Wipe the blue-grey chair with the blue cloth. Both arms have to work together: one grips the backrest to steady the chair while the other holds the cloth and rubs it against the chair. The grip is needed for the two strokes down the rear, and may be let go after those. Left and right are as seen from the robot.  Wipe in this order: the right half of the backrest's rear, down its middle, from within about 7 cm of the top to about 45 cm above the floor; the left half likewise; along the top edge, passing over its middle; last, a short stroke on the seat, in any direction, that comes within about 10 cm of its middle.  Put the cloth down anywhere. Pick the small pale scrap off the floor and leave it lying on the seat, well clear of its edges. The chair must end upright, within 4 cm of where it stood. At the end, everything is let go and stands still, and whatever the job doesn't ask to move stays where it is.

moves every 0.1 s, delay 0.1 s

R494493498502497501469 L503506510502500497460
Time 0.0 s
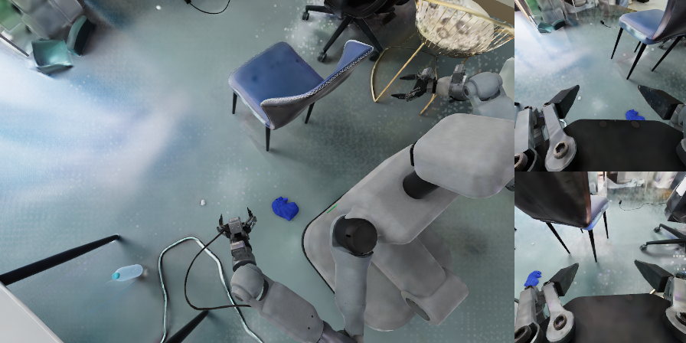C575 R659739416430560540549499587097e744706302 L484740275478558579596497529096e575707167

R489487497504494503469 L506513520504500495460
R479475495508489505477e504487506 L512524535507501491467e482493500
R473466493510486507494e505486510 L516530547510502488486e473491501
R471464490510484506500 L520541547509499484500
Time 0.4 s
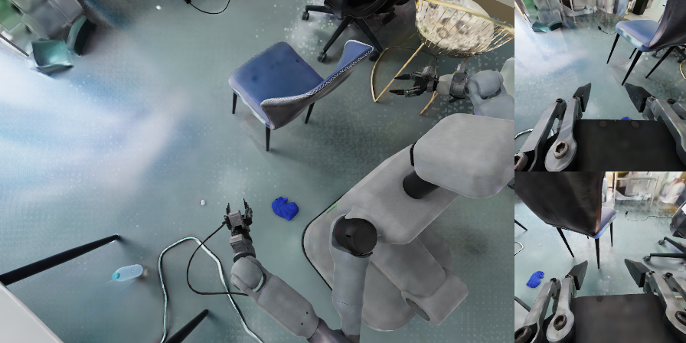C575 R650728412419549533533492594071e745705306 L488749290485550585594480528059e569708168

R470461490510484506500 L521543545508496482500
R470458489510484506500 L525544542506492479500e476507507
R471458488509485505500 L526546538504489477500e478505506
R472457486509486504500 L531549529500488478500
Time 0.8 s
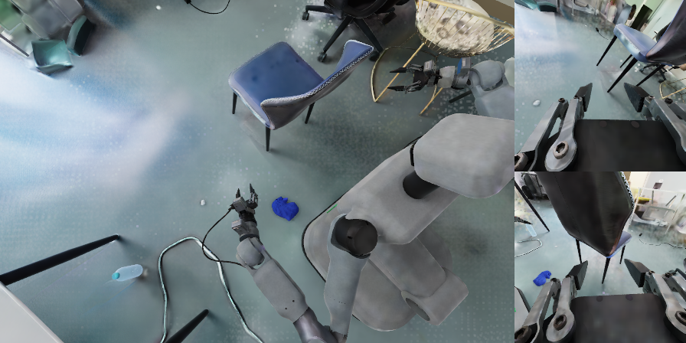C575 R638714407411540520514483598071e745705314 L495765305487546588581454536058e561711170

R472456485509486504500 L531547524498487478500
R473456483509486503500 L532544518495489480500e484508507
R475456482509486503500 L530542513493490482500e481505508
R476455481509486503500 L531541508491492484500
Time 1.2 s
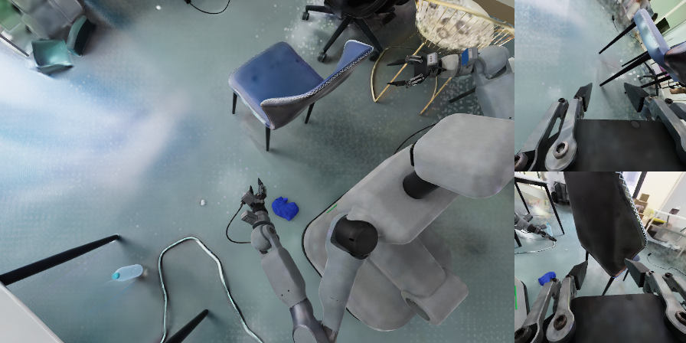C575 R626694398406534503493470595071e745704329 L508787312486558580554436555058e554716173

R477456481510487502500 L531540505490493485500
R477456480510487501500 L531541501487494486500
R478455479510487501500 L532542498486495488500
R476456480511488501500 L535543494484498490500
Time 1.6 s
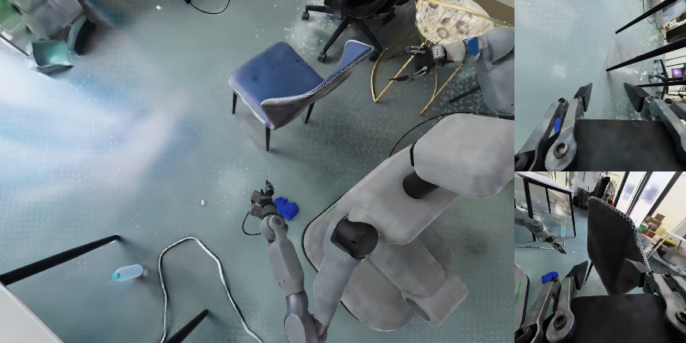C575 R616676389406533489475457587071e741700346 L520806311492575566535440572058e548722178

R475457481511488501500 L538546489482500490500
R470460482510488499500 L536547485481501493500
R466462485510489498500 L536548481480502495500
R461468489511489497500 L537547478481504497500
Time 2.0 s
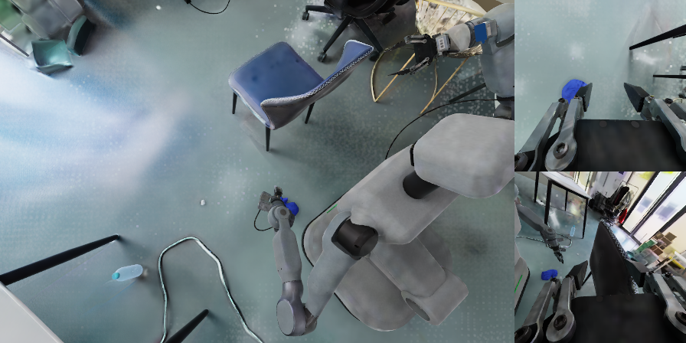C575 R602661382410537478460446574071e732690366 L535826303501591541531461586058e545732185

R457472492511490496500 L537547476482505498500
R457479495509492495500 L536545473483506499500
R459484498508494495500 L533543473483507500500
R470489500505496496500 L525532479487505500500
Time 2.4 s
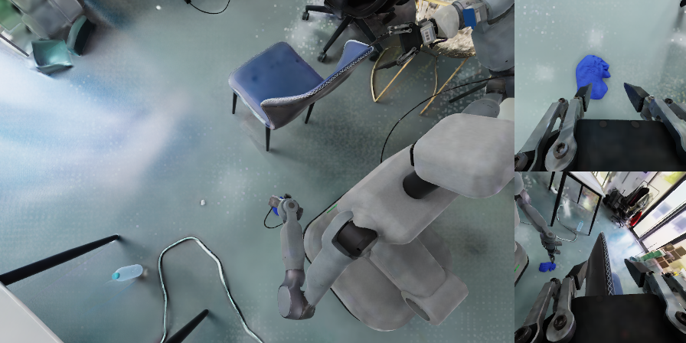C575 R587655380415546475449441563071e720679381 L547842293503598519538481591058e547741191

R480492500503497498500 L518522487492503500500
R491495502 L507511493496502501500
R498498501 L503504498
hold
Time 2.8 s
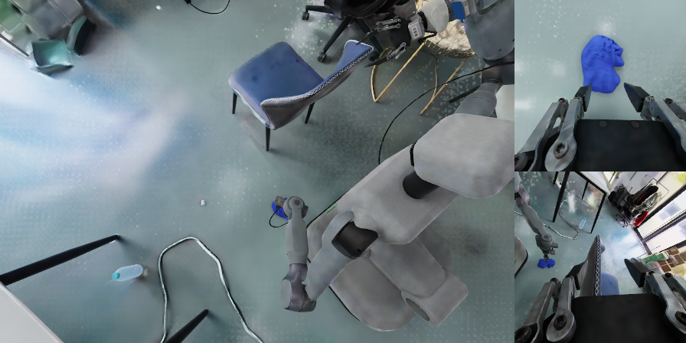C575 R582653379417548473446440560071e713674387 L552847290503599512541488591058e549746195

hold
hold
R496509501502500496500 L500513502498504502500
R492517501503499493500 L500525504496507504500
R487525499503498491500 L501538506494509505500
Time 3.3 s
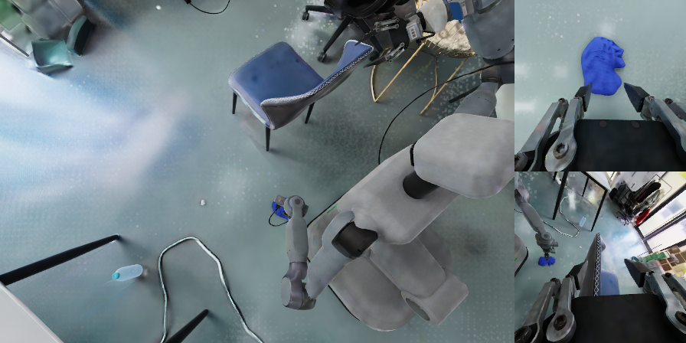C575 R580656380419553474443441558071e711673388 L551852291501600509546491588058e549749199

R486530500504499490500 L499546506493511507500
R488529499503499493500 L500539503495507504500e495515524
R490525498501499497500 L502528499e491505514
R492522498e503498498 L497518498
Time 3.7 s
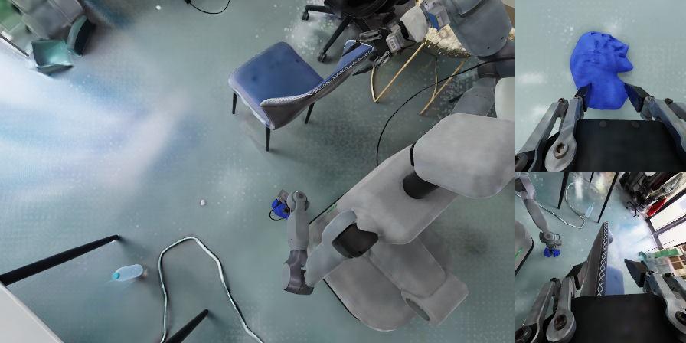C575 R575668380425561476437444554071e707670390 L551867293496600503555500584058e550756207

R494520498e504498497 L499514497
R498511499 L500507500
R499504498 L500503500
L500502500
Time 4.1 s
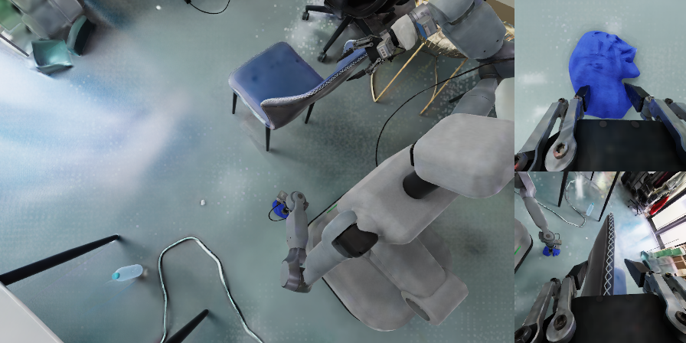C575 R574672380425562476437444554071e708670390 L551869292495600503555500584058e549757209

L500502500
L500502500
L500502500
L500502500
L500502500
L500502500
L500502500
L500502500
L500502500
L500502500
R500500500500500500460 L500498500500499500460
R500500500500500500460 L500493500500499500460
R500500500500500500460 L501495500500500500460
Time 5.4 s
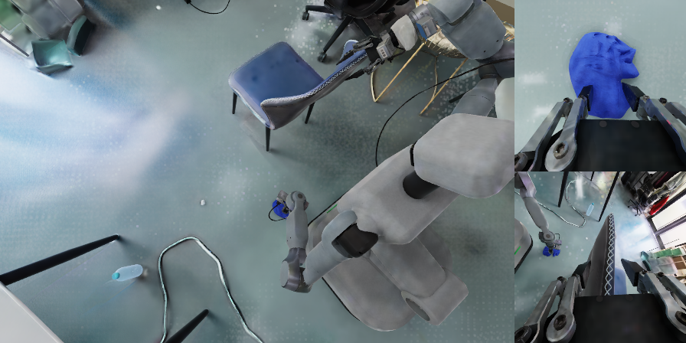C575 R574672379425562476437444554034e708670390 L551868293495600503555500584028e549756208

R500500500500500500460 L500498500501500500470e495497499
R500500500500500500472 L499500499500500500475e495497499
R500500501500500500484 L499499499500500500475
R500500501500500500486 L500499500500500500475
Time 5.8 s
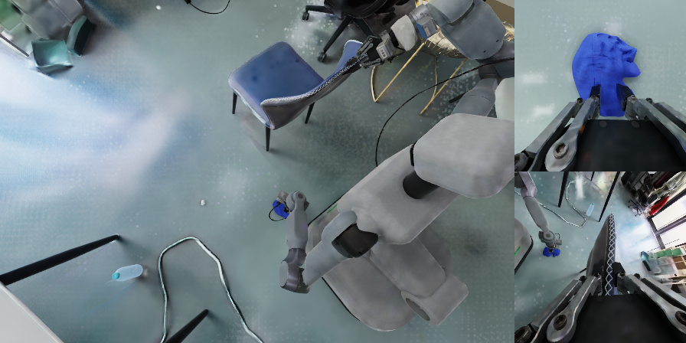C575 R574672379425562476437445554013e708670390 L551868293495600503555500584026e548756208

R500500501500500500488
R500500501500500500488
R500500501500500500489
hold
R500500500
L500487500
L500475500
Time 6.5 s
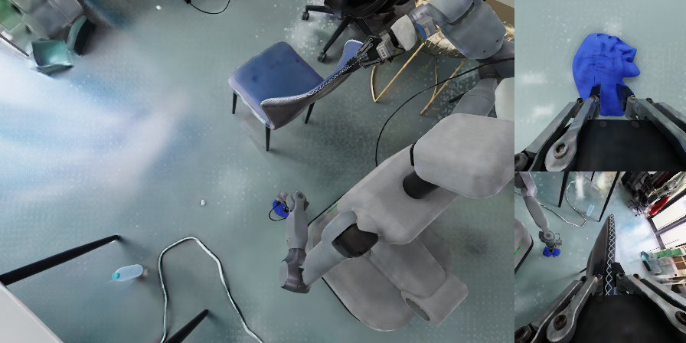C575 R574672379425562476437445554012e708670390 L551866292495600502554501584025e547755208

L499464512504501501490
L500458523506502502490
L500458542511504503490
L500461558515506504490e491503511
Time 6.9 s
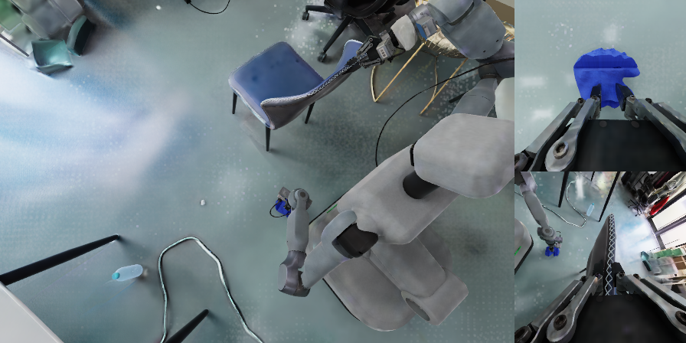C575 R574672379425562476437445554012e708670390 L551849303492599513558494581024e545754208

L499462562516506505490e492505515
L500463562516506506490
L502463562516506505490
L504462562516507505490
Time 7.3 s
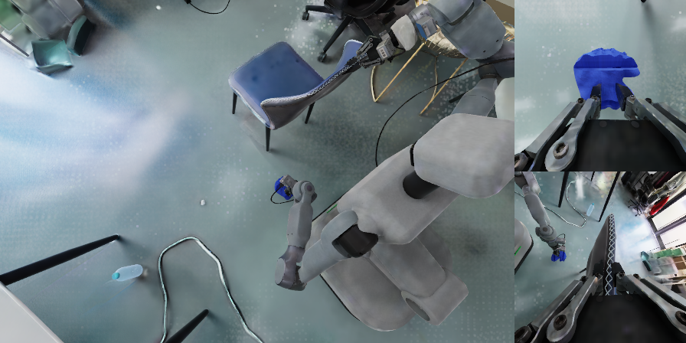C575 R574672379425562476437445554012e708670390 L549834328485592536566482573024e543757214

L504461561516508506490
L508461559516508505490
L512459557515509506490
L515458556515509506490
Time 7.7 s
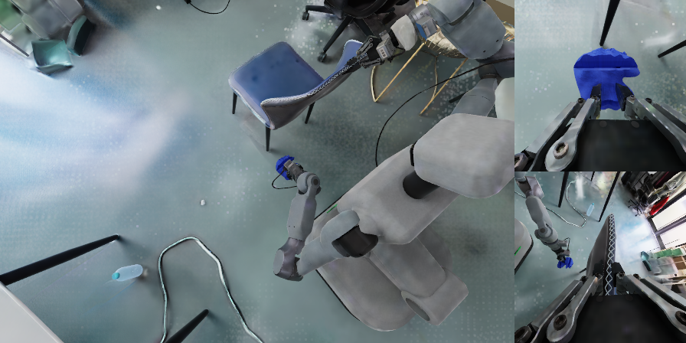C575 R574672379425562476437445554012e708670390 L551820349482582554575475562024e542760221

L521455553516511506490
L523455549515512507490
L529453544515513508490
L532450541516514508490
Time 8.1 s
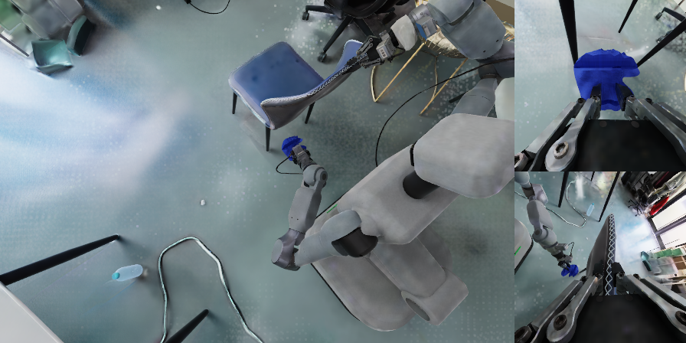C575 R574672379425562476437445554012e708670390 L559802370485566573586473542024e539761230

L537449535516516508490
L537448532516516509490
L540447526515516510490
L542446522515516510490
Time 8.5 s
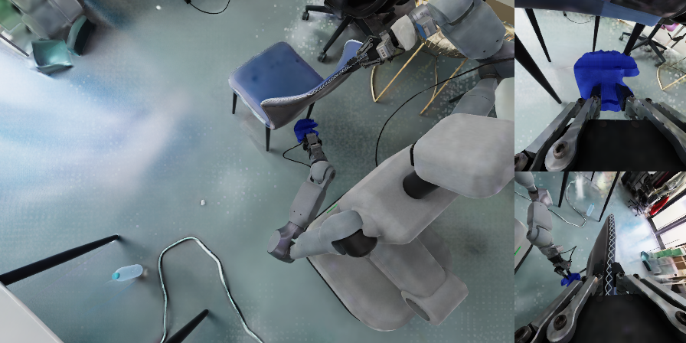C575 R574672379425562476437445554012e708670390 L574781383495547588597480516024e535761238

L545445517516516510490
L544445514516516511490
L544444510516515510490
L543443507516514510490
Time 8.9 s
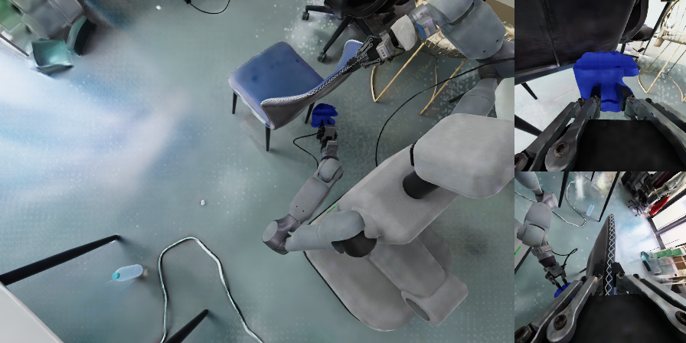C575 R574672379425562476437445554012e708670390 L591759389510526596599495491024e530759247

L541441505517512510490
L537438504518511511490e498498524
L531436502519508510490e501499522
L525435501519506509490
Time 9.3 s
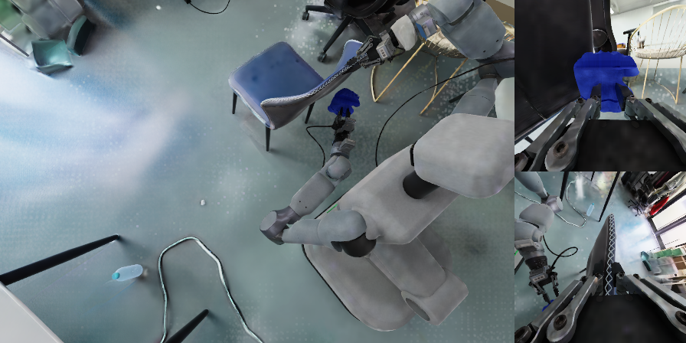C575 R574672379425562476437445554012e708670390 L607730391522501597596518478024e527757258

L520432499520503508490
L515430499522501507490
L508430498522497506490e510503522
L501431498522494505490e515506521
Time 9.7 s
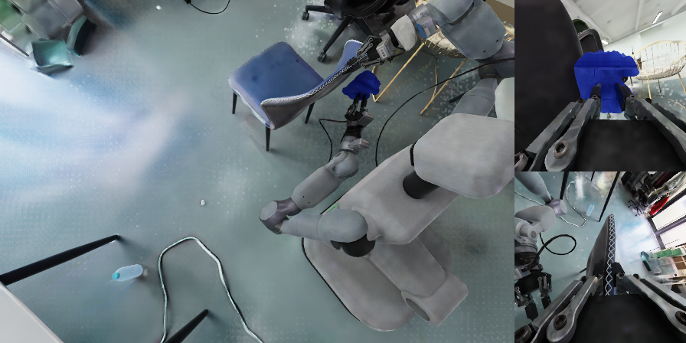C575 R574672379425562476437445554012e708670390 L611705391523476594593533486024e528756267

L494434498521492502490
L489436499520490501490
L491452499515492500490
L495468499511494500490e510501516
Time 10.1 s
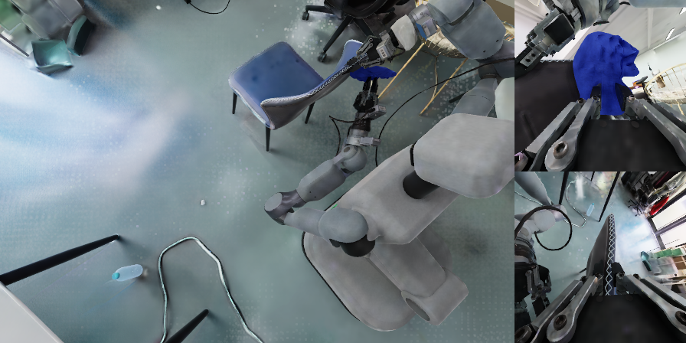C575 R574672379425562476437445554012e708670390 L608680389513452587593537507024e532757275

L497485501505497500490
L499494501
L499498500
hold
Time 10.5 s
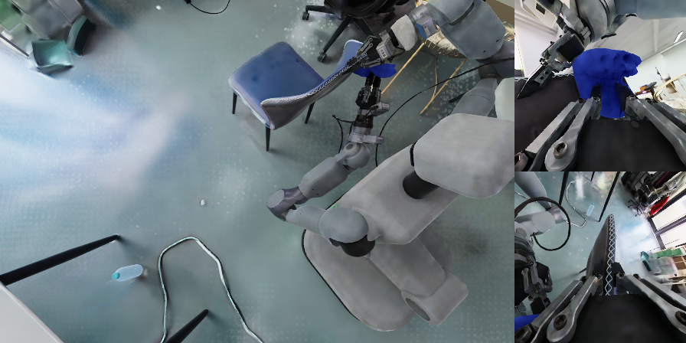C575 R574672379425562476437445554012e708670390 L607677389510448585593536511024e534757278

hold
hold
hold
hold
hold
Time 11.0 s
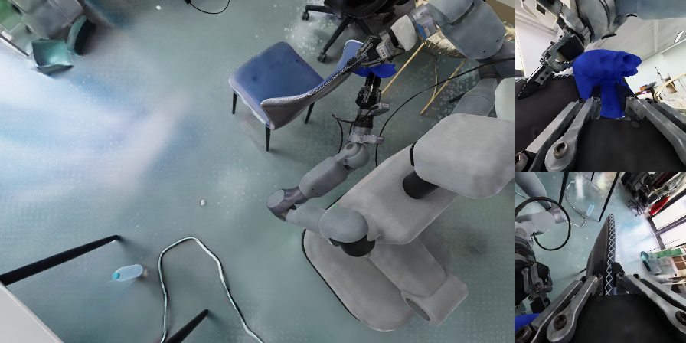C575 R574672379425562476437445554012e708670390 L607677389510448585593536511024e534757278

hold
hold
hold
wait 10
L493494506504493499490
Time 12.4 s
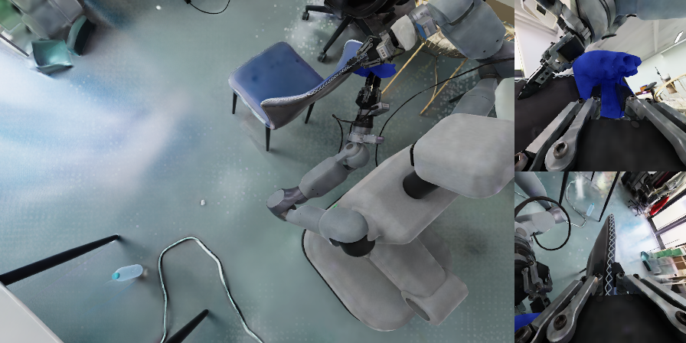C575 R574672379425562476437445554012e708670390 L607676390509447585592536513024e537757280

L485488512507485497490
L485499512504487498490
L487511508500491500490
L487530509496493502490
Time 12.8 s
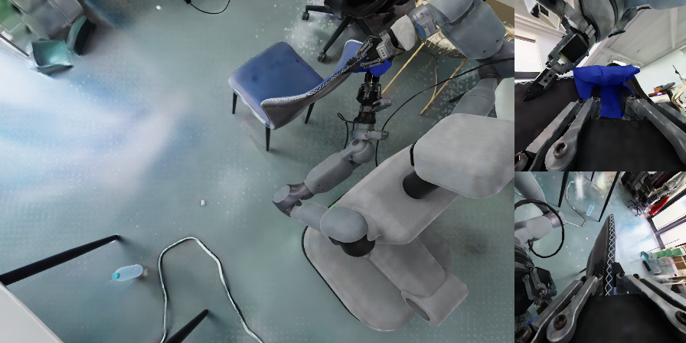C575 R574672379425561476437444554012e708670390 L604675392497443582590534526024e541759282

L489546512494494503490
L489558515491494504490
L489562516490494505490
L488561515491494506490
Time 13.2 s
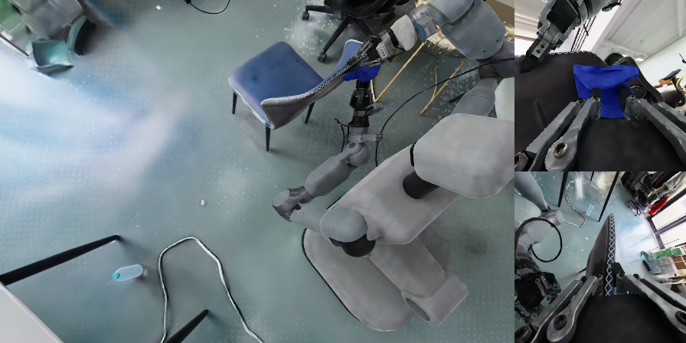C575 R574672380425561476437444554012e708670390 L601694396494450587586541529024e540761276

L488561515491495506490
L488561514491495506490
L487560514491495506490
L487561514491495506490e504506484
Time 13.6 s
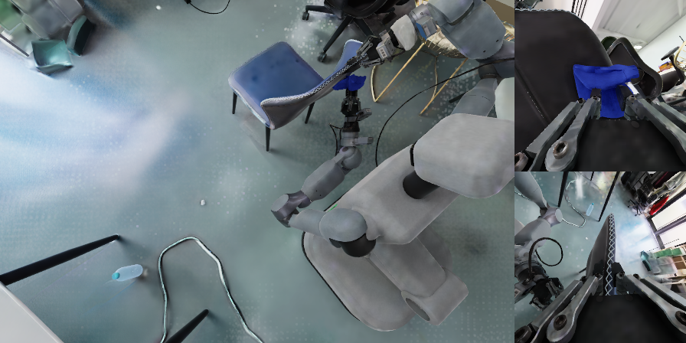C575 R574672380425561476437444554012e708670390 L598712400493458590582549529024e539762271

L487560513492495507490e505506485
L485563513492495506490
L486561513492496506490
L484562513492496508490
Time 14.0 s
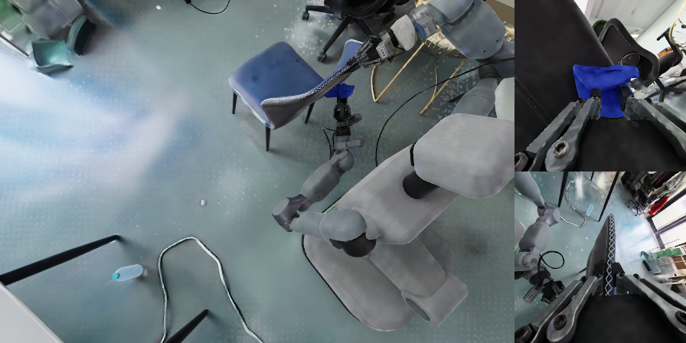C575 R574672380425562476437445554012e708670390 L596733405493465593577558528024e541763268

L483560513492496509490
L481560515492496508490e503503495
L480558516493497508490e505503497
L482546512494497506490
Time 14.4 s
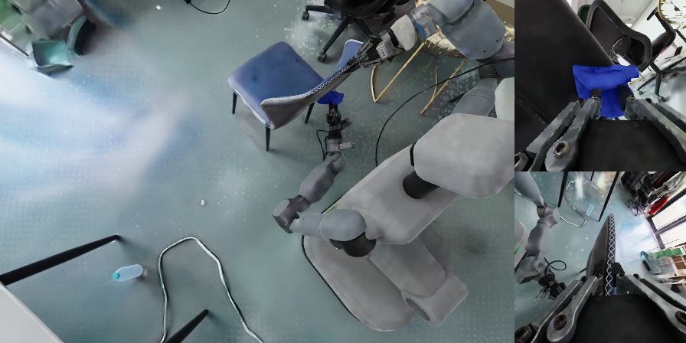C575 R574672380425562476437445554012e708670390 L593754410494472596569568524024e541764267

L486533506495497505490
L499517496498498502490
L507510488
L507506490
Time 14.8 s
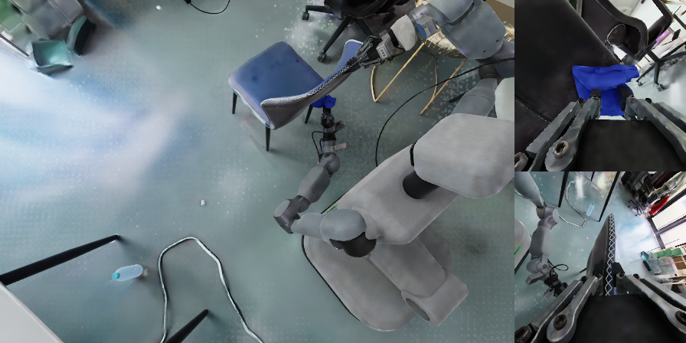C575 R574672379425562476437445554012e708670390 L591762409492475597566571524024e542765266

L503503496
L499502499
L499502499
L499502499
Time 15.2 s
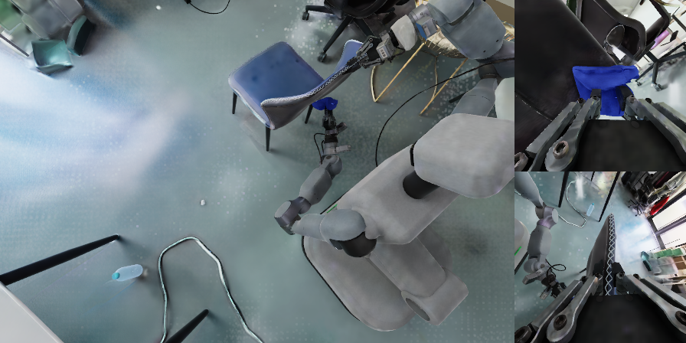C575 R574672379425562476437445554012e708670390 L591762408492475597566571524024e542765264

L499502499
L499502499
L499502499
L498491492502500502490
L497480484505501503490
L496462473509501504490
L496448466513501505490
L494442463514502504490
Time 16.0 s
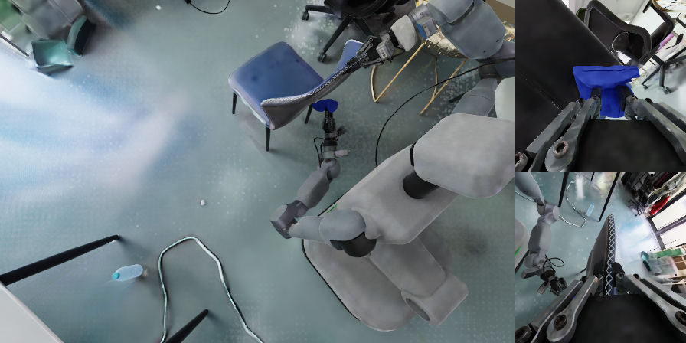C575 R574672379425562476437445554012e708670390 L589746396495461592560572534024e536762257

L492443463513502503490e484492475
L490442463513502501490e487492473
L488443464512502499490
L485441465512501499490
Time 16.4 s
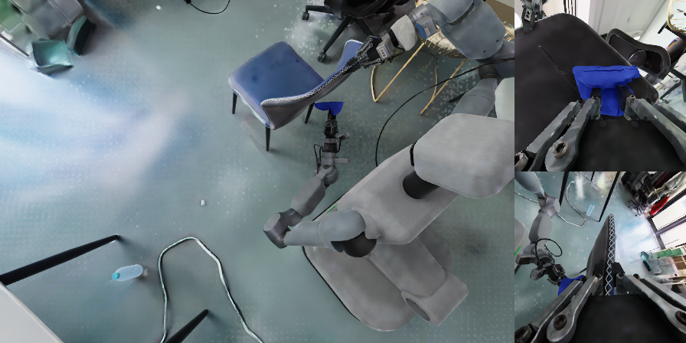C575 R574672379425562476437445554012e708670390 L585726383498447585559568544024e529759249

L483440465512501498490
L481440467512502497490e491491479
L480439469512501496490e495493479
L478440470510500494490
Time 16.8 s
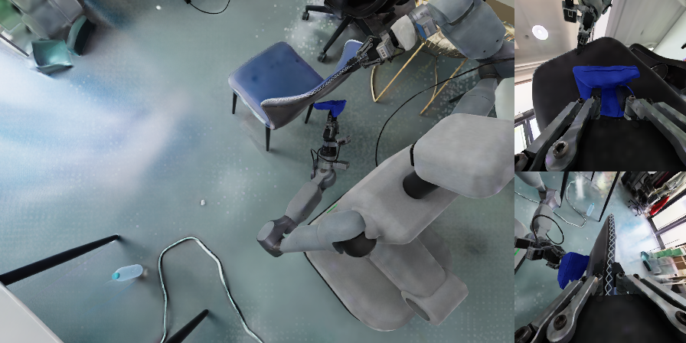C575 R574672379425562476437445554012e708670390 L577702369497434575561558554024e524754242

L478440470510500493490
L478442474509500492490
L479445479508499491490e506504497
L481460492503498490490e514512504
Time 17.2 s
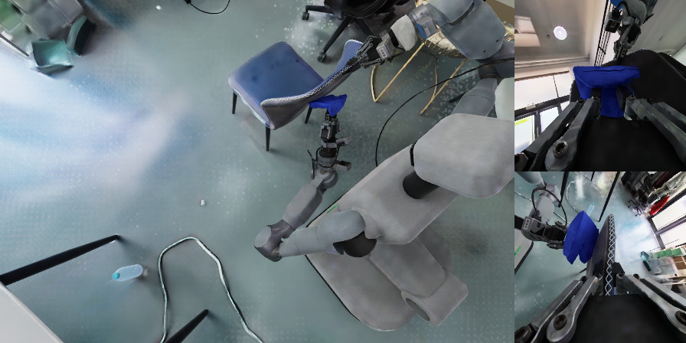C575 R574672379425562476437445554012e708670390 L568679359489426566566544561024e523753239

L482475505498498489490
L487494508497498493490
L492507506497498497490
L491529510493497501490
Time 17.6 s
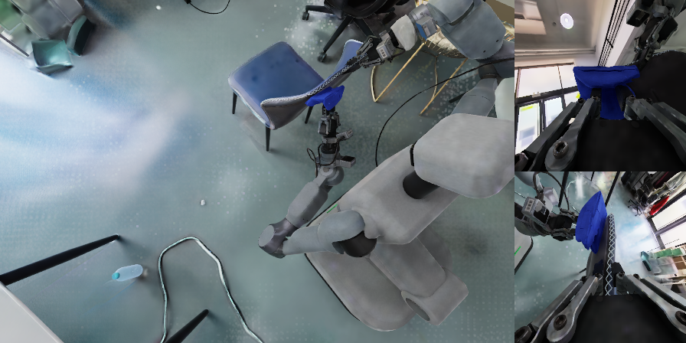C575 R574672379425561476437445554012e708670390 L563674360480429567569539561024e527756239

L490546514490496503490
L489557516488496504490e505499476
L489559517488496504490e507500477
L488559516486496504490
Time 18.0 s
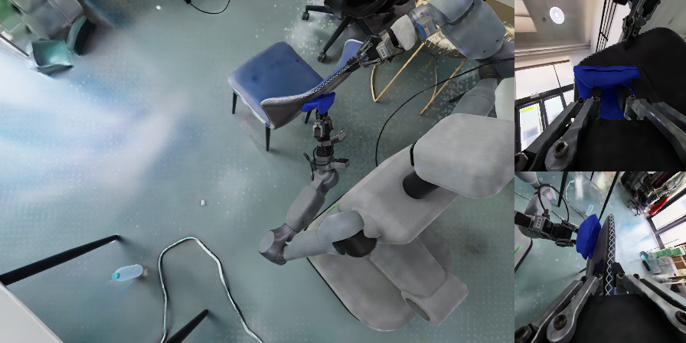C575 R573672380425561476437444554012e708670390 L560692364480437575564549559024e527755233

L488558516485496504490
L488559516484497504490
L488560516484498503490
L487560515484498504490e505499485
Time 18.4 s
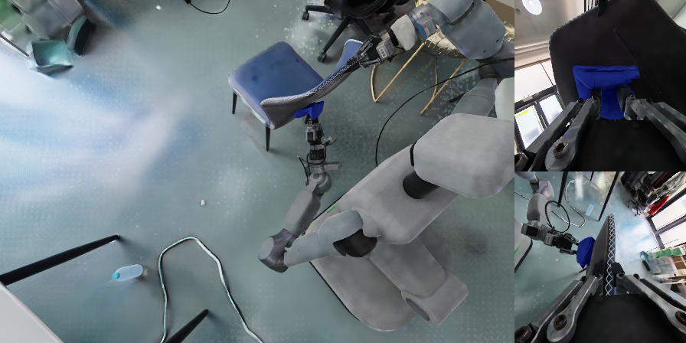C575 R573672380425561476437444555012e708670390 L557714370481452586559564549024e528753226

L487561515484498504490e506500487
L486559513485498504490
L486557513485499505490
L487559513485501506490
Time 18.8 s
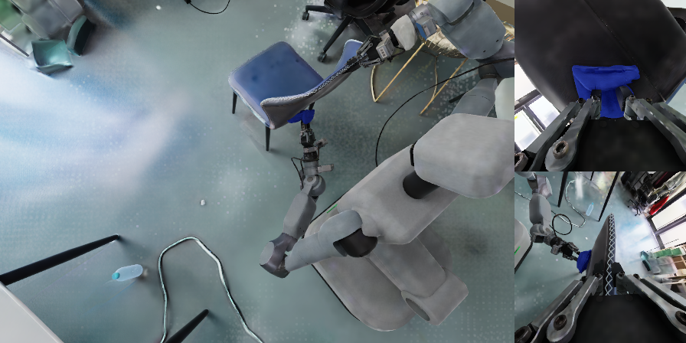C575 R574672380425562476437444554012e708670390 L554734374482467593555575537024e528752223

L487556512486502506490e498496496
L487556512486502506490e499498497
L486554511486502507490
L490542506490502506490
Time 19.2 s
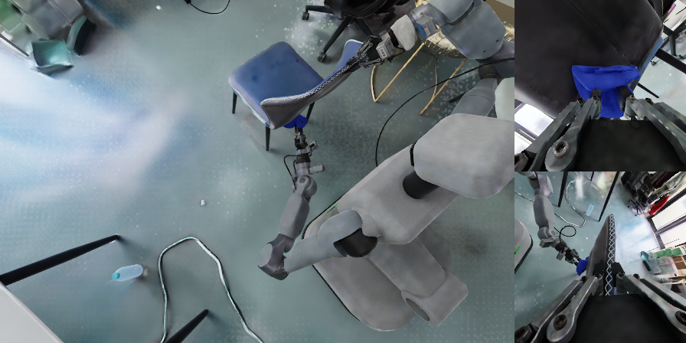C575 R574672380425562476437445554012e708670390 L551755379489484598549585519024e526750222

L494529502493501504490
L501518494496500502490
L508507487e507500489
L508503491e507501491
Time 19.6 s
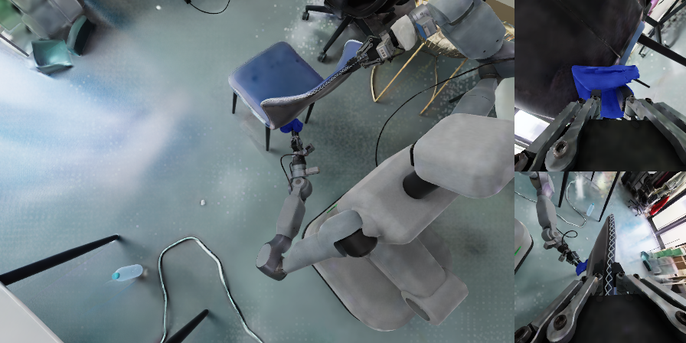C575 R574672379425562476437445554012e708670390 L551763376490490599546588514024e525749221

L503501497
hold
hold
hold
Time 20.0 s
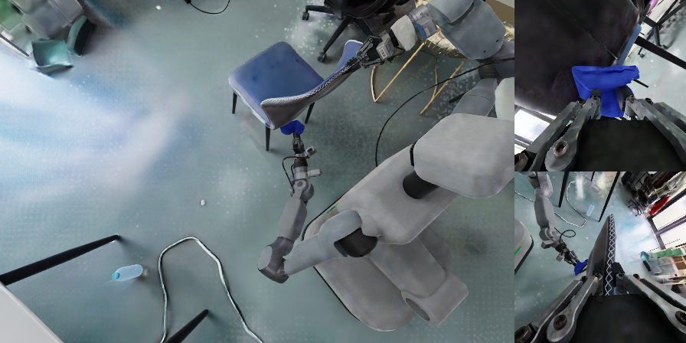C575 R574672379425562476437445554012e708670390 L552763376490490599546588514024e526748219

R500499501500500500540 L513494498499506500490
R500499501500500500540 L526489495498513500490
R500499501500500500540 L542475493498523502490
R500499501500500500531 L553467493498529503490
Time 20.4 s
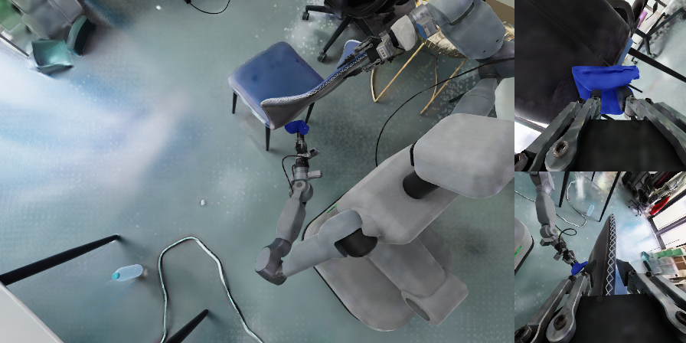C575 R574672379425562475437445554051e708671389 L562760374509493599547588502024e521743219

R505487502499502504519 L553457491498531504490e477474502
R510474503499503507509 L552455488497532504490e479478507
R520462507499504512500 L543447485497530506490
R527456509498505514500 L538444483497529507490
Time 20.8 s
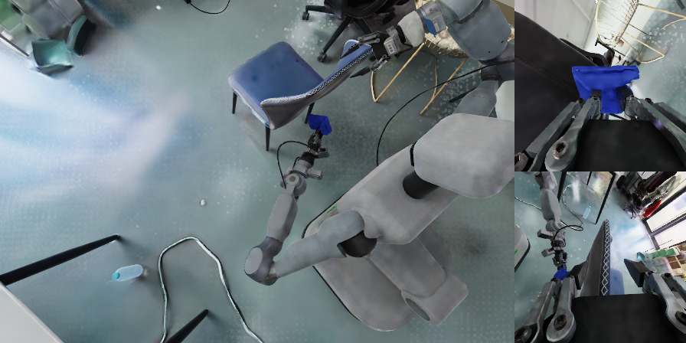C575 R579661381417552478446439558070e715675384 L586740368558503582535590472024e511732222

R541467520497509514500 L531441480498527508490
R551478528497511513500 L525442479498524509490e483486526
R558491533497513510500 L518442478497519510490e485486528
R559497532497513509500 L515439477497517509490
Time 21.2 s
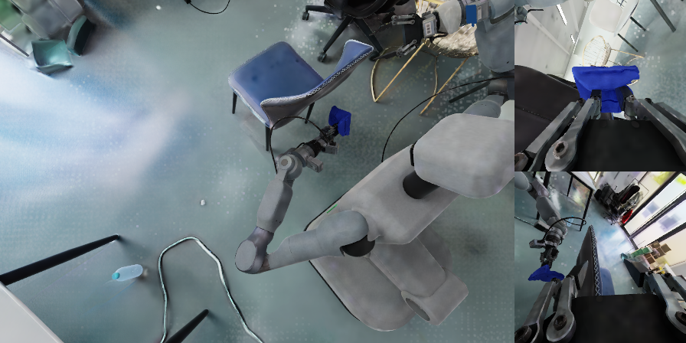C575 R601653394407536490467435569070e729687371 L597718358580516557513589457024e502723232

R560502532497513509500 L510439477496514510490
R560504532497514509500 L505441478496510510490
R559504531497514509500 L499440479494506509490e487474531
R558505529497514509500 L494440481493503508490e489473533
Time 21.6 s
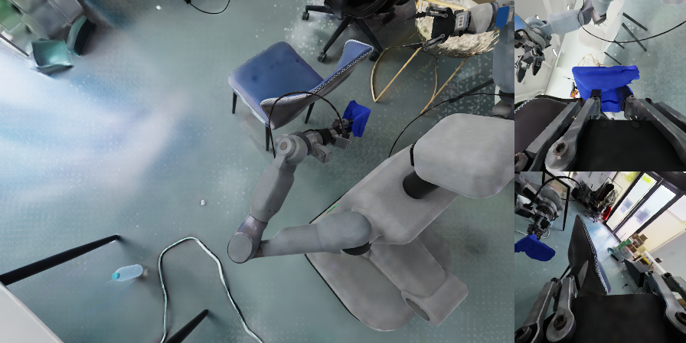C575 R622655406403525505487435575070e737699357 L599698349585530544497585447024e496713243

R545505522498511507500 L483436488492497506490
R531504515499507504500 L475436493489493504490
R514502507499503502500 L466439502488490501490
R505500503 L459442509487487498490e496464514
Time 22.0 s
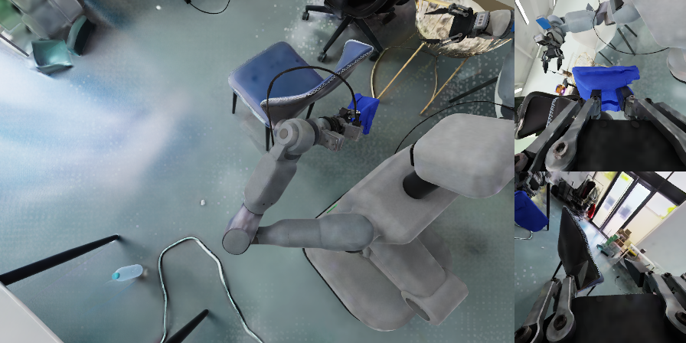C575 R636656413403519516501436577070e740706347 L590674345579542544497574433024e493699252

L452448516486484495490
L450451519487483494490
L447458523486483493490
L446462525486483492490
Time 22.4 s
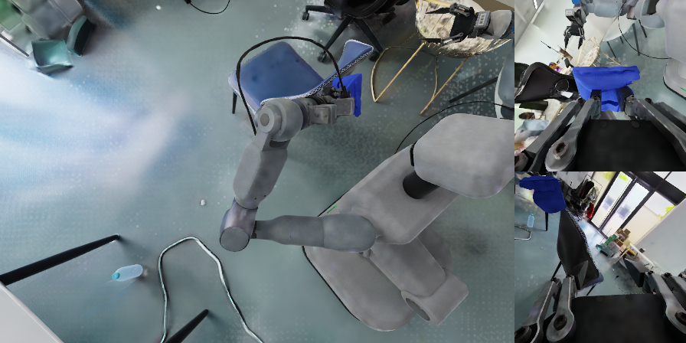C575 R636656413403519516501436577070e740706346 L567654352571547553523555420024e492684255

L455472525487485492490e502466499
Re503494496 L466480523489489494490e503467499
Re503494495 L485497520487496496490
L503508519485503496490
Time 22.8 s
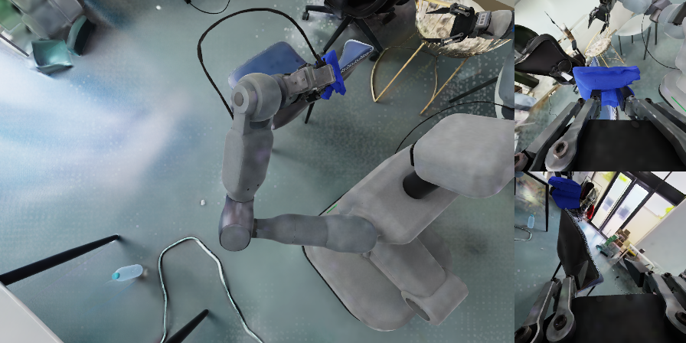C575 R636656413403518516501437577070e741706346 L557648360568551553536540416024e493675258

L516520521489504498490
L519524523493502499490e504490515
L525523523496503499490e504490513
L527520525498503500490
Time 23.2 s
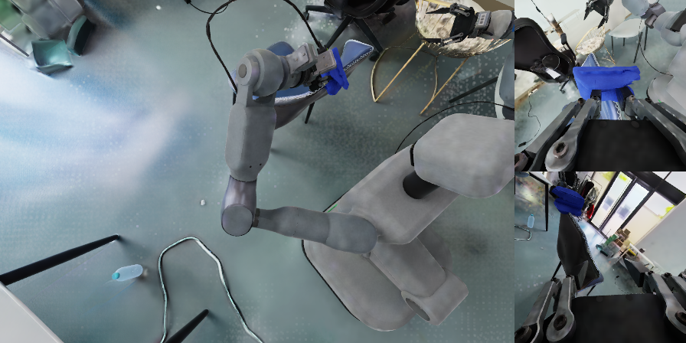C575 R636656413403518516501436577070e741705345 L566657370572554544533529410024e495670269

L531511524498505500490
Re503494496 L534508524497506500490
Re503493495 L535508526497506500490e514482530
L533509527497505500490e515480527
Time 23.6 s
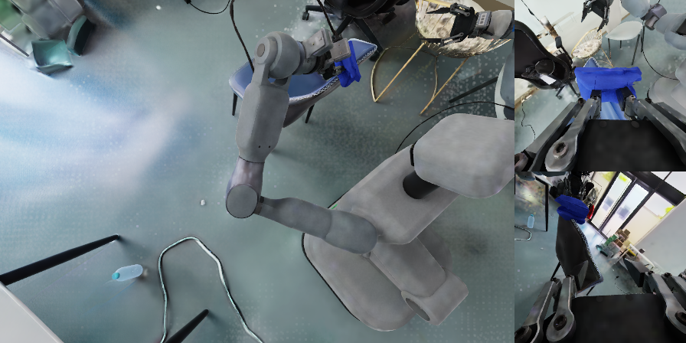C575 R636656413403518516501436577070e742704344 L579656380576553537526527407023e499666280

L531510528497503502490
L532510529498503501490
L528508525499503501490
L521509522e515485518
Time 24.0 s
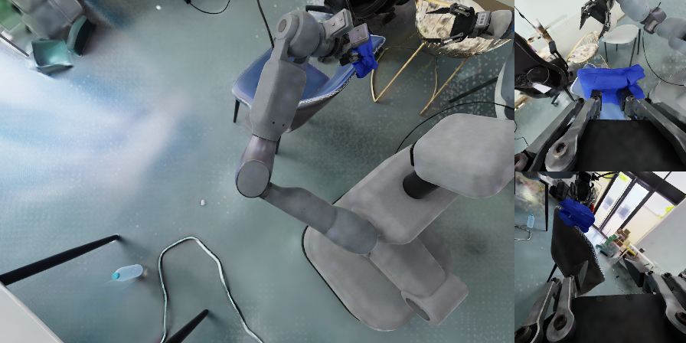C575 R636656413403518516501436577070e742704344 L591656388578554533521526406023e504661288

L509510514e508487507
L503506504
L501503501
L502502500
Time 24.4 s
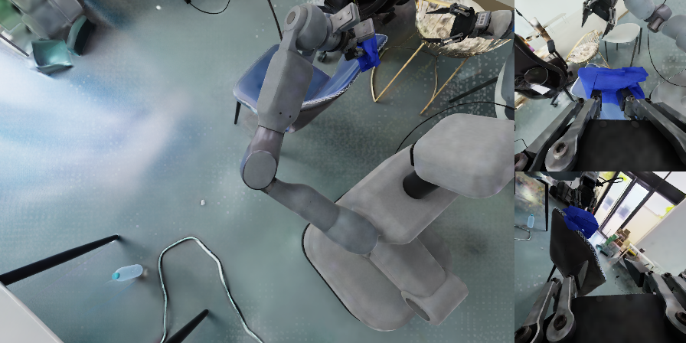C575 R636656413403518516501436577070e742704344 L592659392577555533522526406023e507658292

L502501500
hold
hold
hold
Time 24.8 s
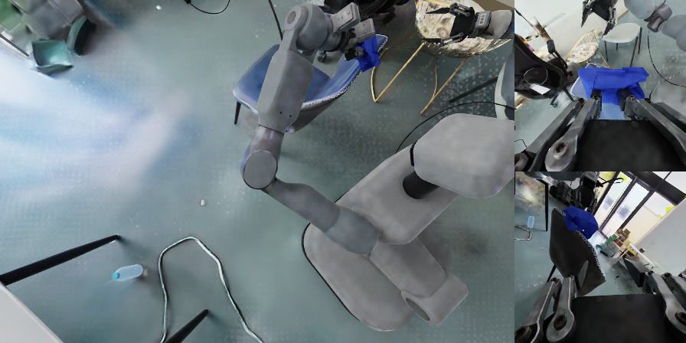C575 R636656413403518516501436577070e742704344 L593659392577555533522526406023e507657292

L498489504501499499490
L495478508503498497490
L486470514504496496490
L479468519504494496490e504484495
L466482525502491497490e501488494
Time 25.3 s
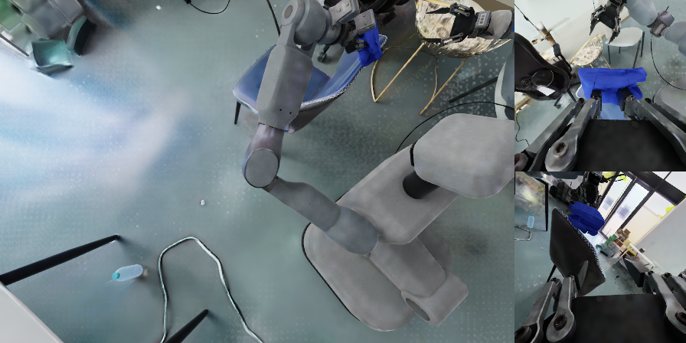C575 R636656413403518516501436577070e742704344 L590650396578550537526528407023e508656292

L454497529499488498490
L445514530497487497490
L442523529496488496490
L443532527495488497490
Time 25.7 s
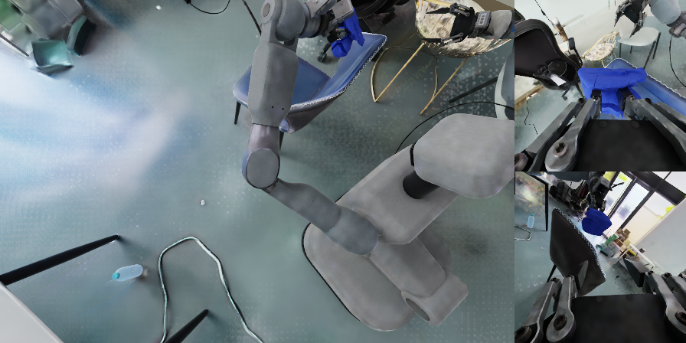C575 R636656413403518516501436577070e742704344 L571654408573550547540524412023e507656291

L445536523494489498490
L447538520494489498490
L448541519494489498490
L448543517495489498490
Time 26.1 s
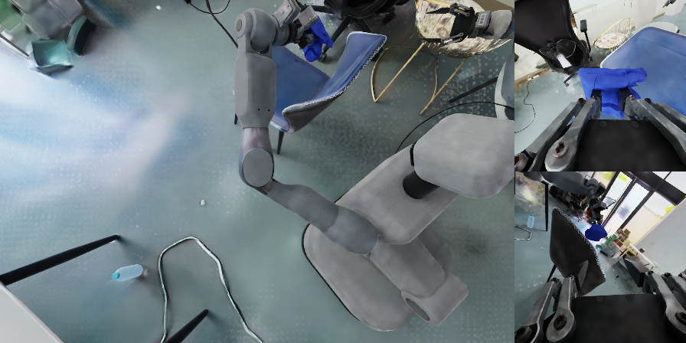C575 R636656413403518516501436577070e742704344 L549673417566553553555514417023e505663292

L449544516495489498490
L449545514494488499490
L450545513495488499490
L450546510495488499490
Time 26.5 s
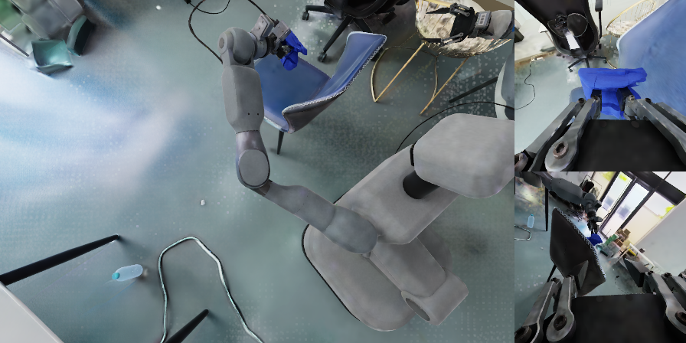C575 R636656413403518516501436577070e742704344 L533690422560556557565508424023e504669292

L449548508495488499490
L451548504495489499490
L451549501495490499490
L453550492495491499490
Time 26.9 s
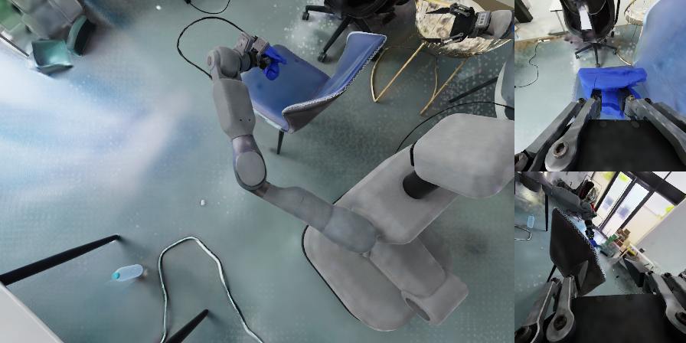C575 R636656413403518516501436577070e742704344 L515710424552560561575502434023e502677291

L456551484495492498490
L463549478496494498490
L469547476496495498490
L486539487497497497490
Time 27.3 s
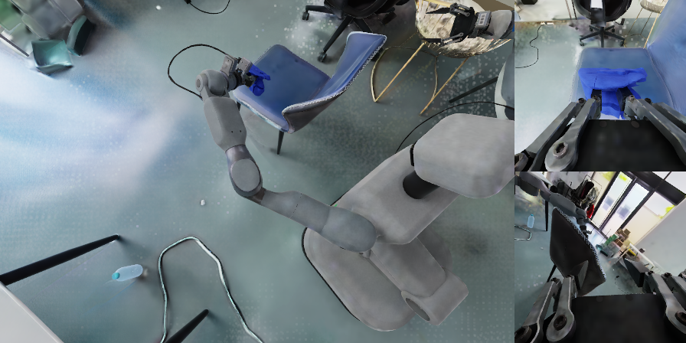C575 R636656413403518516501436577070e742704344 L501731416549562561580496440023e500685288

L500532499498498497490
L512529510
L517529515
L519529516e507523511
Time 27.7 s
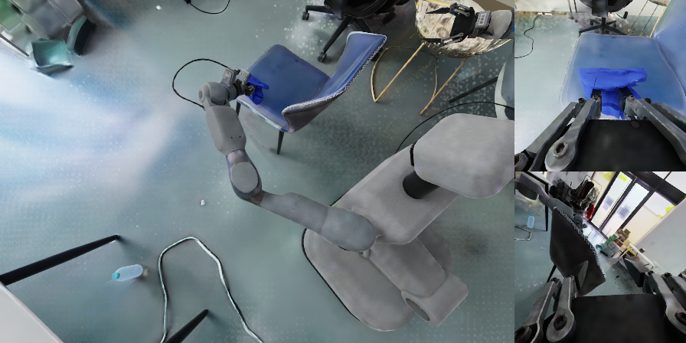C575 R636656413403518516501436577070e742704344 L506746419550562560581493441023e500693289

L518529515e508524511
L520521517502499497490
L522515519503499496490
L525508521504499496490
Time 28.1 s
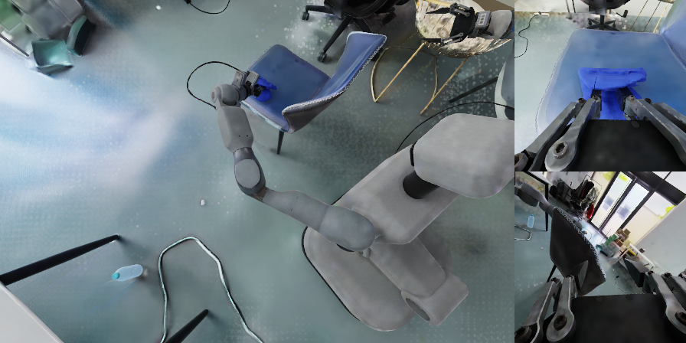C575 R636656413403518516501436577070e742704344 L514752426551559563581492441023e503699293

L529506521504500496490
L528507516503500496490
L523507513502500496490
L512507505
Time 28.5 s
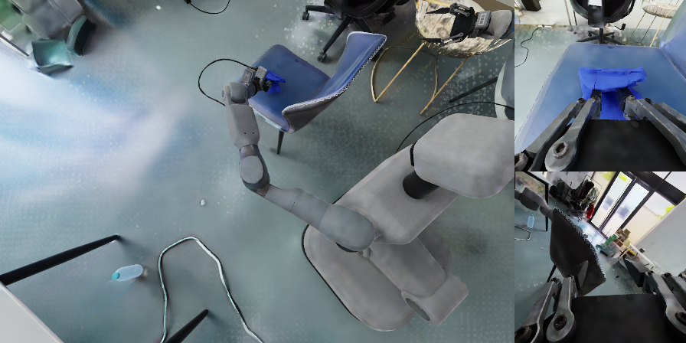C575 R636656413403518516501436577070e742704344 L525752435554552566580492441023e506703297

L504508500
L499508497
L499508497
L498508497
L498508497
L499508497
L499508497
L498508497
L498508497
L499508497
L499508497
L498508497
L498495497
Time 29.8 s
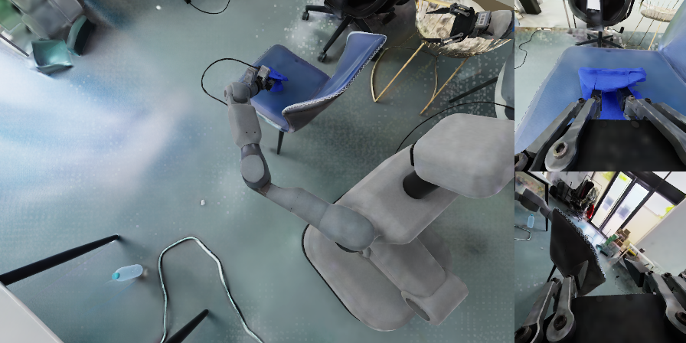C575 R636656413403518516501436577070e742704344 L526752435554551566580492441023e507703298

L498483497
L494472494
L487465492500498499490
L471473480500495497490
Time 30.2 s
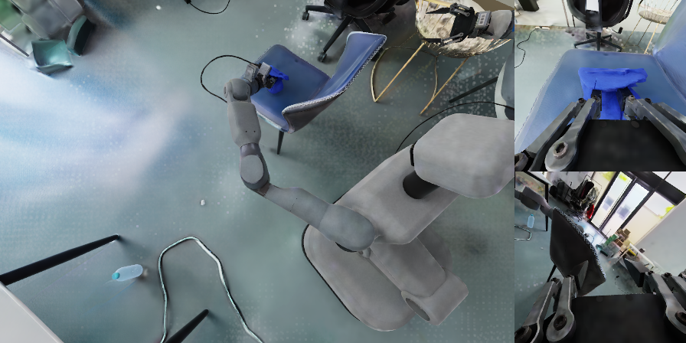C575 R636656413403518516501436577070e742704344 L525744433555552565580490441023e504701294

L461482470501494496490
L451492461500492495490
L451494457500492494490
L450498456499492494490e487512456
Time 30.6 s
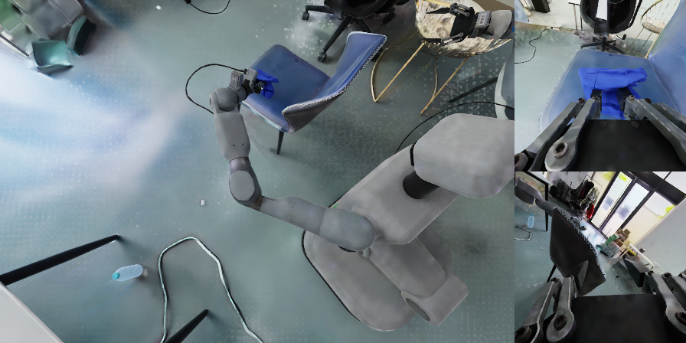C575 R636656413403518516501436577070e742704344 L506739416551548571585483450023e497701277

L450501455498492494490e491512459
L454510455498492494490
L455519455497491495490
L464534458494491496490
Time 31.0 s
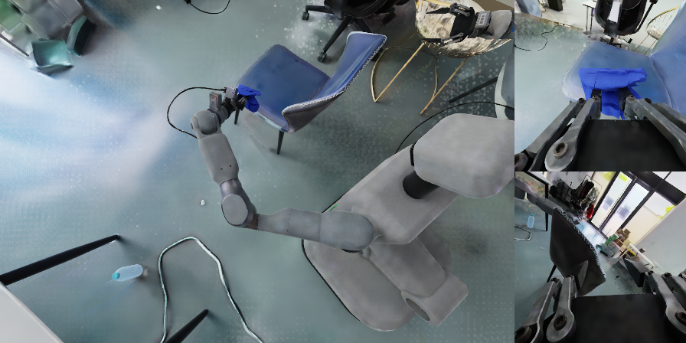C575 R636656413403518516501436577070e742704344 L488745398546547575589474461023e494705262

L471542461493492496490
L478549463492493497490
L478554462492492498490
L482554463492492498490
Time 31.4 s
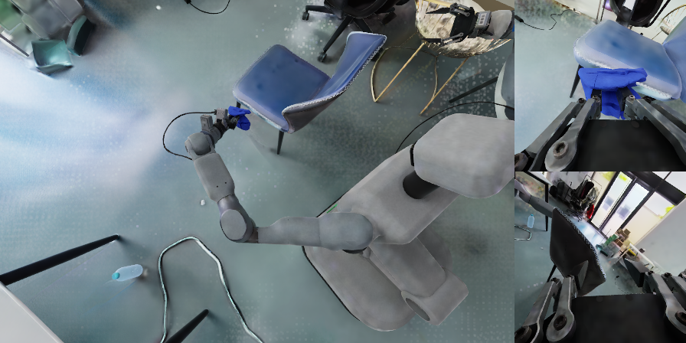C575 R636656413403518516501436577070e742704344 L481763385542553574590468472023e495709252

L485556464491492498490
L487555465491492498490
L487555463491492499490e506516480
L487556462491492499490e507516480
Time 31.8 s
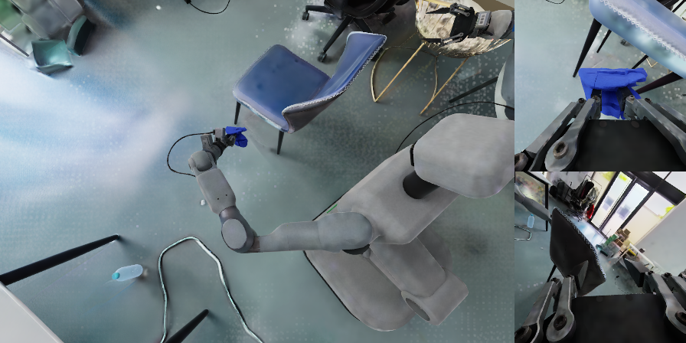C575 R636656413403518516501436577070e742704344 L477786371535561571592463486023e496714244

L488554463491491499490
L488554461491491500490
L489553460491491500490
L490553459491492500490
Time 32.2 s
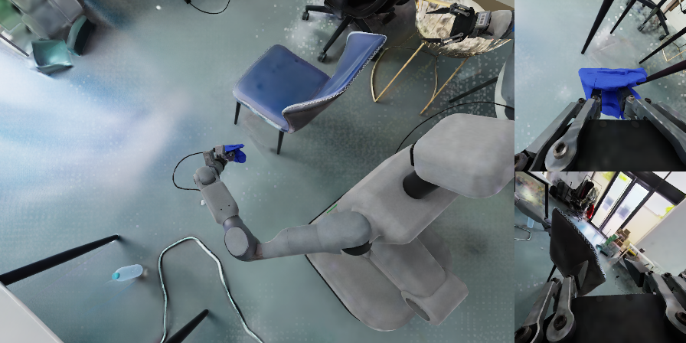C575 R636656413403518516501436577070e742704344 L474811354527570566592461504023e499720237

L490553458491492500490
L488553456490491501490
L489553455490491502490
L490550455490491502490
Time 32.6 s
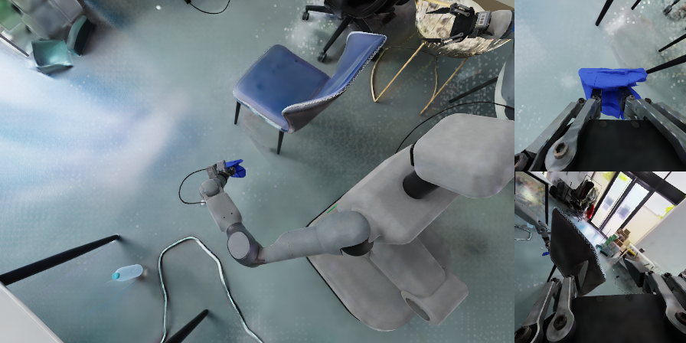C575 R636656413403518516501436577070e742704344 L472830340520578560591463517023e502723233

L489550453490490502490
L488544455491491503490e510513488
L488540457491492503490e510513490
L487535461492491503490
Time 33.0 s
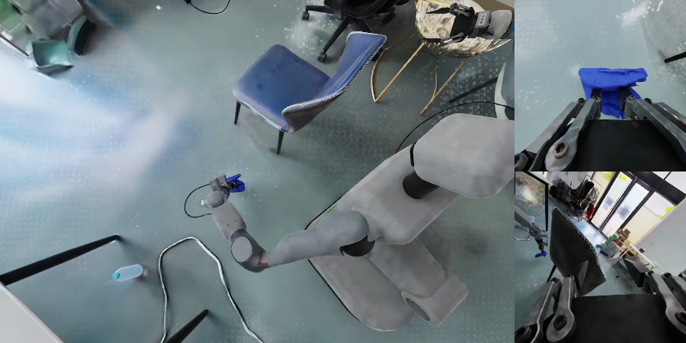C575 R636656413403518516501436577070e742704344 L469849323511586551589469533023e505728230

L486534461493491503490
L488526467494493503490
L489519475495495502490
L492508488498497501490
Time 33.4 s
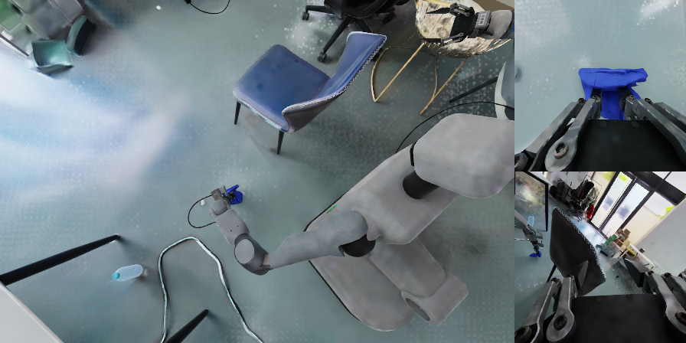C575 R636656413403518516501436577070e742704344 L466861311504590544587475543023e507731228

L493502494
L494499496
L494499497
L495499497
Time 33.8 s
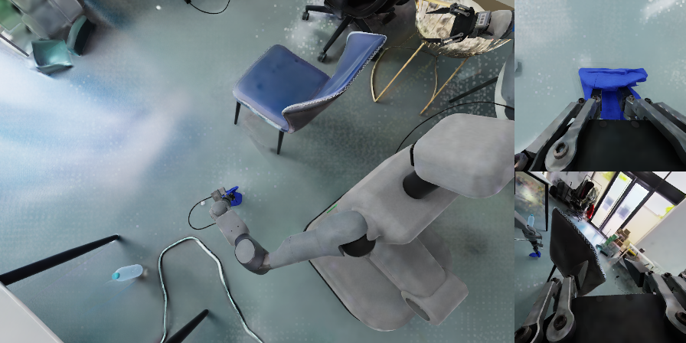C575 R636656413403518516501436577070e742704344 L466862310504590543586475544023e508732228

L495499497
L496499497
L497500497
L498500498
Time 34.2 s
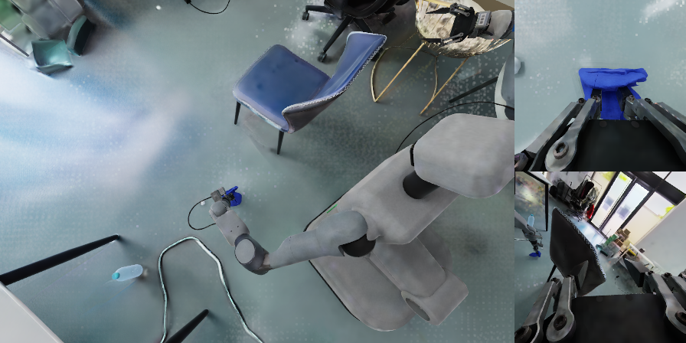C575 R636656413403518516501436577070e742704344 L465861309503590543586476545023e508731228

hold
hold
L500500500500500500540
L500500500500500500540
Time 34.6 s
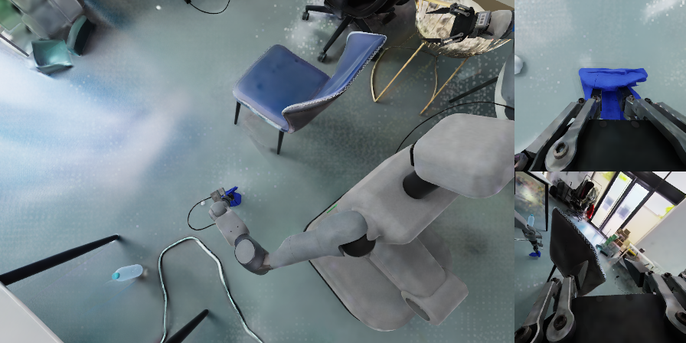C575 R636656413403518516501436577070e742704344 L464861309503590543586476545037e508731228

L500500500500500500537
L500500500500500500517
L500500500500500500505
hold
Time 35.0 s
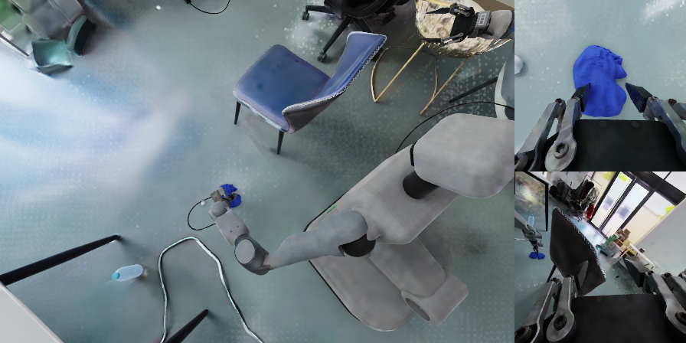C575 R636656413403518516501436577070e742704344 L464861309503590543586476545064e508731228

hold
hold
L500488500
L500475500
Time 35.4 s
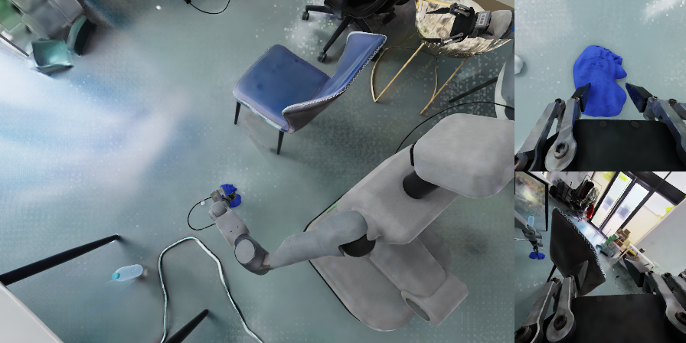C575 R636656413403518516501436577070e742704344 L464859308502590543586476545064e507729226

L493471499501499501500
L489475499502498502500
L471487489502494505500
L456498479502491507500
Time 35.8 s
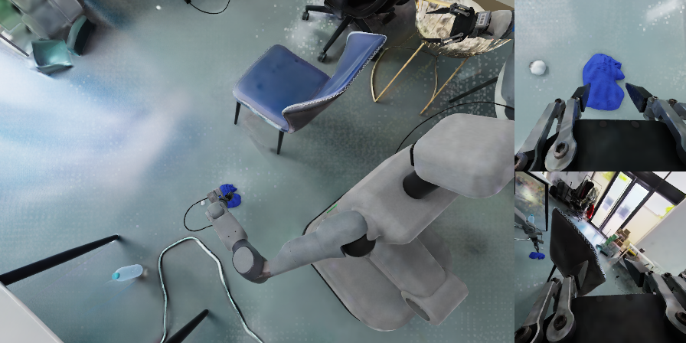C575 R636656413403518516501436577070e742704344 L455851305495589545584480550064e507725222

L447506471501489508500
L442508469501488508500
L457508478501491506500
L471506485500494504500
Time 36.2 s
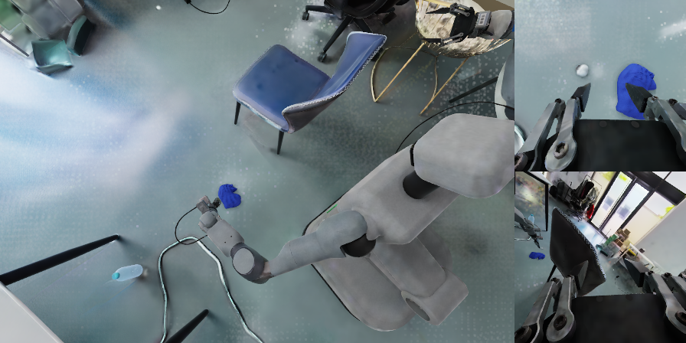C575 R636656413403518516501436577070e742704344 L435853294480588544578488561064e507727222

L487503495500497501500
L496501501
L501500503
L502500503
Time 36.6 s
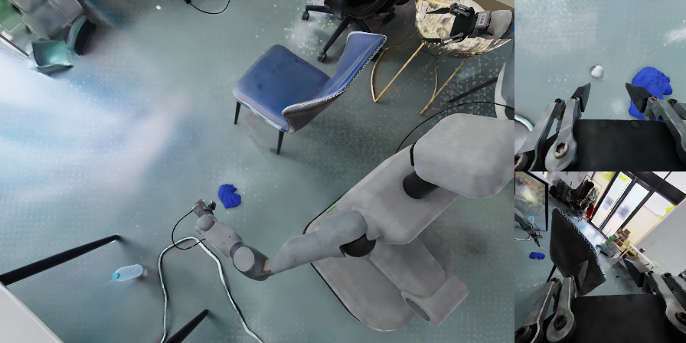C575 R636656413403518516501436577070e742704344 L433854293478587543577488563064e507728223

L502500503
L501500503
L501500502
L501500502
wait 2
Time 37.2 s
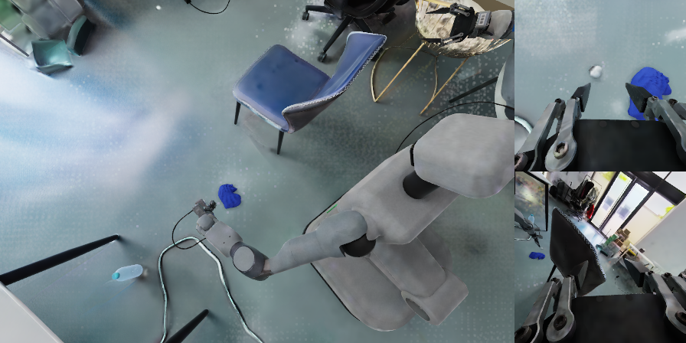C575 R636656413403518516501436577070e742704344 L433854293478587544577488563064e507728223

L507494511503503501500
L513488521505505501500
L524479535508509501500
L532473546511512502500
L542475550511513502500
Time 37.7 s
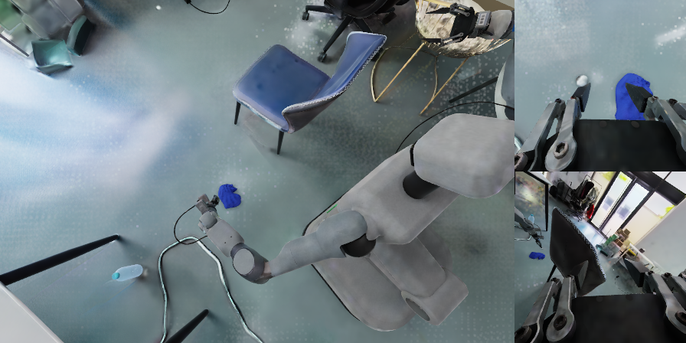C575 R636656413403518516501436577070e742704344 L441846307482581555584484552064e508726220

L548480548511513502500
L553485545510513503500e509508490
L556490540509512503500e511512490
L561492540510510502500
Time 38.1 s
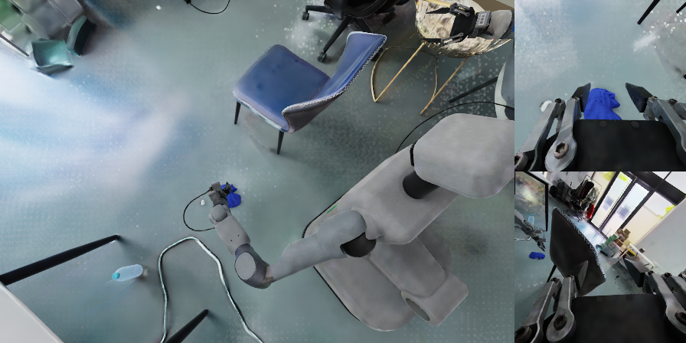C575 R636656413403518516501436577070e742704344 L461839326490572569593482533064e509727217

L562493538510510503500
L563494536510510503500
L565495534509510502500
L565494531510509502500e516521498
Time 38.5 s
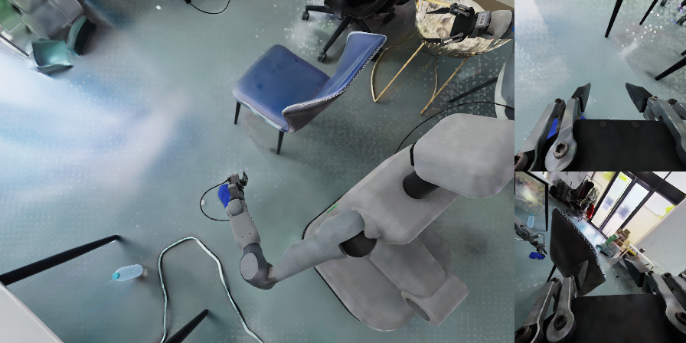C575 R636656413403518516501436577070e742704344 L488835343498559581598484515064e514733216

L564492531511508502500e519524498
L564491529510506501500
L562489529511506501500
L564487528511506501500
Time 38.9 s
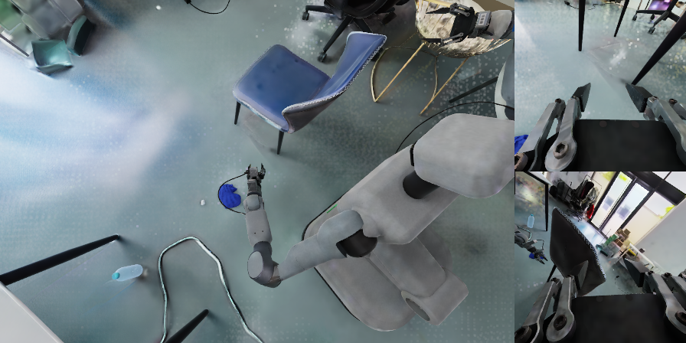C575 R636656413403518516501436577070e742704344 L510831355504547588599485504064e520741217

L565489525510505501500
L560489529511504502500e526528507
L556492531511503503500e530532511
L532500531509500504500
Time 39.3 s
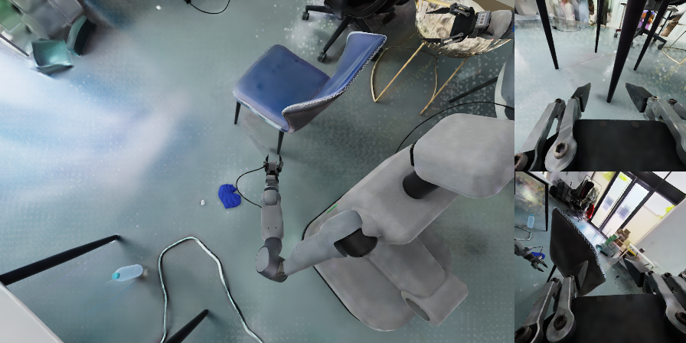C575 R636656413403518516501436577070e742704344 L537827370508531595599491495064e528751223

L513508530506499506500
L500511528503498505500
L499510526502498503500
L498509523e512513520
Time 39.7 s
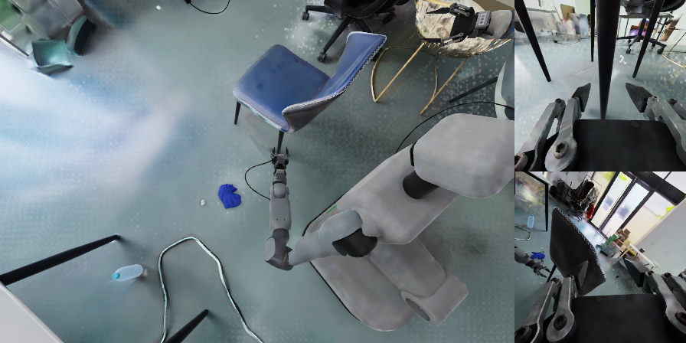C575 R636656413403518516501436577070e742704344 L539830381504527596600497496064e534759232

L499509520e511511519
L498506511
L497503503
L498502499
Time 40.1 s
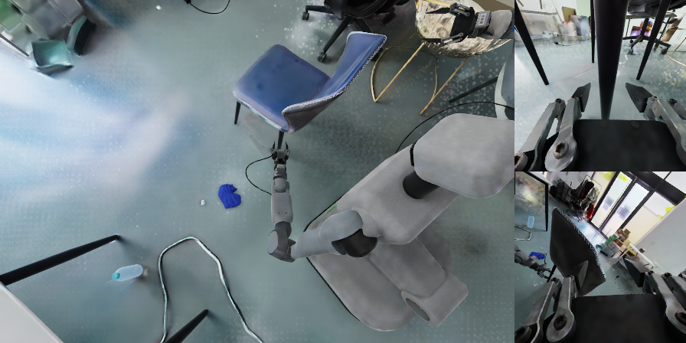C575 R636656413403518516501436577070e742704344 L539831385504527596600497497064e537762236

hold
hold
L500501499500500500460
L500500499500500500460
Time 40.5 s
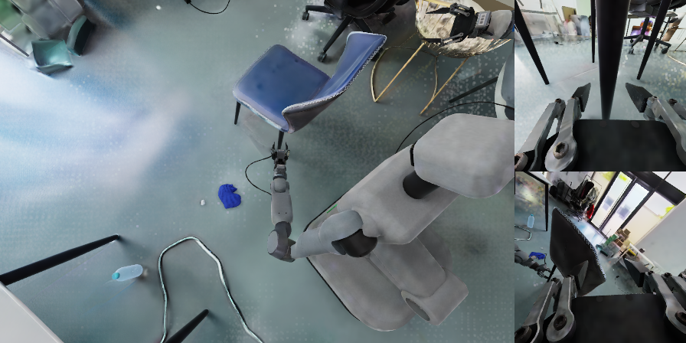C575 R636656413403518516501436577070e742704344 L539832385504527596600497497044e537762236

L500500500500500500460
L500500500500500500466
L501500500500501500477
L501500499500501500483
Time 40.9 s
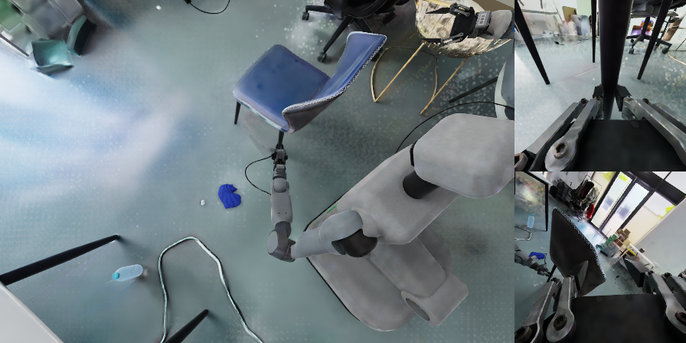C575 R636656413403518516501436577070e742704344 L539832385504527596600497497016e537762236

L501500499500500500484
L501500500500500500484
L501500500500500500484
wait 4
L497500505
L493500510
L488500515
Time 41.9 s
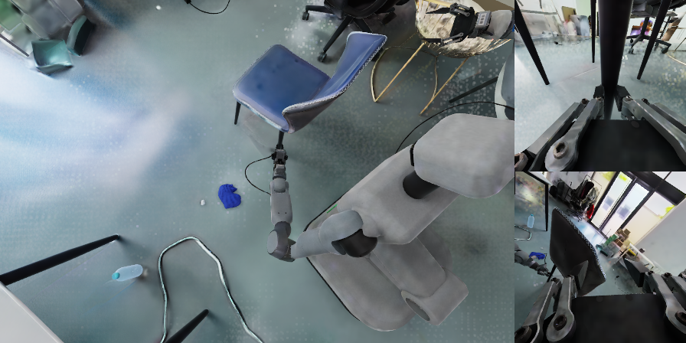C575 R636656413403518516501436577070e742704344 L538831386505527596600497496016e536762238

L485500517
L482501517
L479502517
L477502515
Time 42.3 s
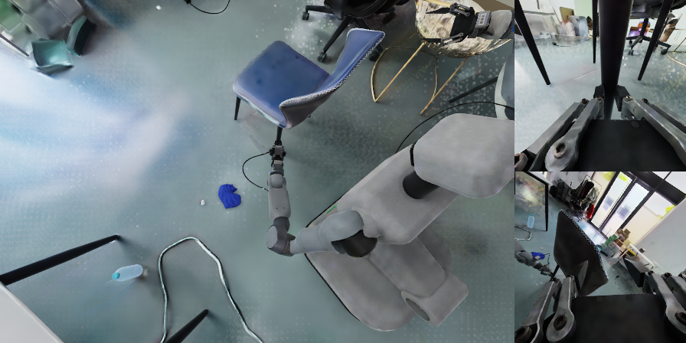C575 R636656413403518516501436577070e742704344 L535831393506526596600497494016e535762243

L475502512
L473502505
L471502499499497500490
L470502493499497500490e499499496
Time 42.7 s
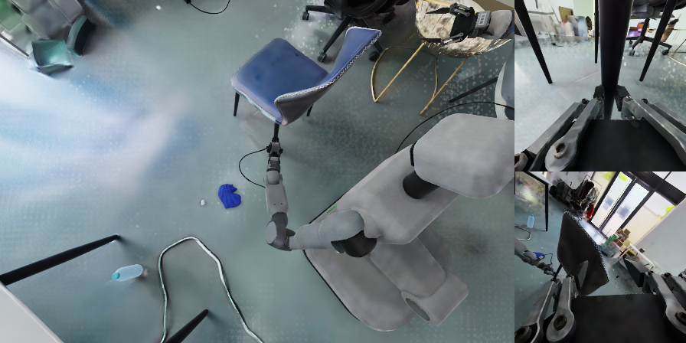C575 R636656413403518516501436577070e742704344 L532831395508526596600496493016e535762246

L468502488499496501490e499499492
L469502487499496501490
L473503488499497501490
L480503492499497501490
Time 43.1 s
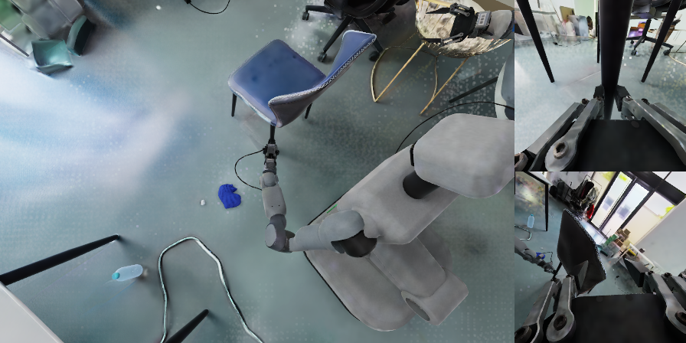C575 R636656413403518516501436577070e742704344 L526831392507526596600496494016e534761244

L484503495500497501490
L486502497
L486502497
L487502498
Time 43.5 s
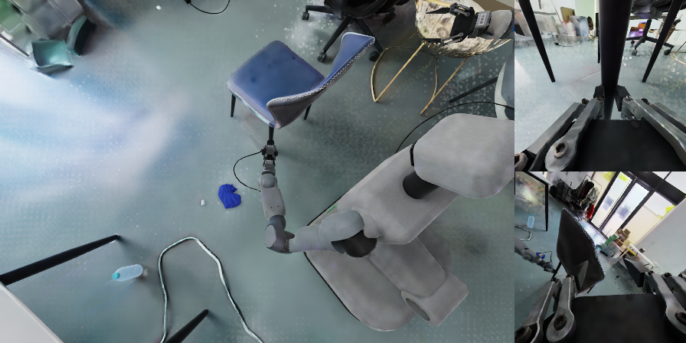C575 R636656413403518516501436577070e742704344 L525831391506526596600497494016e534761244

L487501498
L487501499
L487501499
L487500499
L487500499
L487500499
L487500499
L487500499
L487500499
L486500503
L485500507
L483500510
L482501511
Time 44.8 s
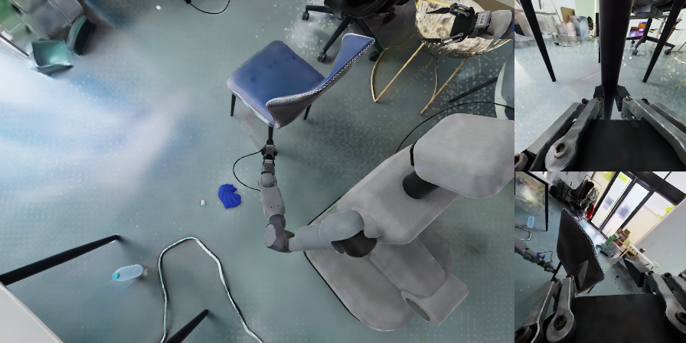C575 R636656413403518516501436577070e742704344 L523831393506526596600497494016e534761246

L484501509
L486501506
L491501501
L495501498
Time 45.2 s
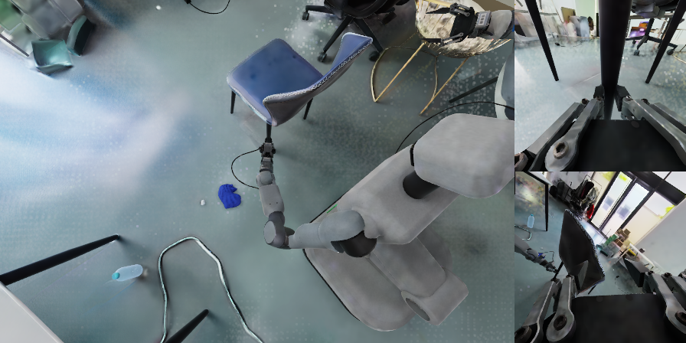C575 R636656413403518516501436577070e742704344 L522831395506526596600497495016e534761248

L495500498
L495500499
L494500499
L494500499
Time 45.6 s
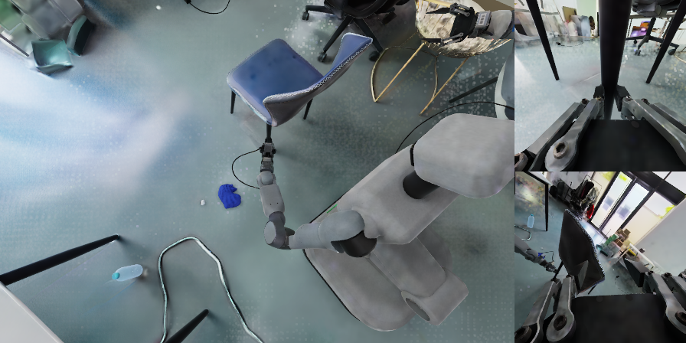C575 R636656413403518516501436577070e742704344 L522832395505526596600497496016e534762247

L494500499
L494500499
L495500499
L495500499
L495500499
L495500499
L495500499
L495500499
L495500500
L497500500499499500540
L500501499499499500540
L501500500500500500535
L502500501500500500516
L500496489499502499505
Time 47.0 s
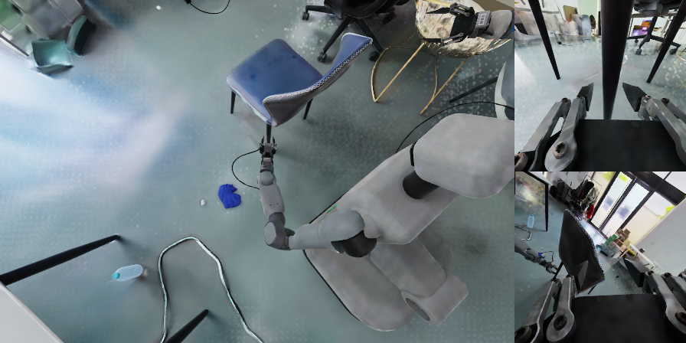C575 R636656413403518516501436577070e742704344 L522832394504527596600497497056e533761244

L499492477499503498500
L491490460496504497500
L488489450493505496500
L473496448490503496500
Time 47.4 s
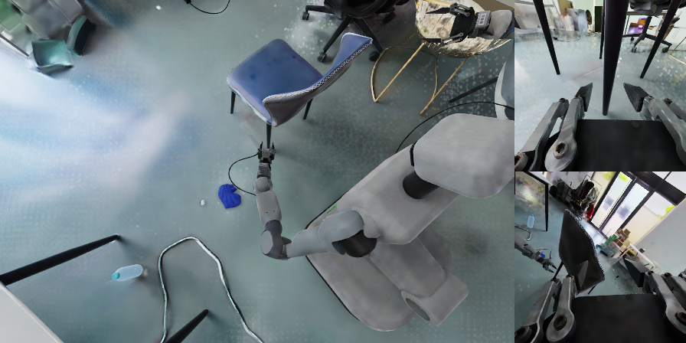C575 R636656413403518516501436577070e742704344 L518829378511533594599492492057e529756234

L466505451487501496500e489481469
L461510452486498496500e492483474
L458510452486496496500
L458512452485496496500
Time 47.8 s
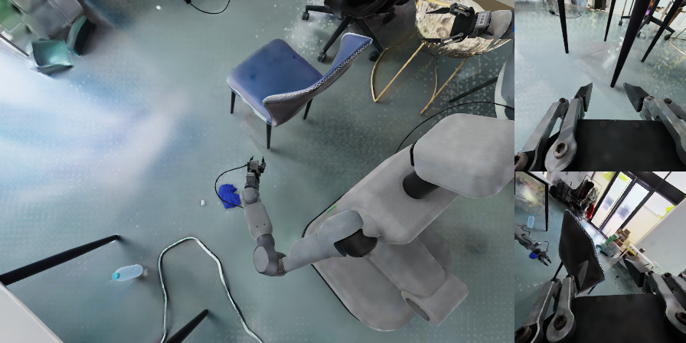C575 R636656413403518516501436577070e742704344 L503833357512551585599484495057e523746221

L457511452485495496500
L456511452485493497500e495486485
L455512451484491498500e498489487
L458514450485490498500
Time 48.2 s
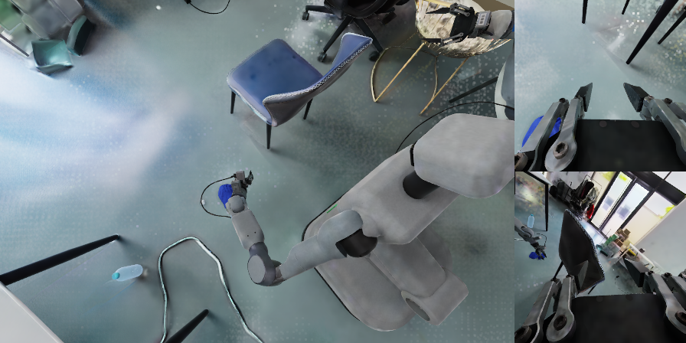C575 R636656413403518516501436577070e742704344 L484839333507571570597479511057e519738215

L458514450485490499500
L459515450484490500500
L461514452485490500500
L470509465490492500500
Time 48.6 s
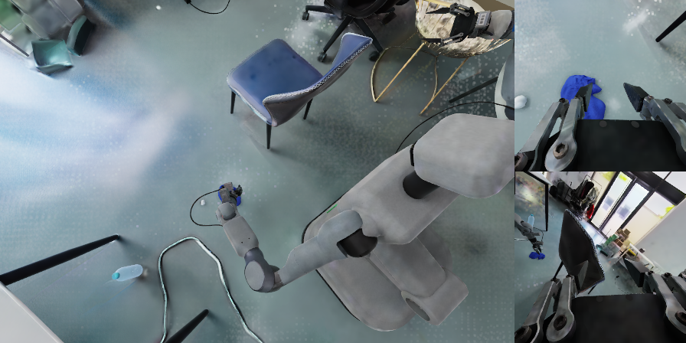C575 R636656413403518516501436577070e742704344 L470845314500583555595482527057e517734212

L478507476493494500500
L490503489496497500500
L496500498
hold
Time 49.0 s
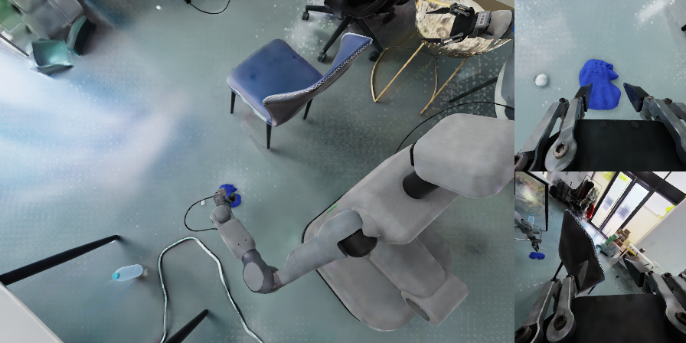C575 R636656413403518516501436577070e742704344 L464847308497587550593484533057e517734213

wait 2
L501513502496498502500
L502526503492496505500
L507539506490495506500
L505545505488495507500
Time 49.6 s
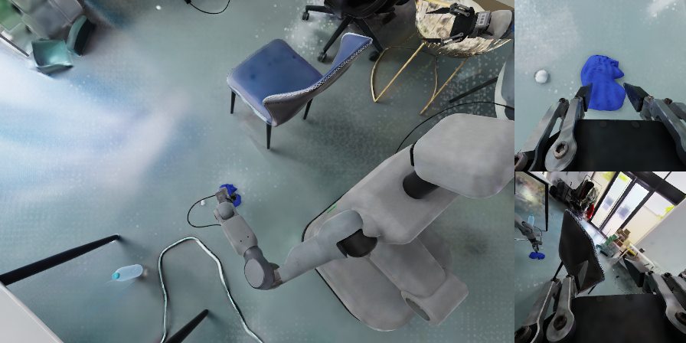C575 R636656413403518516501436577070e742704344 L464856308488591540592495539057e518738216

L504537504493497503500
L501526502
L496517496
L500514498
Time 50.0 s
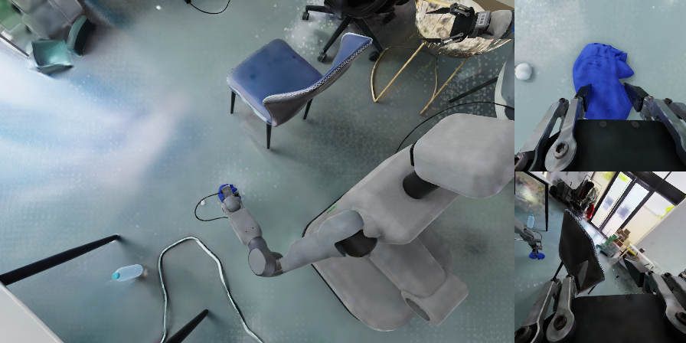C575 R636656413403518516501436577070e742704344 L465868309485593534591500542058e520745224

L501508500e496498505
L501503500e495496503
L502502499
L502502499
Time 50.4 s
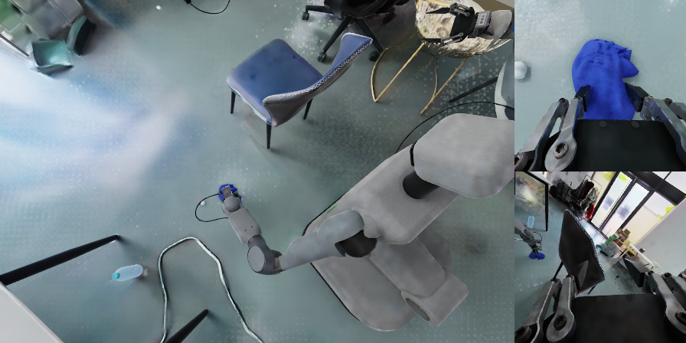C575 R636656413403518516501436577070e742704344 L465869309485593534591499542058e519745225

L502502499
L502502499
L502502499
L502502499
L502502499
L502502499
L502502499
L502502499
L502502499
L502498499499500500460
L502494499499500500460
L502496499500500500460
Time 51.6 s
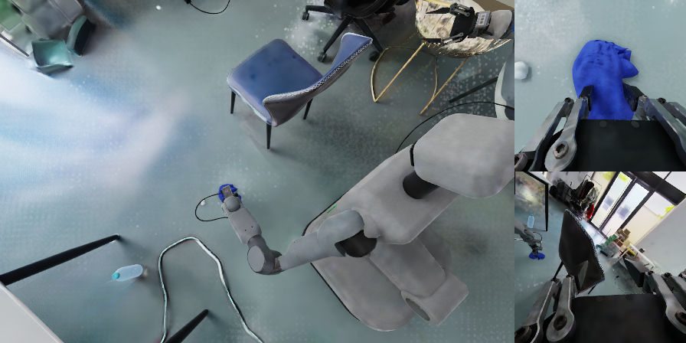C575 R636656413403518516501436577070e742704344 L466868309485593533591500542029e519745225

L499498500500500500471
L498499500500500500473
L498499501500500500473
L499499501501500500473
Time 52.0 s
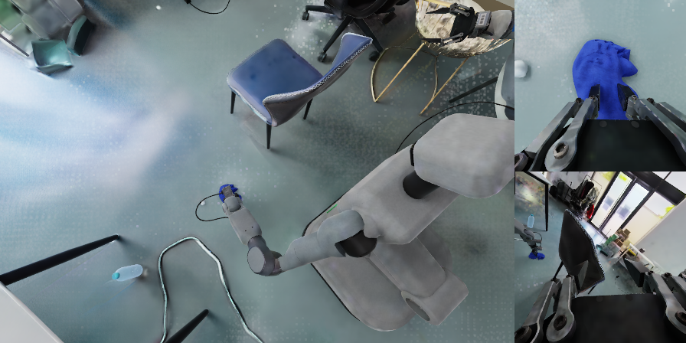C575 R636656413403518516501436577070e742704344 L466868309485593533591500542028e519744224

L499498501
hold
hold
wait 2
L500488500
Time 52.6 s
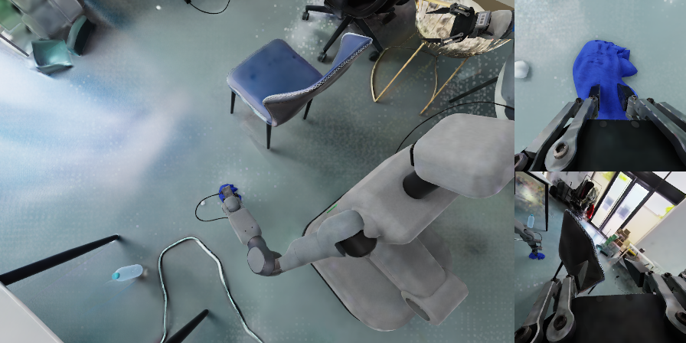C575 R636656413403518516501436577070e742704344 L465868309485593534591499542028e519743223

L500476500
L497462509500503502474
L497454518500507502482
L492452537501515503482
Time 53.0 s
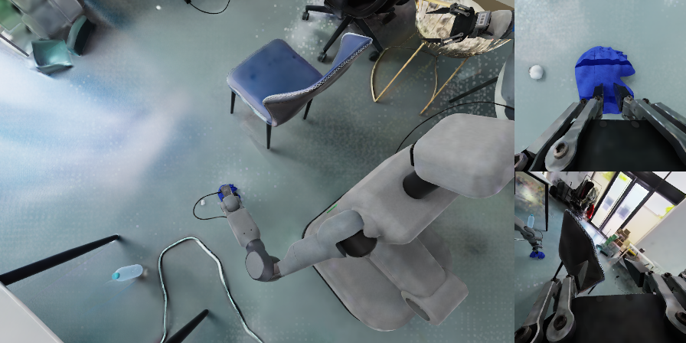C575 R636656413403518516501436577070e742704344 L464852313486593534594501535018e514737222

L487454549501520505482e474478523
L486456553501522505490e473478531
L483457551500523506490
L482457550501522506490
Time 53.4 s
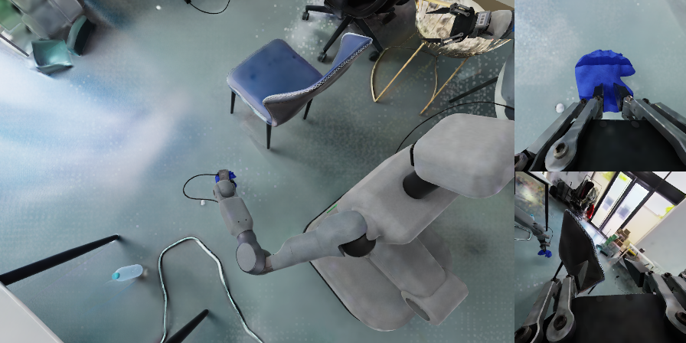C575 R636656413403518516501436577070e742704344 L460837330491592537600507507018e507730230

L486456552501522505490
L487453547501521506490
L489449546502521507490
L494445539502522507490
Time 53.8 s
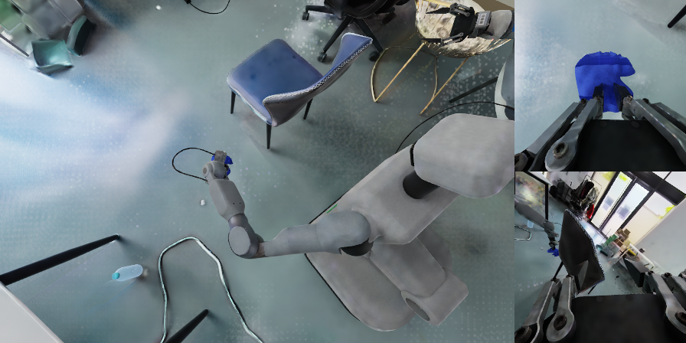C575 R636656413403518516501436577070e742704344 L455818350497591541595515474018e500722242

L498442535502522507490
L501439529503521507490
L506437526504520507490
L509436520505520506490e495485500
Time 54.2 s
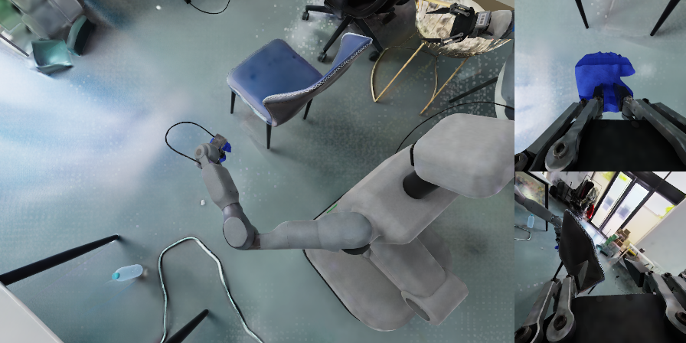C575 R636656413403518516501436577070e742704344 L457794362502590544581525447018e496713248

L511435516507520505490e497488497
L514434512508518503490
L515434509508517503490
L518434507509516502490
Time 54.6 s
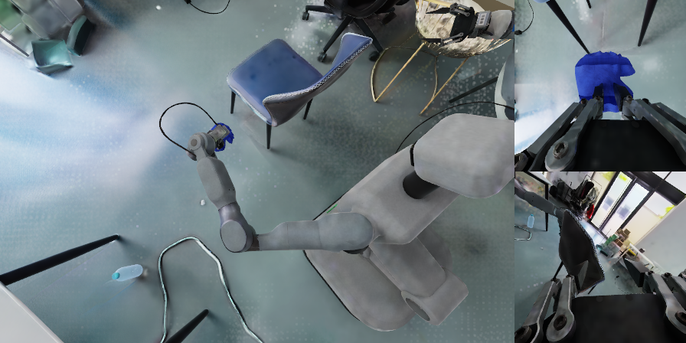C575 R636656413403518516501436577070e742704344 L464765367512584552560536428018e494706246

L521435505509515501490
L523436502509513500490
L525436502509512500490
L526438500509511499490
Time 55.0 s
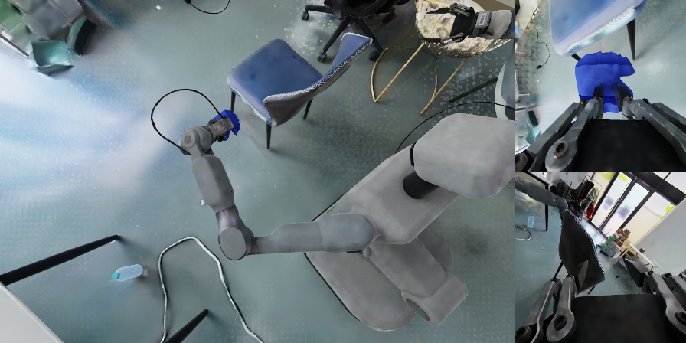C575 R636656413403518516501436577070e742704344 L472742367522579558548543423018e493701243

L528438501509510498490
L528439500509509497490
L529439500509508497490
L530440500508507497490
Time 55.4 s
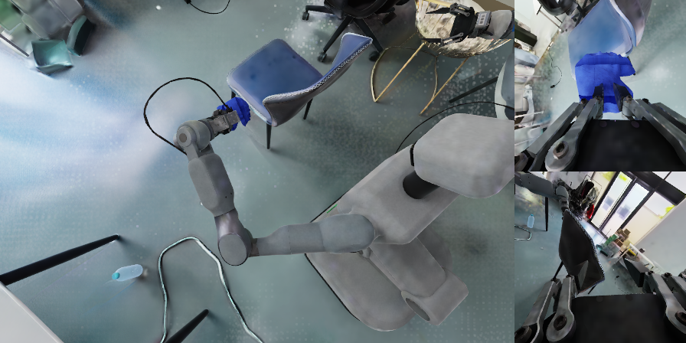C575 R636656413403518516501436577070e742704344 L486715367535568564539552424018e493697242

L531440500508506496490
L534441501507506495490
L536444501506506495490
L540445501506506495490e499484503
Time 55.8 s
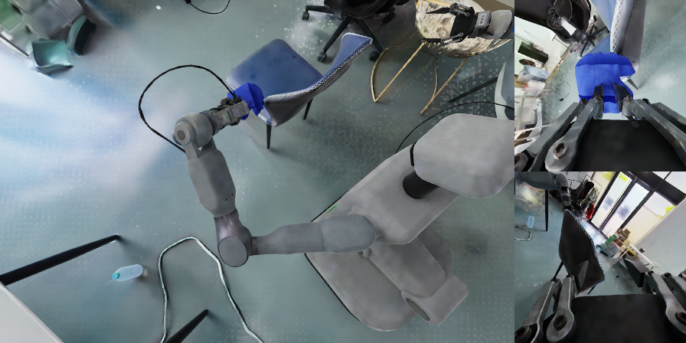C575 R636656413403518516501436577070e742704344 L499694367544560567537555425018e492693243

L541447499505505494490e499482502
L543451499504504494490
L546453499503505494490
L550454499502505494490
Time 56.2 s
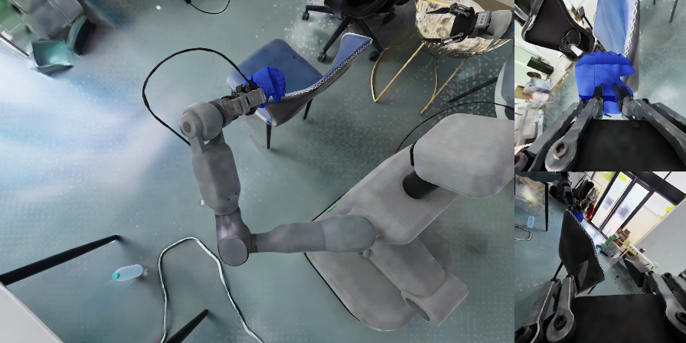C575 R636656413403518516501436577070e742704344 L517673367554551566538556426018e492687245

L550455498501505494490
L552457498499505495490e501477513
L554459498498504496490e502472514
L553463498497503497490
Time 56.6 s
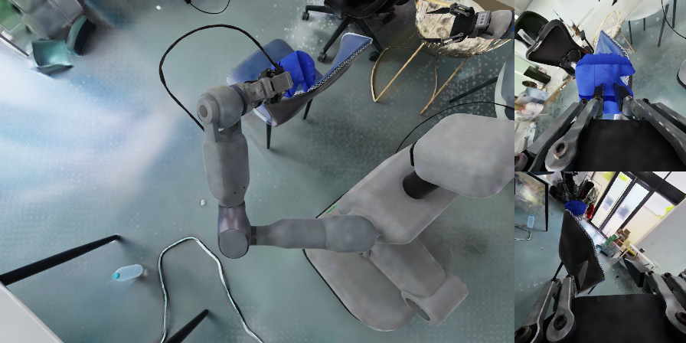C575 R636656413403518516501436577070e742704344 L541654366563547561538550422018e492679253

L553467497496504497490
L539475498497503498490
L526482499498502499490e504477504
L512491501e503483497
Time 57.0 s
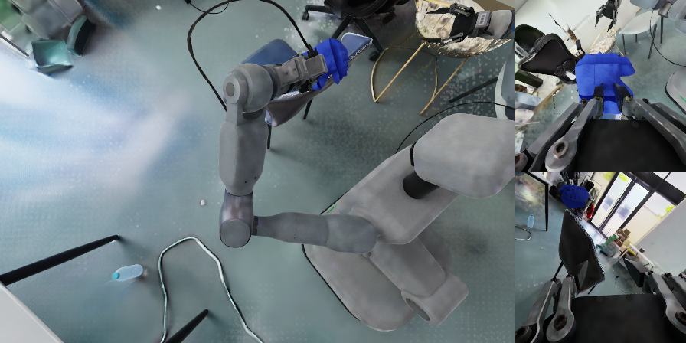C575 R636656413403518516501436577070e742704344 L556645365568547556536545418018e493672257

L502498502
L499500502
hold
hold
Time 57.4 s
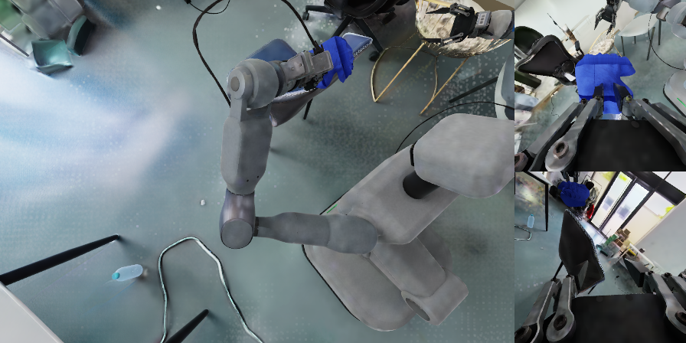C575 R636656413403518516501436577070e742704344 L556645365567548556536545418018e493669257

hold
hold
hold
L506507506496503500490
L513514511491506499490
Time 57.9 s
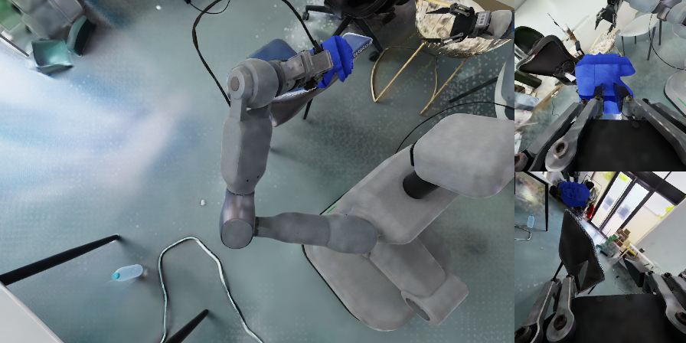C575 R636656413403518516501436577070e742704344 L556645366568549555535544417018e494668259

L516519515491506499490
L513518515493504499490e506486513
L512519513495503500490e504487504
L510519514
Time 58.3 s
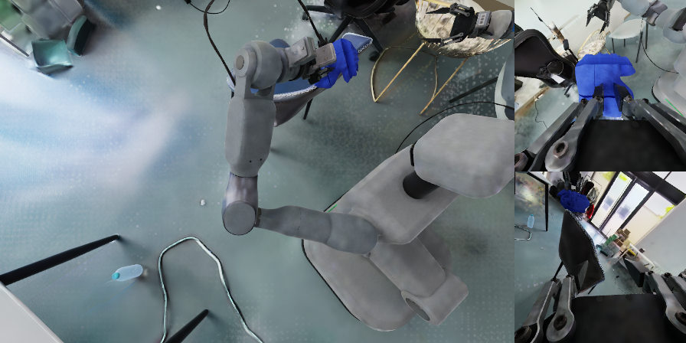C575 R636656413403518516501436577070e742704344 L563653372572553544530534411018e495666266

L511517512
L512516509
L508510504e501495498
L504504500e501493495
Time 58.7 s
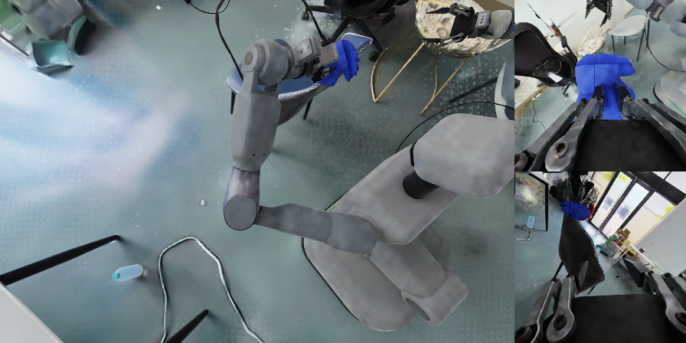C575 R636656413403518516501436577070e742704344 L567658376573553544529534411018e496665267

L499502500
L499502500
hold
hold
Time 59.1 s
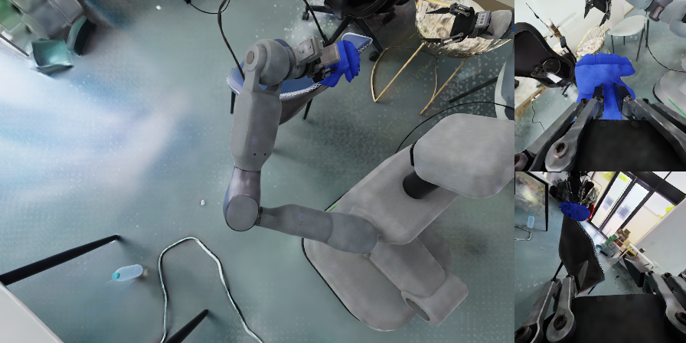C575 R636656413403518516501436577070e742704344 L566658376572553544529534411018e496663267

hold
L507501506499501500490
L514501512
L522501519498502499490
L524501523497502499490
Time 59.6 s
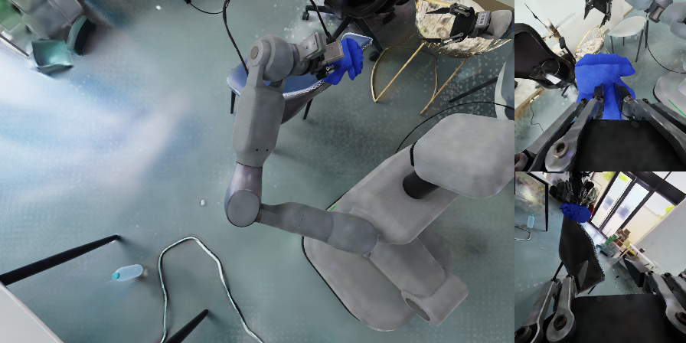C575 R636656413403518516501436577070e742704344 L571657379574553542528533410018e498661272

L525502526497502500490e514483528
L525502526497502500490e516482526
L524503526
L524502526499502500490
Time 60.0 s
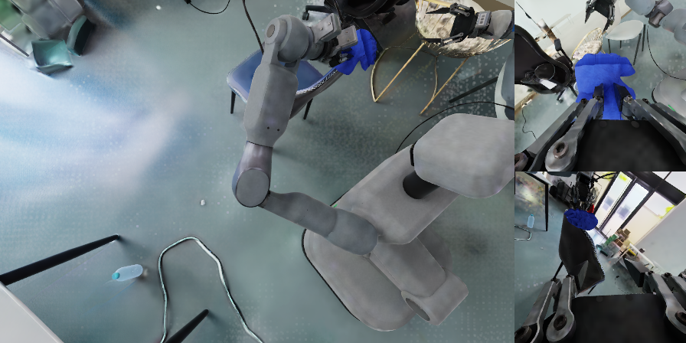C575 R636656413403518516501436577070e742704344 L582657389575554538525530408018e503657283

L525502525
L524502525499501500490
L519501520
L514500516500501500490e513489513
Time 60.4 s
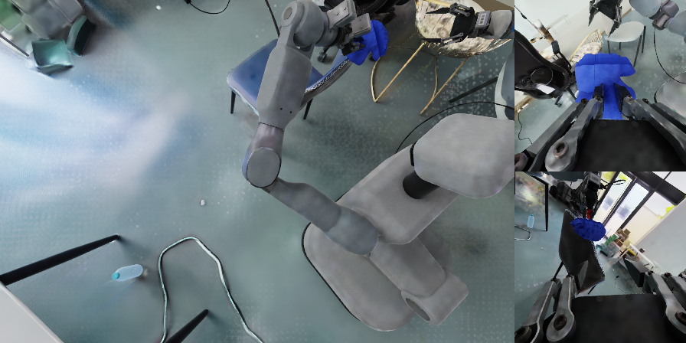C575 R636656413403518516501436577070e742704344 L592658398576554535522528407018e509654293

L506500509e508491505
L501500504
L499499502
hold
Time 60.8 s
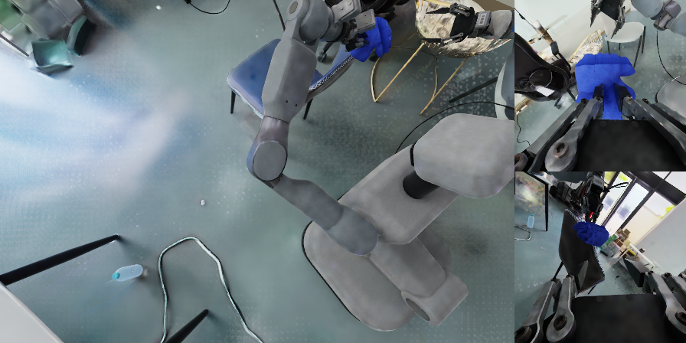C575 R636656413403518516501436577070e742704344 L593658400577554534522528407018e511652295

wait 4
L497489504501498499490
L494478508503497498490
L487470512504495496490
L482469515504494495490
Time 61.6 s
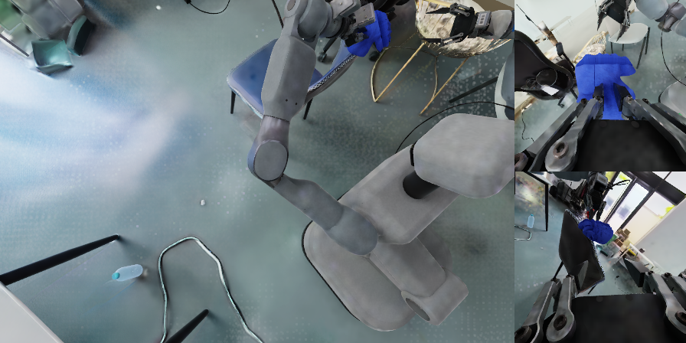C575 R636656413403518516501436577070e742704344 L591652404576551539526531409018e512651295

L468485519501492496490
L458499522498491496490
L449517523496490496490
L445527523495489497490
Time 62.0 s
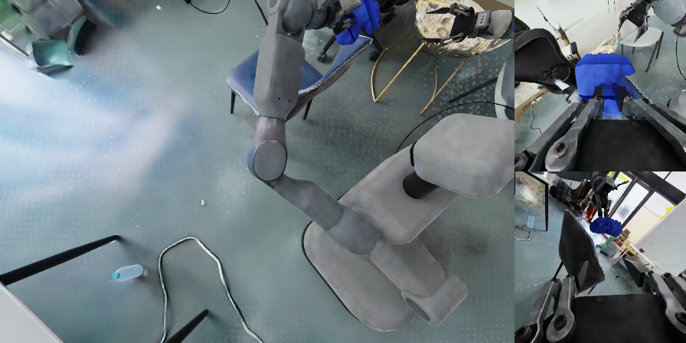C575 R636656413403518516501436577070e742704344 L572652413573548549541527413018e511654295

L446535520494489497490
L450537518493490497490
L450541516493490497490
L451542514493490497490
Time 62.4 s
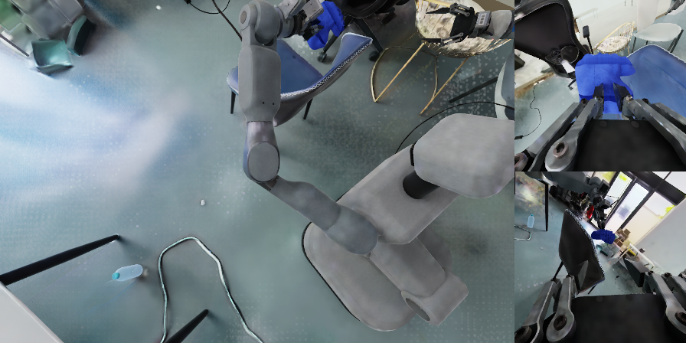C575 R636656413403518516501436577070e742704344 L552668421567550555554518418018e508660294

L451544512494489498490
L452544512494489498490
L454545509494490498490
L453546509494490498490
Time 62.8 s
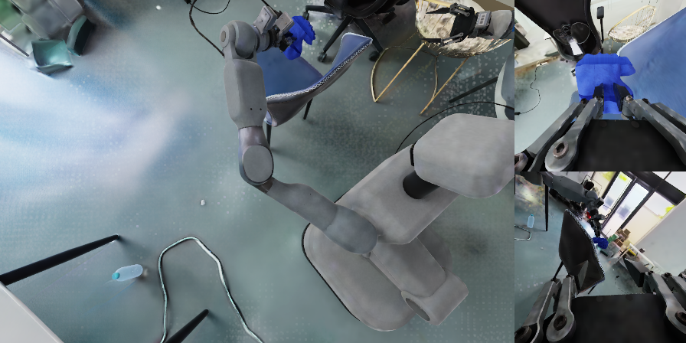C575 R636656413403518516501436577070e742704344 L535684425560553560565511425018e505666294

L453547507494489498490
L453547506494489499490
L455549500494490499490
L456549497494490498490
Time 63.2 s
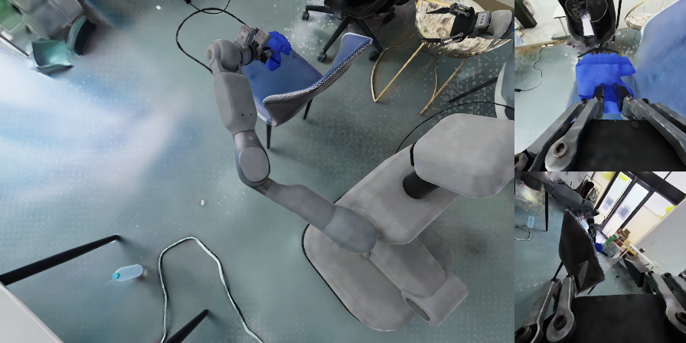C575 R636656413403518516501436577070e742704344 L516703427551558563576504435018e504673293

L461551487494492497490
L465552480494494497490
L472550478495496497490e490527485
L480547478496497497490e492527487
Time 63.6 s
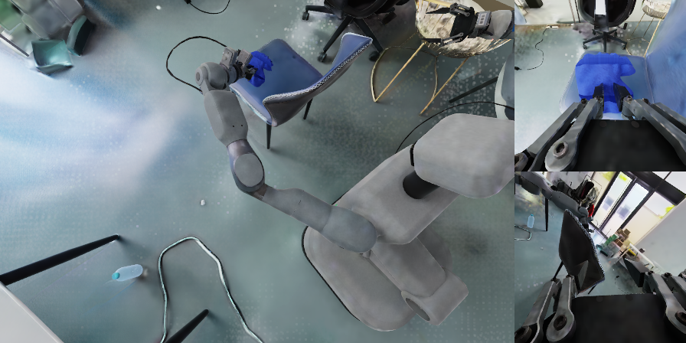C575 R636656413403518516501436577070e742704344 L500727419547562563582496443018e501682290

L496537490498498496490
L508531503498499497490
L521528513
L523529517
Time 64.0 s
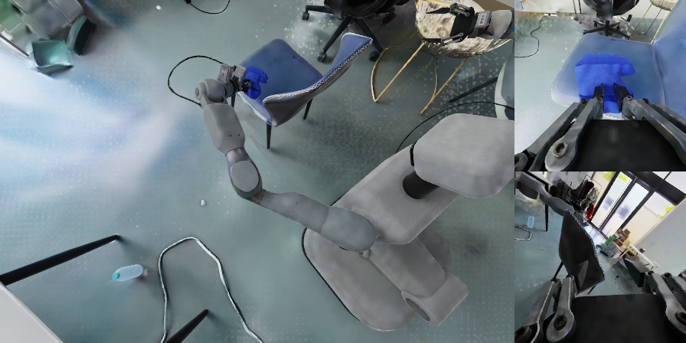C575 R636656413403518516501436577070e742704344 L501739420547562562583493444018e500690289

L522530517
L521528517
L524520519502499498490
L527513522503499497490e509520511
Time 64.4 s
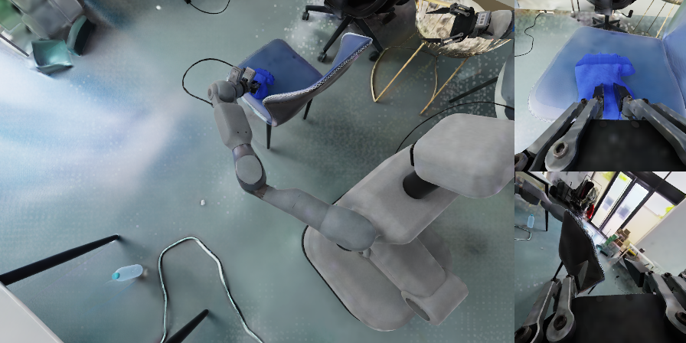C575 R636656413403518516501436577070e742704344 L509751428547561564583493445018e504696295

L532506523504500496490e511519512
L534500525505500495490
L529501519504500496490
L525501516503500496490
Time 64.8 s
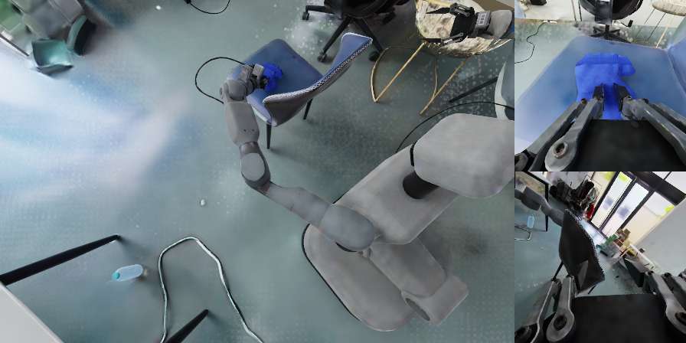C575 R636656413403518516501436577070e742704344 L522751438549554568583492445018e507702299

L514501508
L506501502
hold
hold
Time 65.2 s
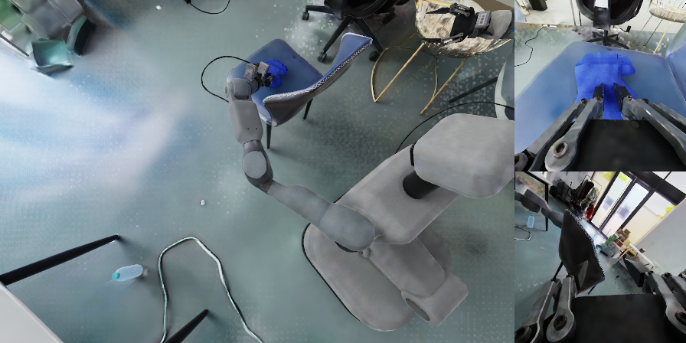C575 R636656413403518516501436577070e742704344 L524752440550553568583492445018e509703301

hold
hold
hold
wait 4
L501488500
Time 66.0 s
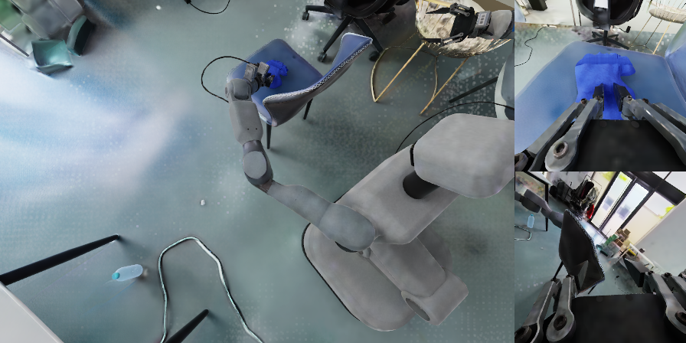C575 R636656413403518516501436577070e742704344 L524751439551553568583491445018e508702300

L500475500
L495465496
L490463492
L477475479500498499490
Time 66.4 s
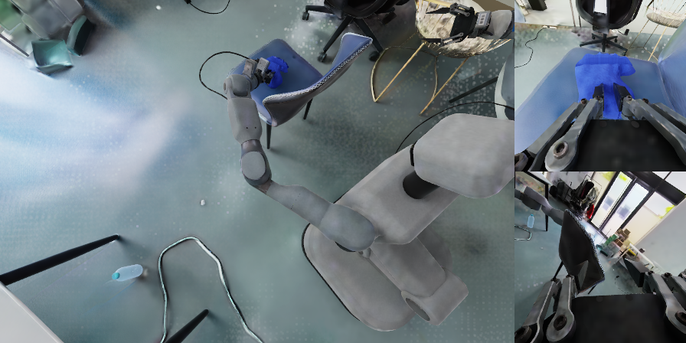C575 R636656413403518516501436577070e742704344 L522741437551553568583490445018e505699296

L468485469501496498490
L457494459501495497490
L458497456500496497490
L457501454500496497490
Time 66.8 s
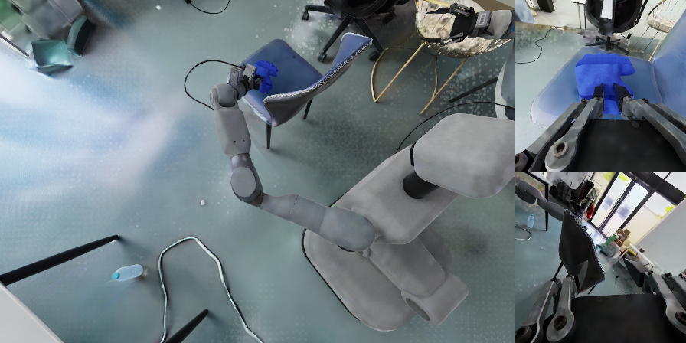C575 R636656413403518516501436577070e742704344 L506738421549551571586487451018e498699282

L457503454500495496490e488512457
L459514453498494496490e492515459
L463520455497494496490
L471534458495494497490
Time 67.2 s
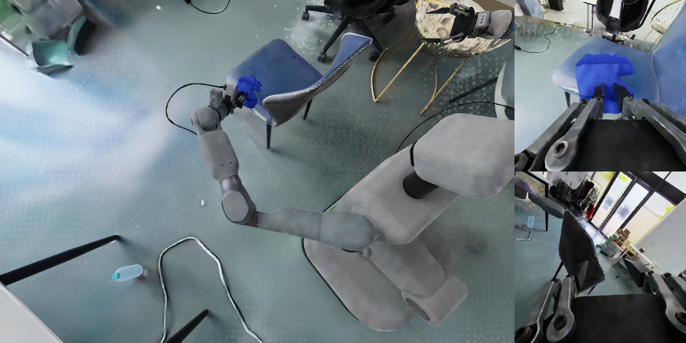C575 R636656413403518516501436577070e742704344 L489743402545550574589481458018e494703265

L477543461494493498490
L483551463493493498490
L485552464493493497490
L487554465492493497490
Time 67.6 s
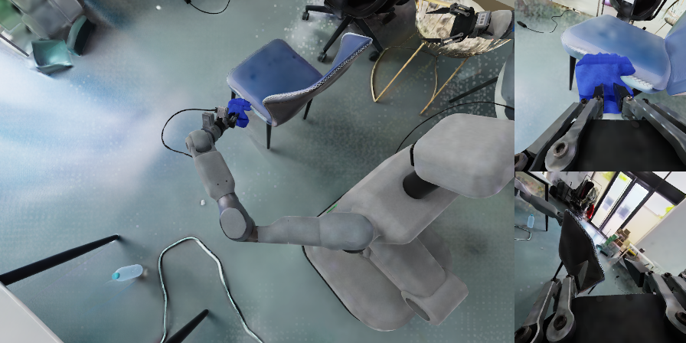C575 R636656413403518516501436577070e742704344 L481762386540555573592474469018e494708253

L488556464492493498490
L490556464492493498490e506519478
L491556464492492498490e507519479
L492554465492491498490
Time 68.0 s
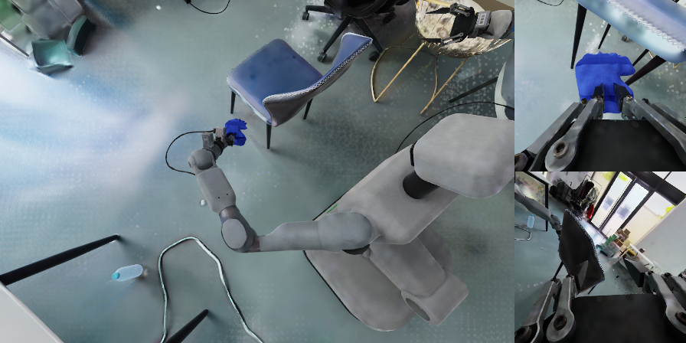C575 R636656413403518516501436577070e742704344 L476786371534562571593468483018e496713244

L492554464491491498490
L493554462491492498490
L493555461491492499490
L491555460491491500490
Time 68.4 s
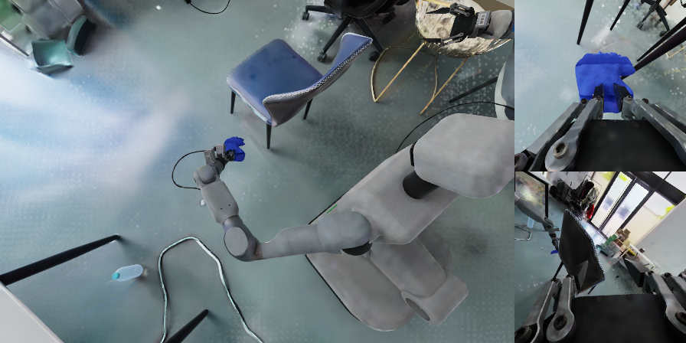C575 R636656413403518516501436577070e742704344 L473811354526571565593464501018e499719237

L493554460491491500490
L493553458491491500490
L493553457490491501490e510515487
L492552456490490502490e511516487
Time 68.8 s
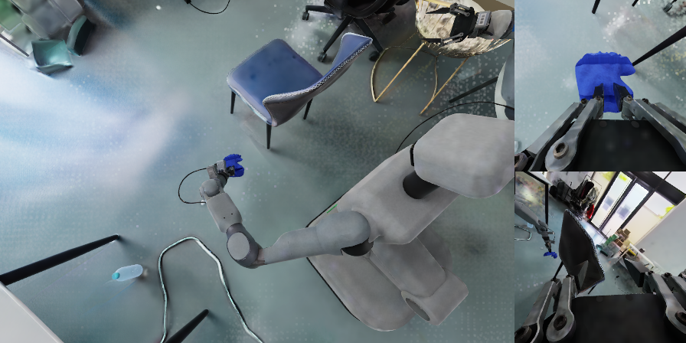C575 R636656413403518516501436577070e742704344 L471830339519579559593466516017e502723233

L493550458491490501490
L493545460492491501490
L491540462492491502490
L490537463492492503490
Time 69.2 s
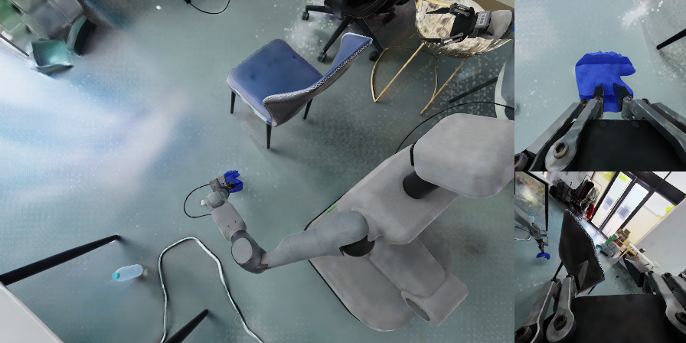C575 R636656413403518516501436577070e742704344 L468849322510586551590471533017e505728229

L490535464493492503490
L491528472494493503490
L493521478495495502490
L496509491
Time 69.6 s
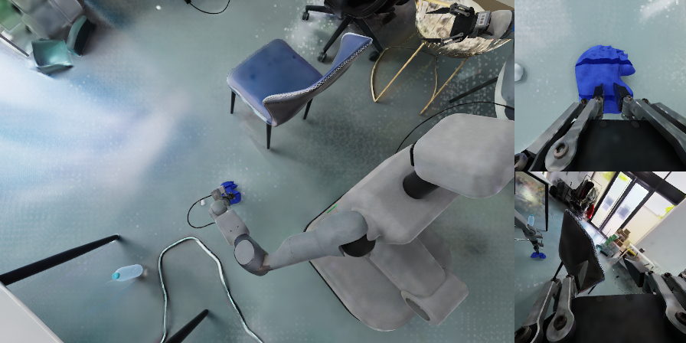C575 R636656413403518516501436577070e742704344 L465861310502590544587477543017e507730228

L497503497
L498500501
L499499502
L499499502
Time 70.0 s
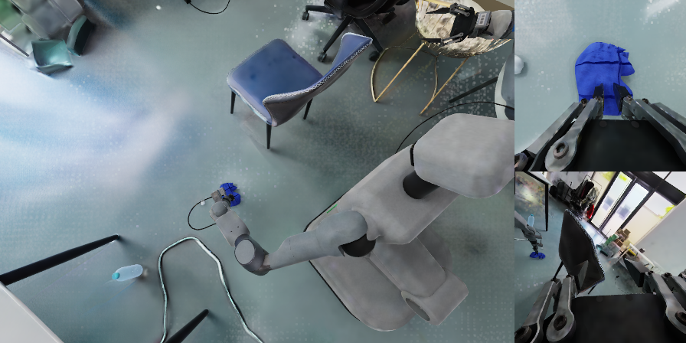C575 R636656413403518516501436577070e742704344 L464861309502590543587478544017e508731228

L499499502
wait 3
L499499501501500500540
L499500501500500500540
L500501499500500500540
L500500499500500500522
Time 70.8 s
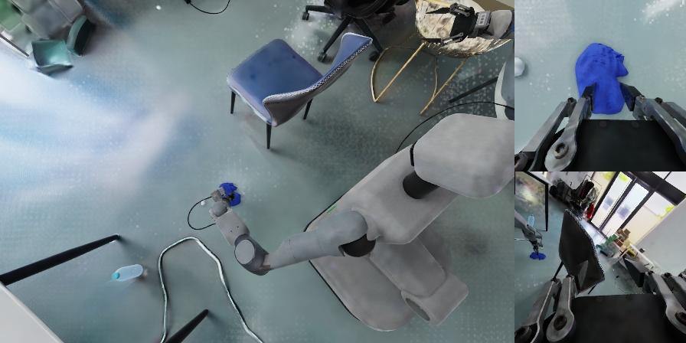C575 R636656413403518516501436577070e742704344 L464861310501590543587477544059e508731228

L500501498500500500509
hold
hold
hold
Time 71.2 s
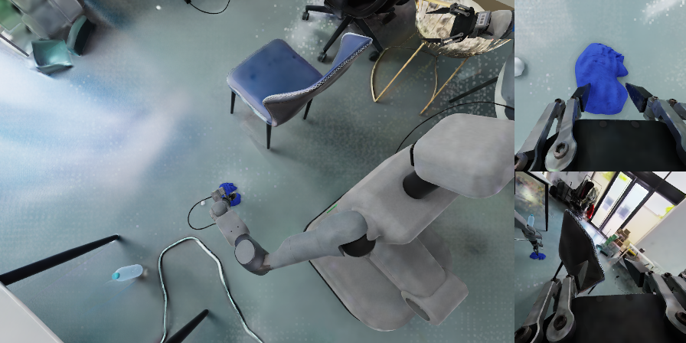C575 R636656413403518516501436577070e742704344 L464861310502590543587477544064e507730227

hold
L500487499
L500475500
L493472499501499501500
L488475499501498502500
L468487487501493505500
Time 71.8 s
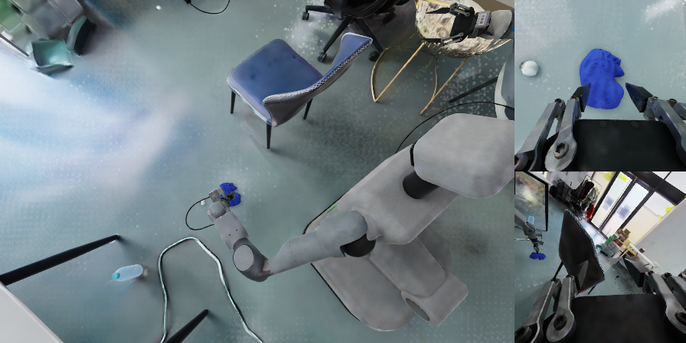C575 R636656413403518516501436577070e742704344 L461852307499590543586479546064e507726223

L453496481502490507500
L445506472501489508500
L441509470501488509500
L456508478501490507500
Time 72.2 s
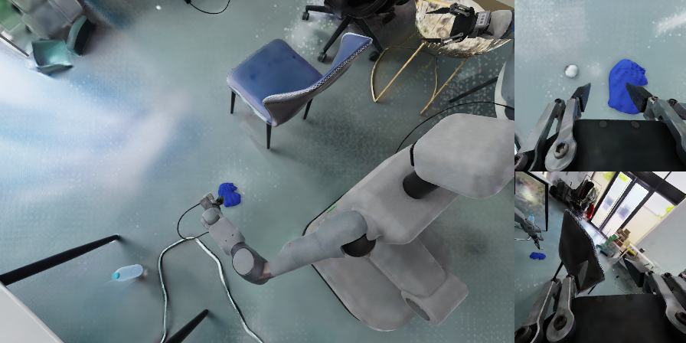C575 R636656413403518516501436577070e742704344 L440852298483588545581487557064e507726222

L470507484500493504500
L485503493500497502500
L495500499
L499499502
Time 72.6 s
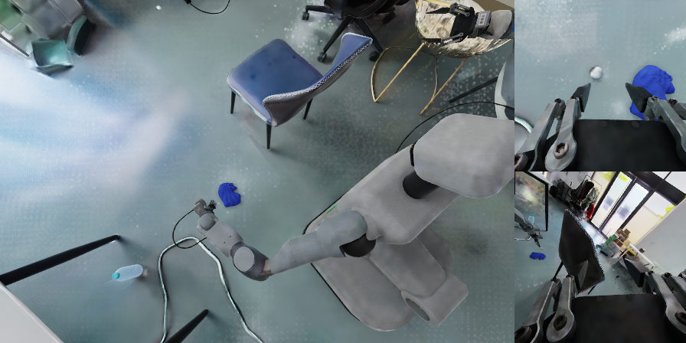C575 R636656413403518516501436577070e742704344 L433854294477587543578490562064e507728223

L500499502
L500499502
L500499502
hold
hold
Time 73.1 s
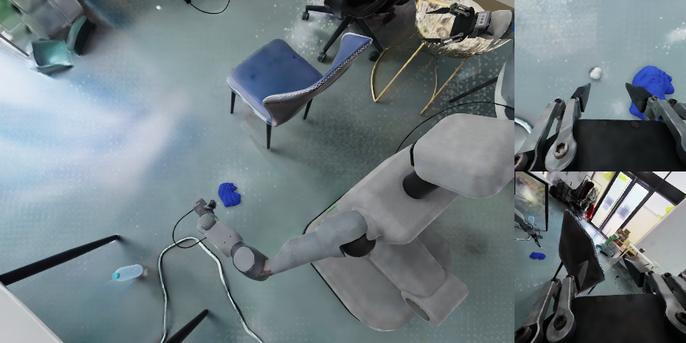C575 R636656413403518516501436577070e742704344 L431854294474586543577491563064e508730224

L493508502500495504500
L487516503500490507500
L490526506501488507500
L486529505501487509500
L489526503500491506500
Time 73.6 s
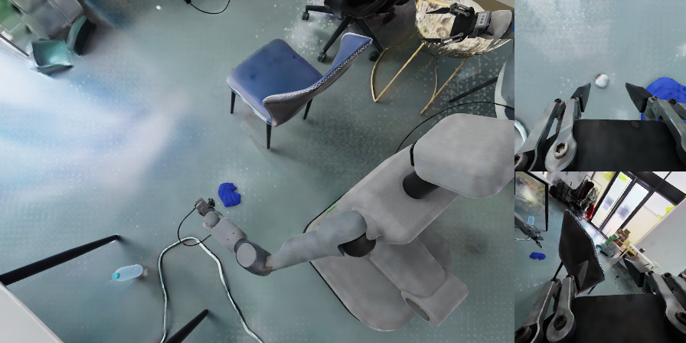C575 R636656413403518516501436577070e742704344 L426861296458582539567498574064e510735229

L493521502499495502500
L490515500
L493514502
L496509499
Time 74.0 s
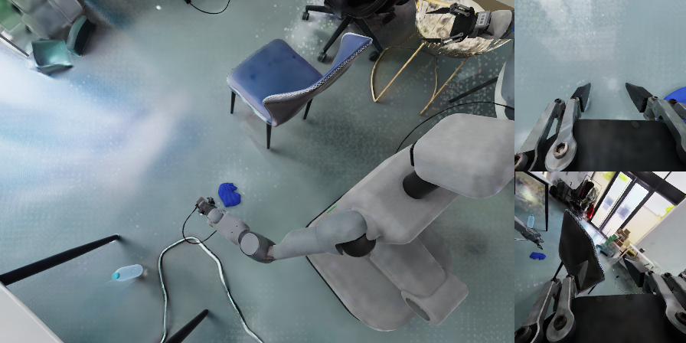C575 R636656413403518516501436577070e742704344 L423869298456582537564500577064e513742238

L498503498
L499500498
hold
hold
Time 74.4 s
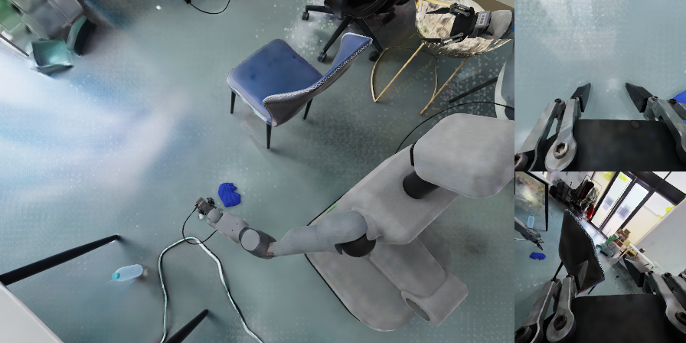C575 R636656413403518516501436577070e742704344 L423869298455582537563500577064e513742237

L504489497
L508477494
L510475488
L513479487
L509491469500501497500
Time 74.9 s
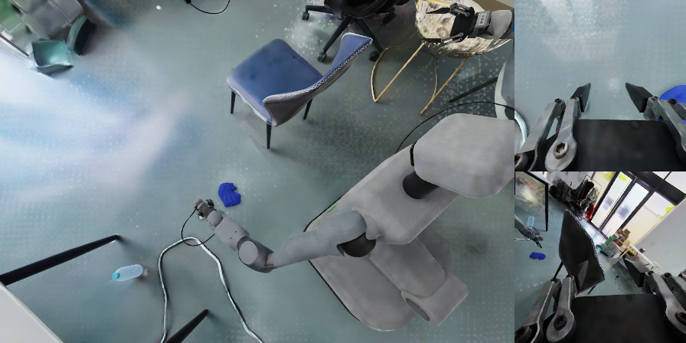C575 R636656413403518516501436577070e742704344 L425860292455581536563501577064e512736226

L504499455499500497500
L499507456498499498500
L497510467498499498500
L495515485
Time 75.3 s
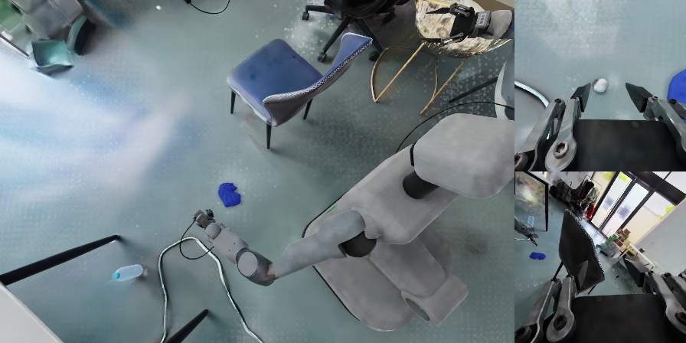C575 R636656413403518516501436577070e742704344 L425861276457583535563499578064e512733221

L494520495e507521519
L494521505e507524525
L492518502
L492509498
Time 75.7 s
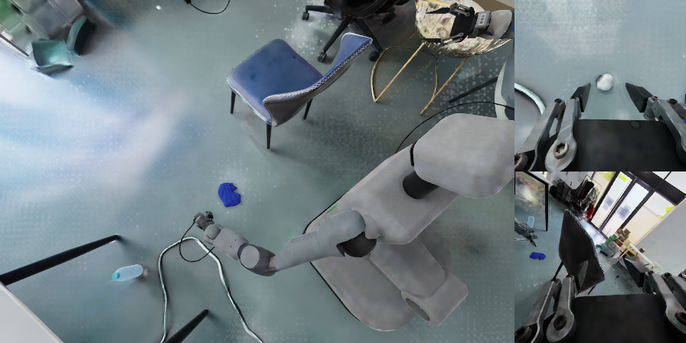C575 R636656413403518516501436577070e742704344 L423869277458584535563499577064e514739226

L496503497
L499500498
hold
hold
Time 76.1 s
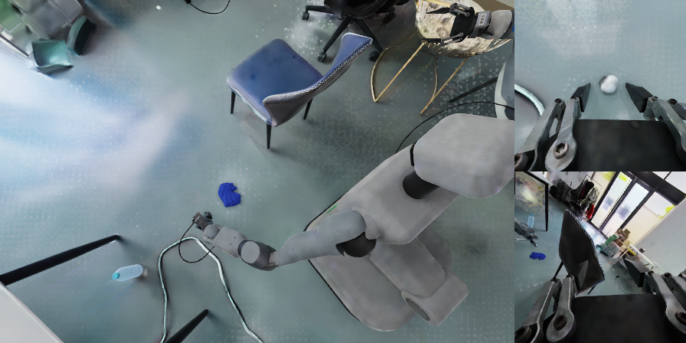C575 R636656413403518516501436577070e742704344 L422869276458584534563500578064e514741230

hold
hold
L500501499500500500460
L500501499500500500460
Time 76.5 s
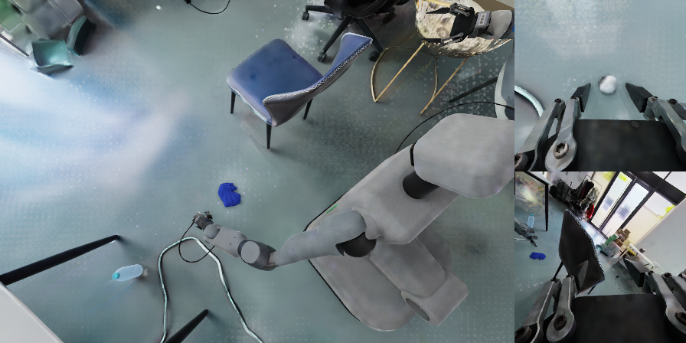C575 R636656413403518516501436577070e742704344 L422869276458584534563500578053e514741230

L500500500500500500460
L501500502500501500466
L501500502500501500468
L500500501500500500468
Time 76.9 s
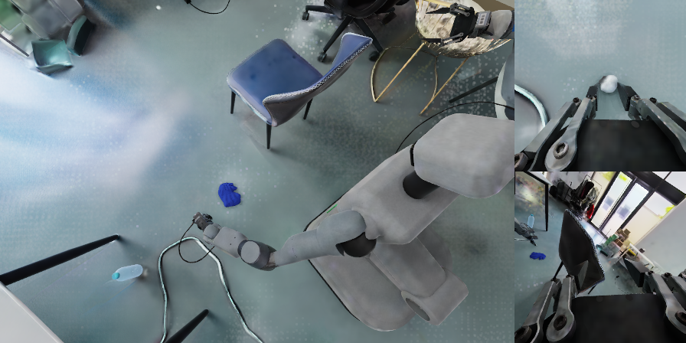C575 R636656413403518516501436577070e742704344 L422869276458584534563500578033e513739228

L500500500500500500468
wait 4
L500489500
L500477501
L502470513502503499490
L507471528504507498490
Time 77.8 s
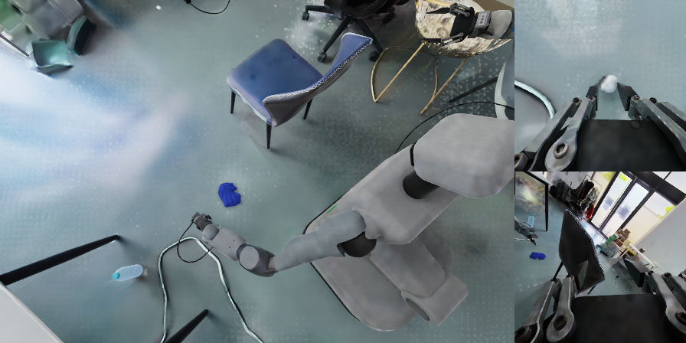C575 R636656413403518516501436577070e742704344 L422861279459584536565499576033e512735224

L512474548506512497490
L512475559508516497490
L513474564508516497490
L512473560507515497490e496502517
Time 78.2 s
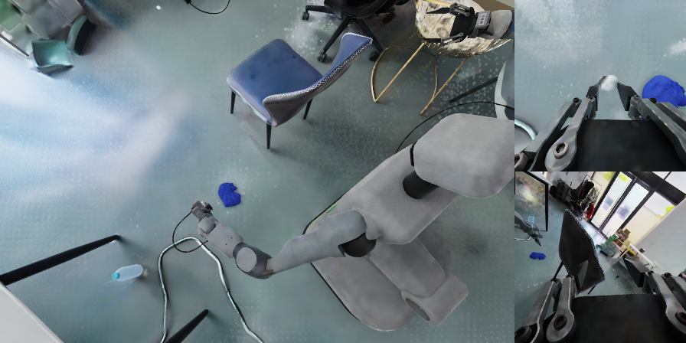C575 R636656413403518516501436577070e742704344 L428851302474581552580488559033e509732226

L514467558507515498490e496501514
L513462556508513498490
L515458554508514498490
L516457552507514499490
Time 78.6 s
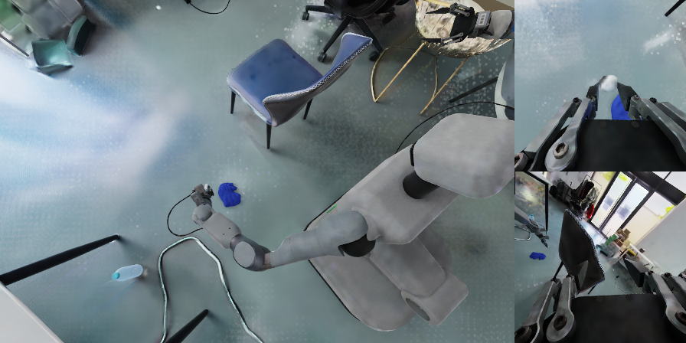C575 R636656413403518516501436577070e742704344 L434838322487576563589481542033e507731231

L519457550506513499490
L520455550506512499490
L521454549506512500490
L522454548506513500490e496498513
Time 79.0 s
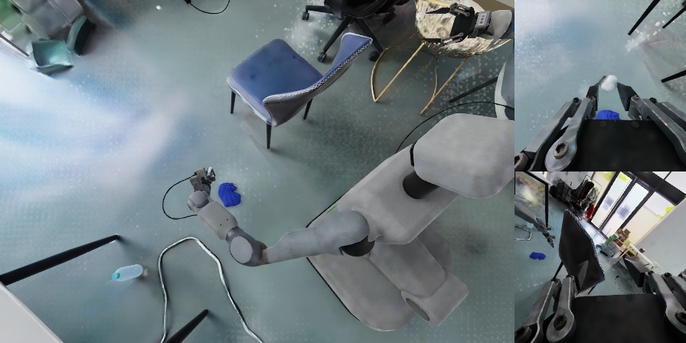C575 R636656413403518516501436577070e742704344 L443818344502570571595477521033e503727236

L524453547506513500490e497499514
L523450548507511500490
L523450546507512501490
L525451545506512501490
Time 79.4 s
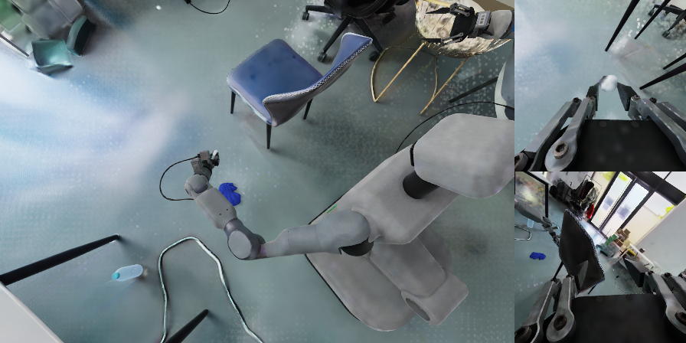C575 R636656413403518516501436577070e742704344 L453799363514564576597476501033e501725242

L526452543506511502490
L527450542506511502490
L529451541505511502490
L528450541505511503490
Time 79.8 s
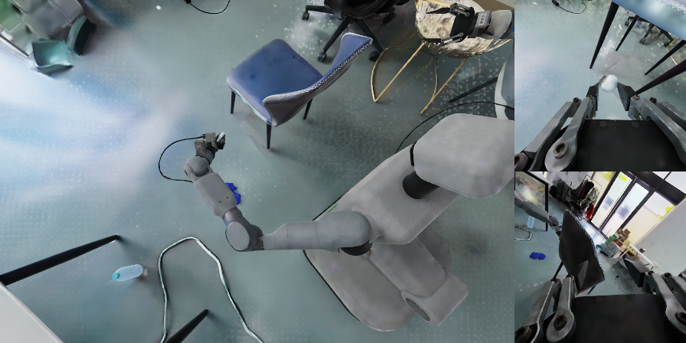C575 R636656413403518516501436577070e742704344 L463782378524559577597479487033e499722249

L530451540506511503490
L530452539506511503490e499494526
L531454538505511504490e500494528
L532451539505510504490
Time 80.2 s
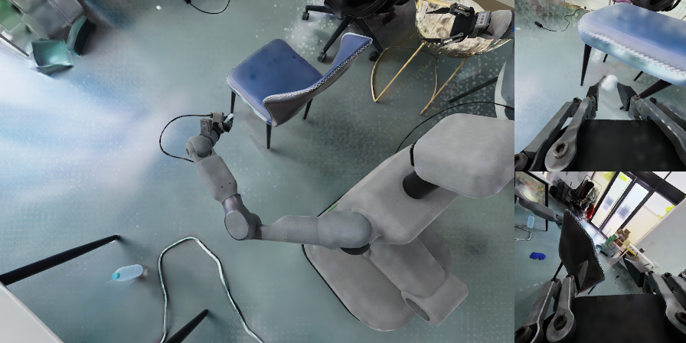C575 R636656413403518516501436577070e742704344 L476763395534555576594485469033e498718260

L535456540504509505490
L539462541504510505490
L545474543503510505490
L545482544502508506490
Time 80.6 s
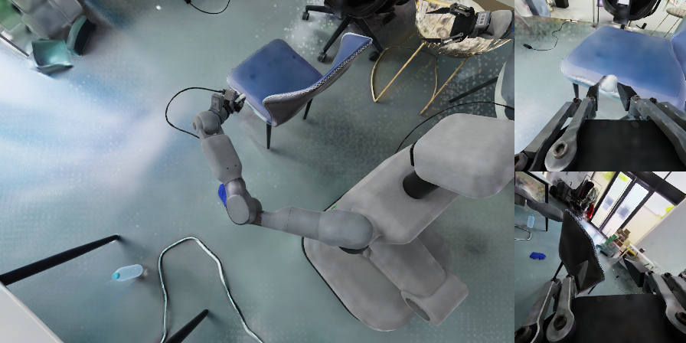C575 R636656413403518516501436577070e742704344 L494747414541554574589495455033e500713276

L548493544500508506490
L549500544499507506490
L540509537498505505490
L533514530498504504490
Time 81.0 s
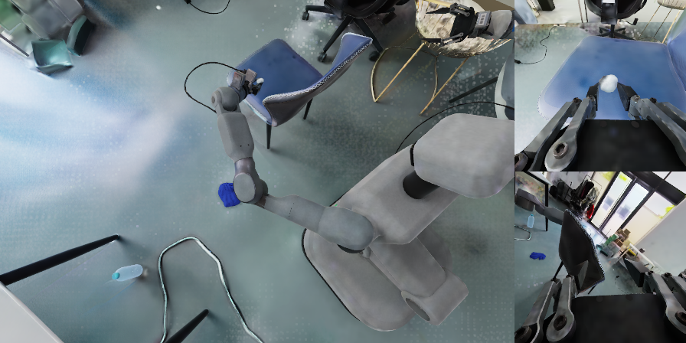C575 R636656413403518516501436577070e742704344 L512747430544558569584500446033e505711290

L519519520497502502490e516504524
L512522512497501501490
L503520505
L499518501
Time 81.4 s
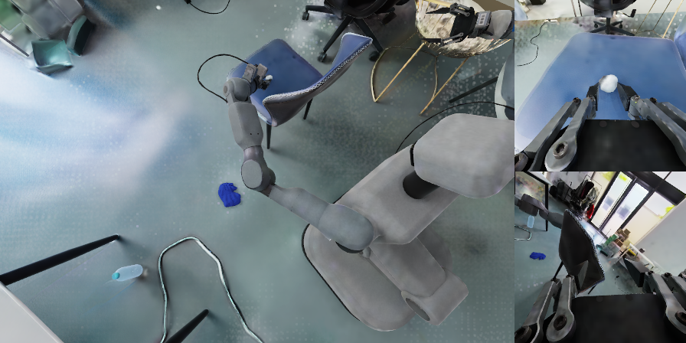C575 R636656413403518516501436577070e742704344 L518755436544561566583501444033e510712299

L497510500
L499504500
hold
hold
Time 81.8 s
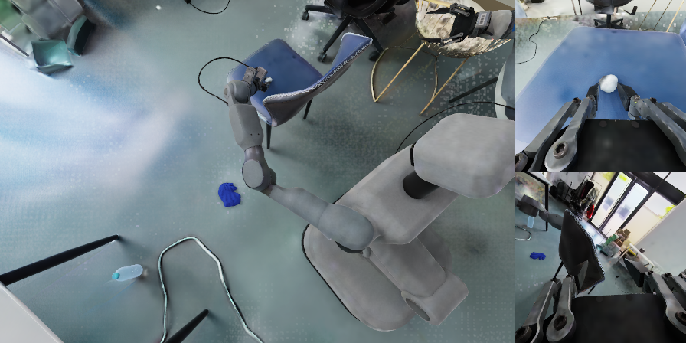C575 R636656413403518516501436577070e742704344 L518757436544561566583500445033e511713299

L500500500500500500528
L500500500500500500528
L500500500500500500524
L500500500500500500508
hold
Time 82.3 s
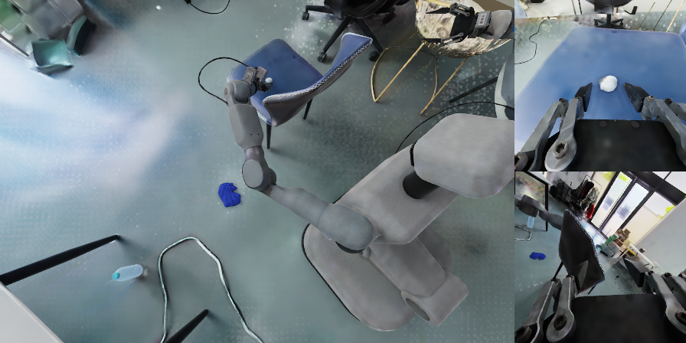C575 R636656413403518516501436577070e742704344 L518757436544561566583500445059e511713299

hold
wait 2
L496493495
L492485489
L485472481
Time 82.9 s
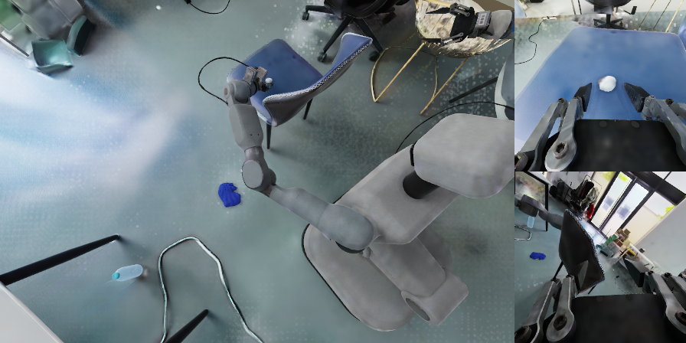C575 R636656413403518516501436577070e742704344 L517755434544561566583500445059e509712297

L483463476
L483459475
L484460475
L488470481
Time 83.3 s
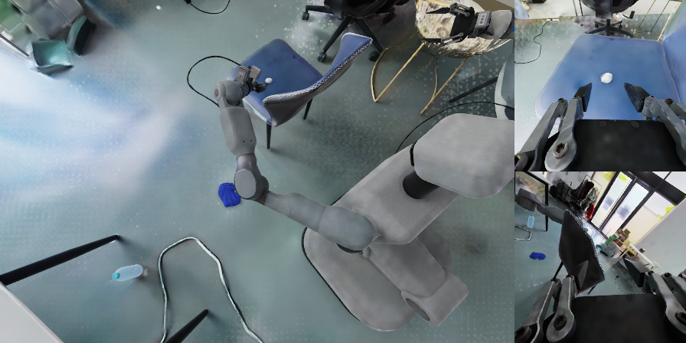C575 R636656413403518516501436577070e742704344 L510741423544561566583500445059e503708289

L491478487
L497490493
L498495498
hold
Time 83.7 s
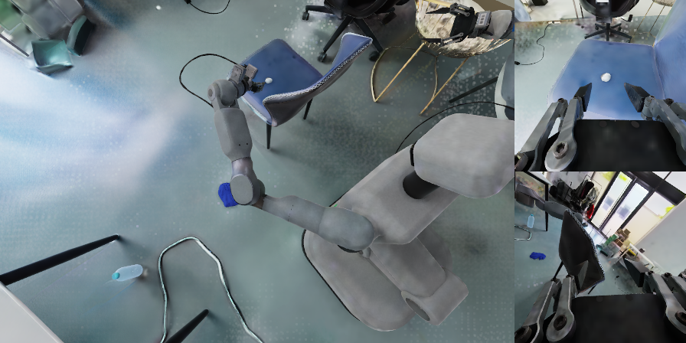C575 R636656413403518516501436577070e742704344 L507735420543561566583501445059e501706285

hold
hold
hold
hold
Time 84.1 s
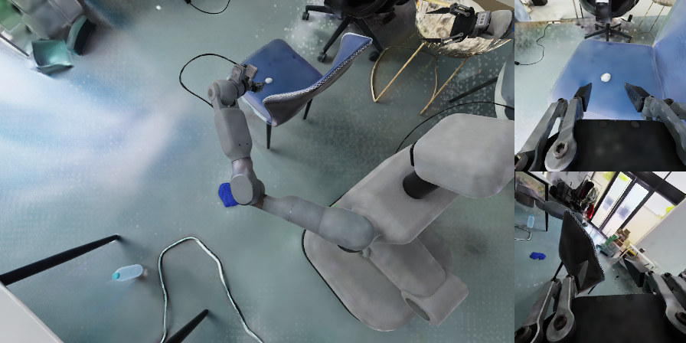C575 R636656413403518516501436577070e742704344 L508735420544561566583501444059e501706285

hold
hold
hold
hold
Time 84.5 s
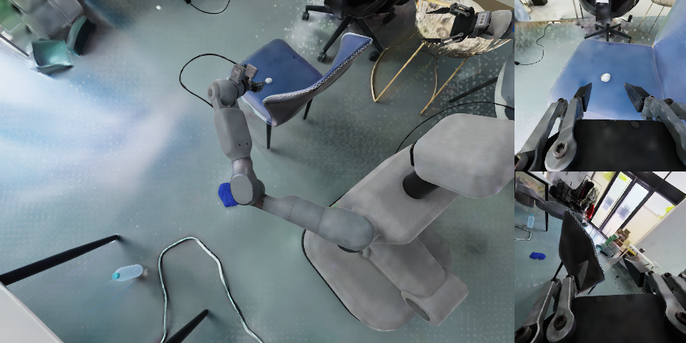C575 R636656413403518516501436577070e742704344 L508735420544561566583500444059e501706285

hold
hold
hold
hold
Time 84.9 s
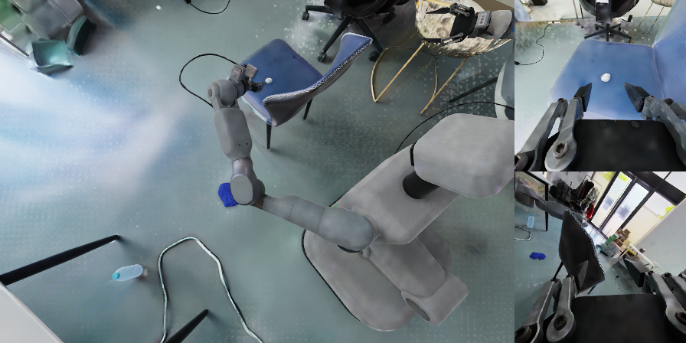C575 R636656413403518516501436577070e742704344 L508735420544561566583500444059e501706285

done
